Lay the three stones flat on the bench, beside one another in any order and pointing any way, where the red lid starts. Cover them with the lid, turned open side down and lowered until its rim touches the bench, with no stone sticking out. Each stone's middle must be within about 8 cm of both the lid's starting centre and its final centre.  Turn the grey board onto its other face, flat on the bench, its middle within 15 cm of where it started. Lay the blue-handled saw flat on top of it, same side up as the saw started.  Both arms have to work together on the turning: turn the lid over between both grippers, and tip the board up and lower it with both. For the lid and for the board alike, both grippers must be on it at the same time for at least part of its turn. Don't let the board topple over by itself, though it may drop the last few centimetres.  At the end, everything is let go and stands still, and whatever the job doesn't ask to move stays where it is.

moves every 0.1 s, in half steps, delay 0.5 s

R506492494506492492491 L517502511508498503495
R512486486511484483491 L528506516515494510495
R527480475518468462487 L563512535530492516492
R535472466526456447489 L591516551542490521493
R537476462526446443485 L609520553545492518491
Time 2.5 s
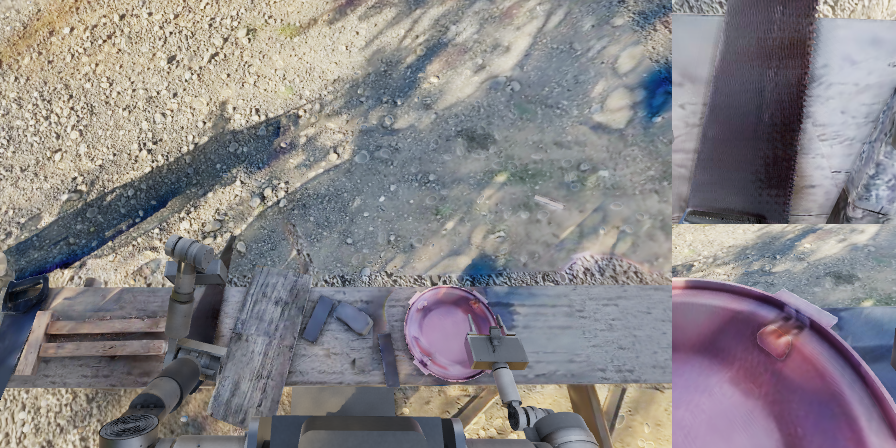C563 R616798324502539592600499499080e628767173 L403794345498600499600502504080e399771288

R537482462525442437488 L618520557550494519492
R535490466523438436483 L619514556550500512488
R533494469520434441486 L618510557552508506490
R533502472516432443492 L613502554549518492486
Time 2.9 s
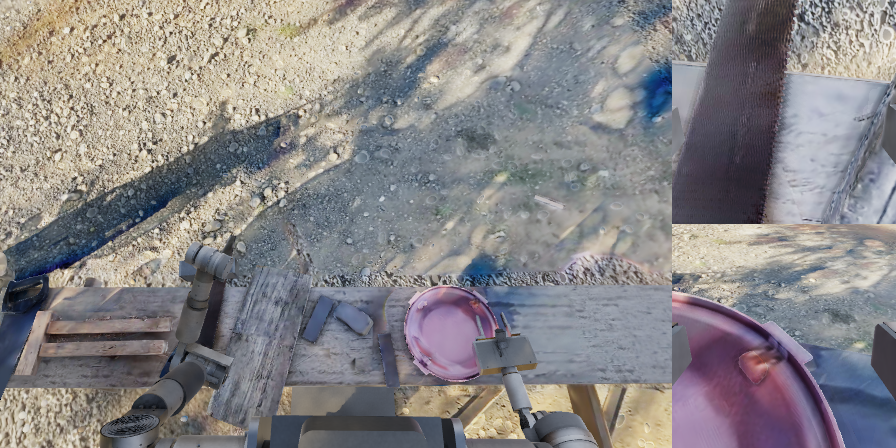C563 R621791322490524597595473517063e650755174 L415794355486597522599511513071e405774285

R536504476515430445495 L617496552546530482488
R537498481516428448500 L610486537532540466486
R542500485513426448500 L607482523523552455489
R541498496512430453500 L598476501503550452500
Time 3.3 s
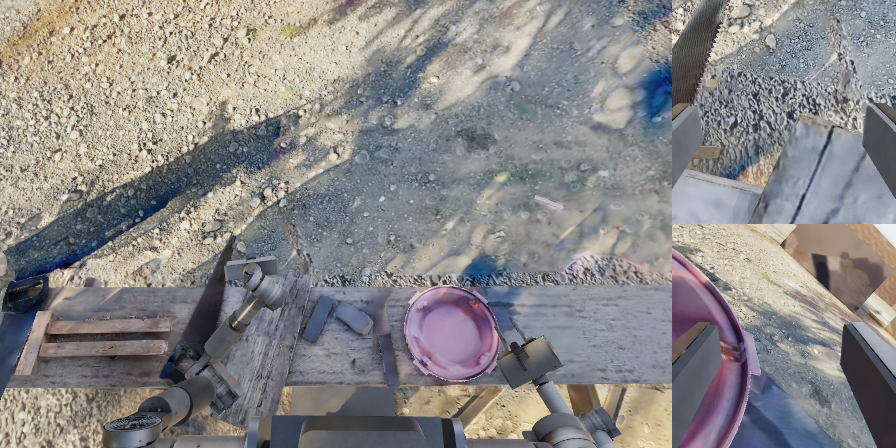C563 R627787315456517588558430542040e683729186 L441794371479578559597512519056e412779278

R539498509518430452500 L590478481487548455500
R532510524518430455500 L597478464473540461500
R524516536520430456500 L596492446462532470500
R510516550522438464500 L604496435460524478500
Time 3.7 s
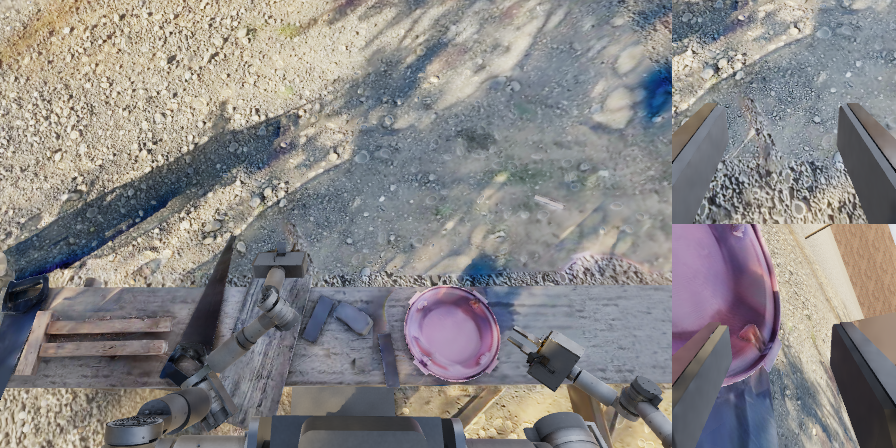C563 R633789308424533556499413550035e697715204 L470788381520558579598483487037e406782273

R504520548519446472500 L602506424457516486500e544482542
R498512535512466482500 L601510414459512489500e560492526
R493502522507482493500 L598516407460508495500
R495502504501492498500 L595522398463506497500
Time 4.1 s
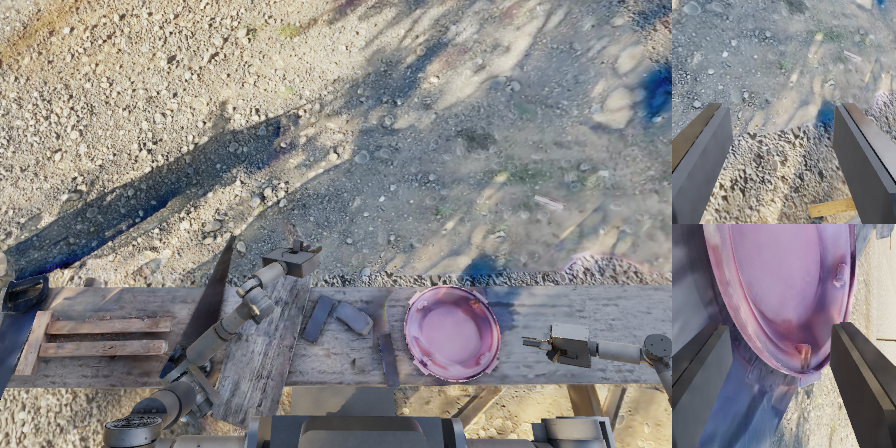C563 R642794307422560516445421526035e696727218 L492785372560558554580450465036e399778278

R496502499 L593524394465506498500
R498502496 L586528389467504499500
R499500494 L582526389472504498500
R497500493 L574530389474504499500
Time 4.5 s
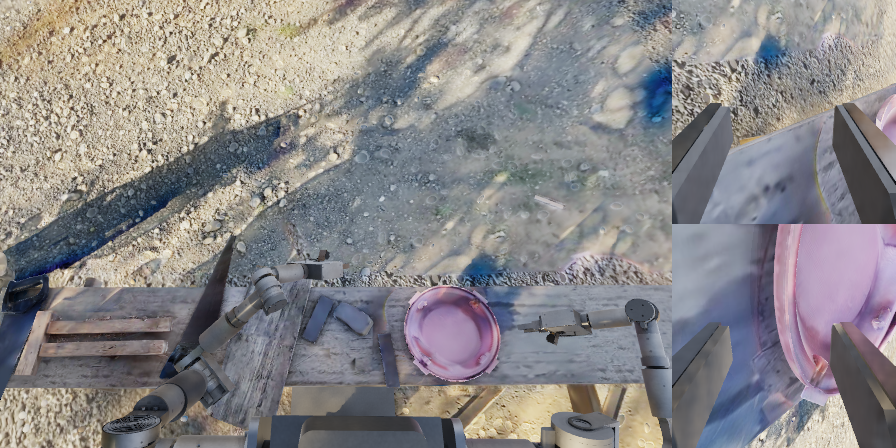C563 R643798314430571502429430500035e691741233 L514788355569567529572435477036e410776284

R497502493 L569530392474502499500
L549522420481502499500
L531516443488502499500e513506484
L512512472494500501500e498504496
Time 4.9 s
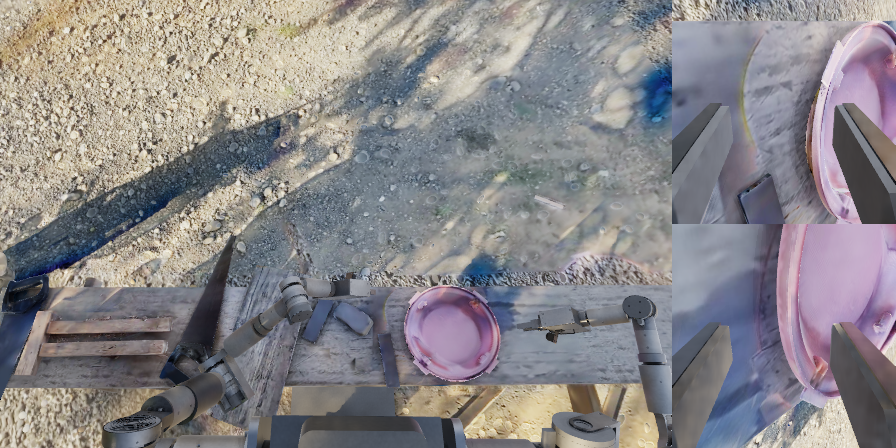C563 R643798315430571501429430500035e691742235 L533792333571570511571430489036e424777281

L498510489
L493508496
L493508496
L495508497
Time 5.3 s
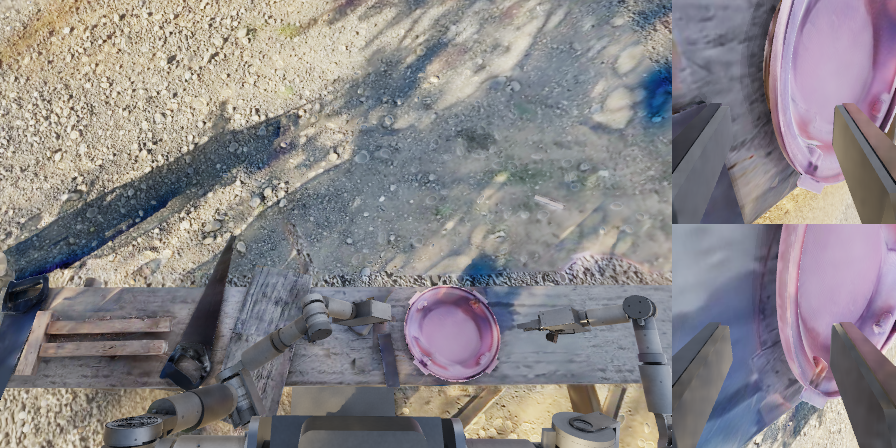C563 R643798315429571501429429500035e691742235 L545795317571570500570429498036e432779275

L495506497
L495504497
L497504498
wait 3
R487512501 L509512501
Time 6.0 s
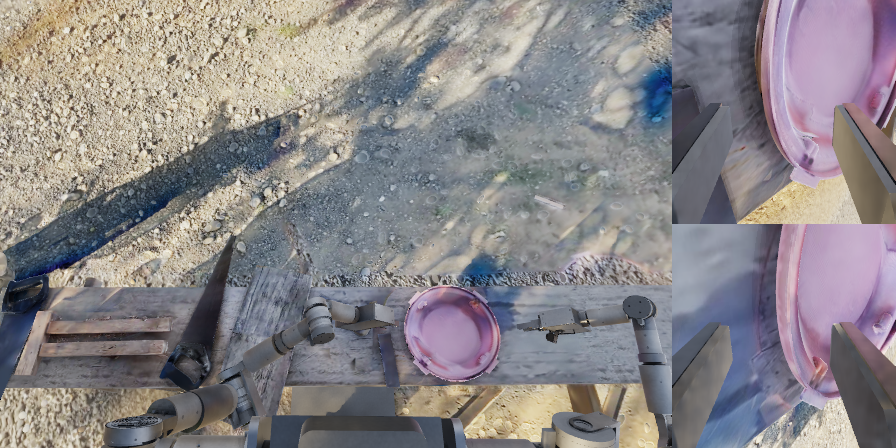C563 R643798315429571501429429500035e691742235 L545796316571570500570429498036e432779275

R476522503 L521526502
R458538501500500500495 L533542501500500500495
R446552502500500500495 L542552502500500500495
R448550499 L536546500
R456540497 L528534497
R465530498 L526526498
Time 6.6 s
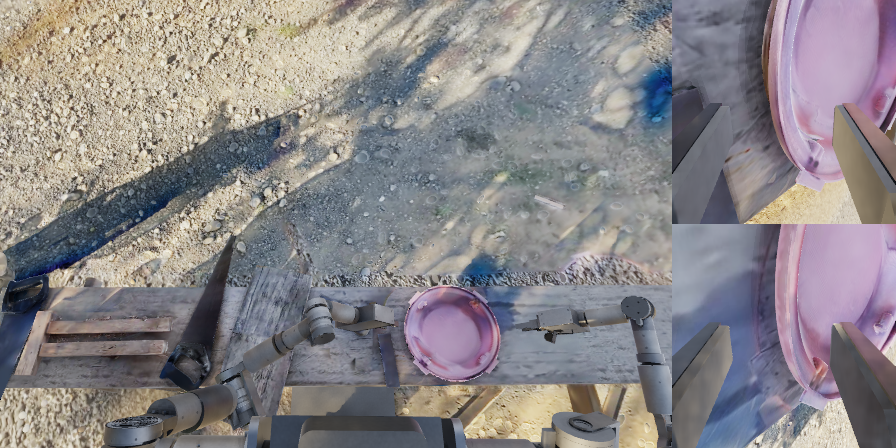C563 R642799315429571501429429500035e690743235 L546798316571571500571429499036e433779274

R471526497 L523524498
R479518498 L518518498
R484514499 L514512497e503496507
R493506500500500500479 L507506500500500500478e498496511
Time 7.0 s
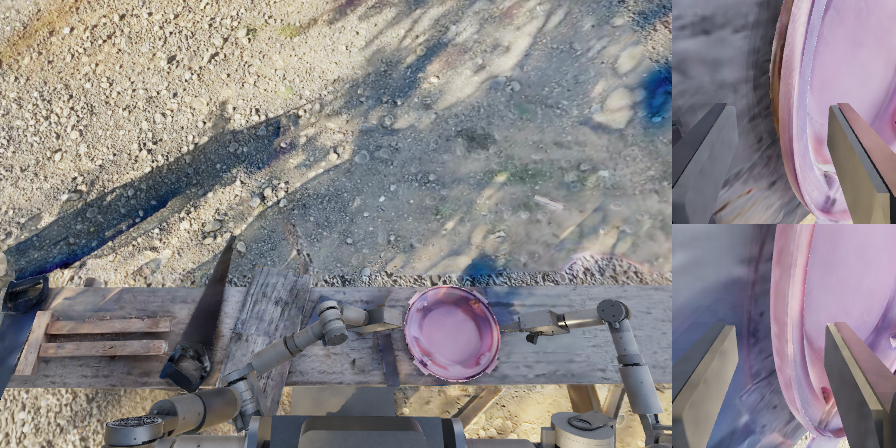C563 R631809316430571502429430500031e687748235 L554809316571571500571429499032e437779273

R498502499500500500479 L500502500500500500478
R500500500500500500492 L500500500500500500492
R500502500500500500493
R500502500500500500493
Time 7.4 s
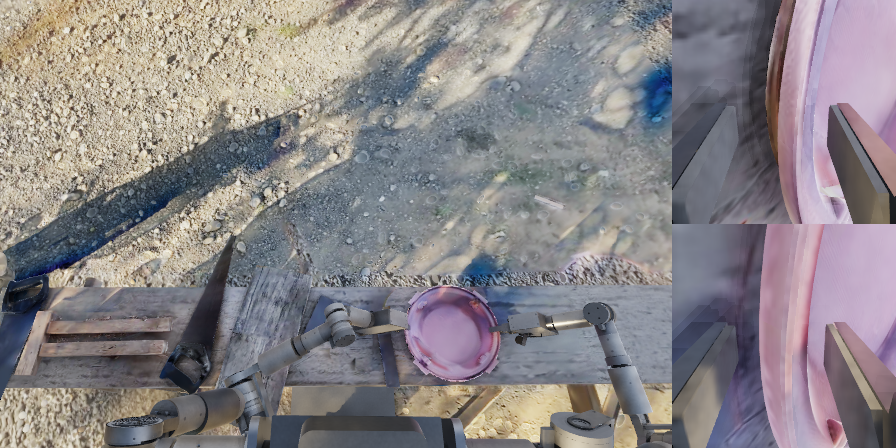C563 R627813316430571502429429500031e685750236 L558813315571570500570429499032e439779272

R501502498500500500493
R501496498501500503504 L500494500499500497500
R500490500499500504500 L500488500499500494500
R500478500499500512500 L500478500501500488500
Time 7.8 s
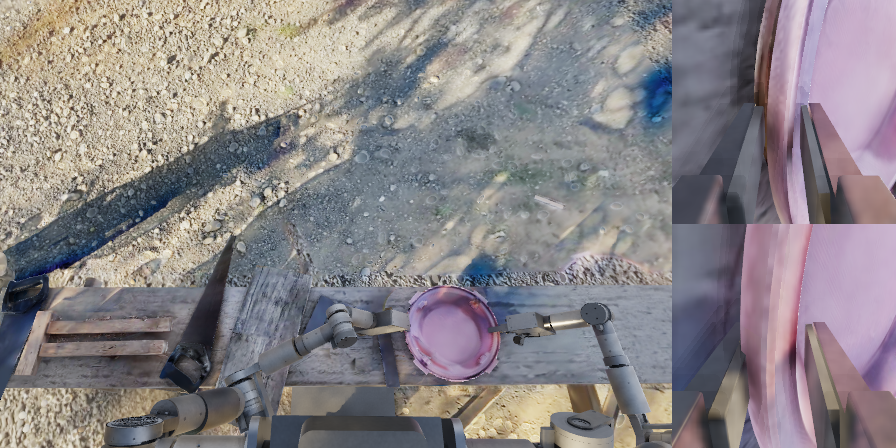C563 R626813316429570501430429499017e685751236 L559812316571570500570429499012e439778273

R499466502501500517500 L502468501501500481500
R499462502499500526500 L501464498499500473500
R499462502501500532500 L500464500499500468500
R499462504500502536500 L497466501499500466500
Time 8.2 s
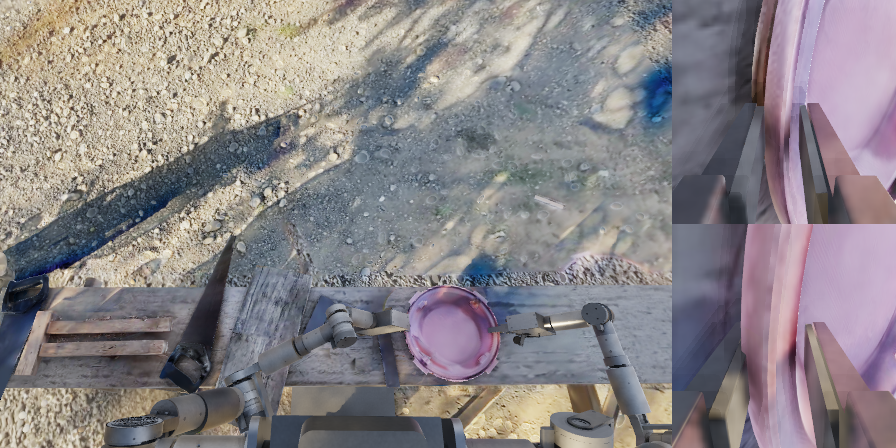C563 R626813315428569501431428499016e685751236 L559811316572569500569428499011e438779272

R498460503501502539500 L500464500498500463500
R498462503501502539500 L497468501498500463500
R498462503499502540500 L497468501498498463500
R497462505501502539500 L496470502498498463500
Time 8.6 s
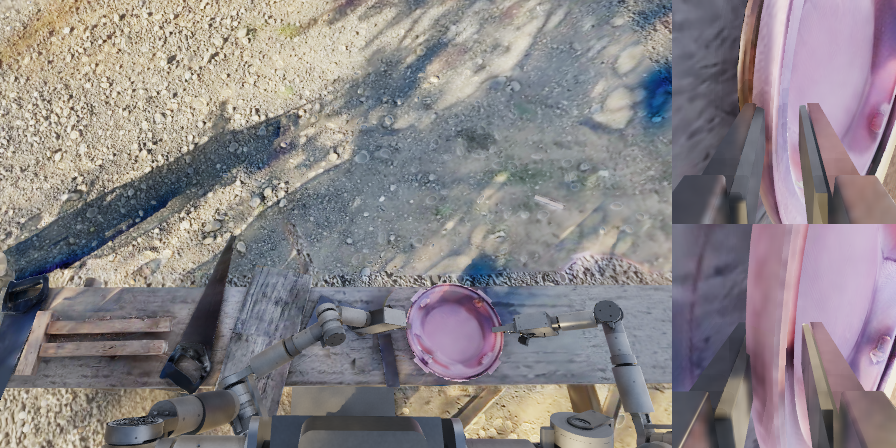C563 R626805315417555501445417500014e684751236 L559804316584554500554416498011e432781270

R495458504502500540500 L497468501498500463500e476504496
R485460504511500534500 L486470503508500470500e475502498
R473460508521500526500 L474468502519500475500
R452458504540498515490 L452464504538502487489
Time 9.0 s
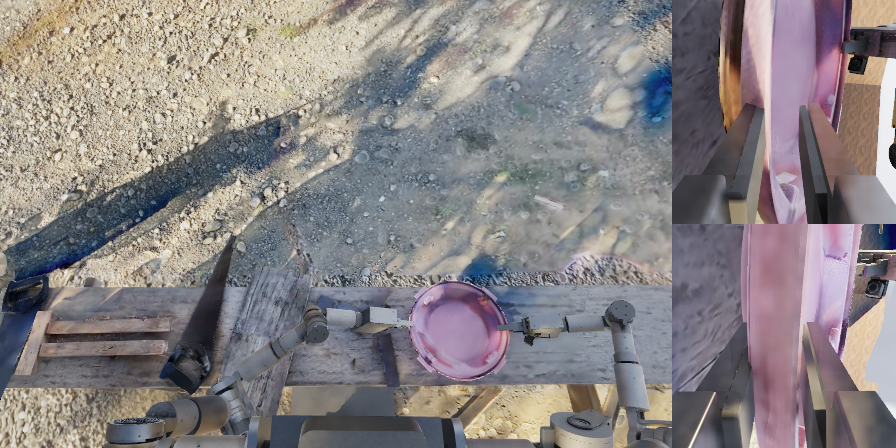C563 R625797314404528501472404500013e681755239 L559794316596527499527404498011e425784266

R435458504556498506484 L436462505554500495489
R420454502568498502484 L423456504567500497490
R413454500574498501484 L416460504573500498490
R413458500575498500490 L415464505577500501490
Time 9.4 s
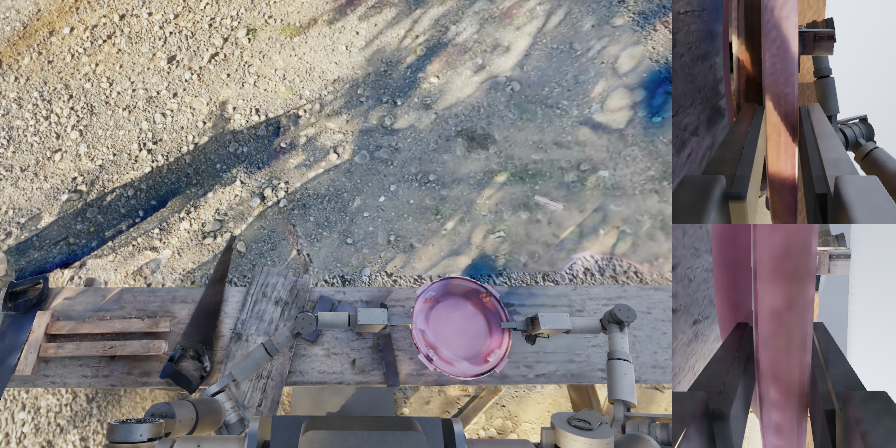C563 R623788315400504502496400492016e677760241 L557786317600502500502401490012e419786264

R413460500577498501490 L415468505577500501490
R418466500578498502490 L419472506577500501491
R421472500579498500490 L423478507578498502492
R426478499577498501490 L428484507578498499492e464498478
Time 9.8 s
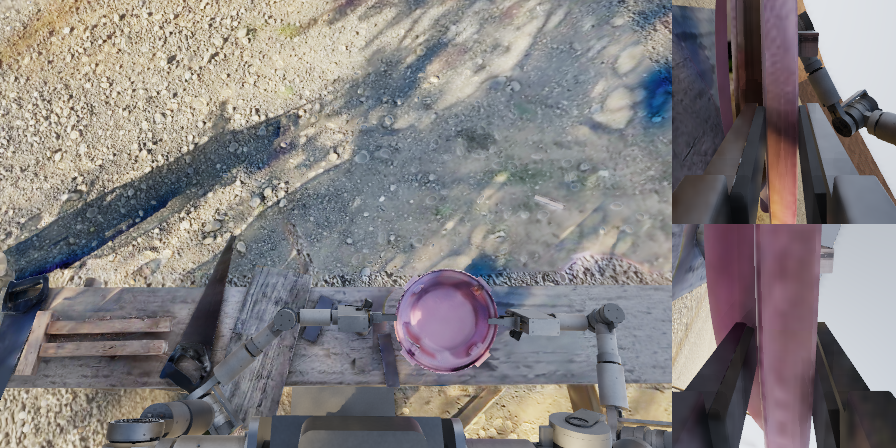C563 R608779317400501503497417444017e674763238 L541777318600499500499418443011e408786262

R429484498577498501490 L432490505578500499493e471500476
R438490499577498501490 L442494507578500499494
R442494500577498501490 L447498508578498499495
R451496498578498502490 L454500508578498499495
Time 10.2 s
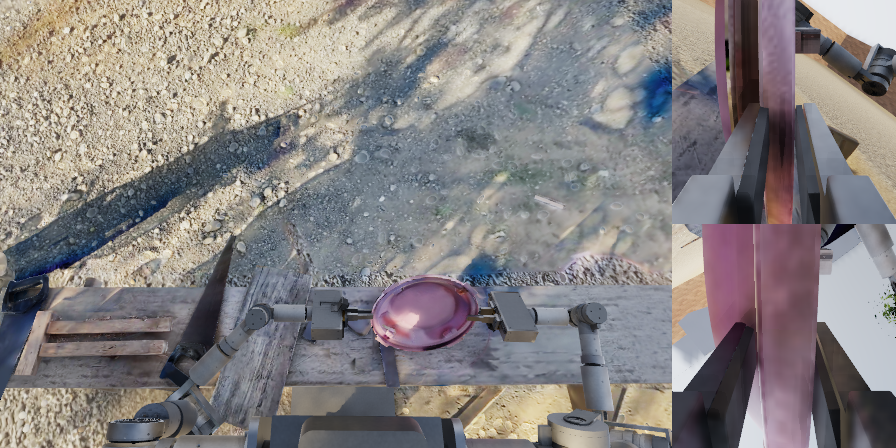C563 R591771319400501503497465406017e668768238 L524770318600500499500465406008e396785260

R456498497577498501490 L461502505577500501500
R465498498577500501490 L469500503575500500496
R472498498578498499490 L476500503576498498497e512508479
R481500497578498499490 L486498503578498499497e521510480
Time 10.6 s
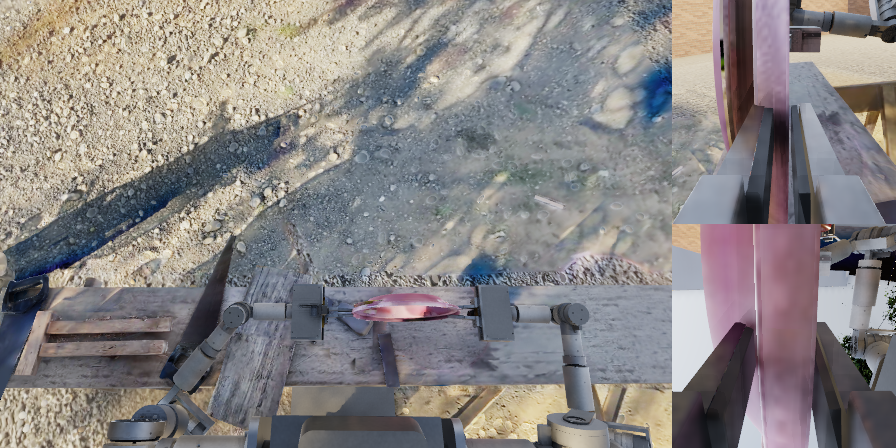C563 R579769320400501503497518402017e661773238 L513769318600500499499517401005e390785256

R488498497577498501490 L493496503576500498497
R492500497572500500490 L496496502572500497498
R494500498568500500490 L501496503569500498498
R497500498550498500528 L502496501549500499499
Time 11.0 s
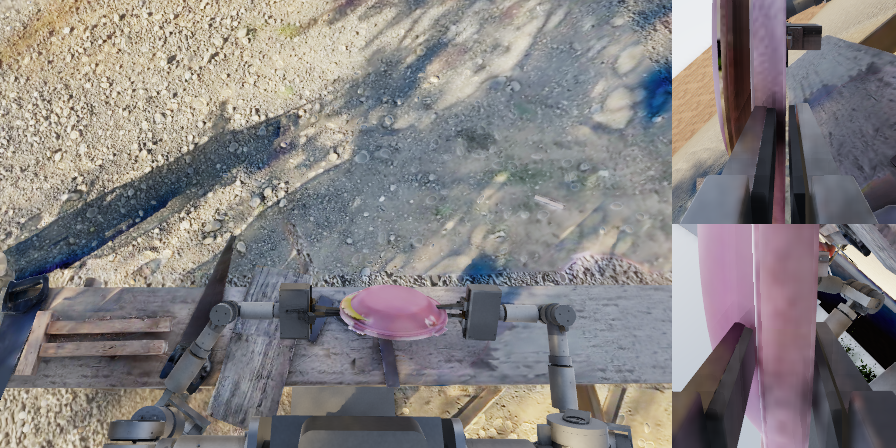C563 R571769320400500502499576435018e652778239 L505770319600501499499576435004e388785253

R500500500500500500531 L500500500500500500505
R500500500500500500520 L500500500500500500505
R499506494531498497500 L503498499522500500505
R498500499507500500500
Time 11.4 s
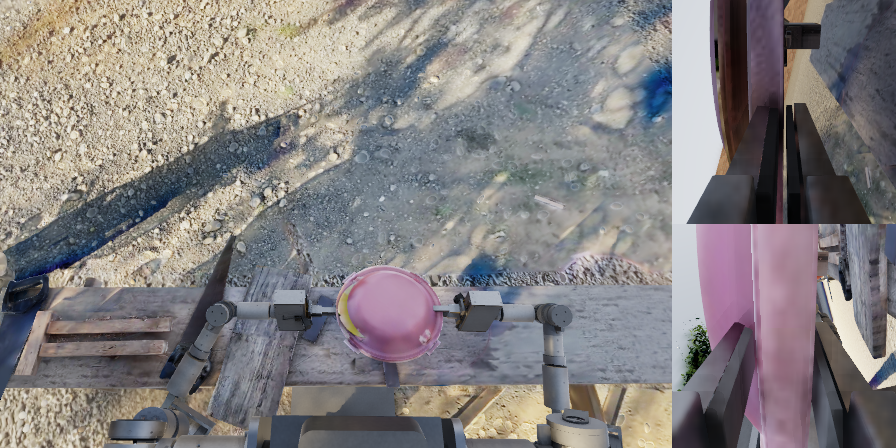C563 R570768320400499503499597476014e649780240 L503770320600500500500598480000e391786251

hold
L500500500500500500505
hold
hold
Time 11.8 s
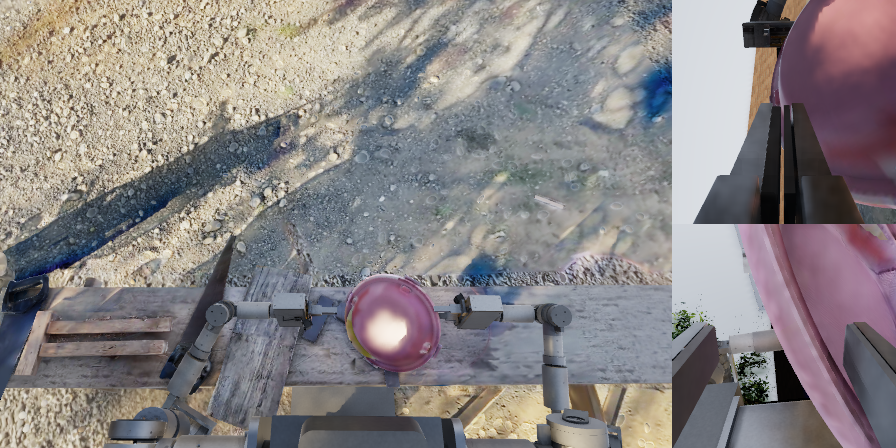C563 R570769319400501501500600493045e649780240 L503770320600500500499600493001e391786251

hold
hold
hold
hold
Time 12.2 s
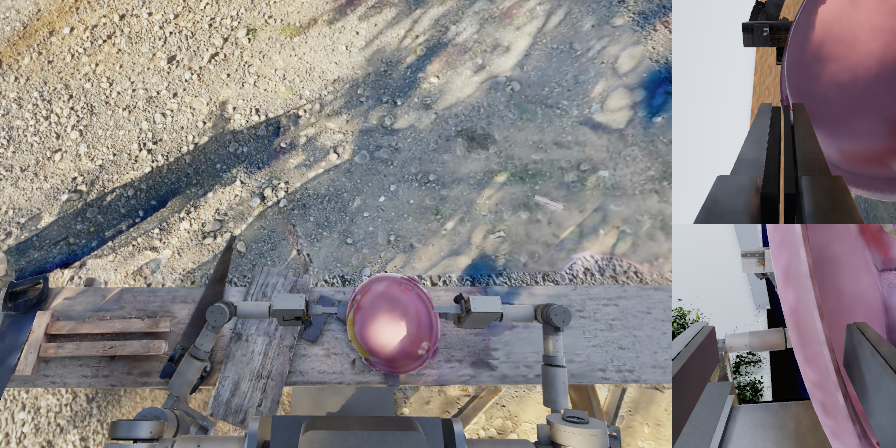C563 R570769319400501501501600493045e648780240 L503770320600500500499600493001e391786251

R498502499503498495500 L500500500500500500516
R499502497506498492500 L500500500500500500516
R498502496513496484500 L500500500500500500521
R496504495520494477500e497498519 L500500500500500500517
R498502496523492477500e494500523 L500500500500500500521
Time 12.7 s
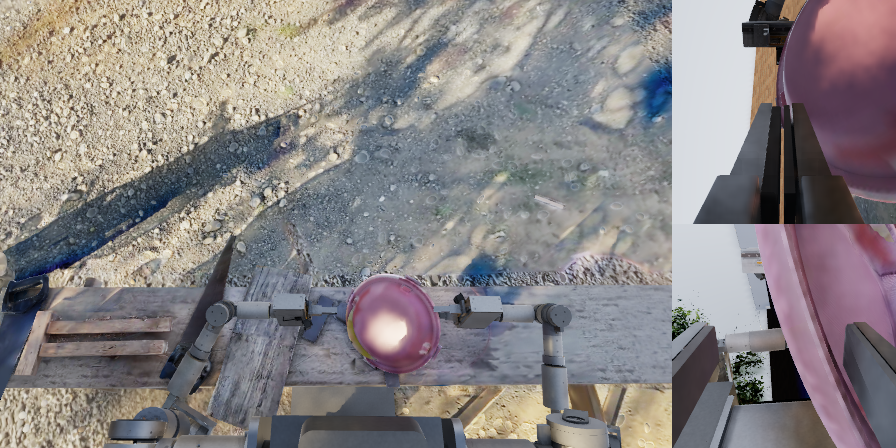C563 R570769319400501501501600493045e649780240 L503770320600500500500600493001e391786251

R498500496524492475500 L500500500500500500516
R499502494525494473500
R499502494524494475500 Le513504494
R501504496522492474500 Le513504494
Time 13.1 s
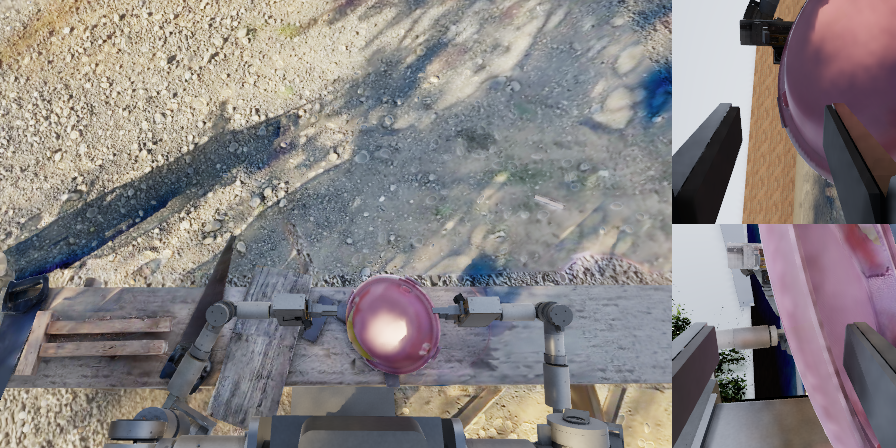C563 R569771318401513499513599502045e650779242 L503770320600500500499600493034e391786251

R502502497523492472500
R504500498524492475500
R504500498523492477500e507490522
R502500497517496482500
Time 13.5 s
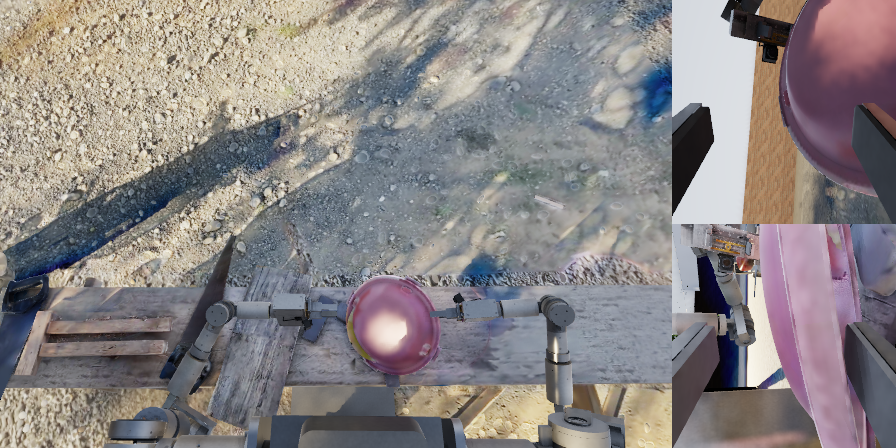C563 R569771317405531498530593520045e652778247 L503770320600501500499600493050e392786251

R499500497511498488500
R501502498504498493500
hold
hold
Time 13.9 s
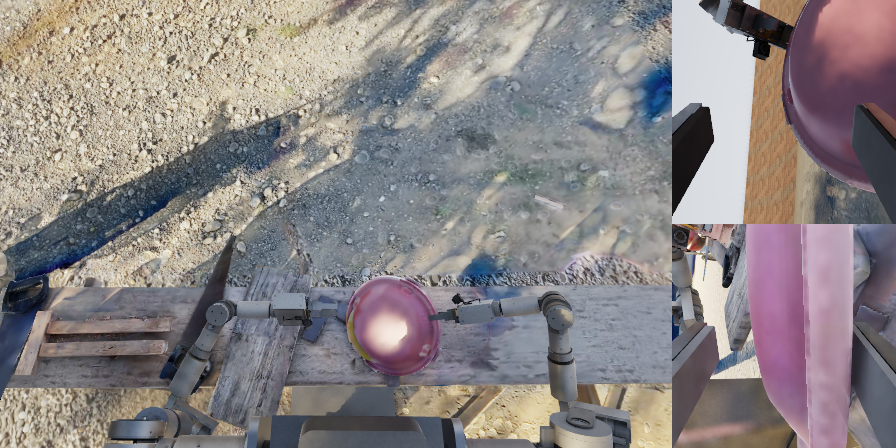C563 R569772317413549499545581537045e654775251 L503769320600500500500600493050e393787251

hold
hold
R496502499
R490506501
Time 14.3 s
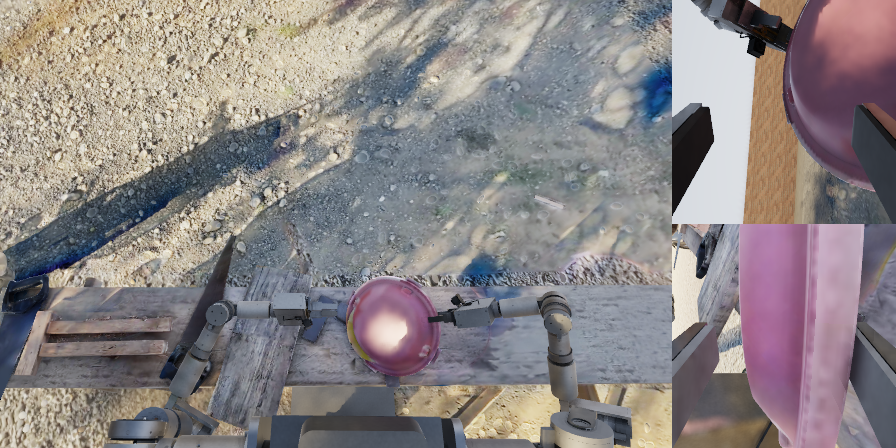C563 R569772316415553501549577541045e655775253 L503769320600500500500600493050e393787250

R493504500
hold
R502502501500500500486
R503504502500500500486
R503506502499500502482
R503506502500500500485
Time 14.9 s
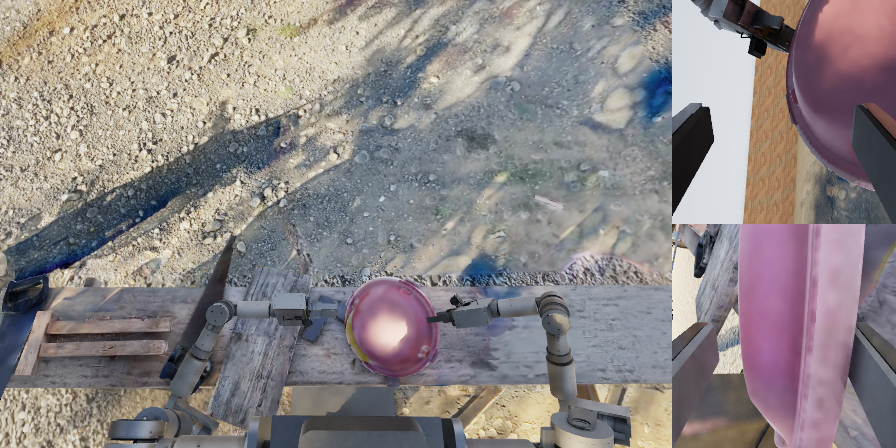C563 R569773316416554501549577541045e654775253 L503769320600500500500600493050e393787250

R503504502500500500476
R500500500500500500480
R500500500500500500488
R500500500500500500488
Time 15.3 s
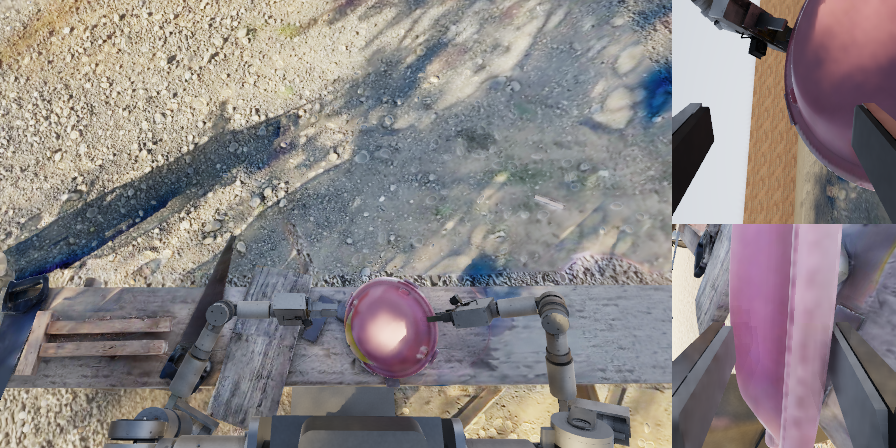C563 R569773317416554501549577541028e654775253 L503769320600500500500600493050e393787250

R500500500500500500488
hold
hold
hold
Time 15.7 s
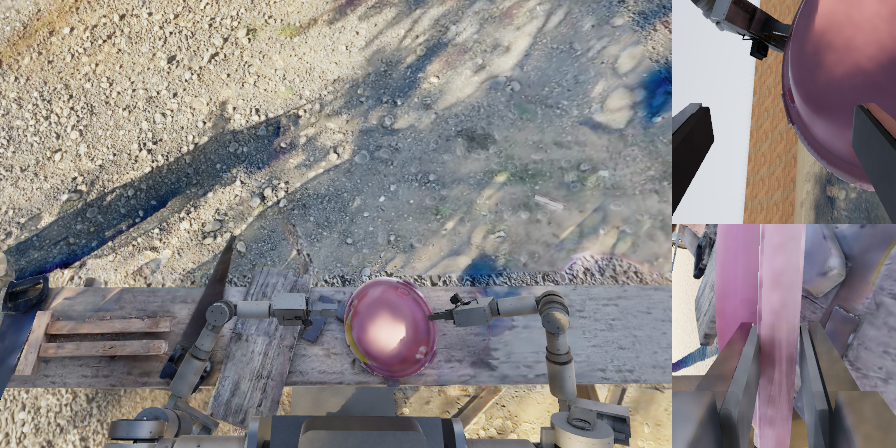C563 R569773317415553501549577541013e654775253 L503769320600500500500600493050e393787250

hold
R502500501499500502490
R503498502497500505490
R506496502493502507490
R511494502491504511490
R514492504487504516490
R516492506483504518490
R517492507482506519490
R519492508481506521490
R522496507477506523490
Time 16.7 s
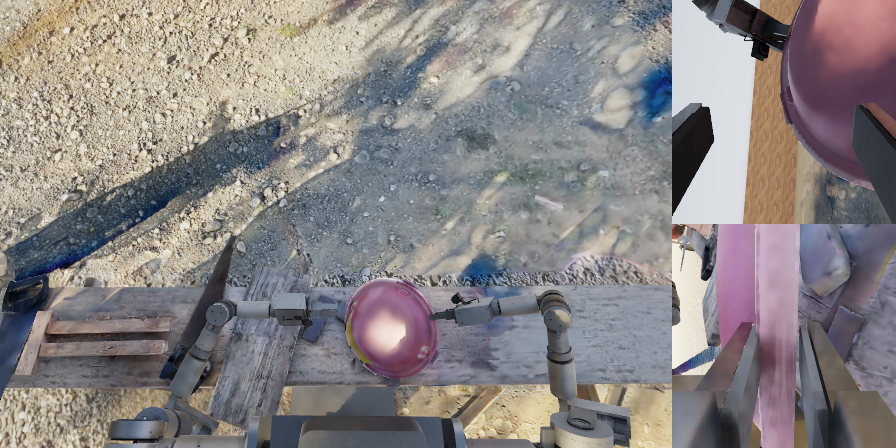C563 R570773317413549500546581538013e654775252 L503769320600500500500600493050e393787250

R522496507476506525490
R523496508475508527490
R525496509475508527490e472516488
R526498508474506528490e466518489
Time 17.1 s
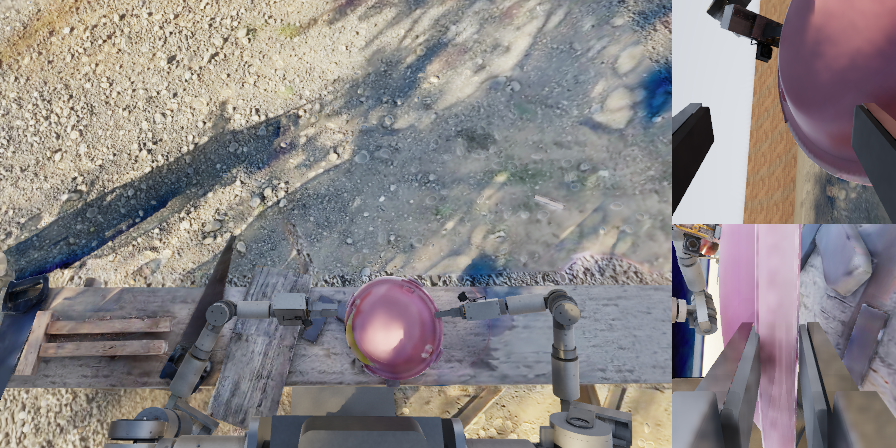C563 R574771318407536497534590525013e654776249 L503769320600500500500600493050e393787250

R522494510474508528490
R519496508477508523490
R517498507482506519490
R511500505487502516490e471512500
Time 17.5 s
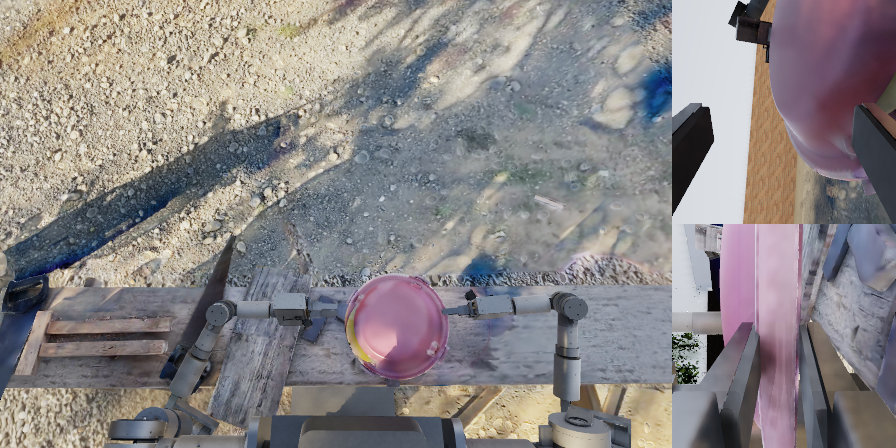C563 R579770320402518497517598507013e652777246 L503769320600500500500600493050e393787250

R508500503491502511490e468514505
R502496504496502507490
hold
hold
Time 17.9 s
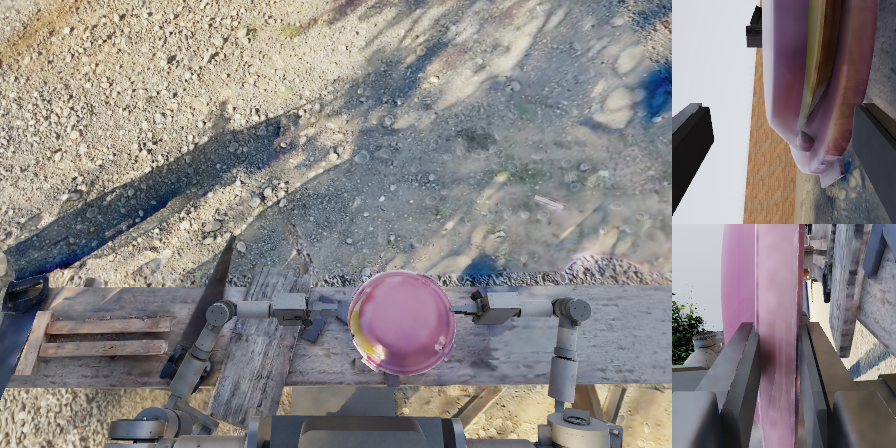C563 R583769321400501499501600493013e648779244 L503769320600500500500600493050e393787250

hold
hold
R503498499500506500490
R504498498501510498490
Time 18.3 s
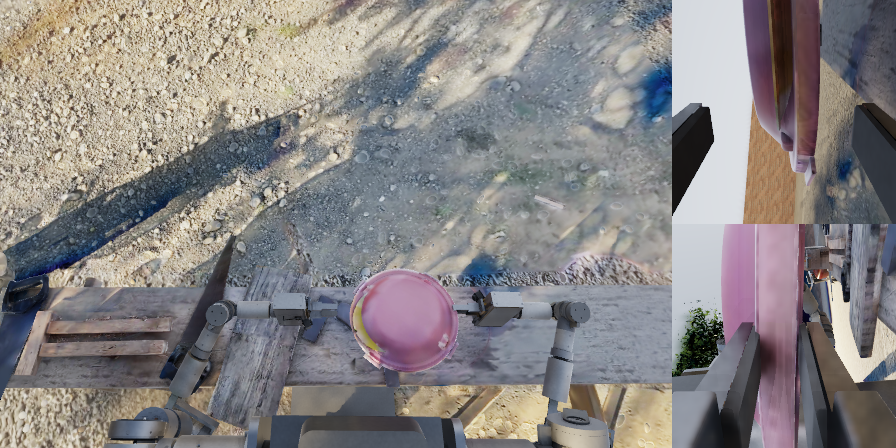C563 R584769322400495500495599487013e644781243 L503769320600500500500600493050e393787250

R507502493501516496490 L506502499500498500500
R510502492501524496490e478512435 L512502501498496499500
R514504486502530497490e467514416 L524502499499490497500
R514500486502536497490 L534502499499486497500
R516504484501538496490 L545502494498484496495
R515506481501538496490 L548504496496480495495
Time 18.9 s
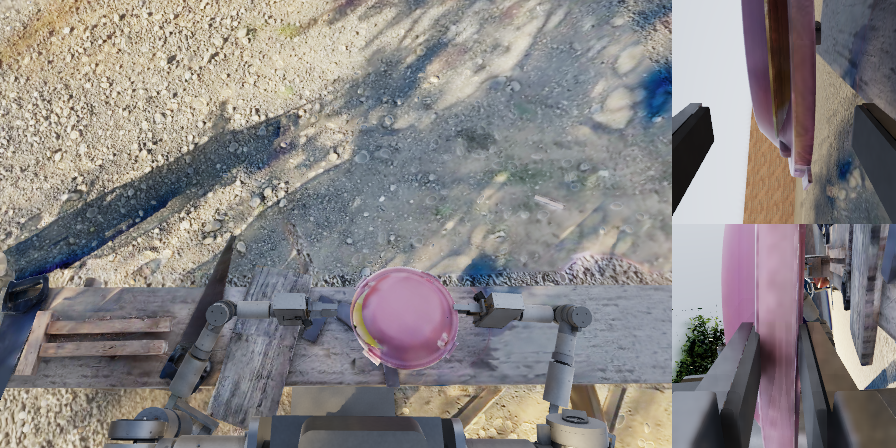C563 R585768322400496509495599488013e643782238 L504770320600501500499600493050e394787249

R515504481501538496490 L554504495497478493500e566512434
R515504481501536496490e426496412 L554504495497480493500
R514502483501536496490e415492419 L554502495497480493500
R514500486502538497490 L554502495496480495500
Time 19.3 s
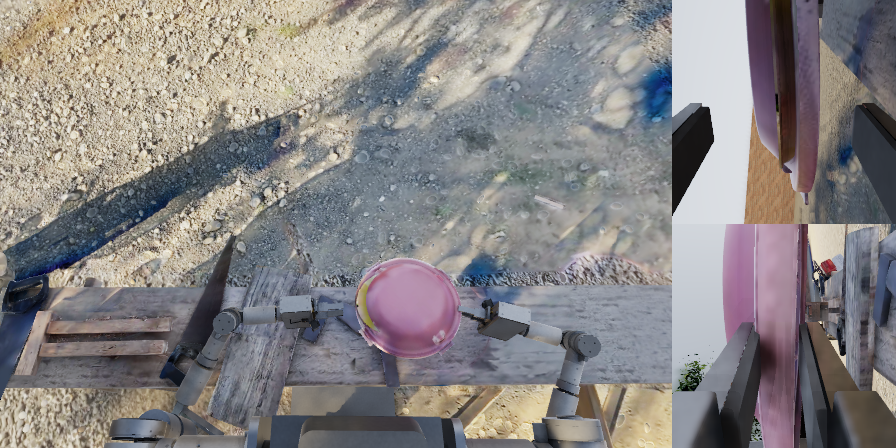C563 R589768321406499534496600491013e637783220 L510771321599499511501600493048e400789243

R513504484501532498490 L547502495496482495500e527498463
R507502486500528500490 L539502495498484496500e507498478
R507502490499520497490 L530506491499492497500
R503500492500512500490 L521504494499494497500
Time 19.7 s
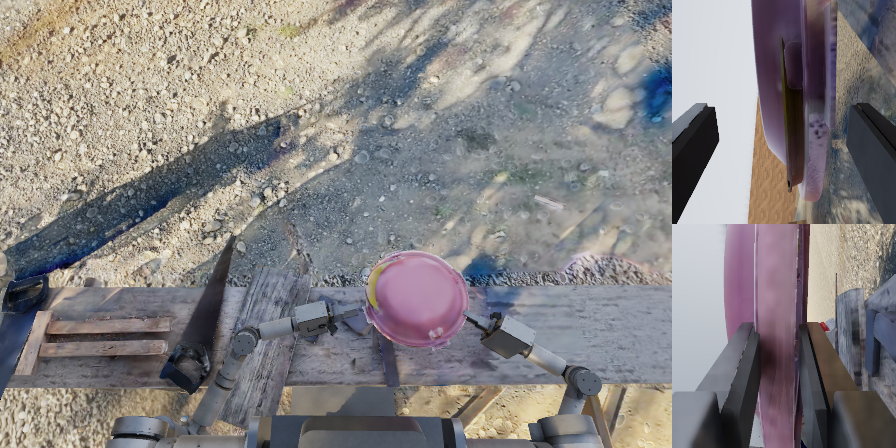C563 R593769318419502559498600494012e625782201 L521772321596496527506600492046e411791231

L508502498
Le487502508
Le481502514
hold
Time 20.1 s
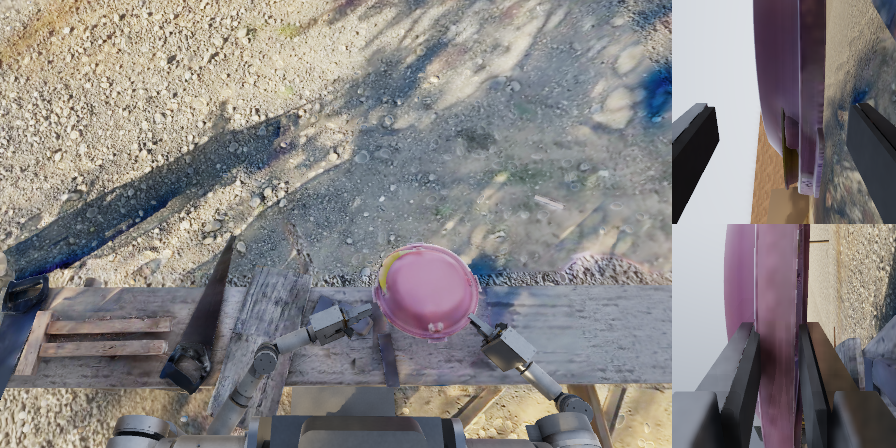C563 R595769316433503575499600495012e612779190 L529772321592494538510599492046e418790224

hold
hold
hold
L509504504500502500494
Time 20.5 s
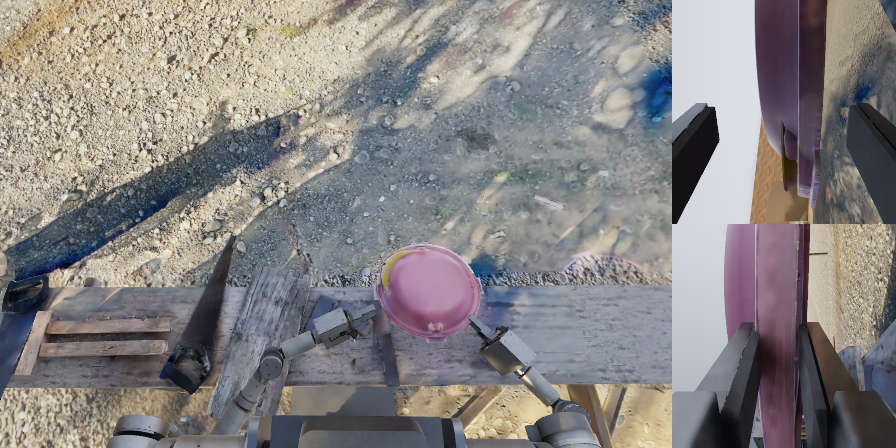C563 R595769316435502576498600496012e609778187 L530772321591493540511599492046e418790223

L519510508500502500494
L530510513501500498491
L539508514501498498492e489504545
L534504511501500498500e478504550
L525506502503502499500
L511502505
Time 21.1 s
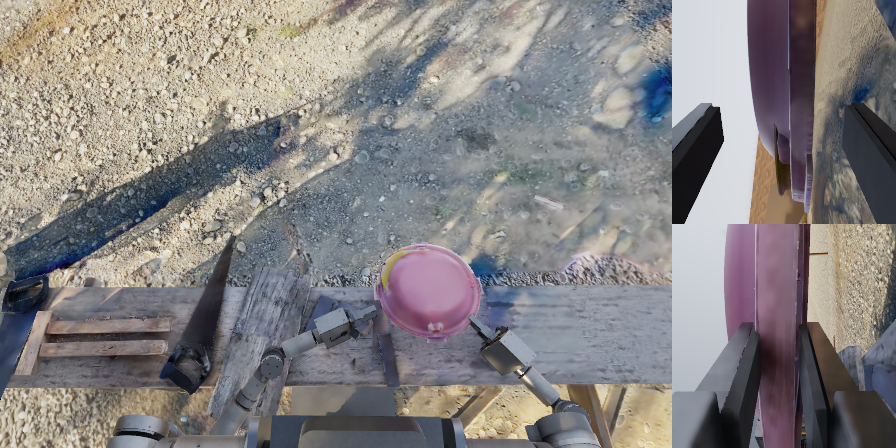C563 R595769316435502576498600496012e609778187 L532774321592494539510599491042e417791226

Le492500512
Le488500511
hold
hold
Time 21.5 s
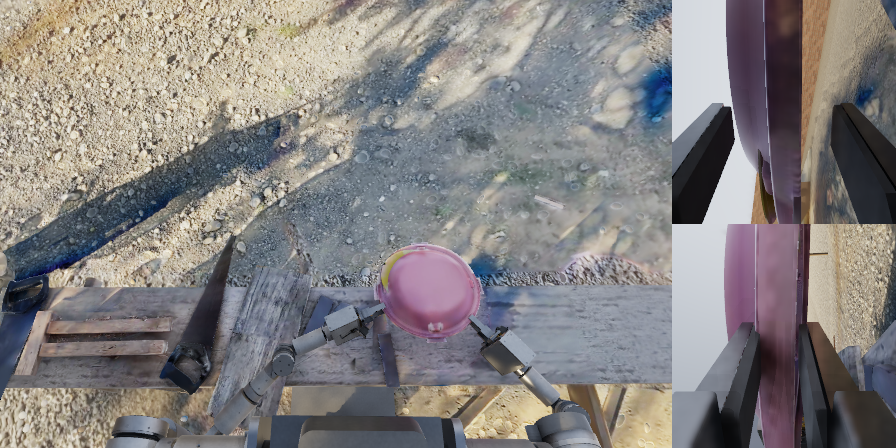C563 R595769316435502576498600496012e609778187 L538775323591492540512599492035e417791231

hold
hold
L506500502500500500495
L512500503500500500495
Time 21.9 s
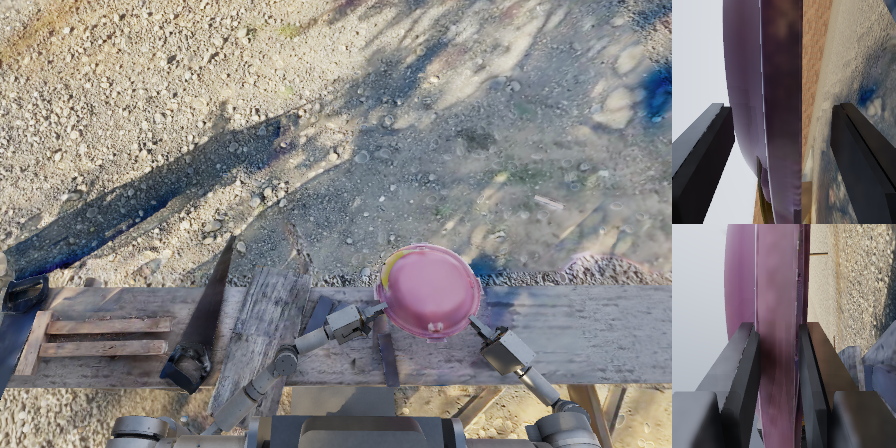C563 R595769316435502576498600496012e609778187 L539774324591491540513599492035e416791234

L509500504e495500518
L507498504e489500519
L506500499502502501469
L501500498500500500469
L500500500500500500489
L500500500500500500490
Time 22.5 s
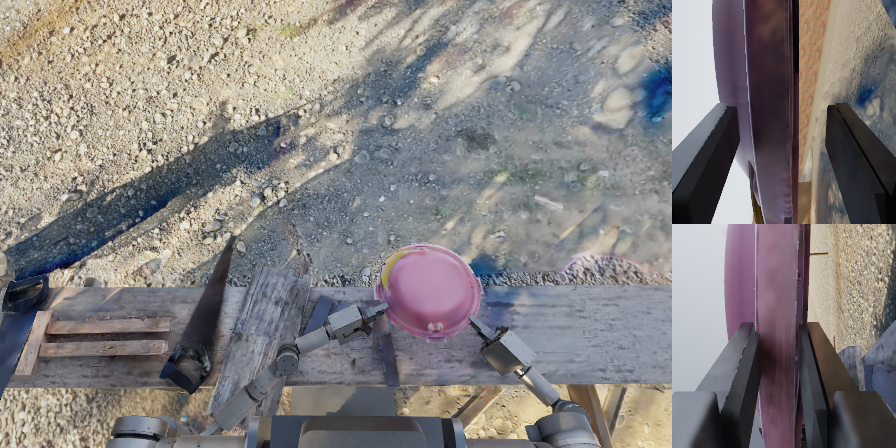C563 R595769316435502576498600496012e609778187 L541774324591491540513599492031e416791235

L500500500500500500490
hold
R500500500501500498520
R500500500501500498520
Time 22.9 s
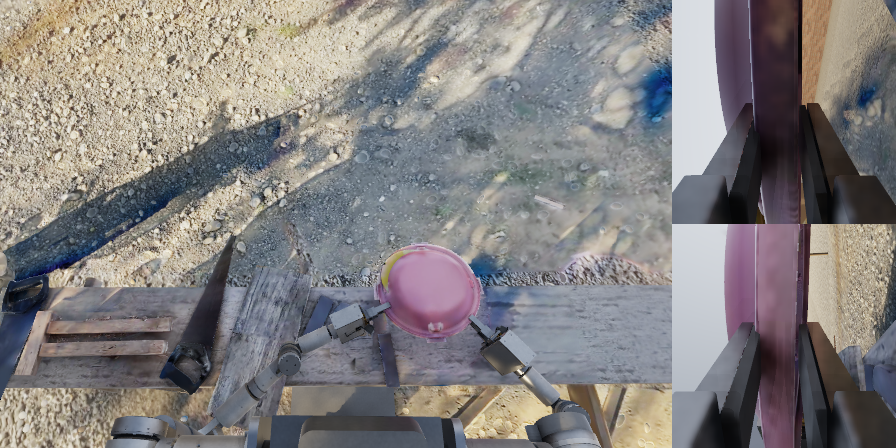C563 R595769316435502576498600496012e609778187 L541774324591491539513599492011e415791237

R500500500499500502510
hold
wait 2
R500500500500500500518
R502500501500500500518
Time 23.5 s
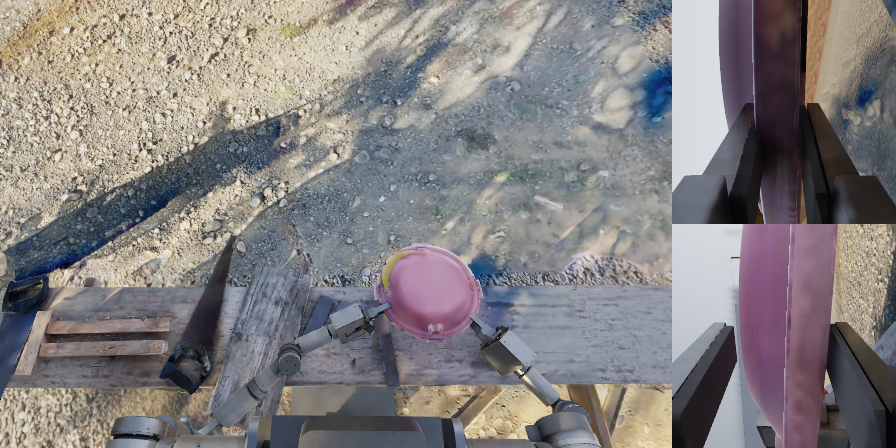C563 R595769316435502576499600496032e609778187 L541775324591491539513599492011e415791237

hold
hold
hold
hold
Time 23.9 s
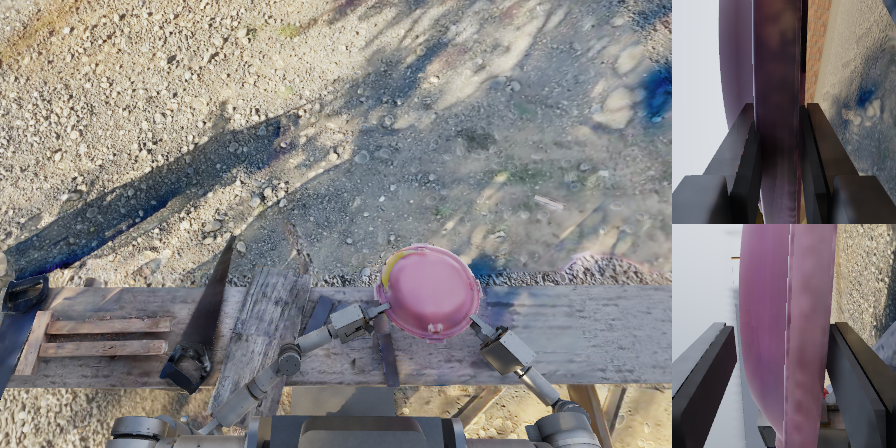C563 R595769316435502576499600496039e609778187 L541775324591491539513599492011e415791237

L494498501
L489498502
L469494503
L450490503
L426488506502502501490
L409488507502506504490e391486533
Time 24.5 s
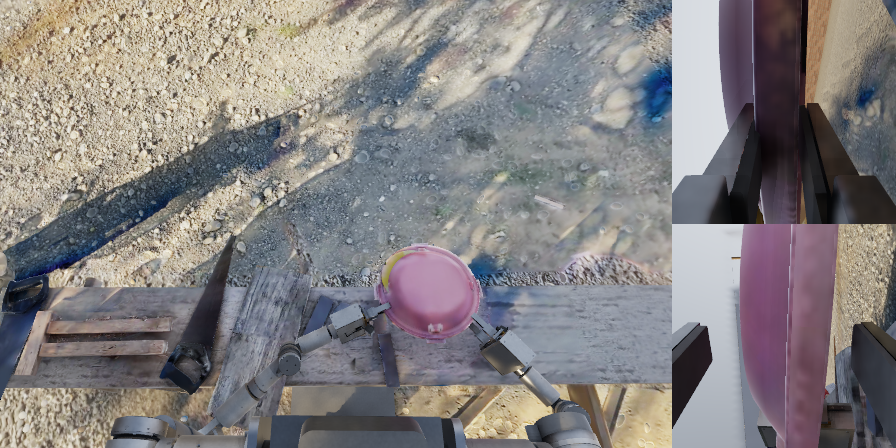C563 R595769316435502576499600496050e609778187 L541774324592491539513599492011e414791237

R490508501496488499500 L391488509506510509490
R483514503490476501500 L378486510507516512490
R470522509484456499507 L369488513509520516490
R456530509481440497507e626526621 L360486515511520517490
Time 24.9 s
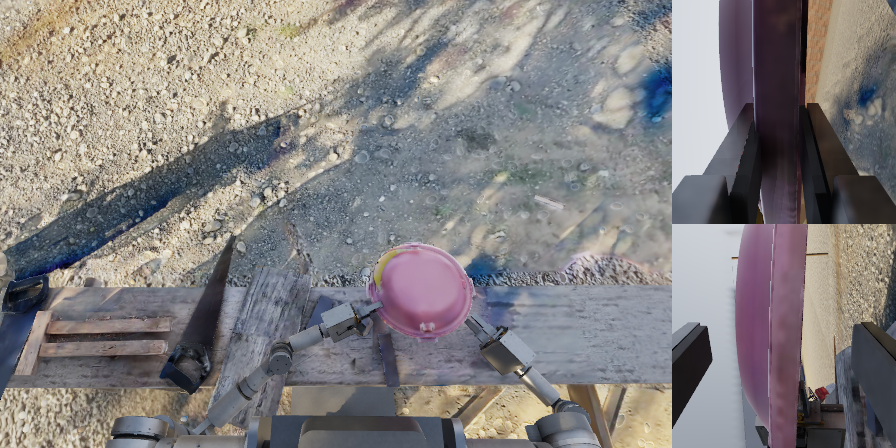C563 R595769316435502576499600496050e610779188 L531772325592491539513599492011e404790239

R446530509481436482507 L358484518508518517490
R437530508478434471505 L358482518506518516490
R431524502480442455506 L357478515504514519490e437454494
R428518503486454442500 L356478514503510524490e444456487
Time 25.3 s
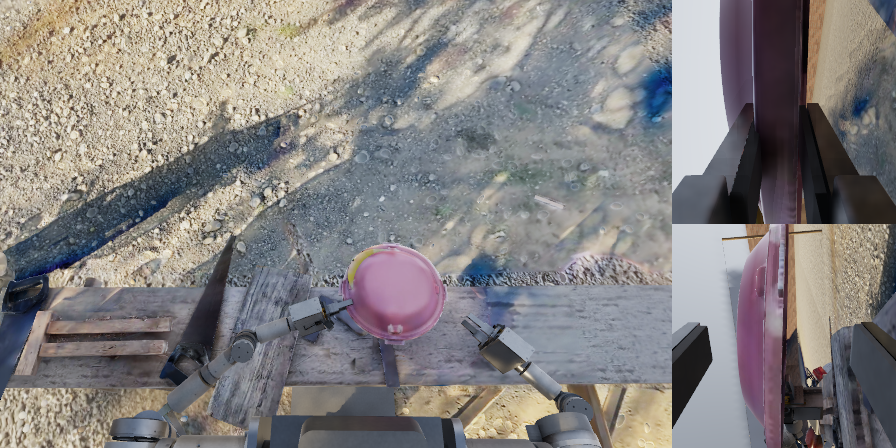C563 R590772315422507562498599487055e620780197 L507769326596495527507600494011e378782248

R427518494488460435500 L359476509503506524490
R423516492491460431500e498468694 L353476508501504527490
R418518489501460433500e460462690 L351478506499504531490e441436492
R419520492508458433500 L351476506499504531490e458448494
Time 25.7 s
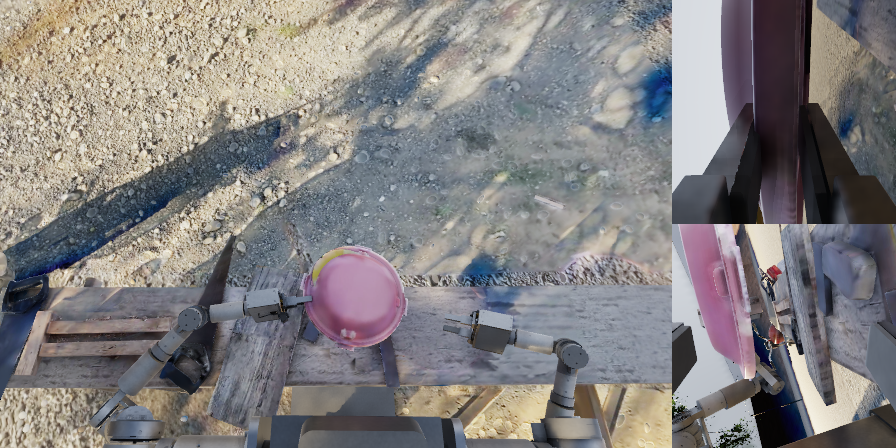C563 R577780315407532518526592473065e640782228 L478765328599507513493600498011e356768253

R412516487517460435500 L355470509501504527490
R409512485526464436500 L357472505501504527490
R414506481528470440500 L354470506500504529490e472450510
R418500482528476447500e361438590 L354474506498504528490e486466517
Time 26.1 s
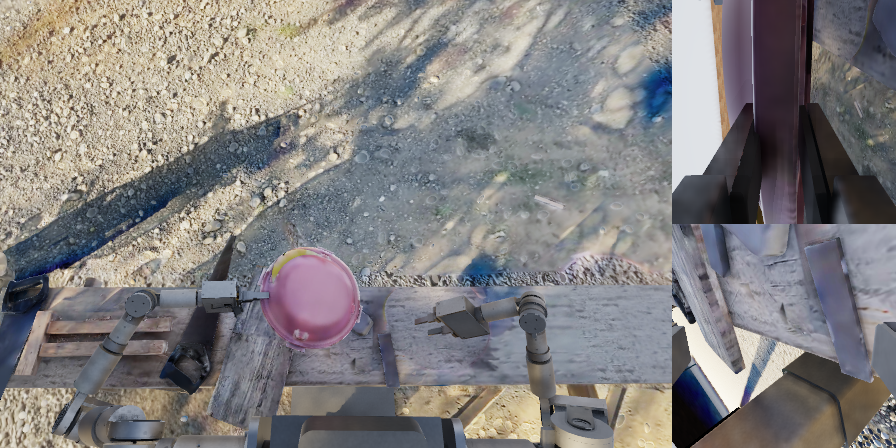C563 R561786311434574489574564479066e639777263 L447761327596526507474596499011e342755251

R443498488520484463500e403450558 L365466511502502523490
R467496492512490479500 L371472505501502524490
R483496496506496492500 L406480504499502519490e496478524
R494498498 L436484505501502513490e512508529
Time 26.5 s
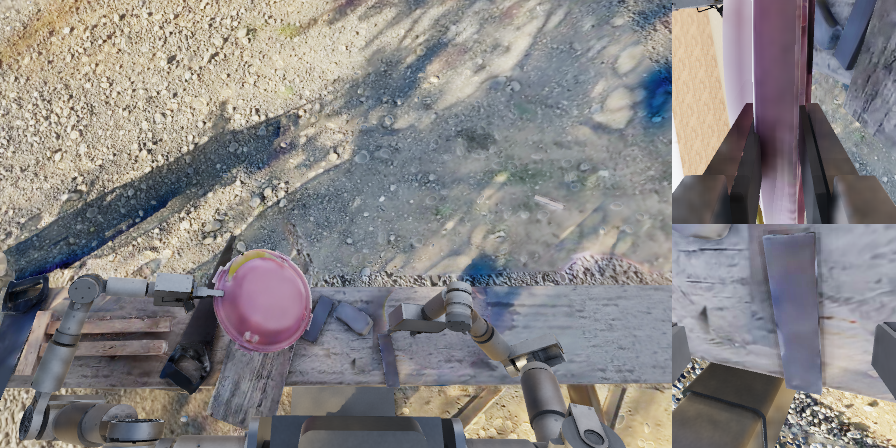C563 R546791308480598491598521506066e618768290 L417756327589546502454589499011e333742251

L478488507
L497494505
hold
hold
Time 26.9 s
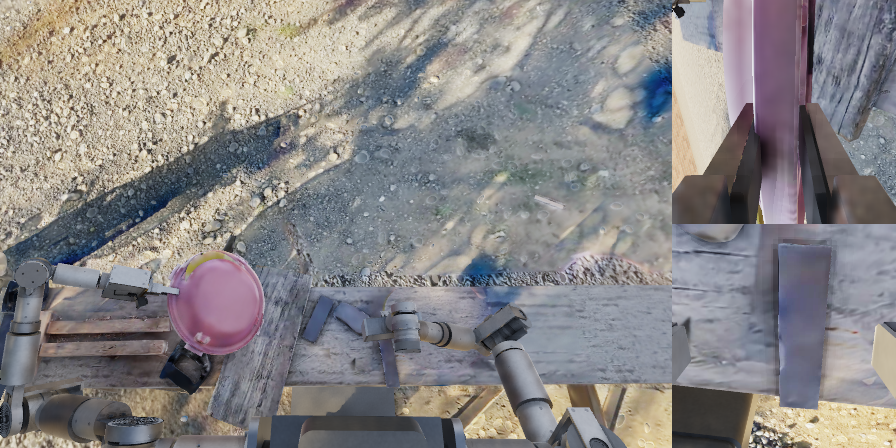C563 R538791306499600500599502513066e602761300 L393751327581559500441581500011e330734254

hold
hold
R505518489
R511534481
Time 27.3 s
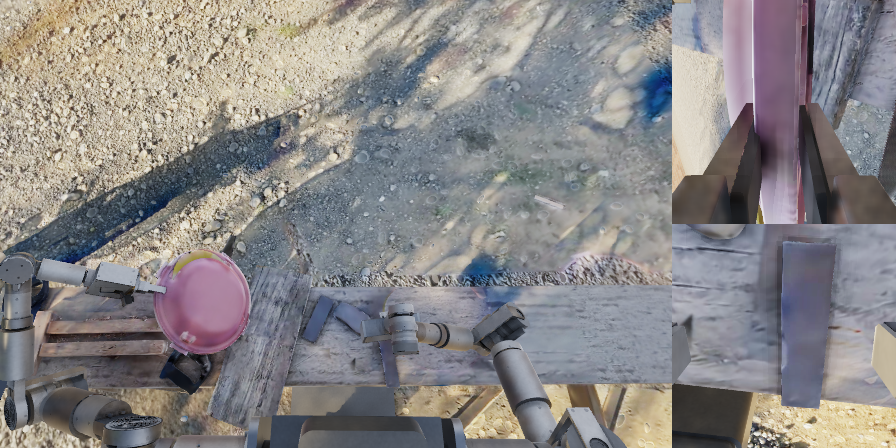C563 R538791306499600500599501514066e601761300 L388749328579562500439579501011e331735257

R521560466500500500495
R526576455498502499495
R527582453
R525578459
R517562475
R511550488e509536451
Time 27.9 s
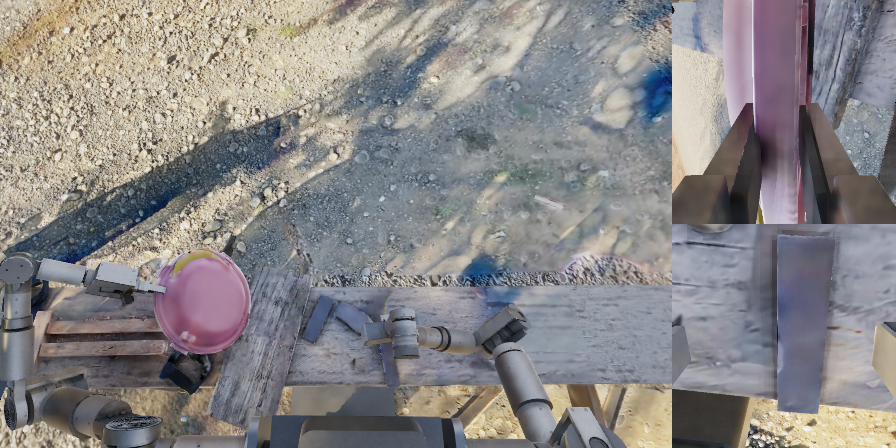C563 R539797303499600501599501513063e605765296 L388749328579561500439579501011e331735257

R506534494e496536449
R499526490
R498514496
R501504498e496508488
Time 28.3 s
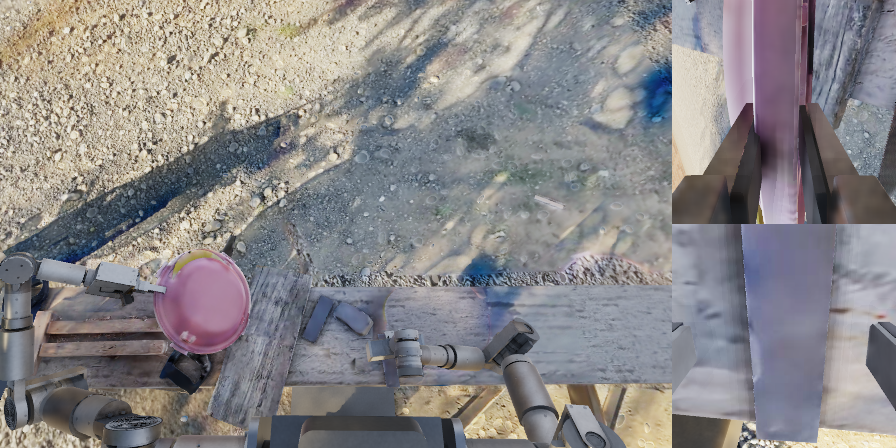C563 R543812295499600500599501513062e612772288 L388749328579561500439579501011e331735257

Re495506489
hold
hold
hold
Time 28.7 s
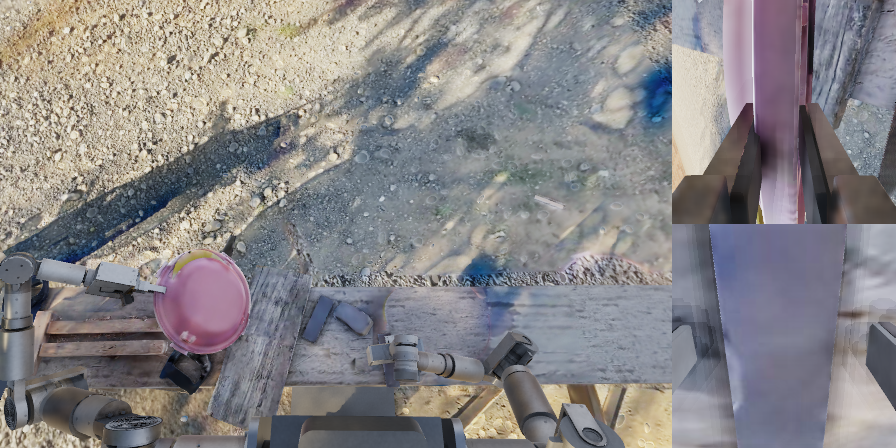C563 R544818295499600500599501513062e613776282 L388749328579561500439579501011e331735257

R500502500
R500504500
R500504500e489516473
R500504500e483520467
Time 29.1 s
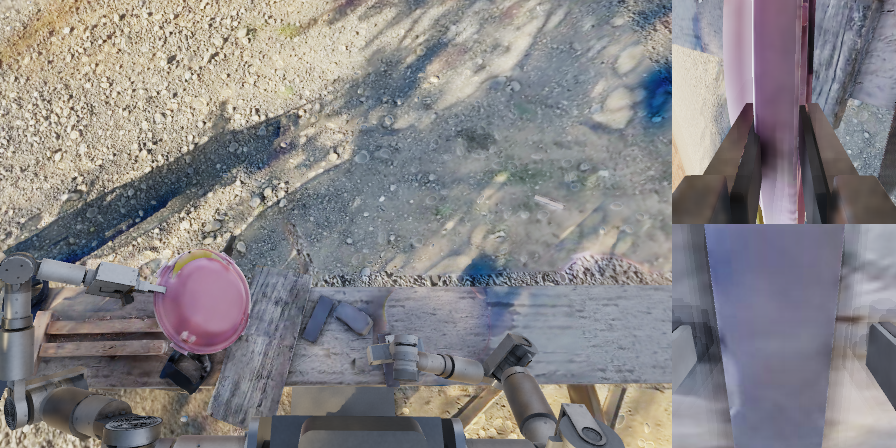C563 R544818295499600500599501513062e612778280 L388749328579561500439579501011e331735257

R496506492
R498506496
R500506500
R500506500e489512476
R500506500e487516469
R497506493
R498504496
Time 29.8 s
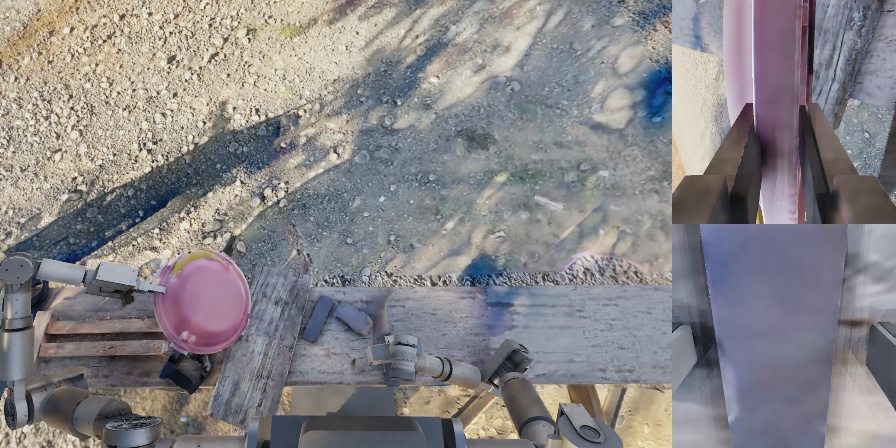C563 R544819295499600500599501513062e610780276 L388749328579561500439579501011e331735257

R500500500
R500500500
R500500500
R500498500
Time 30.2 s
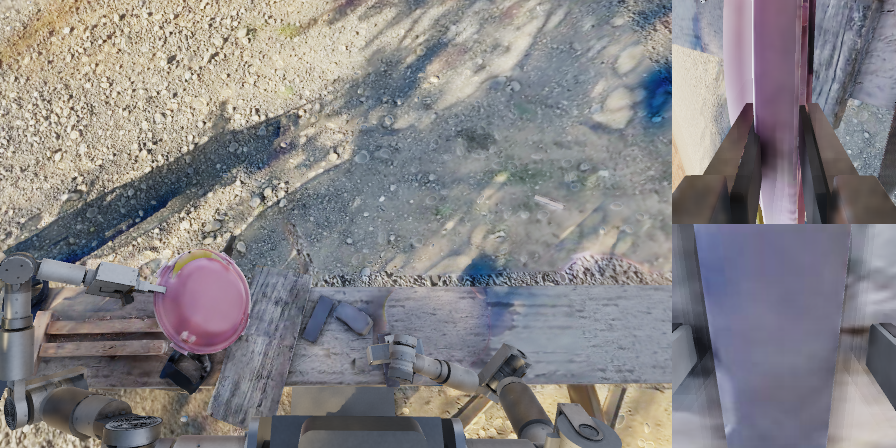C563 R544820295499600501599500513062e609781273 L388749328579561500439579501011e331735257

hold
R500498500500500500460
R500498500500500500460
R500498500500500500460
R500500500500500500460e494504491
R500500500500500500460e494504491
hold
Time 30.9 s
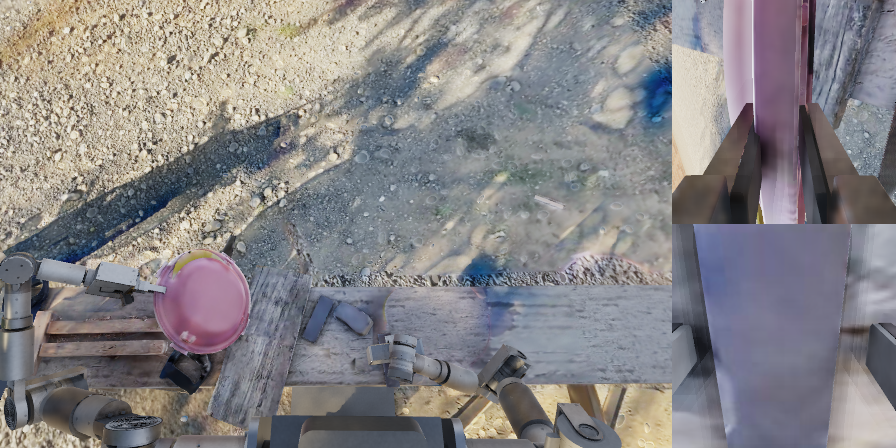C563 R544820295500600501599500513042e609782272 L388749328579561500439579501011e331735257

hold
hold
R500488500
R500474500
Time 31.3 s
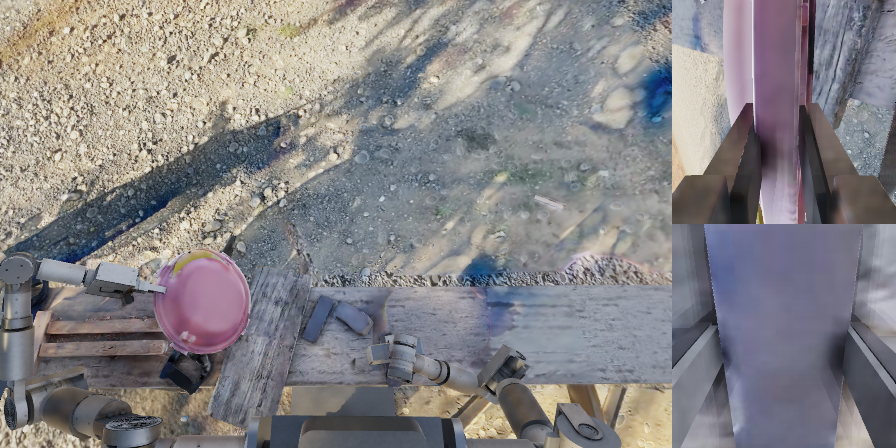C563 R544820295500600500599500513042e608782272 L388749328579561500439579501011e331735257

R516456508502506501490
R535446516502514501490
R576452534502528501490
R610462547500538500490
R630480553500540500490e604484510
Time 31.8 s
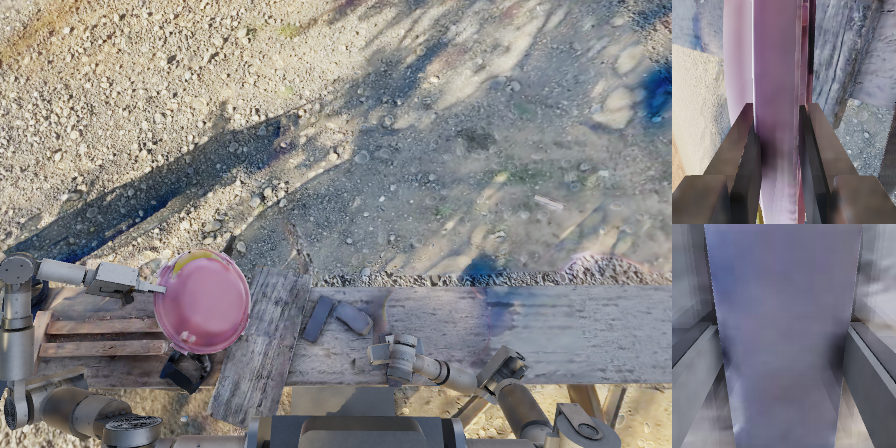C563 R545818294500600500599500513042e608782272 L388749328579561500439579501011e331735257

R634494556500540500490e624478506
R640508557502534497490
R636520552502530497490
R601534536501522498490
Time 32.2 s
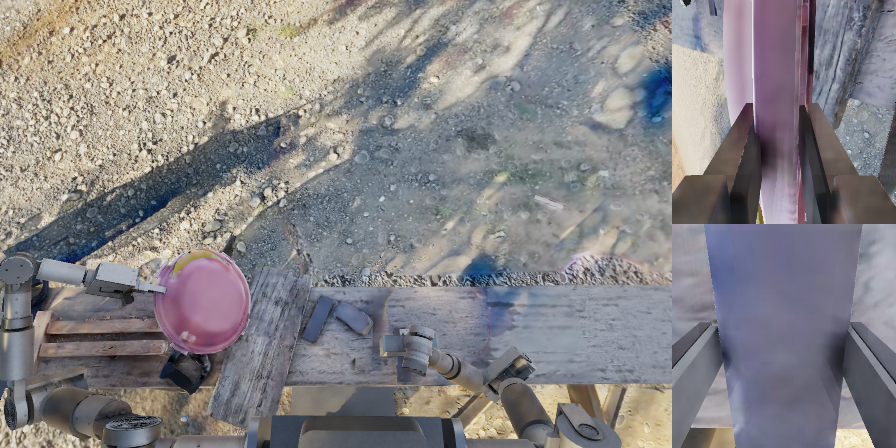C563 R559807301500600500600500494042e614780273 L388749328579561500439579501011e331735257

R566544520498514499490e568486473
R536542507498508499490e544490481
R517538504
R504528498
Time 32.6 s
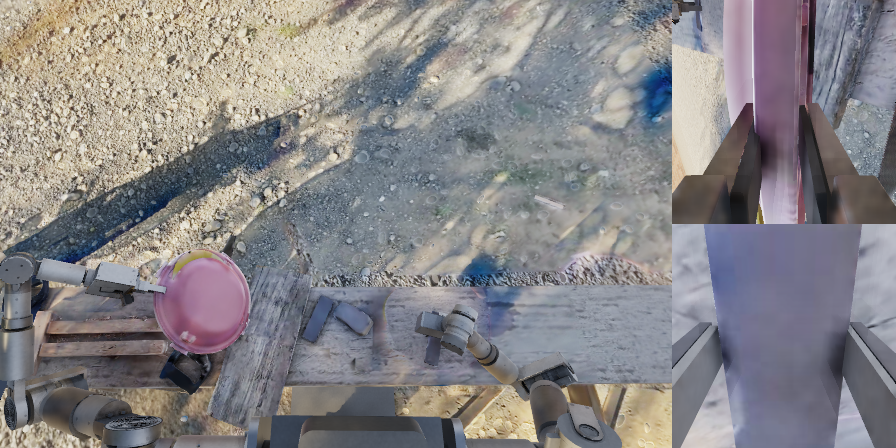C563 R586808312499600502595501470042e634777272 L388749328579561500439579501011e331735257

R502516497
R501508498498500499514
R501506498498500499512
R502504501500500500508
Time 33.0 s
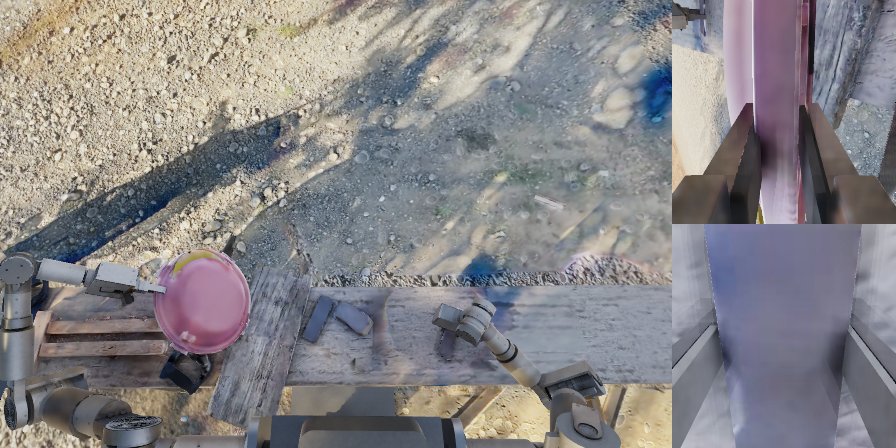C563 R594816316499600501593501463042e645775267 L388749328579561500439579501011e331735257

hold
hold
hold
R500488500
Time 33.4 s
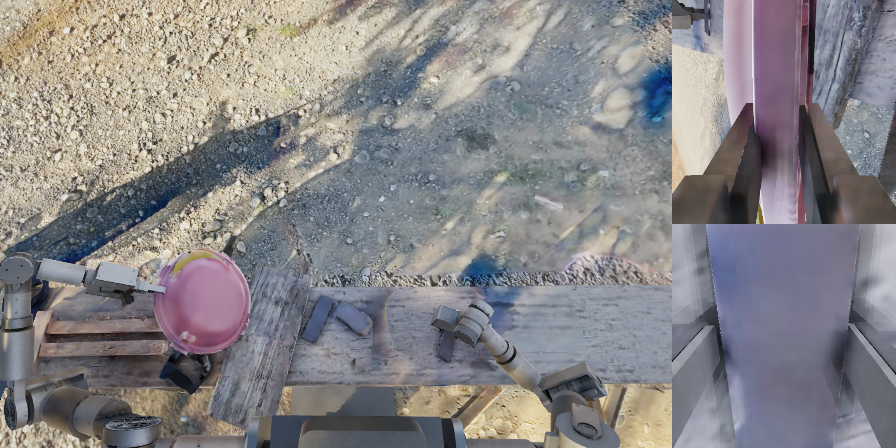C563 R594819315500600501593501463050e646776266 L388749328579561500439579501011e331735257

R500474500
R482456505503490499509
R463442509503482499509
R422446520503466502512
R387450528505452503510
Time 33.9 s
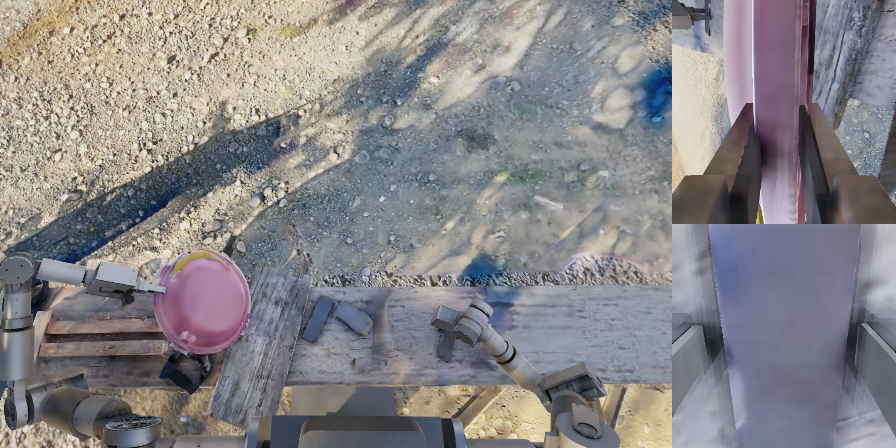C563 R594819315500600500593500463054e645776267 L388749328579561500439579501011e331735257

R366456531506444502511
R355460533506438502508e418450601
R352466531506436502500e417442596
R360468534507438500500
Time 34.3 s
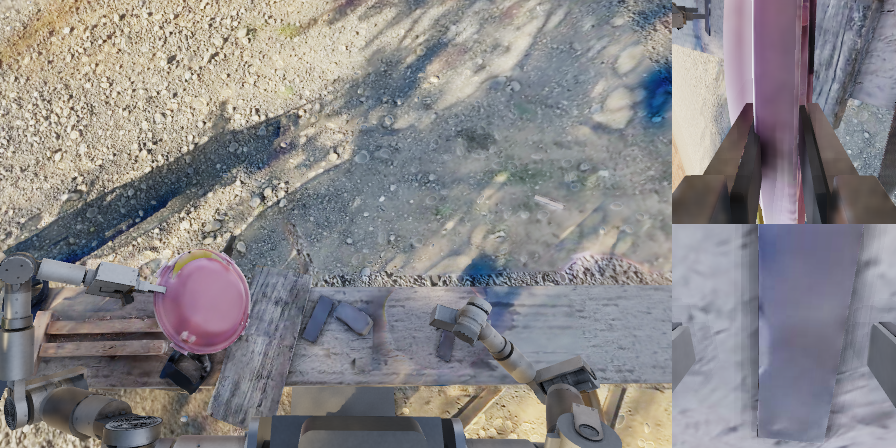C563 R586809316500600501597500477069e638773276 L388749328579561500439579501011e331735257

R355476530506438502500
R352482531506436502500
R363486529504442501500e391458530
R368486528504444501500e388462519
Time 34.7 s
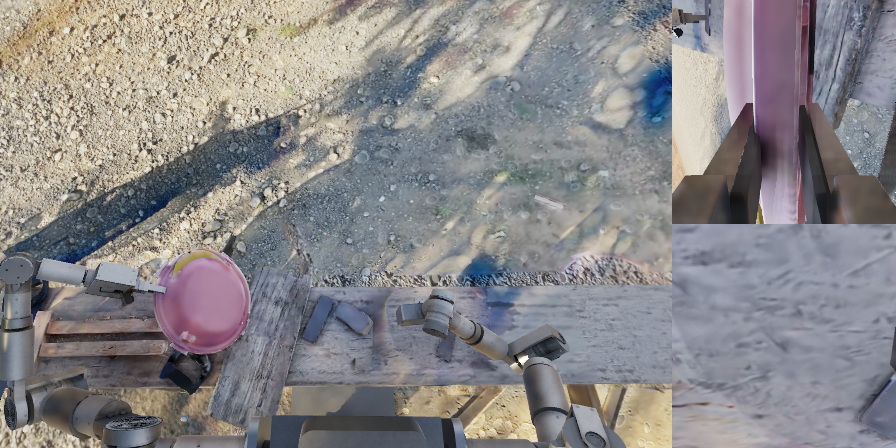C563 R561802321498600503599502515080e623767291 L388749328579561500439579501011e331735257

R400490513503460502500
R438492509503476499500
R469496506501488498500e466496494
R492498502e483508489
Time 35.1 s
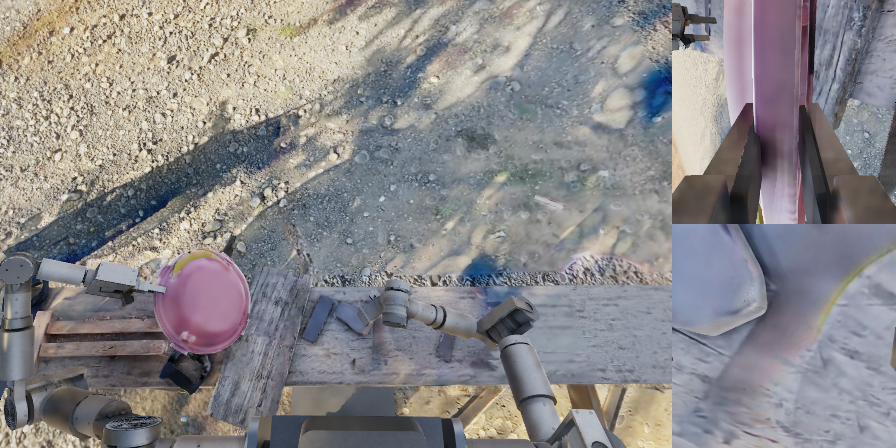C563 R528798329495600506577500563080e602755305 L388749328579561500439579501011e331735257

R496500495
hold
hold
hold
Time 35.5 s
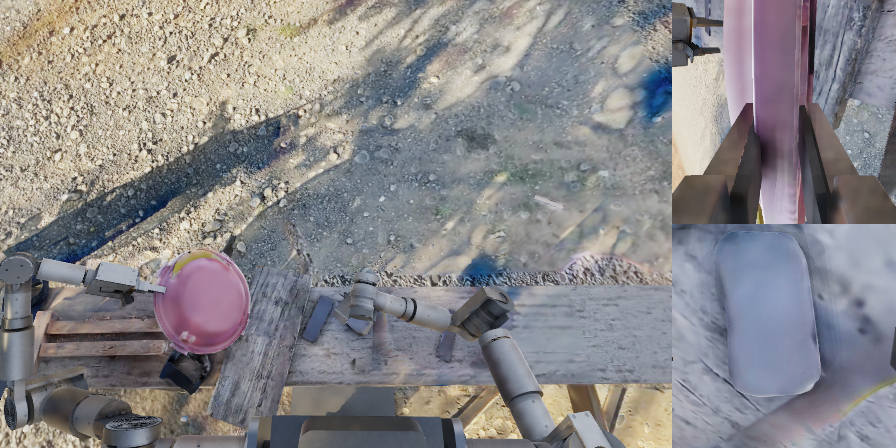C563 R514797331493600506563499578080e590750307 L388749328579561500439579501011e331735257

hold
R504516493500496500500
R506532487500492500500
R512556482500490500500
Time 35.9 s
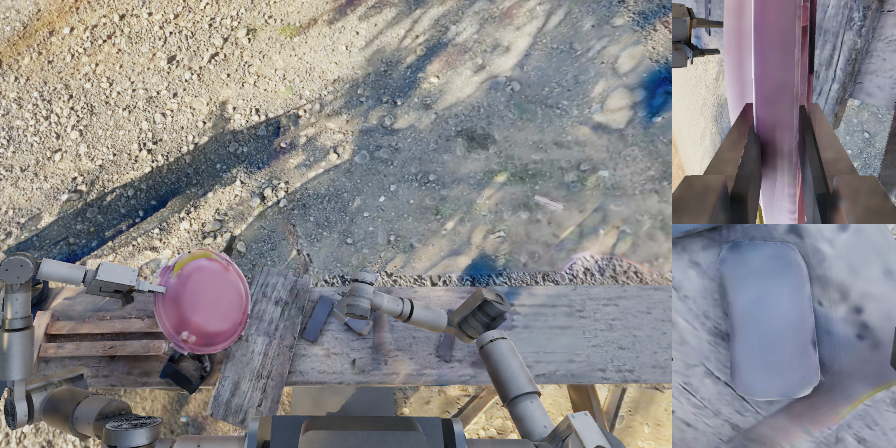C563 R513796331493600506562499578080e588751306 L388749328579561500439579501011e331735257

R516572477500488500500e522548464
R514562483498492499500e513542466
R504548486
R503540495
R502536497
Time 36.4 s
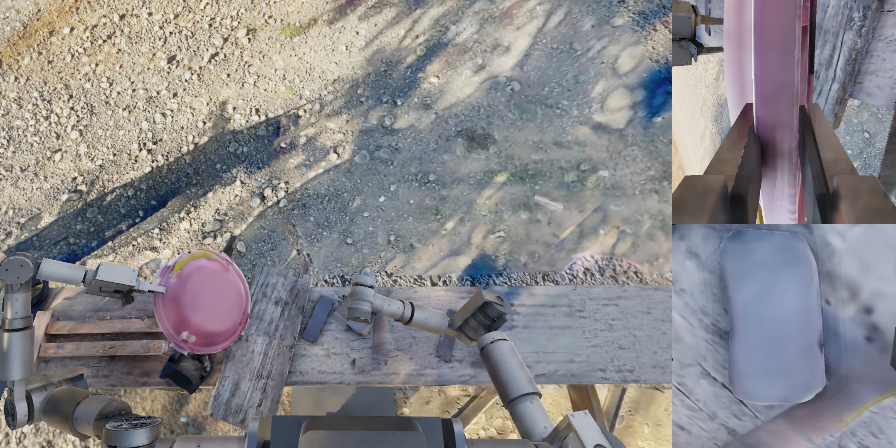C563 R514802329492600506558499582080e590754304 L388749328579561500439579501011e331735257

R502526497
R501518498
R502508501500498500460
R503504499500498500460
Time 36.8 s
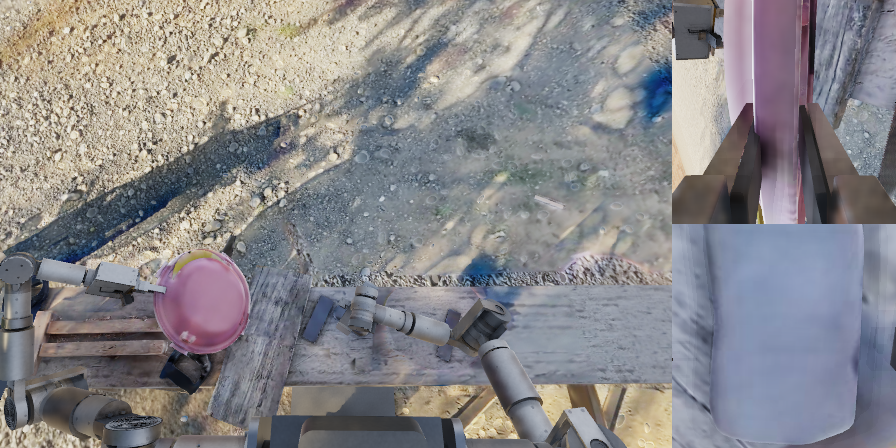C563 R515812327492600506555499584080e592760299 L388749328579561500439579501011e331735257

R500502500500500500460e497508491
R500500500500500500460e494508491
R499500497500500500460
hold
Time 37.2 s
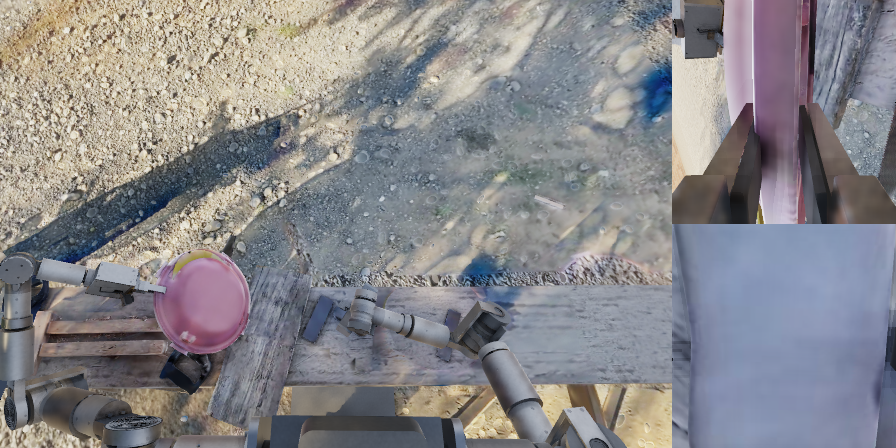C563 R515817327492600506554499584063e593762298 L388749328579561500439579501011e331735257

hold
hold
R500488500
R500476500
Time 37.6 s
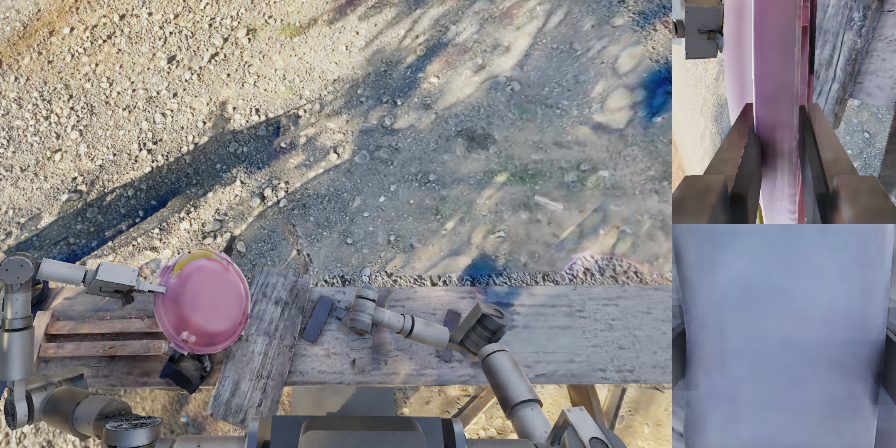C563 R515817327492600506554499584064e592763297 L388749328579561500439579501011e331735257

R512460501500510500490
R524448499500520500490
R550460497502538501490
R575474495502554501490
R587482493499560502490
R589486490499564502490
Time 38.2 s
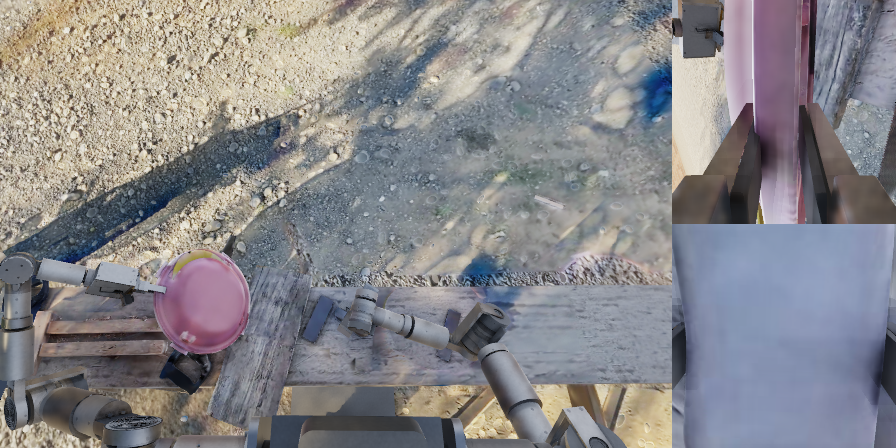C563 R517813326493600505557499582064e593763297 L388749328579561500439579501011e331735257

R593488490499566502490
R596490490499562502490
R609500489500562500490
R623510486500564500490e582524461
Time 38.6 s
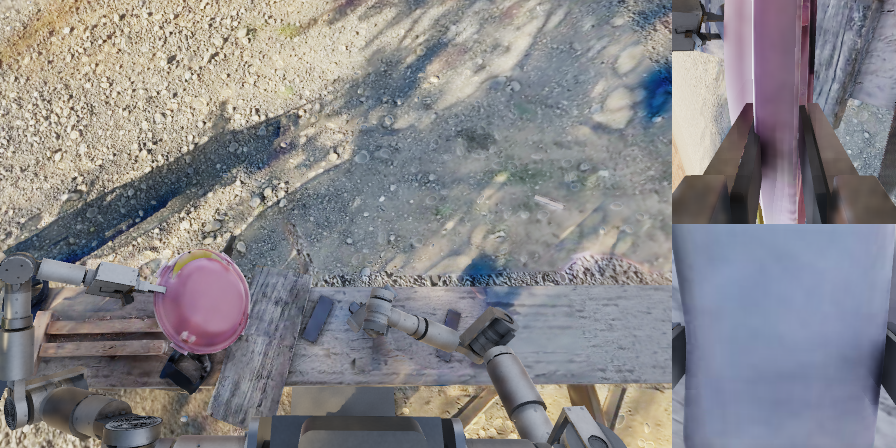C563 R531806325496600508583499556064e598767294 L388749328579561500439579501011e331735257

R628518485500564500490e595520458
R632522490500560500490
R597532492500544500490
R563544492498526499490
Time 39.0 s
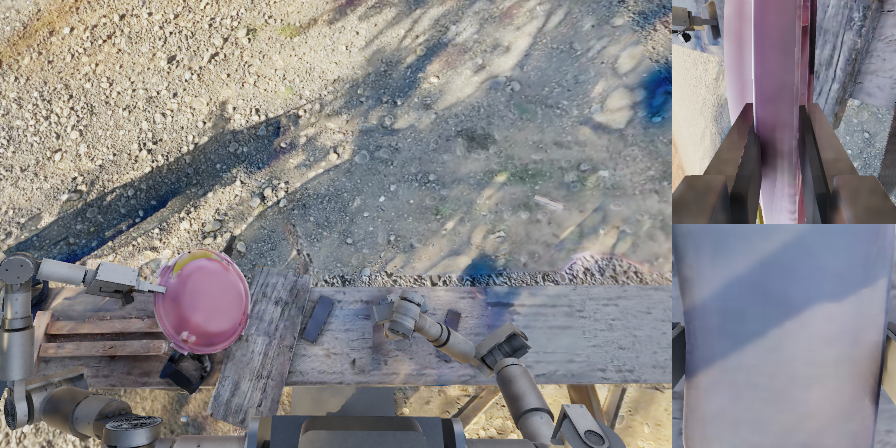C563 R552804324499600510599500510064e609773286 L388749328579561500439579501011e331735257

R531542494498512499490
R511538495
R501526498e517500492
R503516499e514498497
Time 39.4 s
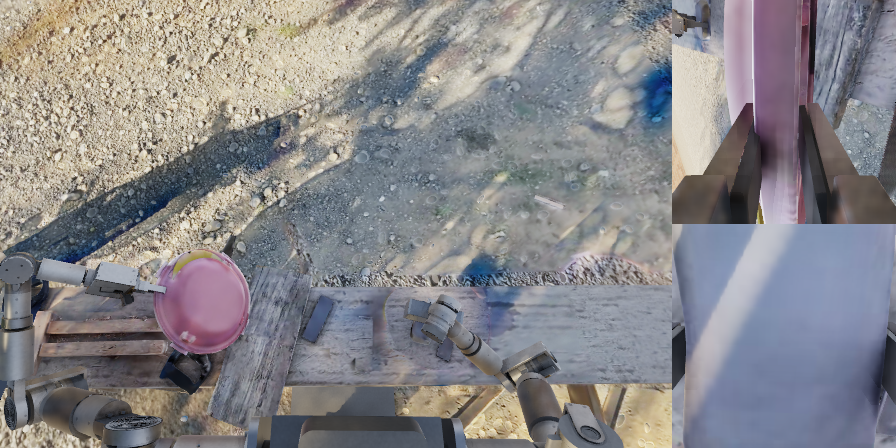C563 R576808321503600509595500468064e623778277 L388749328579561500439579501011e331735257

R504508501500500500514
R500504500500500500512
R500502500500500500507
hold
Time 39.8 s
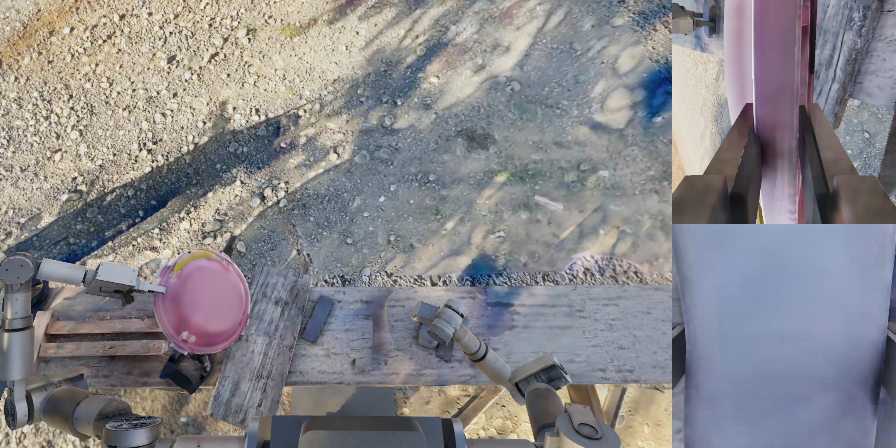C563 R579816320503600508593500464064e628780271 L388749328579561500439579501011e331735257

hold
hold
R500486500
R500474500
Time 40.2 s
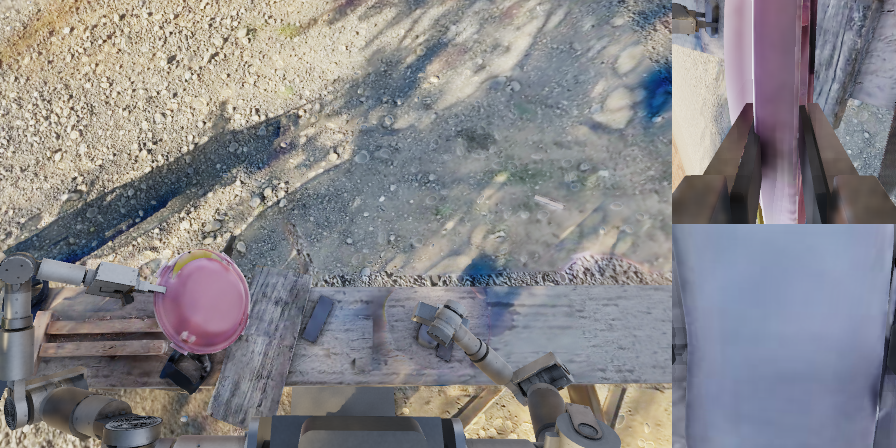C563 R580817321503600508593500463076e629779271 L388749328579561500439579501011e331735257

R478456507
R459442511
R413444522498502506492
R380456528497502508492
R358460533494500508494e404458575
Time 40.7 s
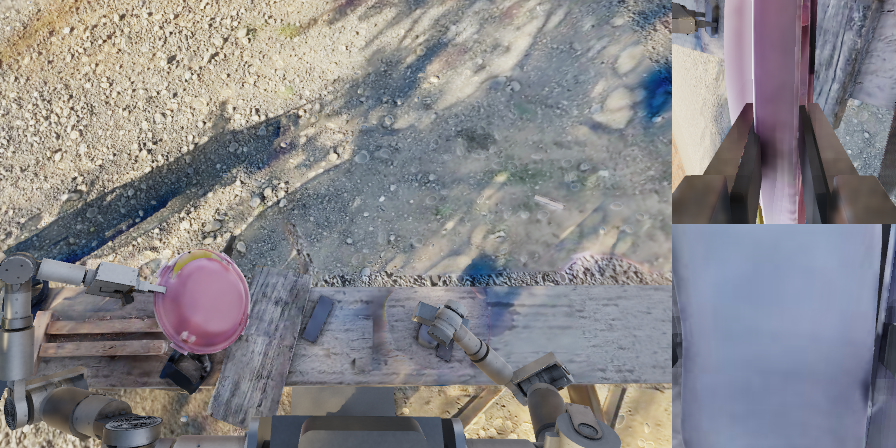C563 R580815320503600508593500464075e627779273 L388749328579561500439579501011e331735257

R351464533494502508495e407446575
R353468536496502507500
R349474531496500507500
R347482530494502506500
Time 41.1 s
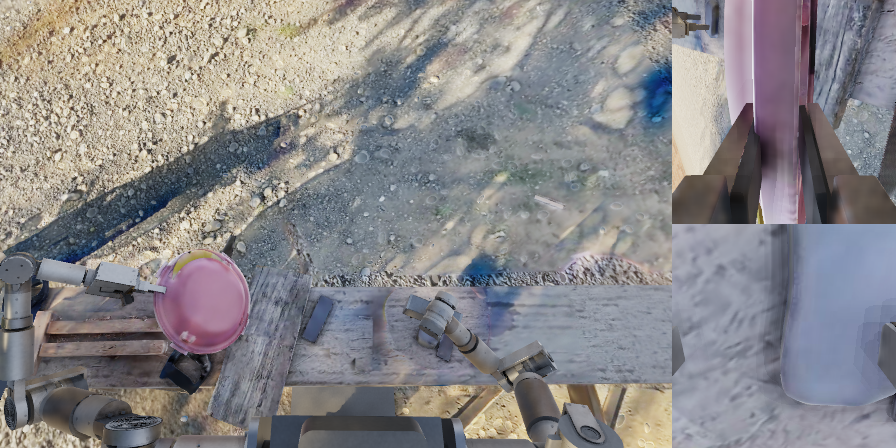C563 R568806323502600506592501462069e617776280 L388749328579561500439579501011e331735257

R350488530494502506500e401430537
R357488527496500507500e408426533
R367488529497502505500
R405490520496502502500
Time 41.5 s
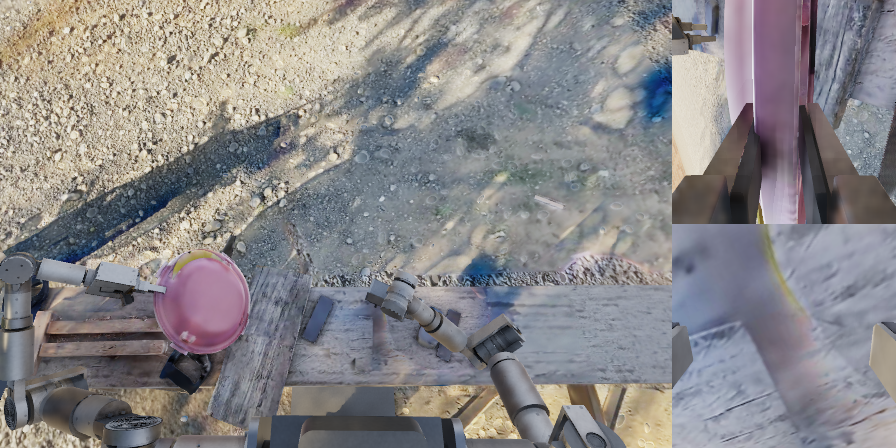C563 R534799330496600501591505460064e593765294 L388749328579561500439579501011e331735257

R433492510496500502500
R467496507
R493496500
hold
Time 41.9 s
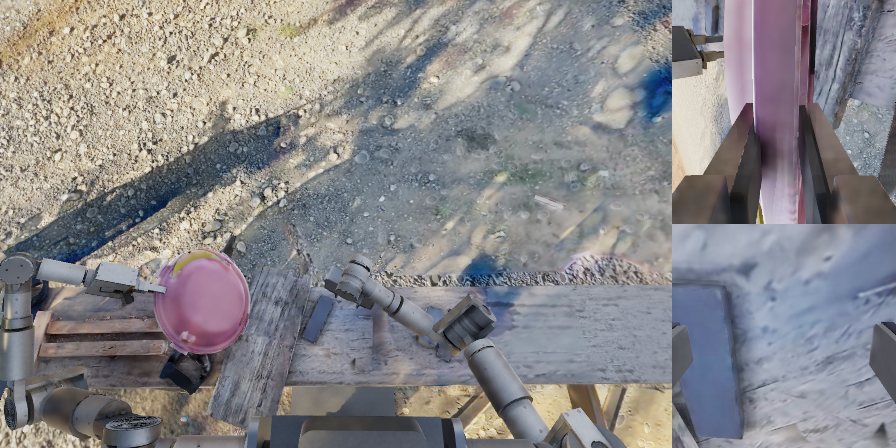C563 R508798336491600498590507457064e576754299 L388749328579561500439579501011e331735257

hold
R493514493
R487530487500498500500
R479552474500496500500
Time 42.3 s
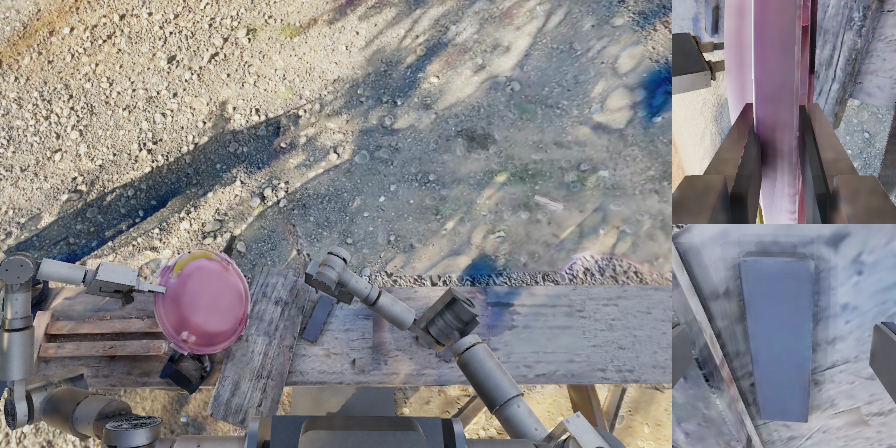C563 R496797338490599495590507457064e565746300 L388749328579561500439579501011e331735257

R475568466500494500500
R483560472
R494548487
R498540496
R501536498
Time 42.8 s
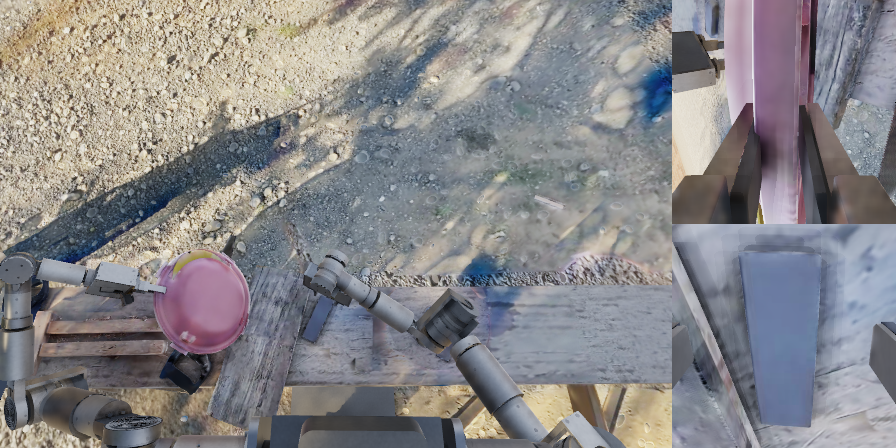C563 R493803336489599496590508458064e565747299 L388749328579561500439579501011e331735257

R503526499
R501518498
R501510498500500500460
R501504498502500501460
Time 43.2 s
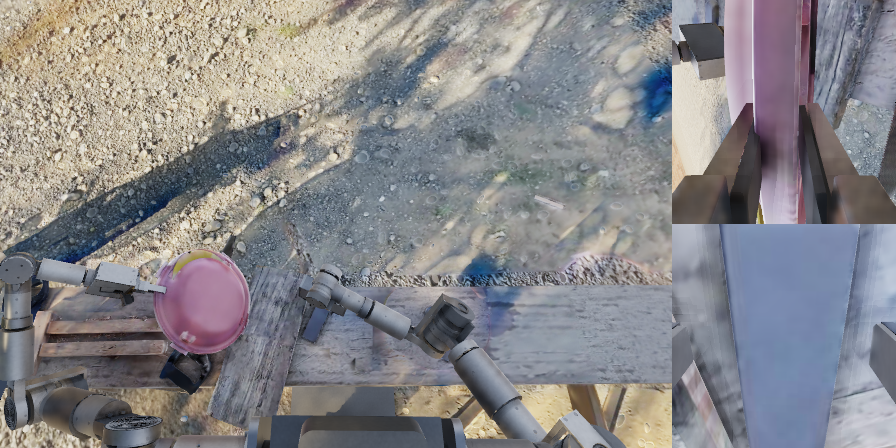C563 R491814333490599496591508460064e565750297 L388749328579561500439579501011e331735257

R500500500500500500460
R500500500500500500460e494504494
R500500500500500500460e496504492
R498502496
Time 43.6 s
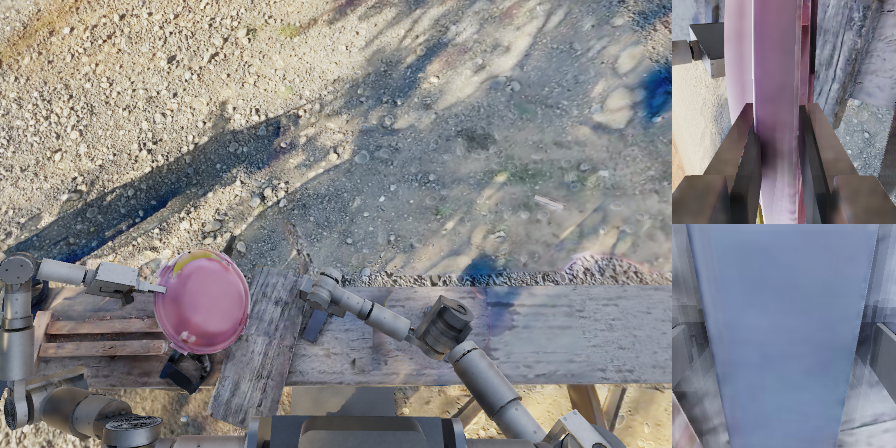C563 R491818333490599496591508460046e566751296 L388749328579561500439579501011e331735257

hold
hold
hold
hold
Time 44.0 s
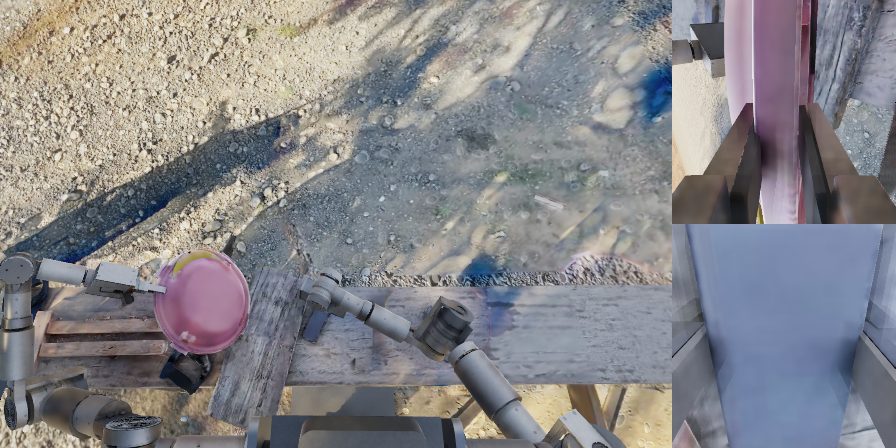C563 R491818333489599496591508460047e566752296 L388749328579561500439579501011e331735257

R502486501
R502472501
R523458498
R544450496
R588464494e568544495
R626478488502498501490e599562489
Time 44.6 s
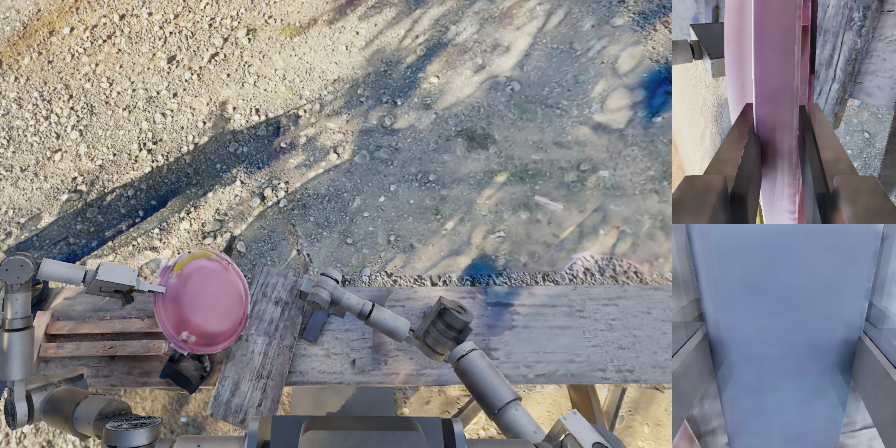C563 R491817332490599495591507460047e567752296 L388749328579561500439579501011e331735257

R645490484
R649492486
R653490487
R651490486500500500490
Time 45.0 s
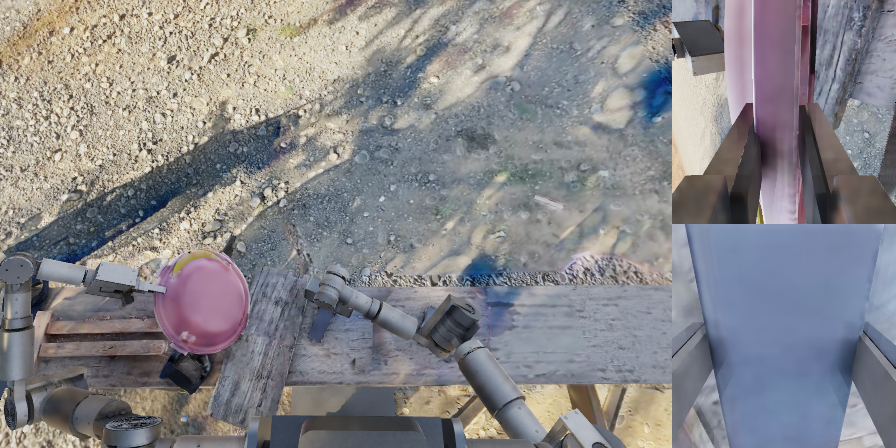C563 R501808331490599496592508461047e575755297 L388749328579561500439579501011e331735257

R653494487
R651498486e635510477
R654506485e645502470
R661510490502502497490
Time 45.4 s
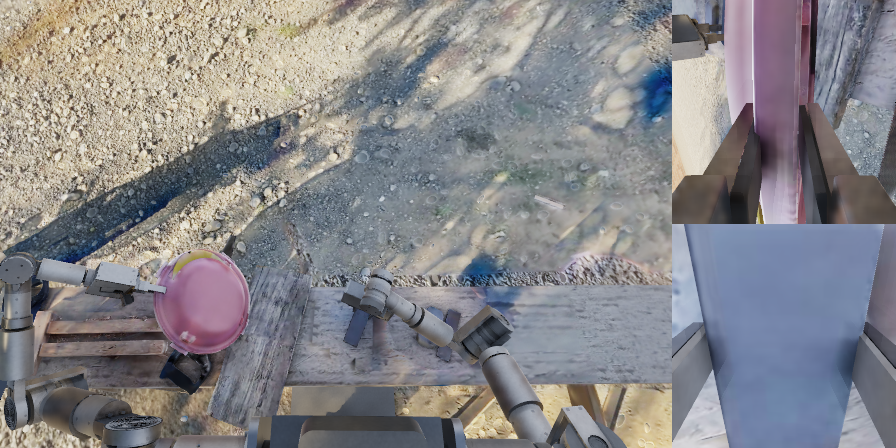C563 R527805327490599496592508462047e595765295 L388749328579561500439579501011e331735257

R660512487
R657512485
R655514484501502498490e632476429
R651514483e625468425
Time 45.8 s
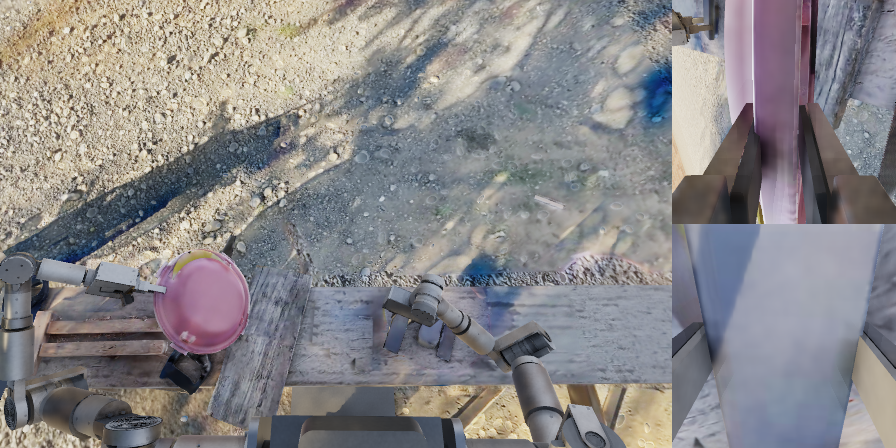C563 R561804322489599495593508463047e624769288 L388749328579561500439579501011e331735257

R618524490
R582536492
R539540495
R516540498
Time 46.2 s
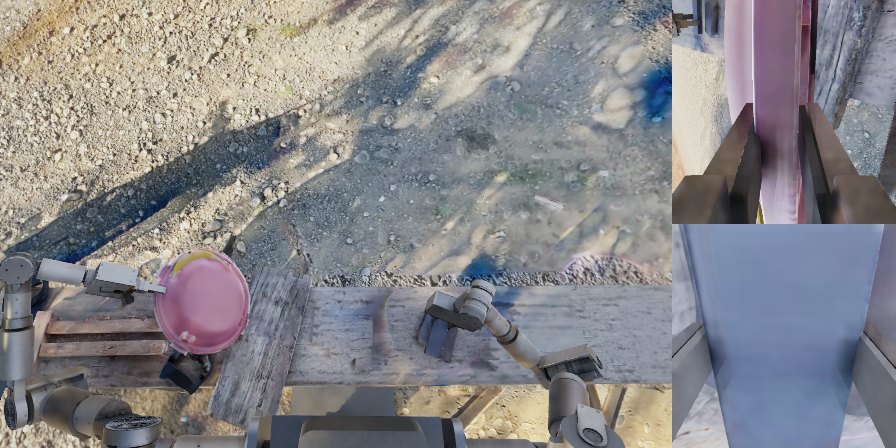C563 R591807319489599495593509464047e649768276 L388749328579561500439579501011e331735257

R503528499
R503516499
R502508501500498500514
R503506502500500500512
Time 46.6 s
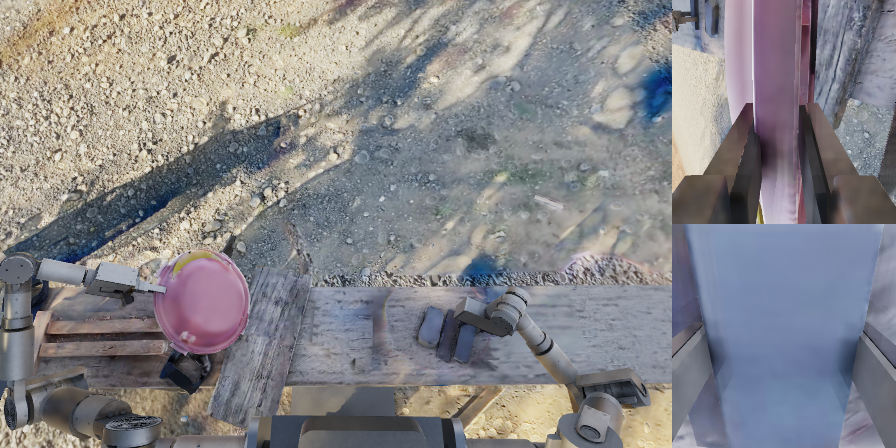C563 R609813317490599496593508463047e664765265 L388749328579561500439579501011e331735257

R503502502501502498507
hold
hold
R502500504
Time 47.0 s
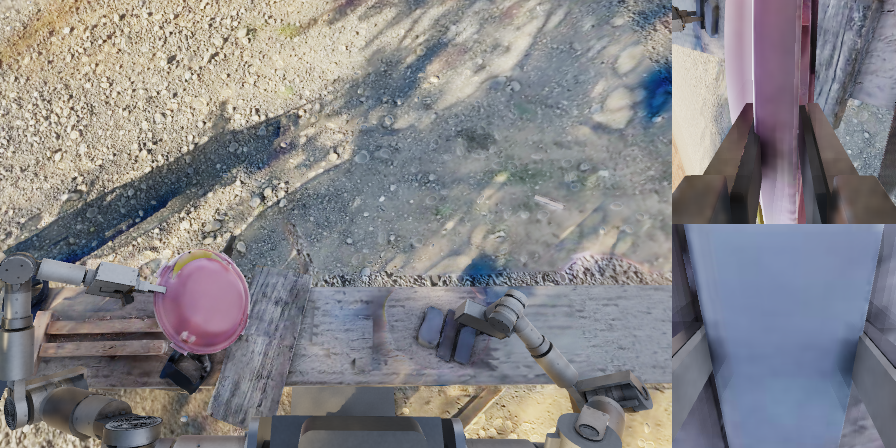C563 R609817317490599495593508464050e664765263 L388749328579561500439579501011e331735257

hold
hold
hold
R502486501 L523506498499500497490
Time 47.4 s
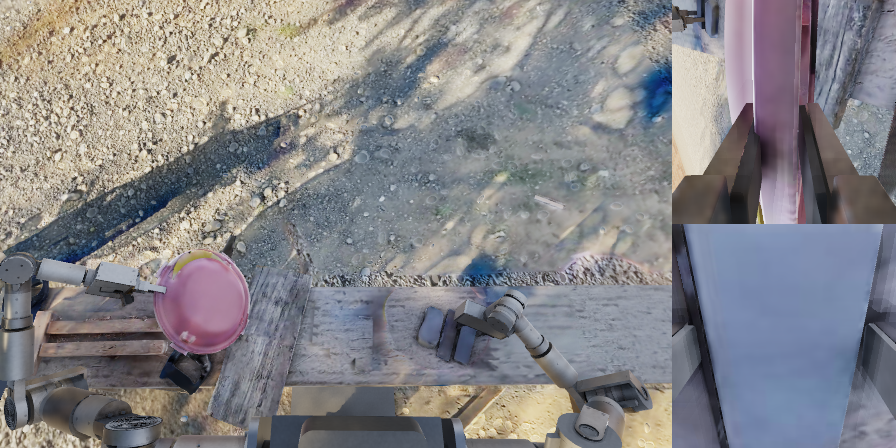C563 R609818317490599495593508463059e664766263 L388749328579561500439579501011e331735257

R501472503 L545512497499500494490
R497440519504494505511 L587526493499500487490e546578507
R493414532506488509511 L622536490499500483490e569604508
R492392552509484511500 L644538490501502481490
R490378565512480515500 L650540487501502481490
R489372574513478516500 L651542486499502480490e593598497
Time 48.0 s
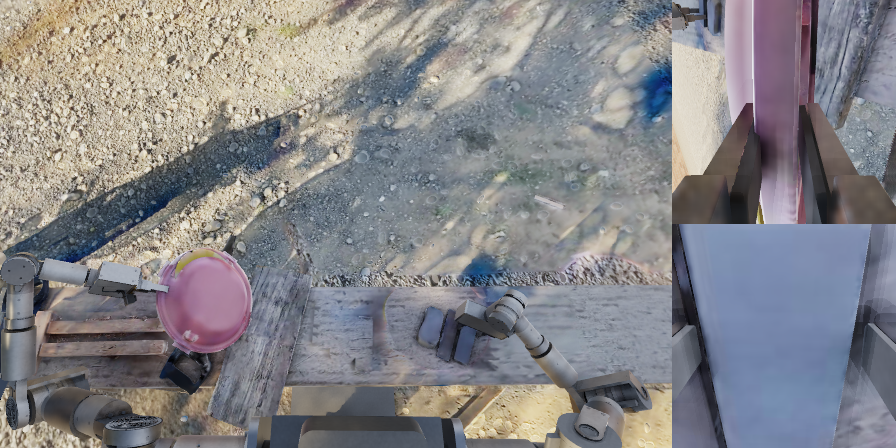C563 R609816316491599495593507463058e664765265 L393750328580560500440580501011e334740257

R489370574512478518500 L655542484500502478490e609600496
R489386567513482516500 L656538486500502478490
R490396558512484515500 L657538485497502479490
R493432539506488509500 L655540484497502479490
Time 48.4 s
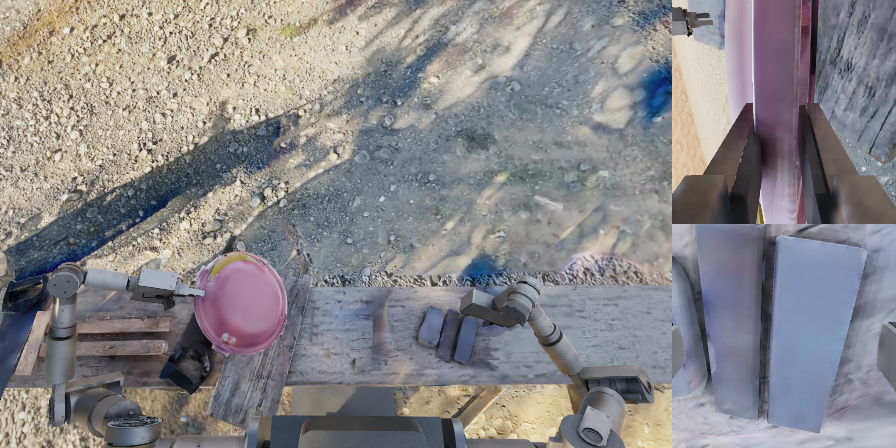C563 R607795324482598498596517476069e664759274 L420758327587550501450587501011e347757258

R496462524504494505500 L655538484500502478490e629566476
R496484509 L655536484500502478490e636558473
R499496502 L656534486497500479490
L647534485497502479490
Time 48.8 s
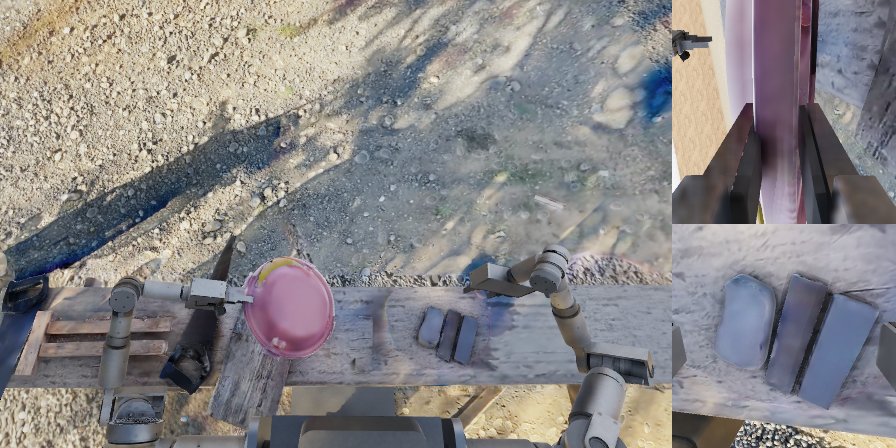C563 R605771337471596501595529492069e662750287 L452767325593538500462593501011e368774256

L640534485499502480490
L605524491497500486490
L567514490497502491490
Re491506503 L532504495
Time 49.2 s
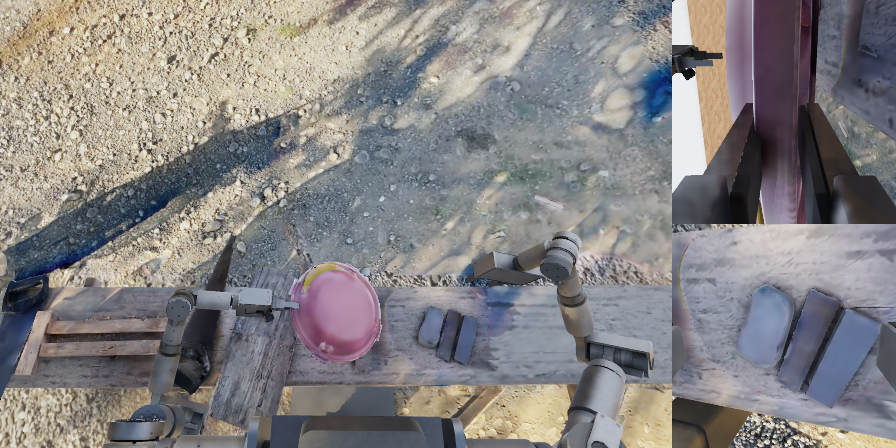C563 R604766340469595502595531495069e661747291 L484776324597525501475597501011e391785252

Re491506503 L511500498
hold
hold
hold
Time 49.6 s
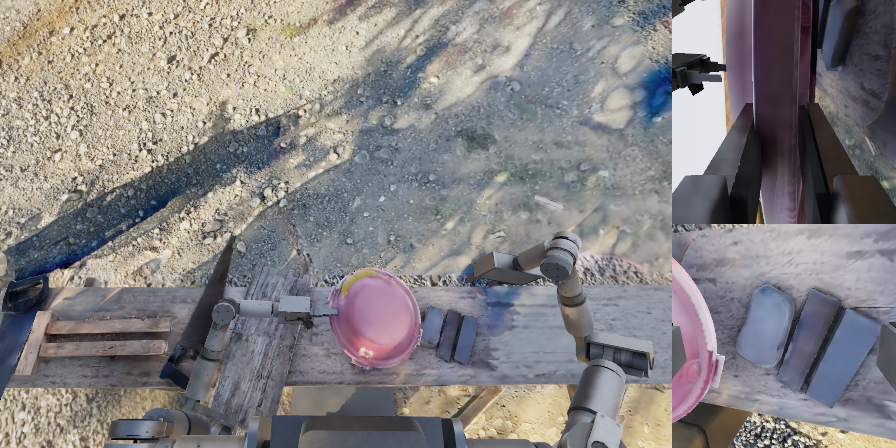C563 R604766340469595502595531495069e661747291 L506782321599514499486599500011e407789248

hold
L525504495
L550506493
L588506484
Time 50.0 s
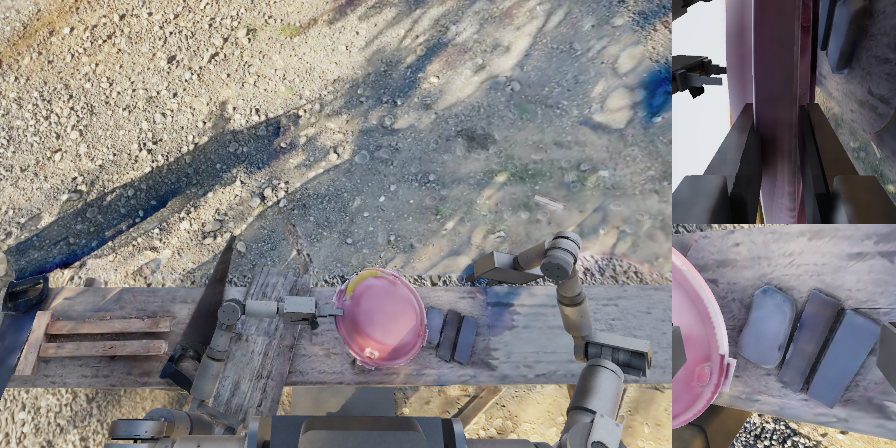C563 R604766340469595502595531496069e660747291 L507782321599514499486599500011e410789247

L615508479e534500506
L626508474e530498513
L624516470
L624510472
L625506475500500500490e549492521
L599516482501500503490e521492533
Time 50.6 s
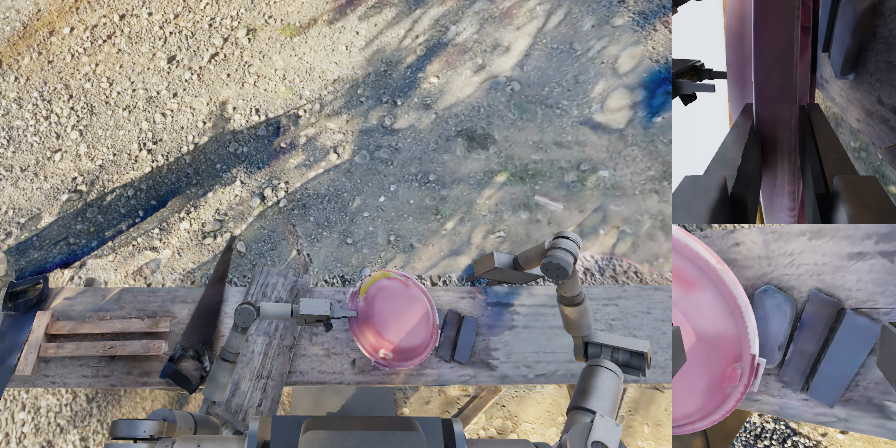C563 R604766340469595502595531496069e660747291 L524783319599513500487599500011e419789247

L566532484501504506490
L545538494500502507490
L533540498500500507490e494494534
L524534499499500504506e477494542
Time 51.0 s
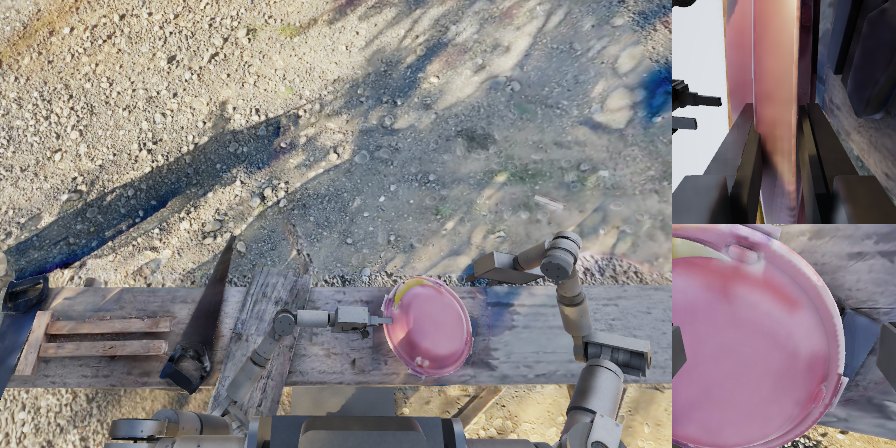C563 R604766340469595502595531496069e660747291 L550787314599514500486599500011e428788250

L516534498501502506500
L507530500501500513508
L500524500501500517500e484494530
L497520498502502518514e482494534
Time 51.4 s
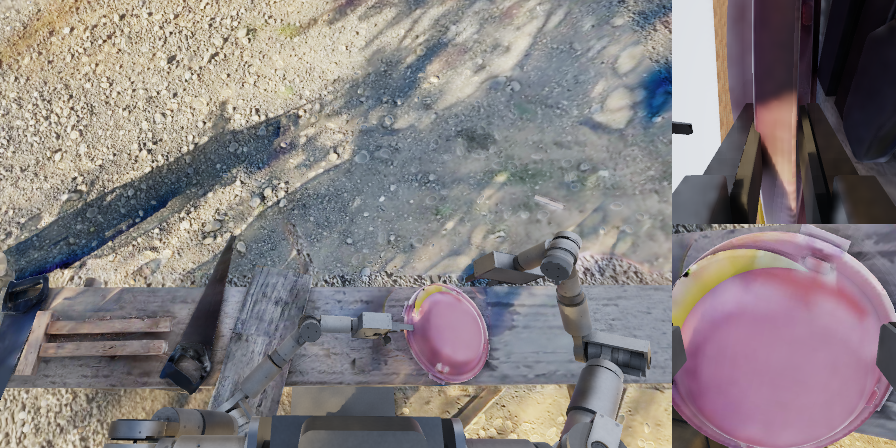C563 R604766340469595502595531496069e660747291 L562793313598517500483598500011e431787254

L490528501503502524500
L493524500502500523491
L493526500502500523487
L496524499500500522500
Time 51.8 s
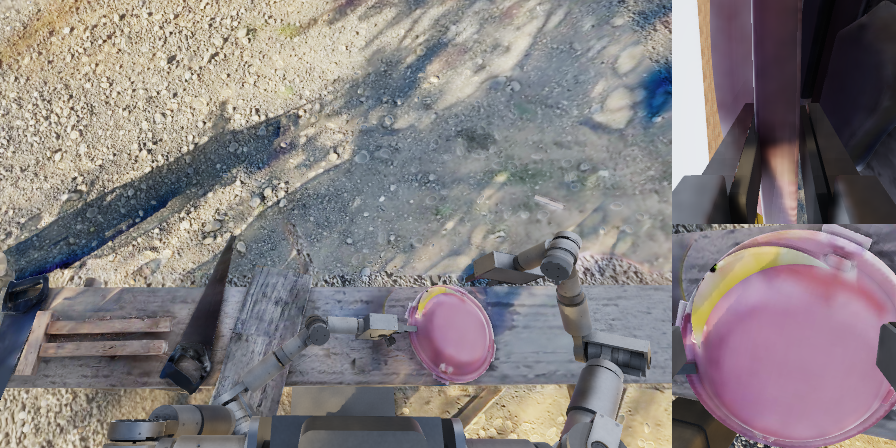C563 R604766340469595502595531496069e660747291 L564799312597525500475597499011e430786259

L497522501500500522500
L497524501501500520500
L497526501503502521500e514488522
L496528499502502523514e518486524
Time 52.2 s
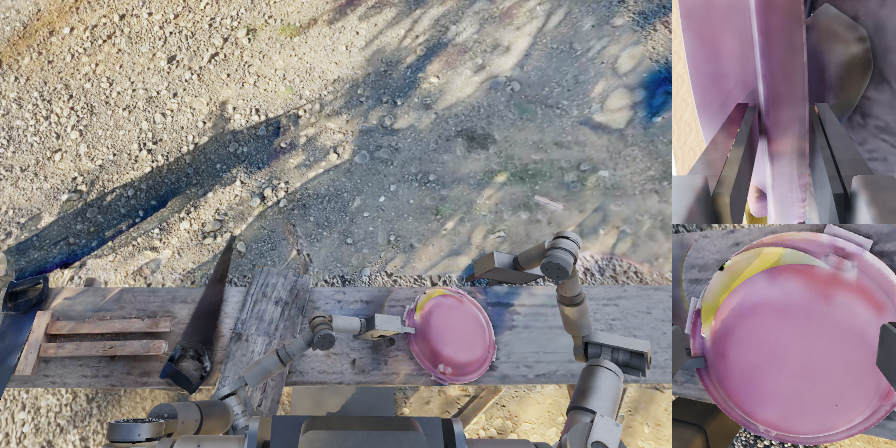C563 R604766340469595502595531496069e660747291 L561806313590543500457591500016e430784263

L497526501502500523500
L500514500500500514492
L498502499500502507488
L483492501
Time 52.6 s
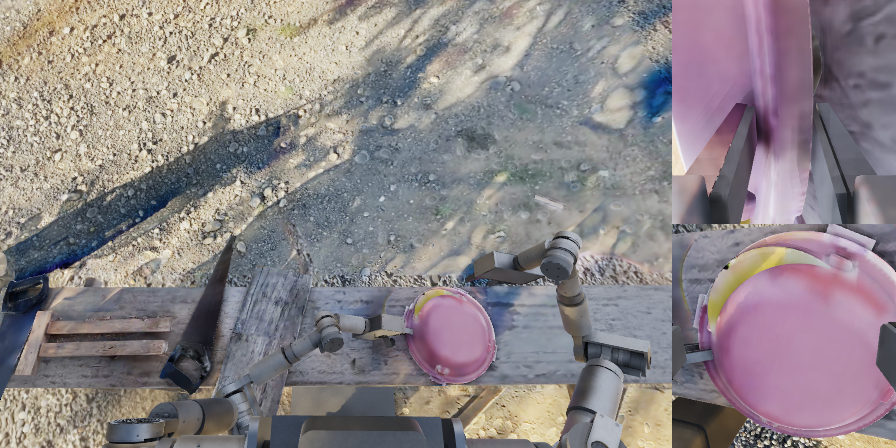C563 R604766340469595502595531496069e660747291 L560811313584555500445584500018e433783265

L472482503
L459466504500498500519
L448454502500498500519
L458458501502500501505
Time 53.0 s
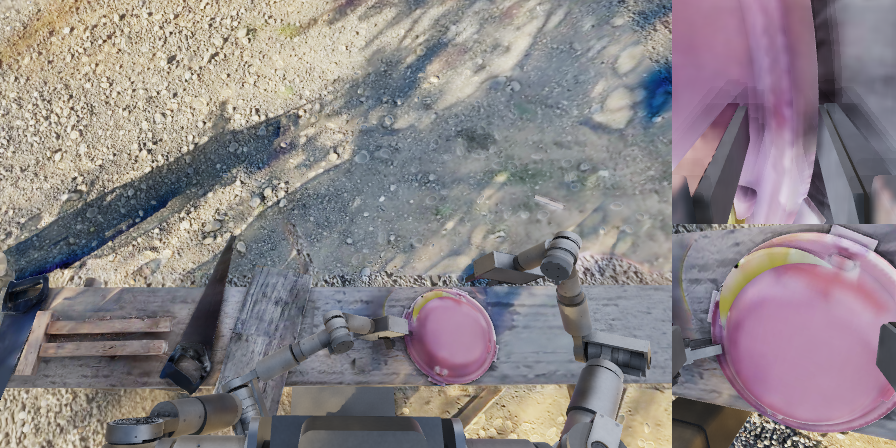C563 R604766340469595502595531496069e660747291 L559816312575566499434575501022e436781269

L467466502
L482482502
L496496502
L499500502
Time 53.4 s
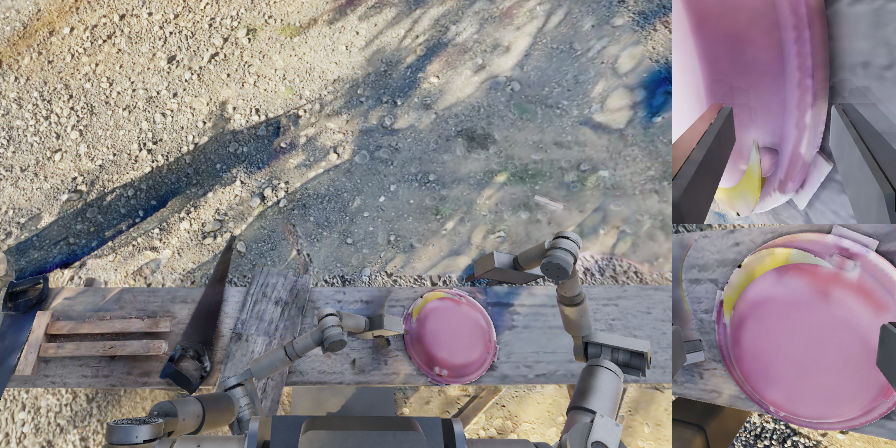C563 R604766340469595502595531496069e660747291 L553810312575566499434575501037e433781269

hold
L486498503500488493500
L473494504502474487500
L442492500502452475508
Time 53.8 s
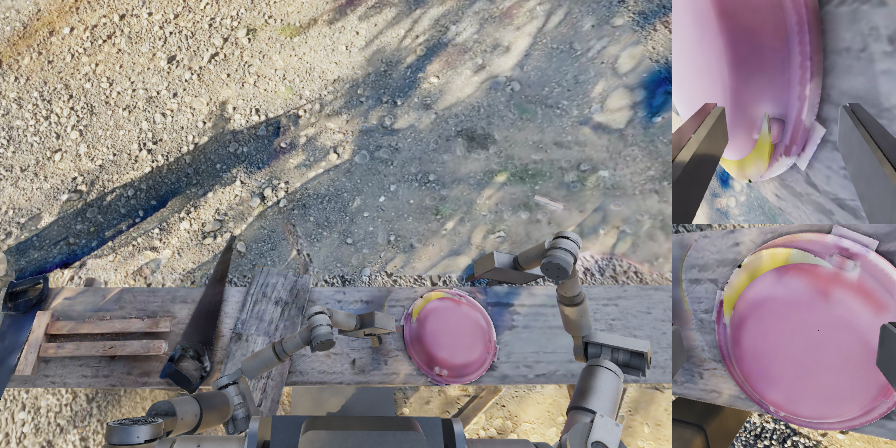C563 R604766340469595502595531496069e660747291 L548804312575566500434575502040e429782270

L420488497502434465508
L404496479499428458506
L399490471502428451500
L395496456497436450505
L393498448496440449500
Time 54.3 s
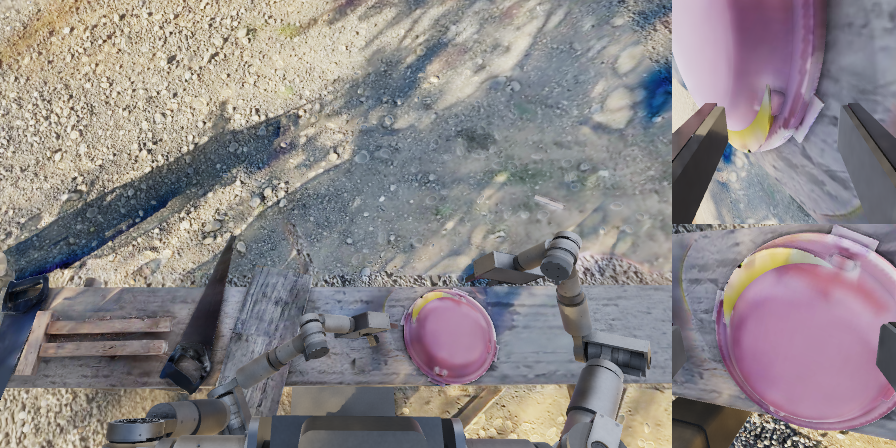C563 R604766340469595502595531496069e660747291 L542799317580557519444582491045e425786251

R489498498 L389492440495446446505e499404321
R480498494 L387496427492454447500e486408363
R446496483496502499500 L388494413488462446505
R417492473494504498500 L389492404486468442500
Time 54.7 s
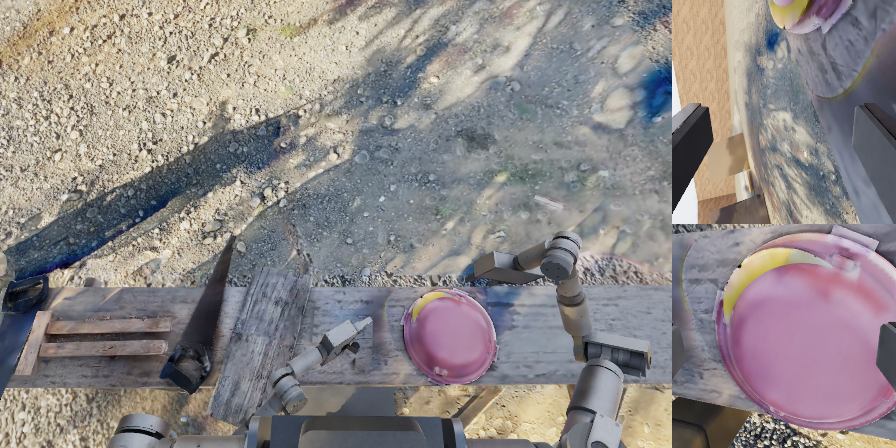C563 R604766340469595502595531496069e660747291 L521794315574526562487596476054e421784203

R393488469496502499500 L390490398486474442505
R382488467494502501500 L394492393483478443500e443418431
R377488464494500501505 L398496391480484443505e440416438
R379488462494500501505 L399498392478486442500
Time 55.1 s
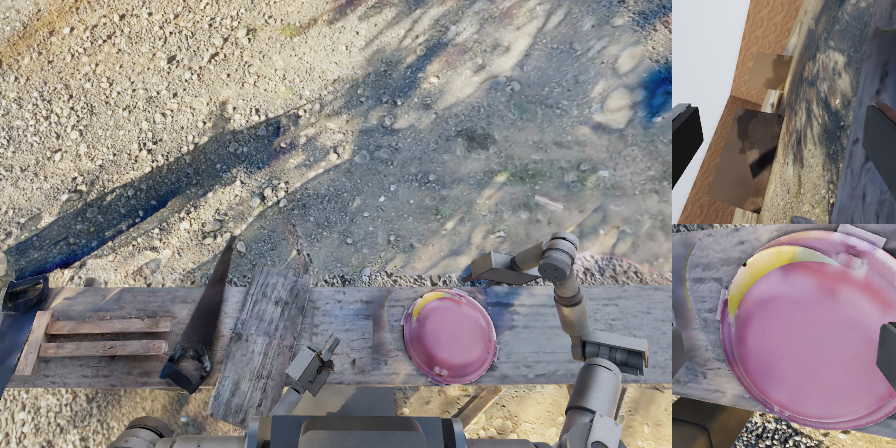C563 R599766338469595501595531493069e656748294 L496789303551499586538590478061e418767170

R377486461494500501500e416490540 L401504388476488438500
R380486463494500501500e415486537 L405506386476490438500
R384488465496502499500 L409518388475494433500
R379488462494502498500 L408526390474494427500
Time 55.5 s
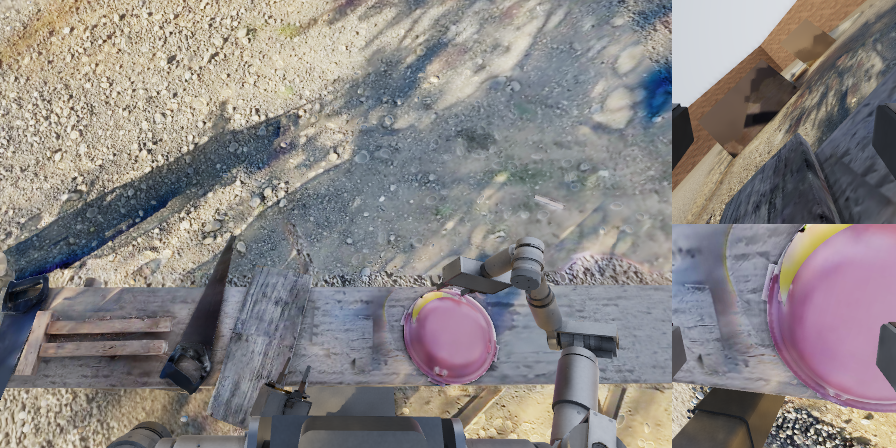C563 R576764331469595498594530488072e641749301 L472785282532490594578560480068e405752156

R380486460493500500500 L415540404477498422500e419474520
R380486460494500501500 L420552415479498416500e428496532
R380488460493502500500 L427562439483498417500
R381488459493502500500 L440570460490500414500
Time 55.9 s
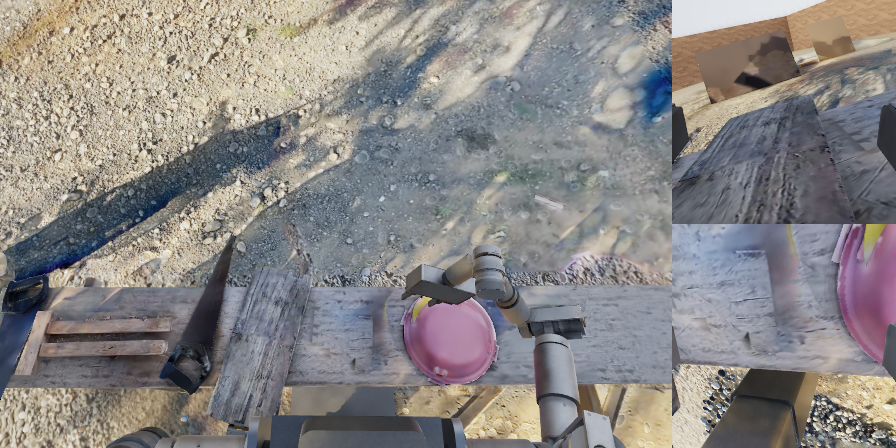C563 R552761324469595494594530484074e623748308 L450786259518494598598510482069e387739151

R379486458494500501505 L451570484493500413500
R380486460494502498505e389482486 L458570501494498412500
R387488460494502498500e392482481 L463558512493496416500e498550539
R389488457494500501500 L468548515493496423500e499532526
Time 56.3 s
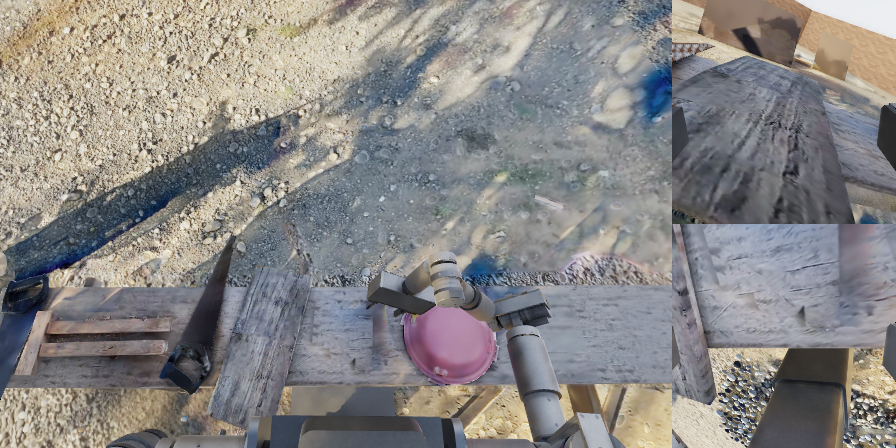C563 R526759316468594490594529480074e601745311 L431797241512499599583446490069e372738157

R421492471496500499500 L475532512493496445500
R453494481 L488518511493500467500
R478496490 L494506506497502483500
R493498496 Le503496495
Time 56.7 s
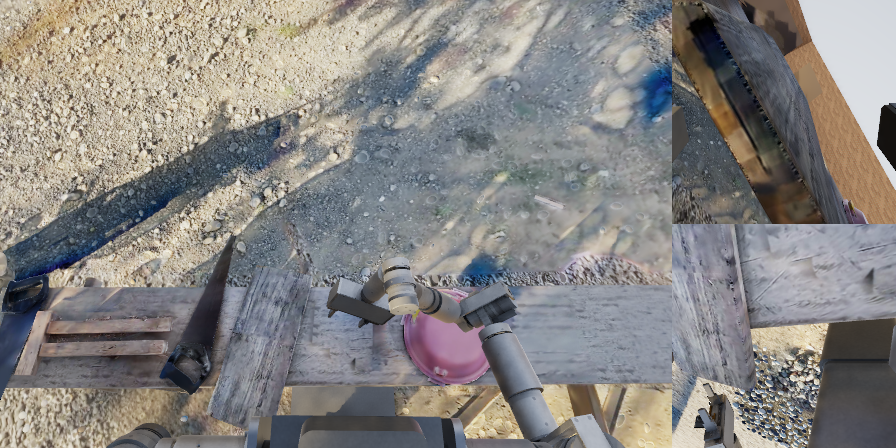C563 R502756308468594486593528476079e582741310 L421811239509498600530405495069e367748167

Le507496493
hold
hold
hold
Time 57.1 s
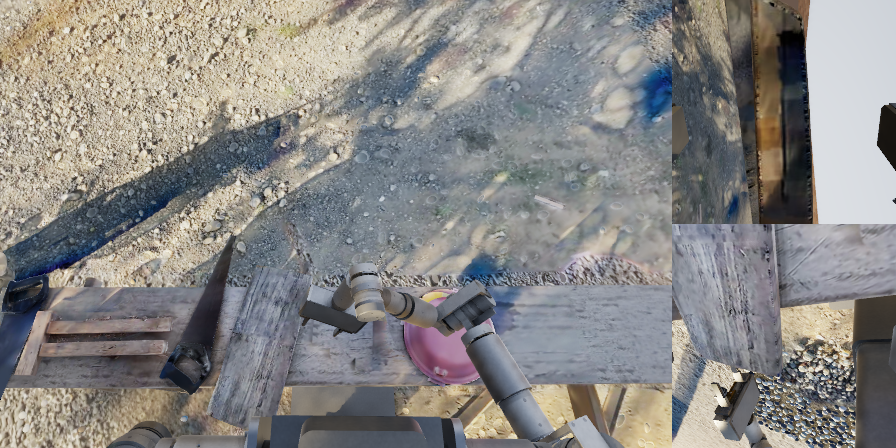C563 R490755304469594484593527475079e571738308 L417816241507500600500400500069e366752171

hold
hold
L503500517
L508500532
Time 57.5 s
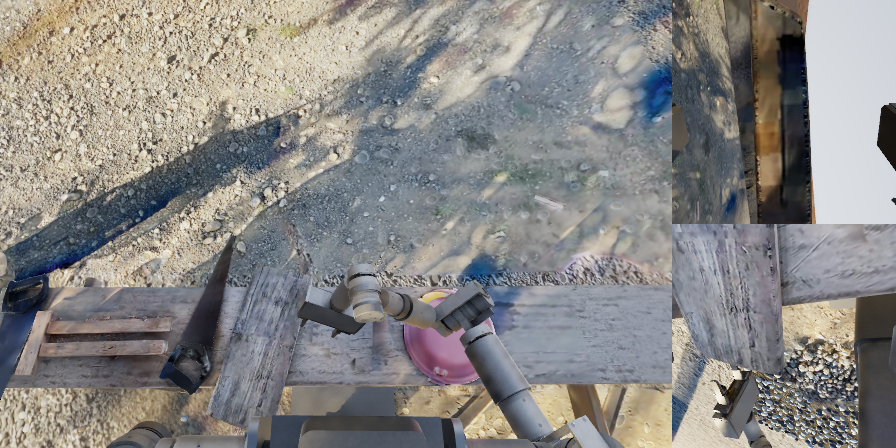C563 R490755304469594484593527475079e570738307 L417816241507500600501400499069e365752171

L508500546
L505500554
L503498557502500501495
L503496557502500501495e498504506
L502496544e502502501
L499498533
L502500518501500498460
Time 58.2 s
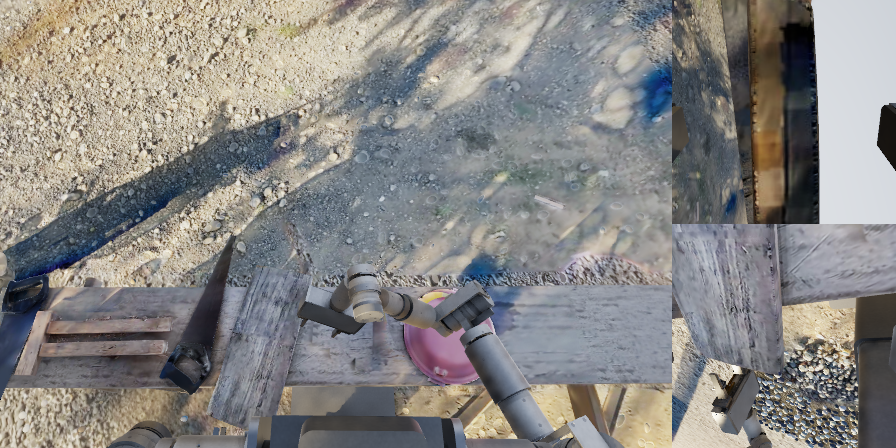C563 R490755304469594484593527475079e570738307 L419816249507500600500400500069e365753172

L501498506501500498460
L499500502500500500460
L499500502500500500464
L500500500500500500464
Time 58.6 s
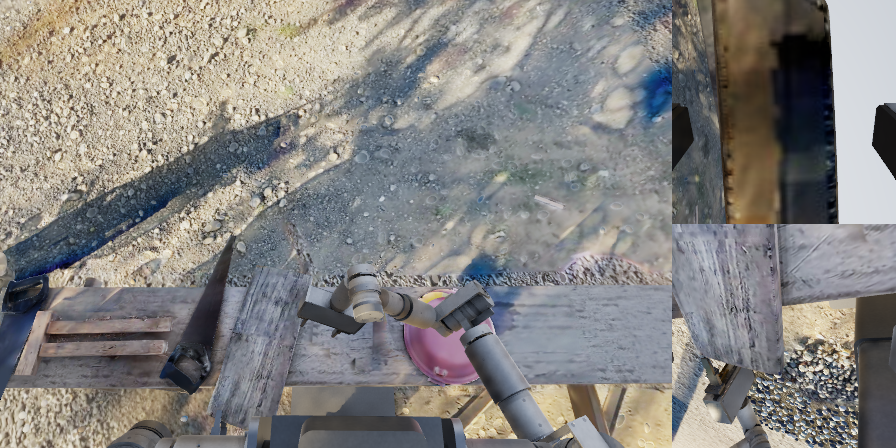C563 R490755304469594484593527475079e570738307 L419816258508500600501400500066e364754174

L500500500500500500464
R501502503 L501490498500500507490
R499504504 L503480499502500516490
R501506510503502499500 L508456498504500529490
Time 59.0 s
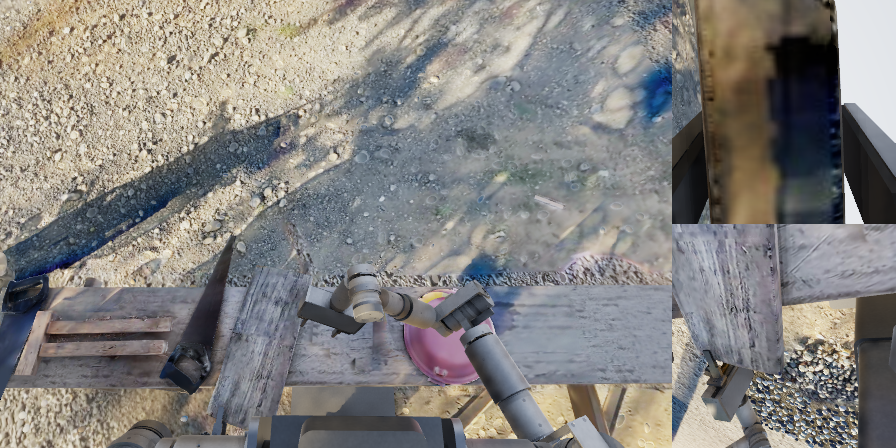C563 R490755304469594484593527475079e570738307 L420815260508499600500400499037e364754174

R503508514e494510491 L513440499506500538490
R503508514503502499500e492512490 L518436495505500542490
R501508510503502499500 L523432494508500546490
R503508514 L529436493508500546490
R503510517504502498500 L532442492509500544490e531458451
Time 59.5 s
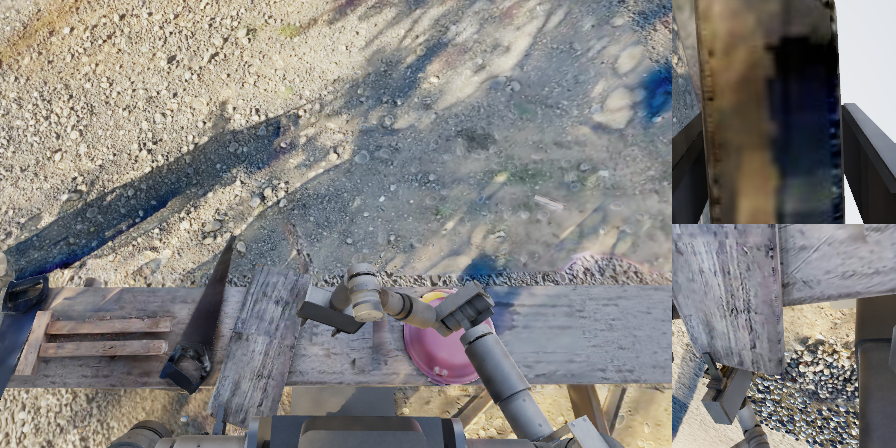C563 R490756305469594485593527474079e570738307 L421811260508499600512401498037e364751172

R503510517 L533446493509502544490e535460451
R503508514504500498500e494506494 L534450492507500543490
R503508517504500498500e491508492 L537454491507500543490
R501508513503502499500 L542456492509502544490
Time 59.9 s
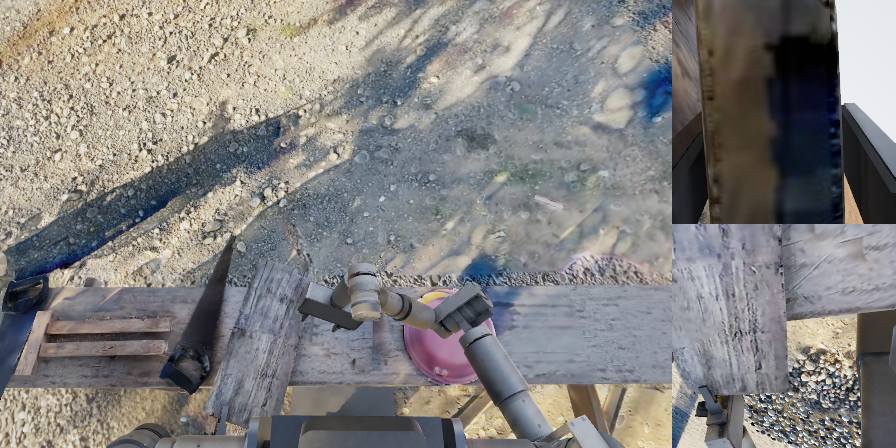C563 R491757308469594488593528474079e570739307 L426797260509496599543410492037e366744165

R501508513504502498500 L544462491509502544490
R502508511 L546468492509502544490
R502506508 L547474491510502546490
R501504506503500499500 L548478489510504546490
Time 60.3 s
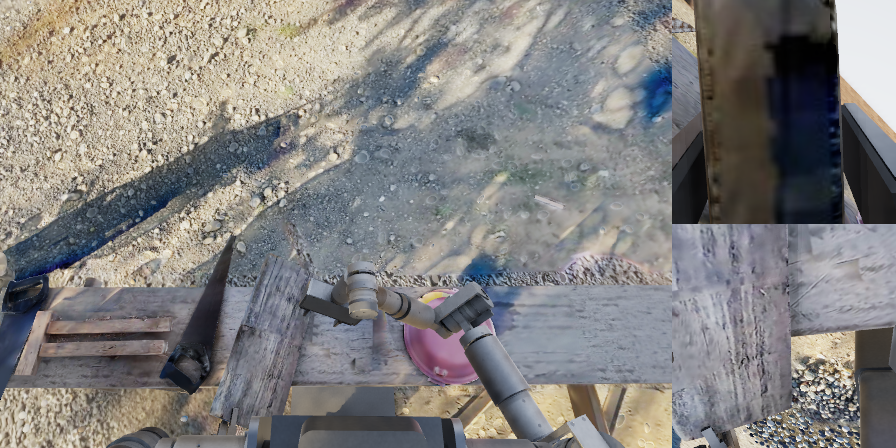C563 R491759312470595492593527474079e570739307 L435786259513493599570431485037e373737156

Re492508490 L551486488510504543490
Re491510489 L552490487510502543490e564480473
R498500496 L555496486510502543490e568482473
L556498485510502543490
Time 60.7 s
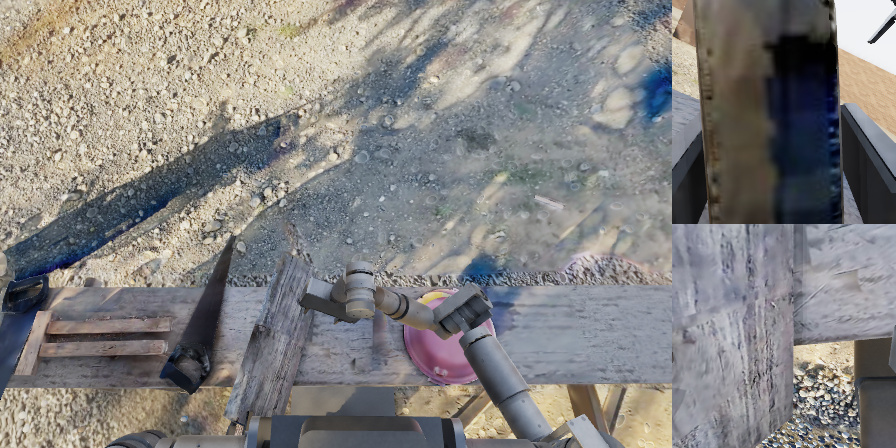C563 R492760314471595493593526474079e570740306 L445778257519491598589460479037e381732150

L555500486511500541490
L553502485512500539490
L538502490508500527490
L523502494503500517490
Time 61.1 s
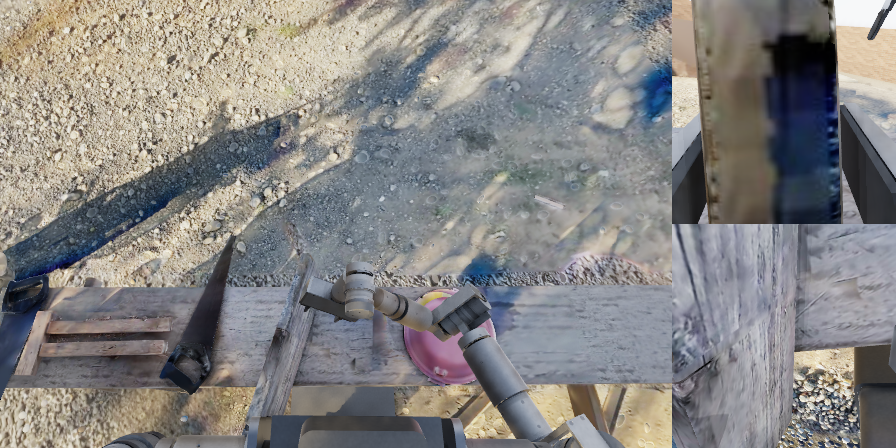C563 R492760315471596495593527474079e569741305 L455776254525490596596490474037e390729146

L511500498503500509490
hold
hold
hold
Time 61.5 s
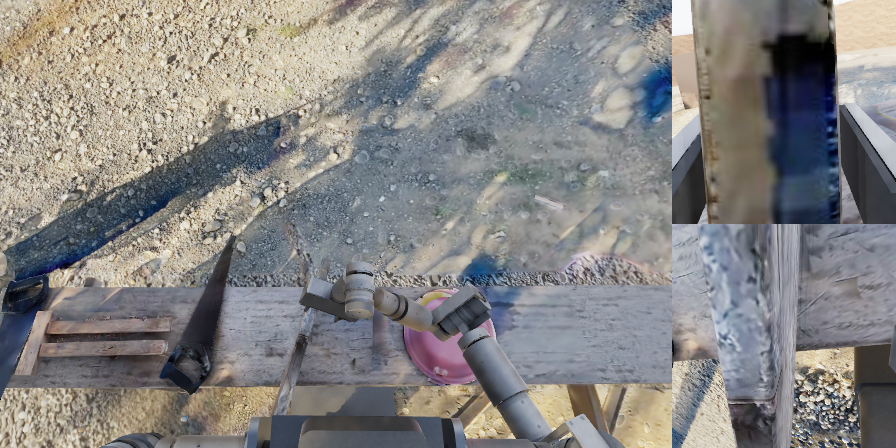C563 R492760315471596495593527474079e569741305 L468777251529490595594522473037e401726143

hold
R493520500
R487540498
R484556494498500499485
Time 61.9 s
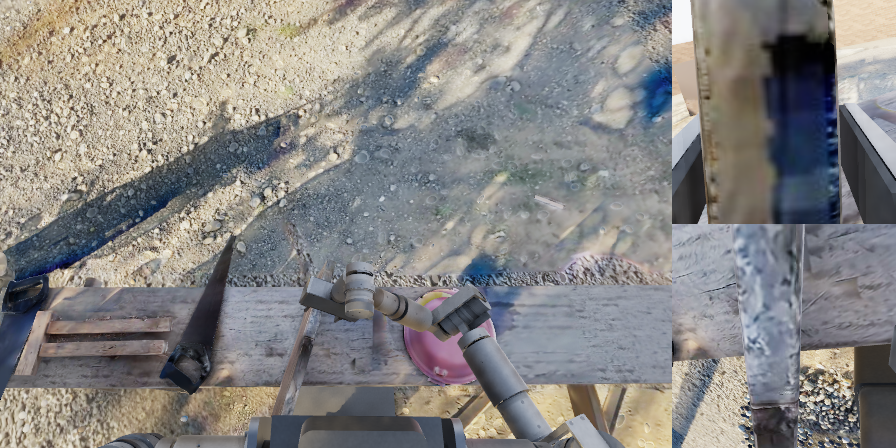C563 R492760315471596495593527474079e569741305 L469777250530491595593526473037e404726142

R481566492498500499485
R484560494500502500491
R489548495500500500495
R495526497498500499460
R500508500498500499460
R500500500500500500460
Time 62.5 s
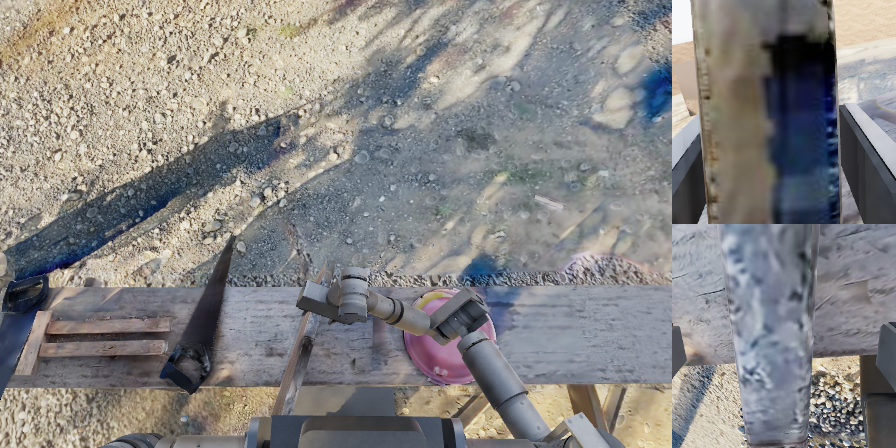C563 R488771314471596494593527475065e570745303 L469777250530491595593526473037e404726142

R500500500500500500463
R500500500500500500463
R500500500500500500463
R506500499503500507490 L506502499501500506490
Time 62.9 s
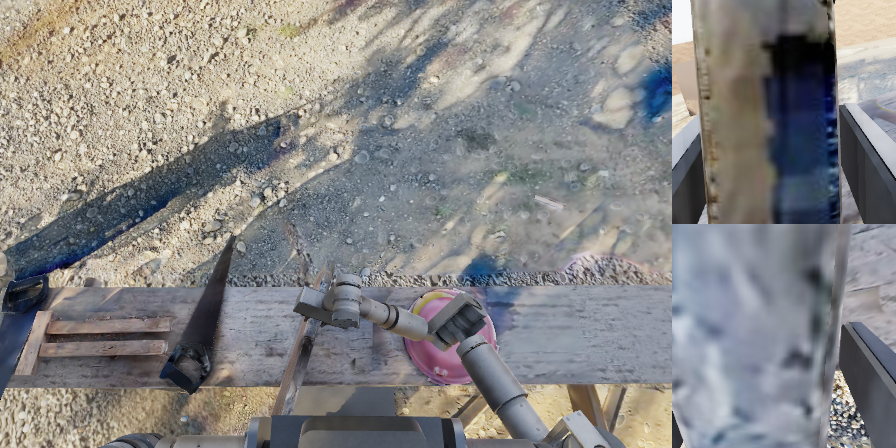C563 R487777314471596494593526474037e570748301 L469777250530491595593526474037e404726142

R509500497505500511490 L509504497505500511490
R513502499509502518490 L508508498509502518490
R510500499511502527490 L509510501511502527490
R503510509510502528490 L497514512510502528490
R494516520510502528490 L484518523510500528490
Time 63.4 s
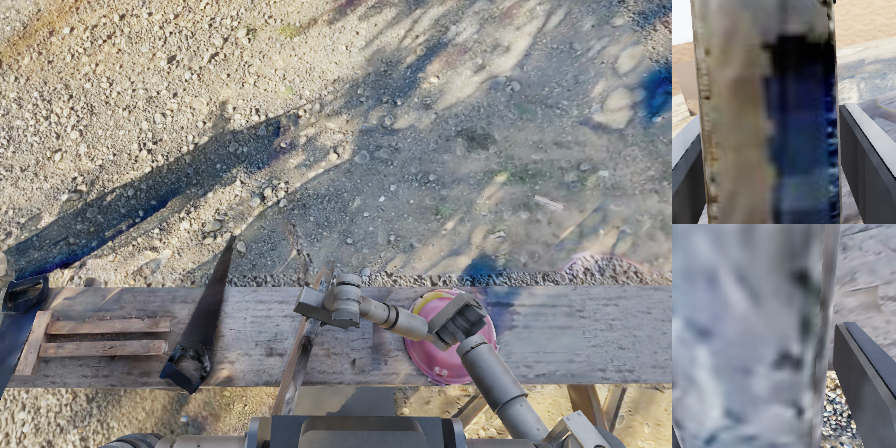C563 R487777314470595495592528474037e572750300 L469777250530491595592528474037e404726142

R484522528509502530490 L472520532512500529490
R476528532509502530490 L464524536509502530490
R471534536507502529490 L458526542509502530490
R464536539506502531490 L451526544509502530490
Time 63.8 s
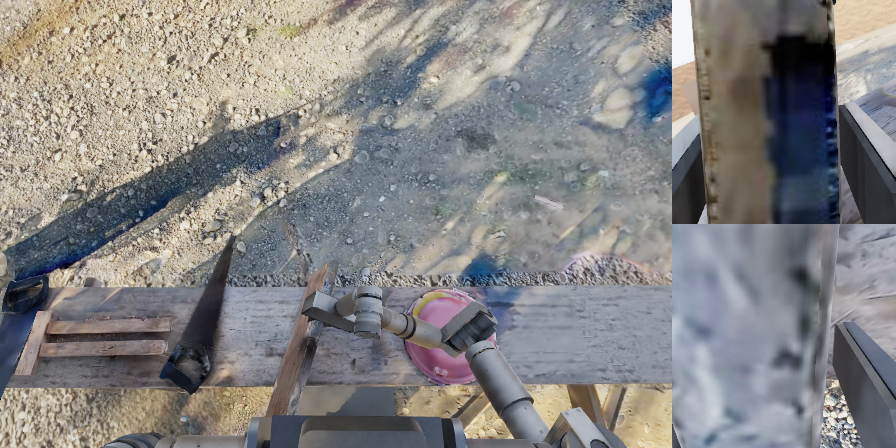C563 R488778315453588502586546476037e582759296 L470779251532489594585546476037e406727142

R464538536507502529490e538532468 L452530543509502530490
R461540537507502529490e534530467 L453532541509502530490
R472546534507502529490 L458538537509502530490
R473548530509502530490 L463540533510502531490e505534518
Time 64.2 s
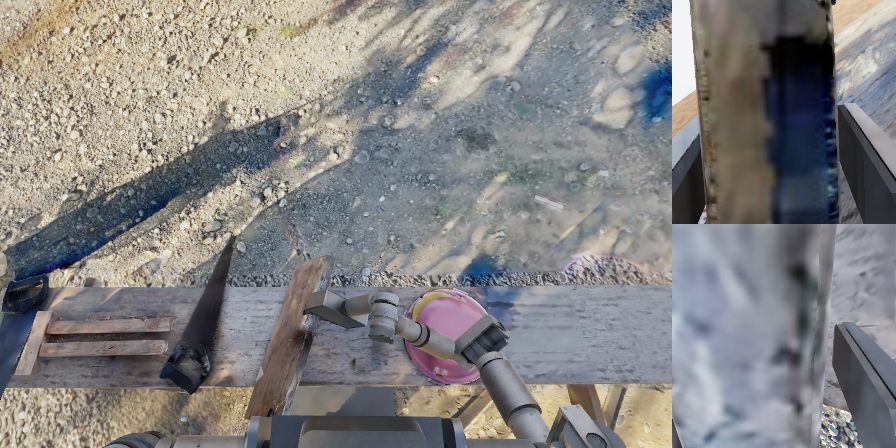C563 R482782322434575509572566480037e592769290 L463784258535490593572567480037e406731144

R484554521509502530490 L475546527509502530490e517534518
R494556513507500529490 L484550521509500530490
R506554506508500524490 L498546511509500526490
R513548502506502523490 L506540506509500523490
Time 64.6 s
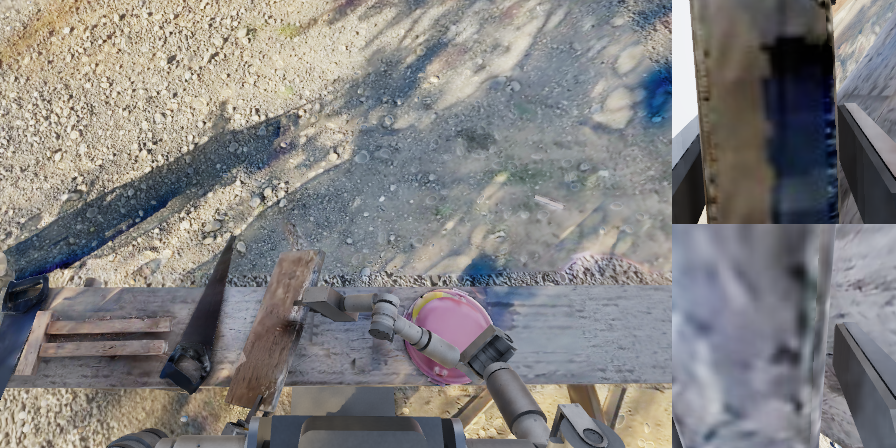C563 R473789330419556514554582484037e598776282 L453790267539493592554583484037e404736147

R513530499503502514518e513514470 L505524503504500515490
R510516499499500504518e498510477 L502512501
R526496493501500503513 L500504500
R546488492
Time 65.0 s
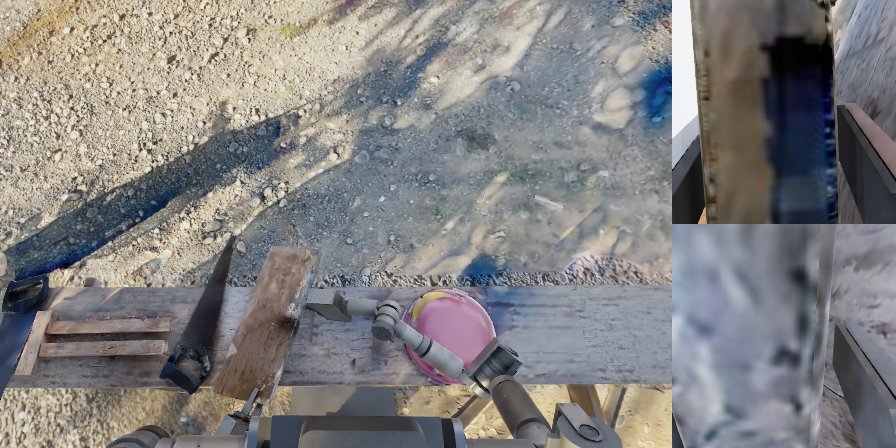C563 R470800333408536517535593490037e603781273 L450800270541495591534593489037e406742150

R567472487499500494504 L500504500501498503490
R579456486497500491500 L503508499
R574422490496500478508 L506520499504500512490e501510506
R568396492495500465507 L508530498507500519490e506514509
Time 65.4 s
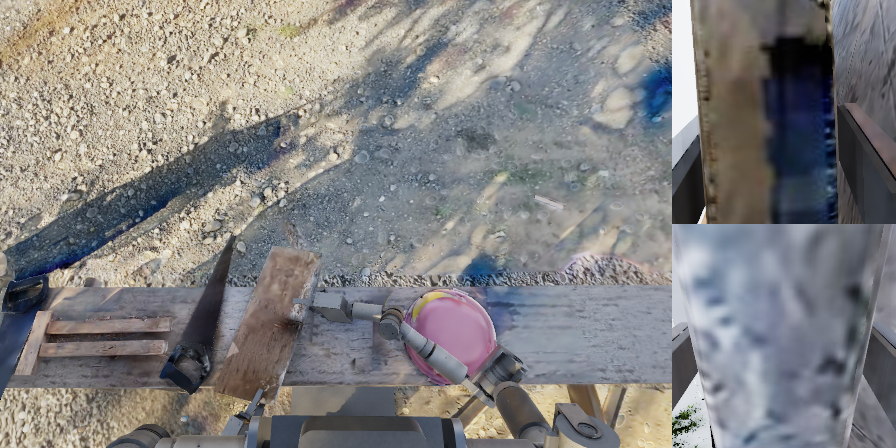C563 R473801333406528518528596493056e608783269 L451804270542496591527596491037e408745151

R557378495497498464506 L510534499506500521490
R554376495498498463500 L510538499506500523490
R535402502501498477500 L507534500506500521490
R517438507503498488500 L504530501506500516490
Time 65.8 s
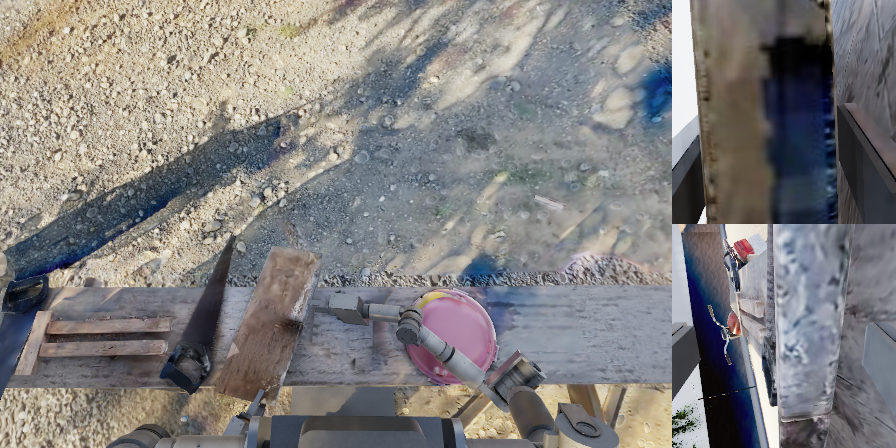C563 R488793329410539516538592488064e616781271 L452806270542497591521597493037e410746152

R508474503500500493500 L503518499502500508520
R499488502 L502510501501500503520e488506504
L500504500502500501513e484504502
hold
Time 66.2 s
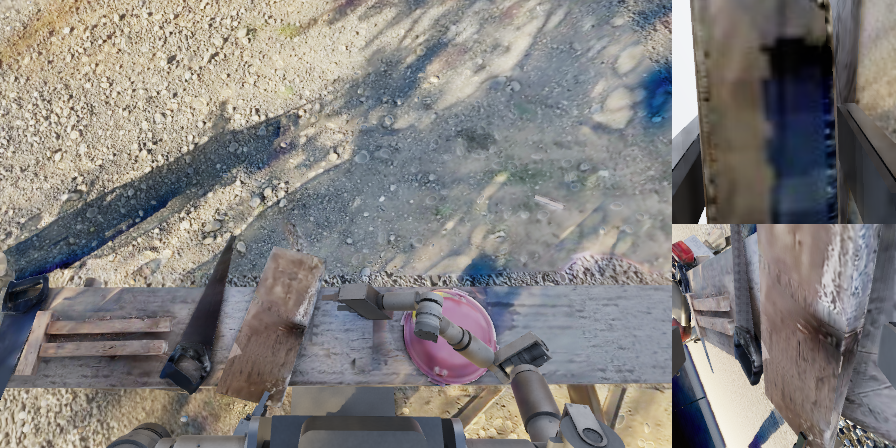C563 R499773328421559514558580485070e616774285 L454813269542500591505600498037e412748153

hold
hold
L494502487
L488500475
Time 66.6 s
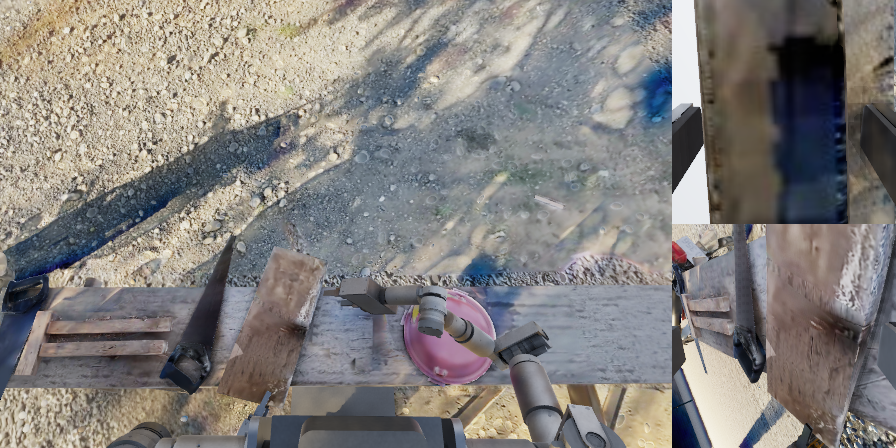C563 R500767328423563514561578486070e615769292 L454816270542499591500600501057e413750155

L476500453497502501500
L464500435496504499500
L440496450483518496505
L420490473472532491505
L397476499458546487505e258428542
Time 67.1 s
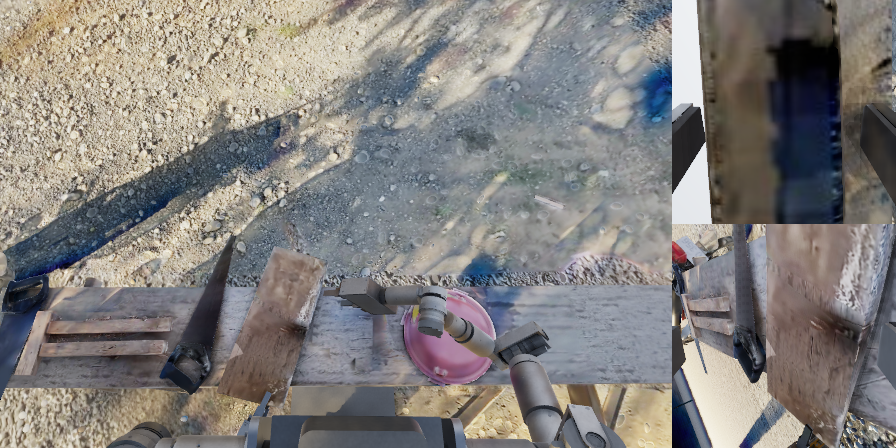C563 R500767328423563514561578486070e615769292 L453815268542498591501600501057e410749154

L383472520442554485500e208410606
L383466528436552488500
L386468527431550492500
L402466528433544496500
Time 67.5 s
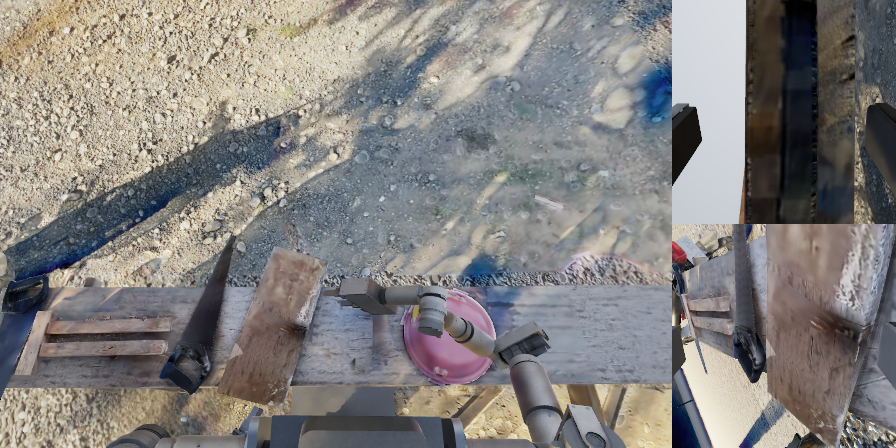C563 R500767328423563514561578486070e615769292 L441814259552506585505599490061e389739156

L417474524436542503500e392384705
L432476527444540508500
L438480528454536515500
L444478533459534521500
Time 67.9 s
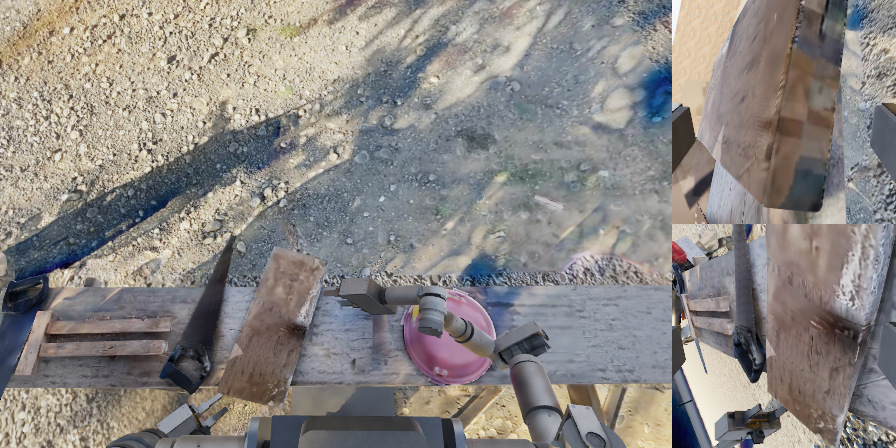C563 R500767328423563514561578486070e615769292 L418809264576530558507585448064e346722174

L445476543462534528500
L447472554462532532500
L447470558464534536500
L462476557476526529500
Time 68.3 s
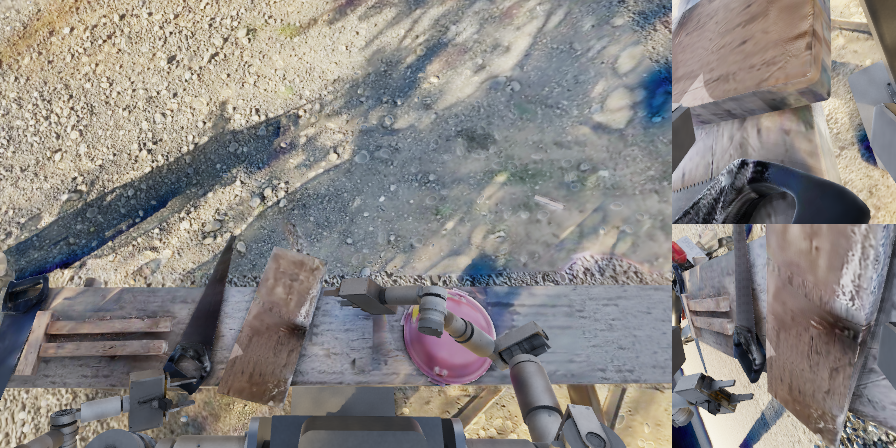C563 R500767328423563514561578486070e615769292 L398801271585551513484548414064e322701214

L477482542484518521500
L490492522493508510500
L502498511
hold
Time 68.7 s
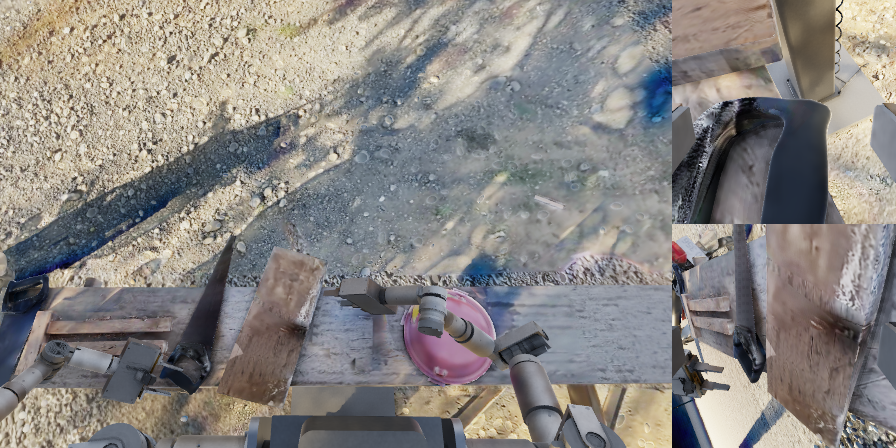C563 R500767328423563514561578486070e615769292 L385796278569567473456511411064e320701231

hold
hold
L502518494
L506536487
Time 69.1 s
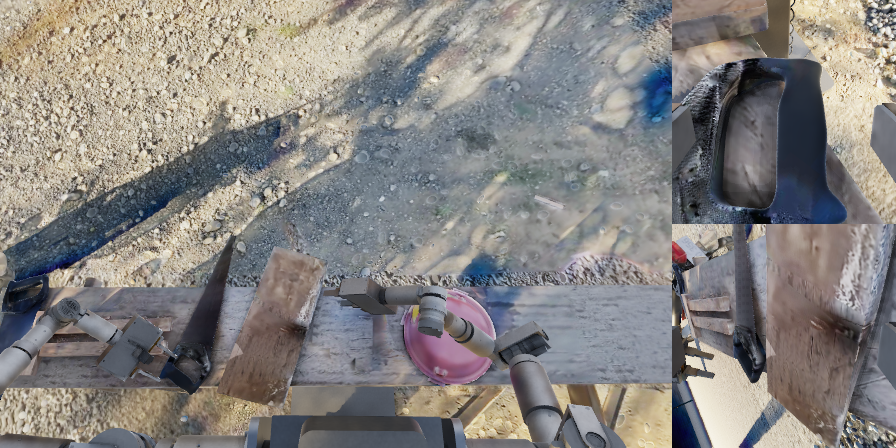C563 R500767328423563514561578486070e615769292 L382793284561571464448501414064e321703243

L512558475497504501500
L515574467
L514568471
L512556479498502499500
L509548487
L508542491
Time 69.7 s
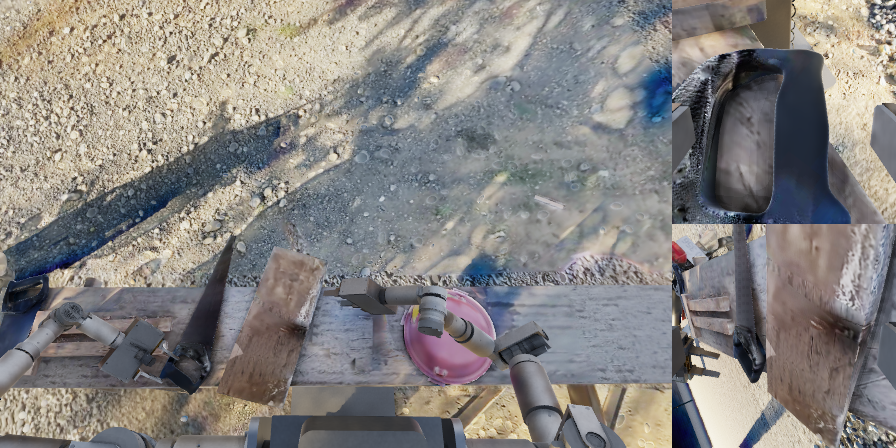C563 R500767328423563514561578486070e615769292 L383799283560571464448501414064e321704244

L507532493
L504524493
L502512497500500500460
L501504498500500500460
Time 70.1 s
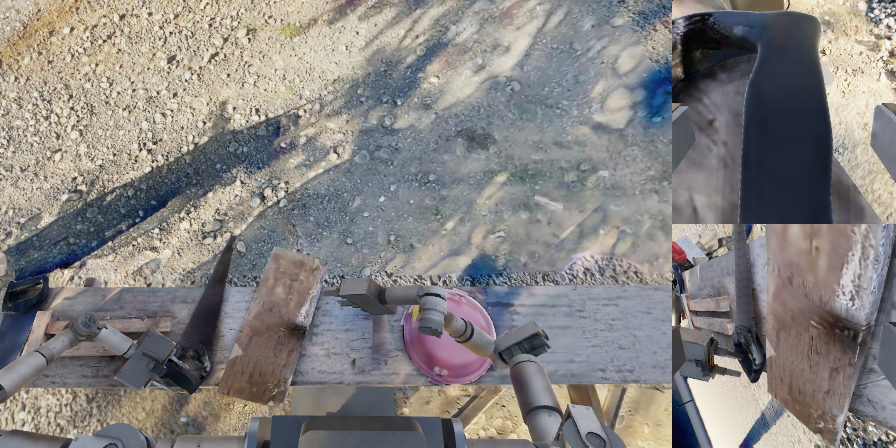C563 R500767328423563514561578486070e615769292 L386812279560571463447501415064e322707248

L500500500500500500460
L500500500500500500462
L500500500500500500462
L500500500500500500462
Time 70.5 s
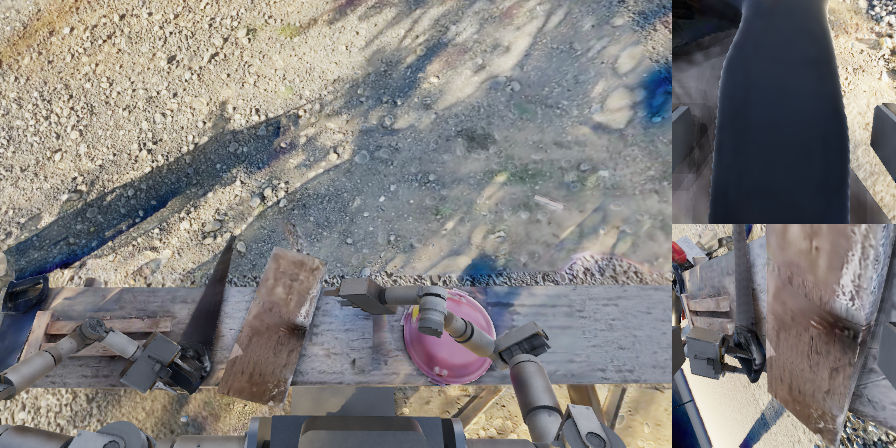C563 R500767328423563514561578486070e615769292 L387818278560571463447501415045e323709251

L500490500
L500478500
L501454503
L499434504
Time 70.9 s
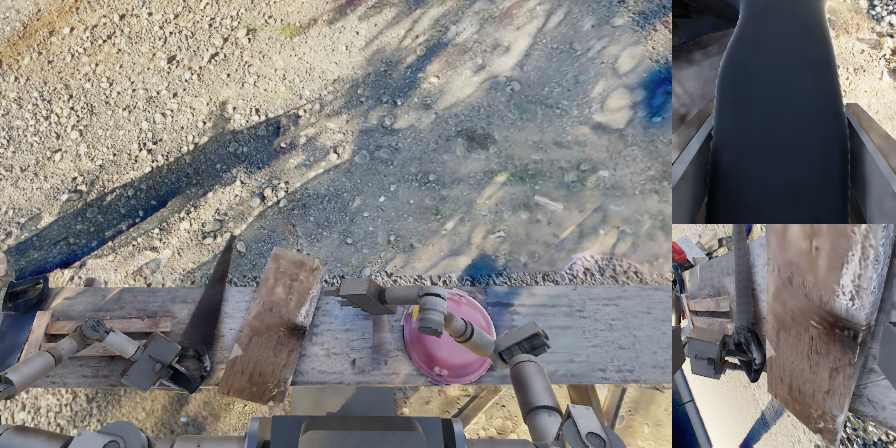C563 R500767328423563514561578486070e615769292 L387818278560571463447501415039e323708251

L514436504
L528442504503502499490
L560460500
L588480498503504499490
L604490492503508499490
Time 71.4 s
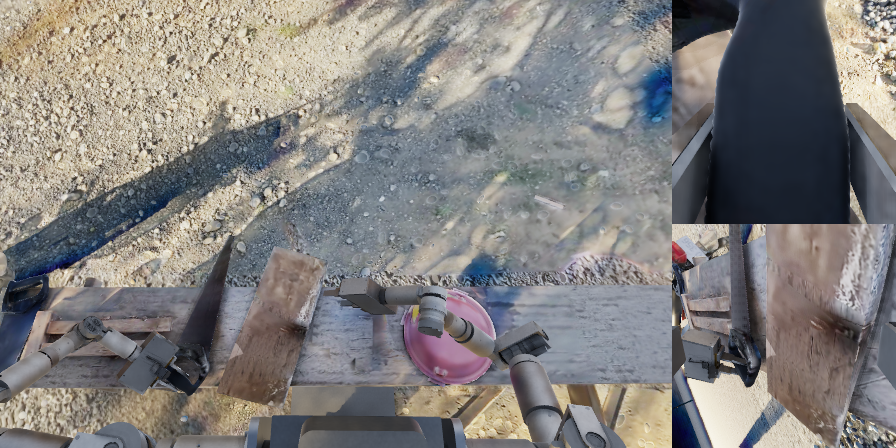C563 R500767328423563514561578486070e615769292 L387812276560571462447499415039e322707248

L611496492502510497490
L619496491502508497490
L618498490501508498490
L614498487501510498490e534510597
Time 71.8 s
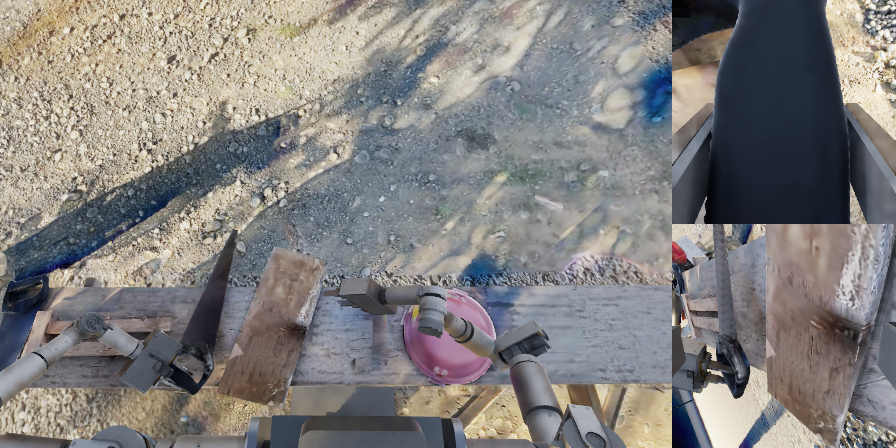C563 R500767328423563514561578486070e615769292 L396802276559571462447499415039e321705246

L613500489501510498490e542510603
L587506496504508498490
L564516495502506497490
L533524493
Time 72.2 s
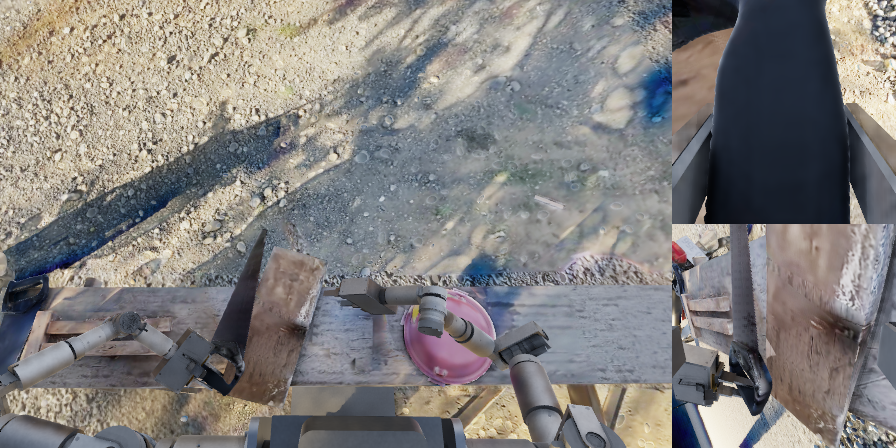C563 R500767328423563514561578486070e615769292 L419802276558572461444500417038e325708258

L512528493
L502522497
L501512498
L500506500500502500520
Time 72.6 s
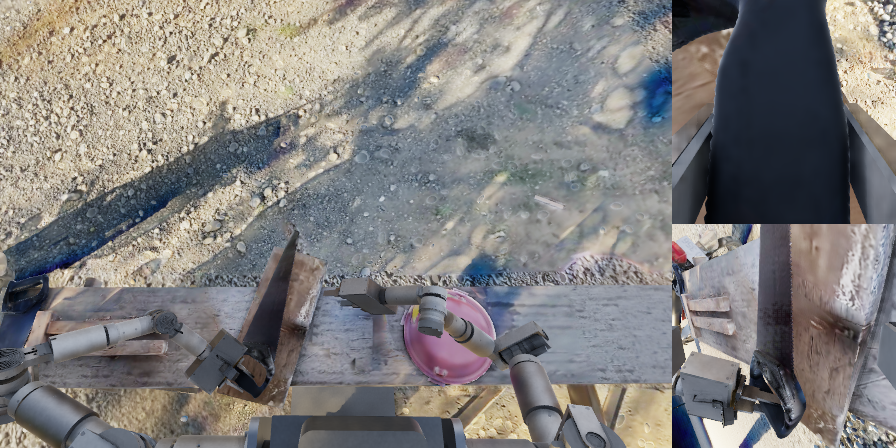C563 R500767328423563514561578486070e615769292 L440803275557572460441502419038e332711275

L502506501502502501520
L502502501502500501514
hold
hold
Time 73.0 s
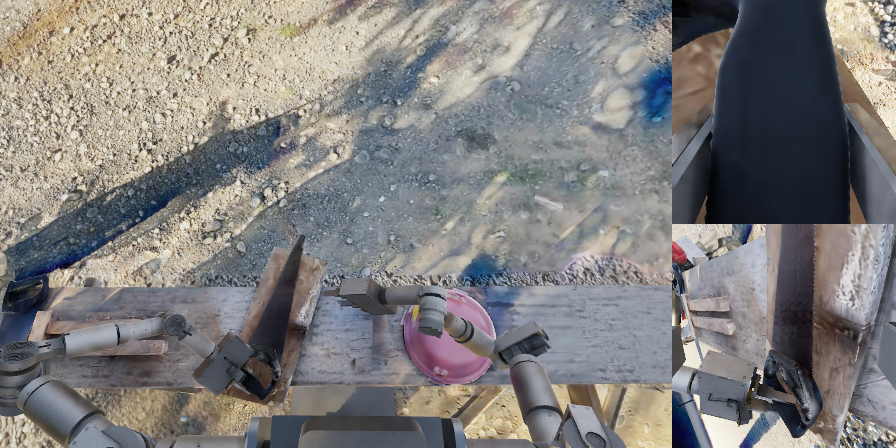C563 R500767328423563514561578486070e615769292 L442808274557571459440501420038e334714279

hold
hold
L497488501
L496476502
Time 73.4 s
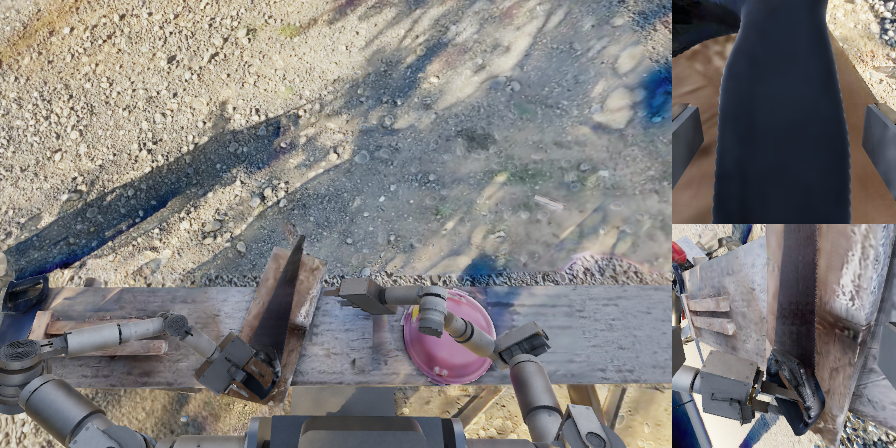C563 R500767328423563514561578486070e615769292 L443809274556572459439502421058e335714279

L492452509
L487432513
L474410524
L463394533
L469416532
L477438528
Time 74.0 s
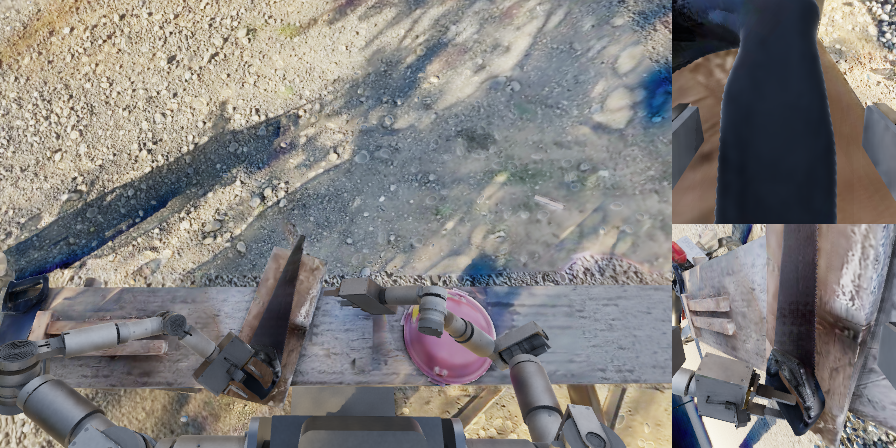C563 R500767328423563514561578486070e615769292 L442803274556571458439501421058e333711277

L487470516
L497494508
hold
hold
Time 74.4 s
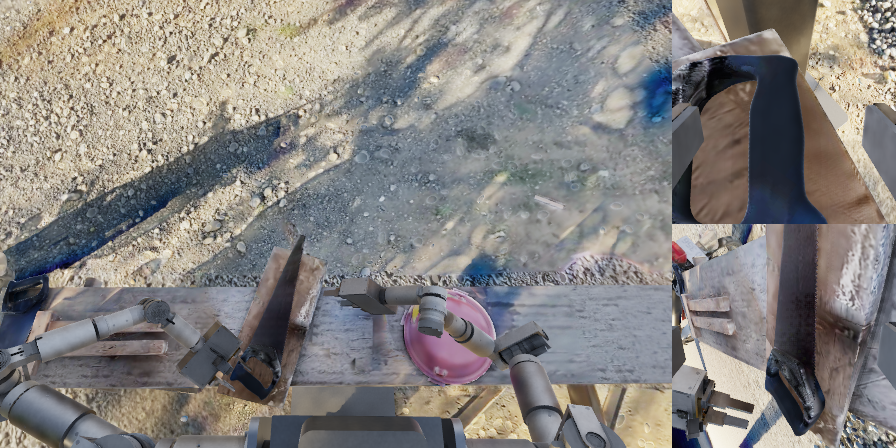C563 R500767328423563514561578486070e615769292 L437786277556571458439501421058e329705272

hold
hold
hold
hold
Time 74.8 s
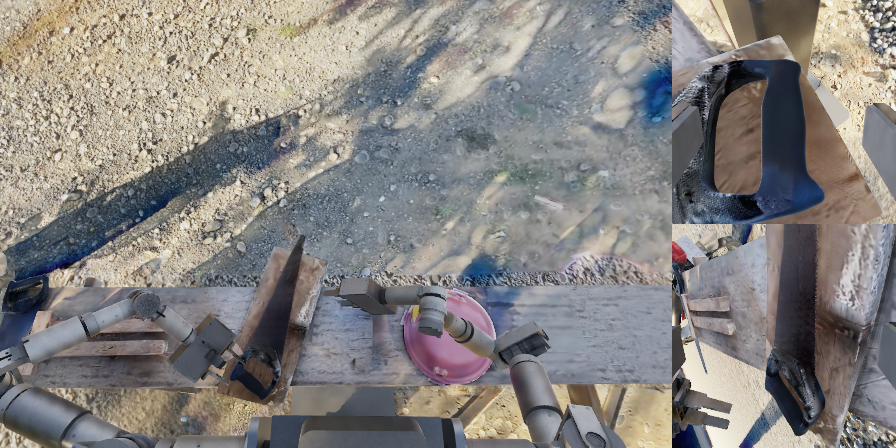C563 R500767328423563514561578486070e615769292 L434780280556572458439502421058e328702270

hold
hold
hold
hold
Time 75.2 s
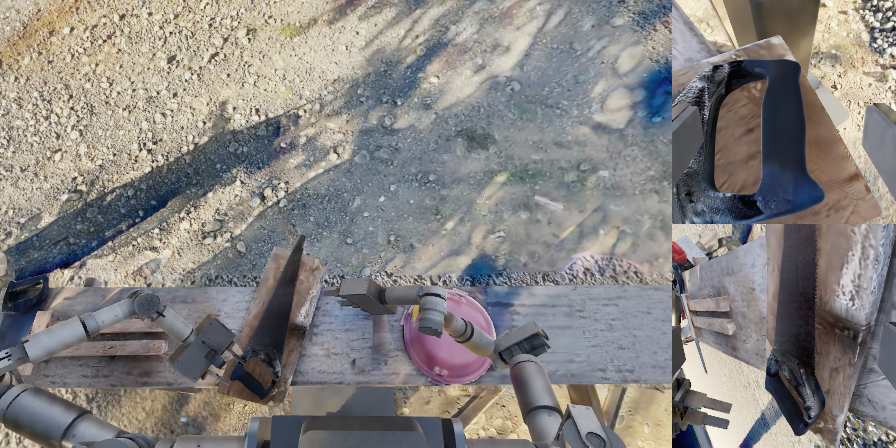C563 R500767328423563514561578486070e615769292 L434780280556572458439502421058e328702270

hold
hold
hold
hold
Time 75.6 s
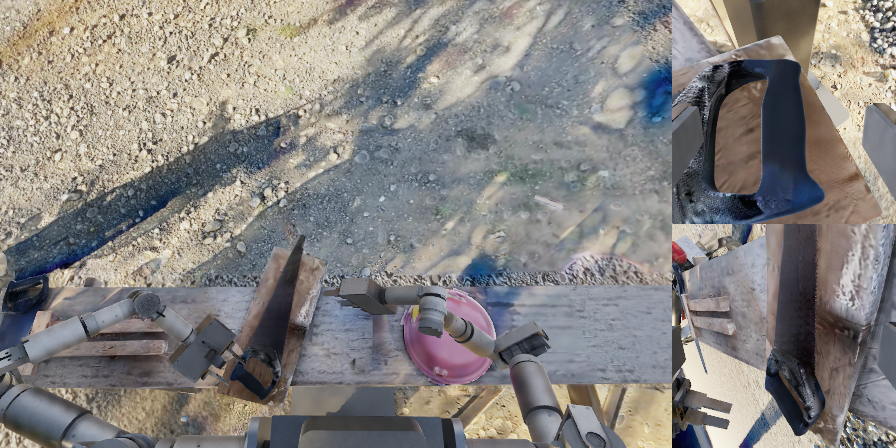C563 R500767328423563514561578486070e615769292 L434780280556572458439502421058e328702270

done
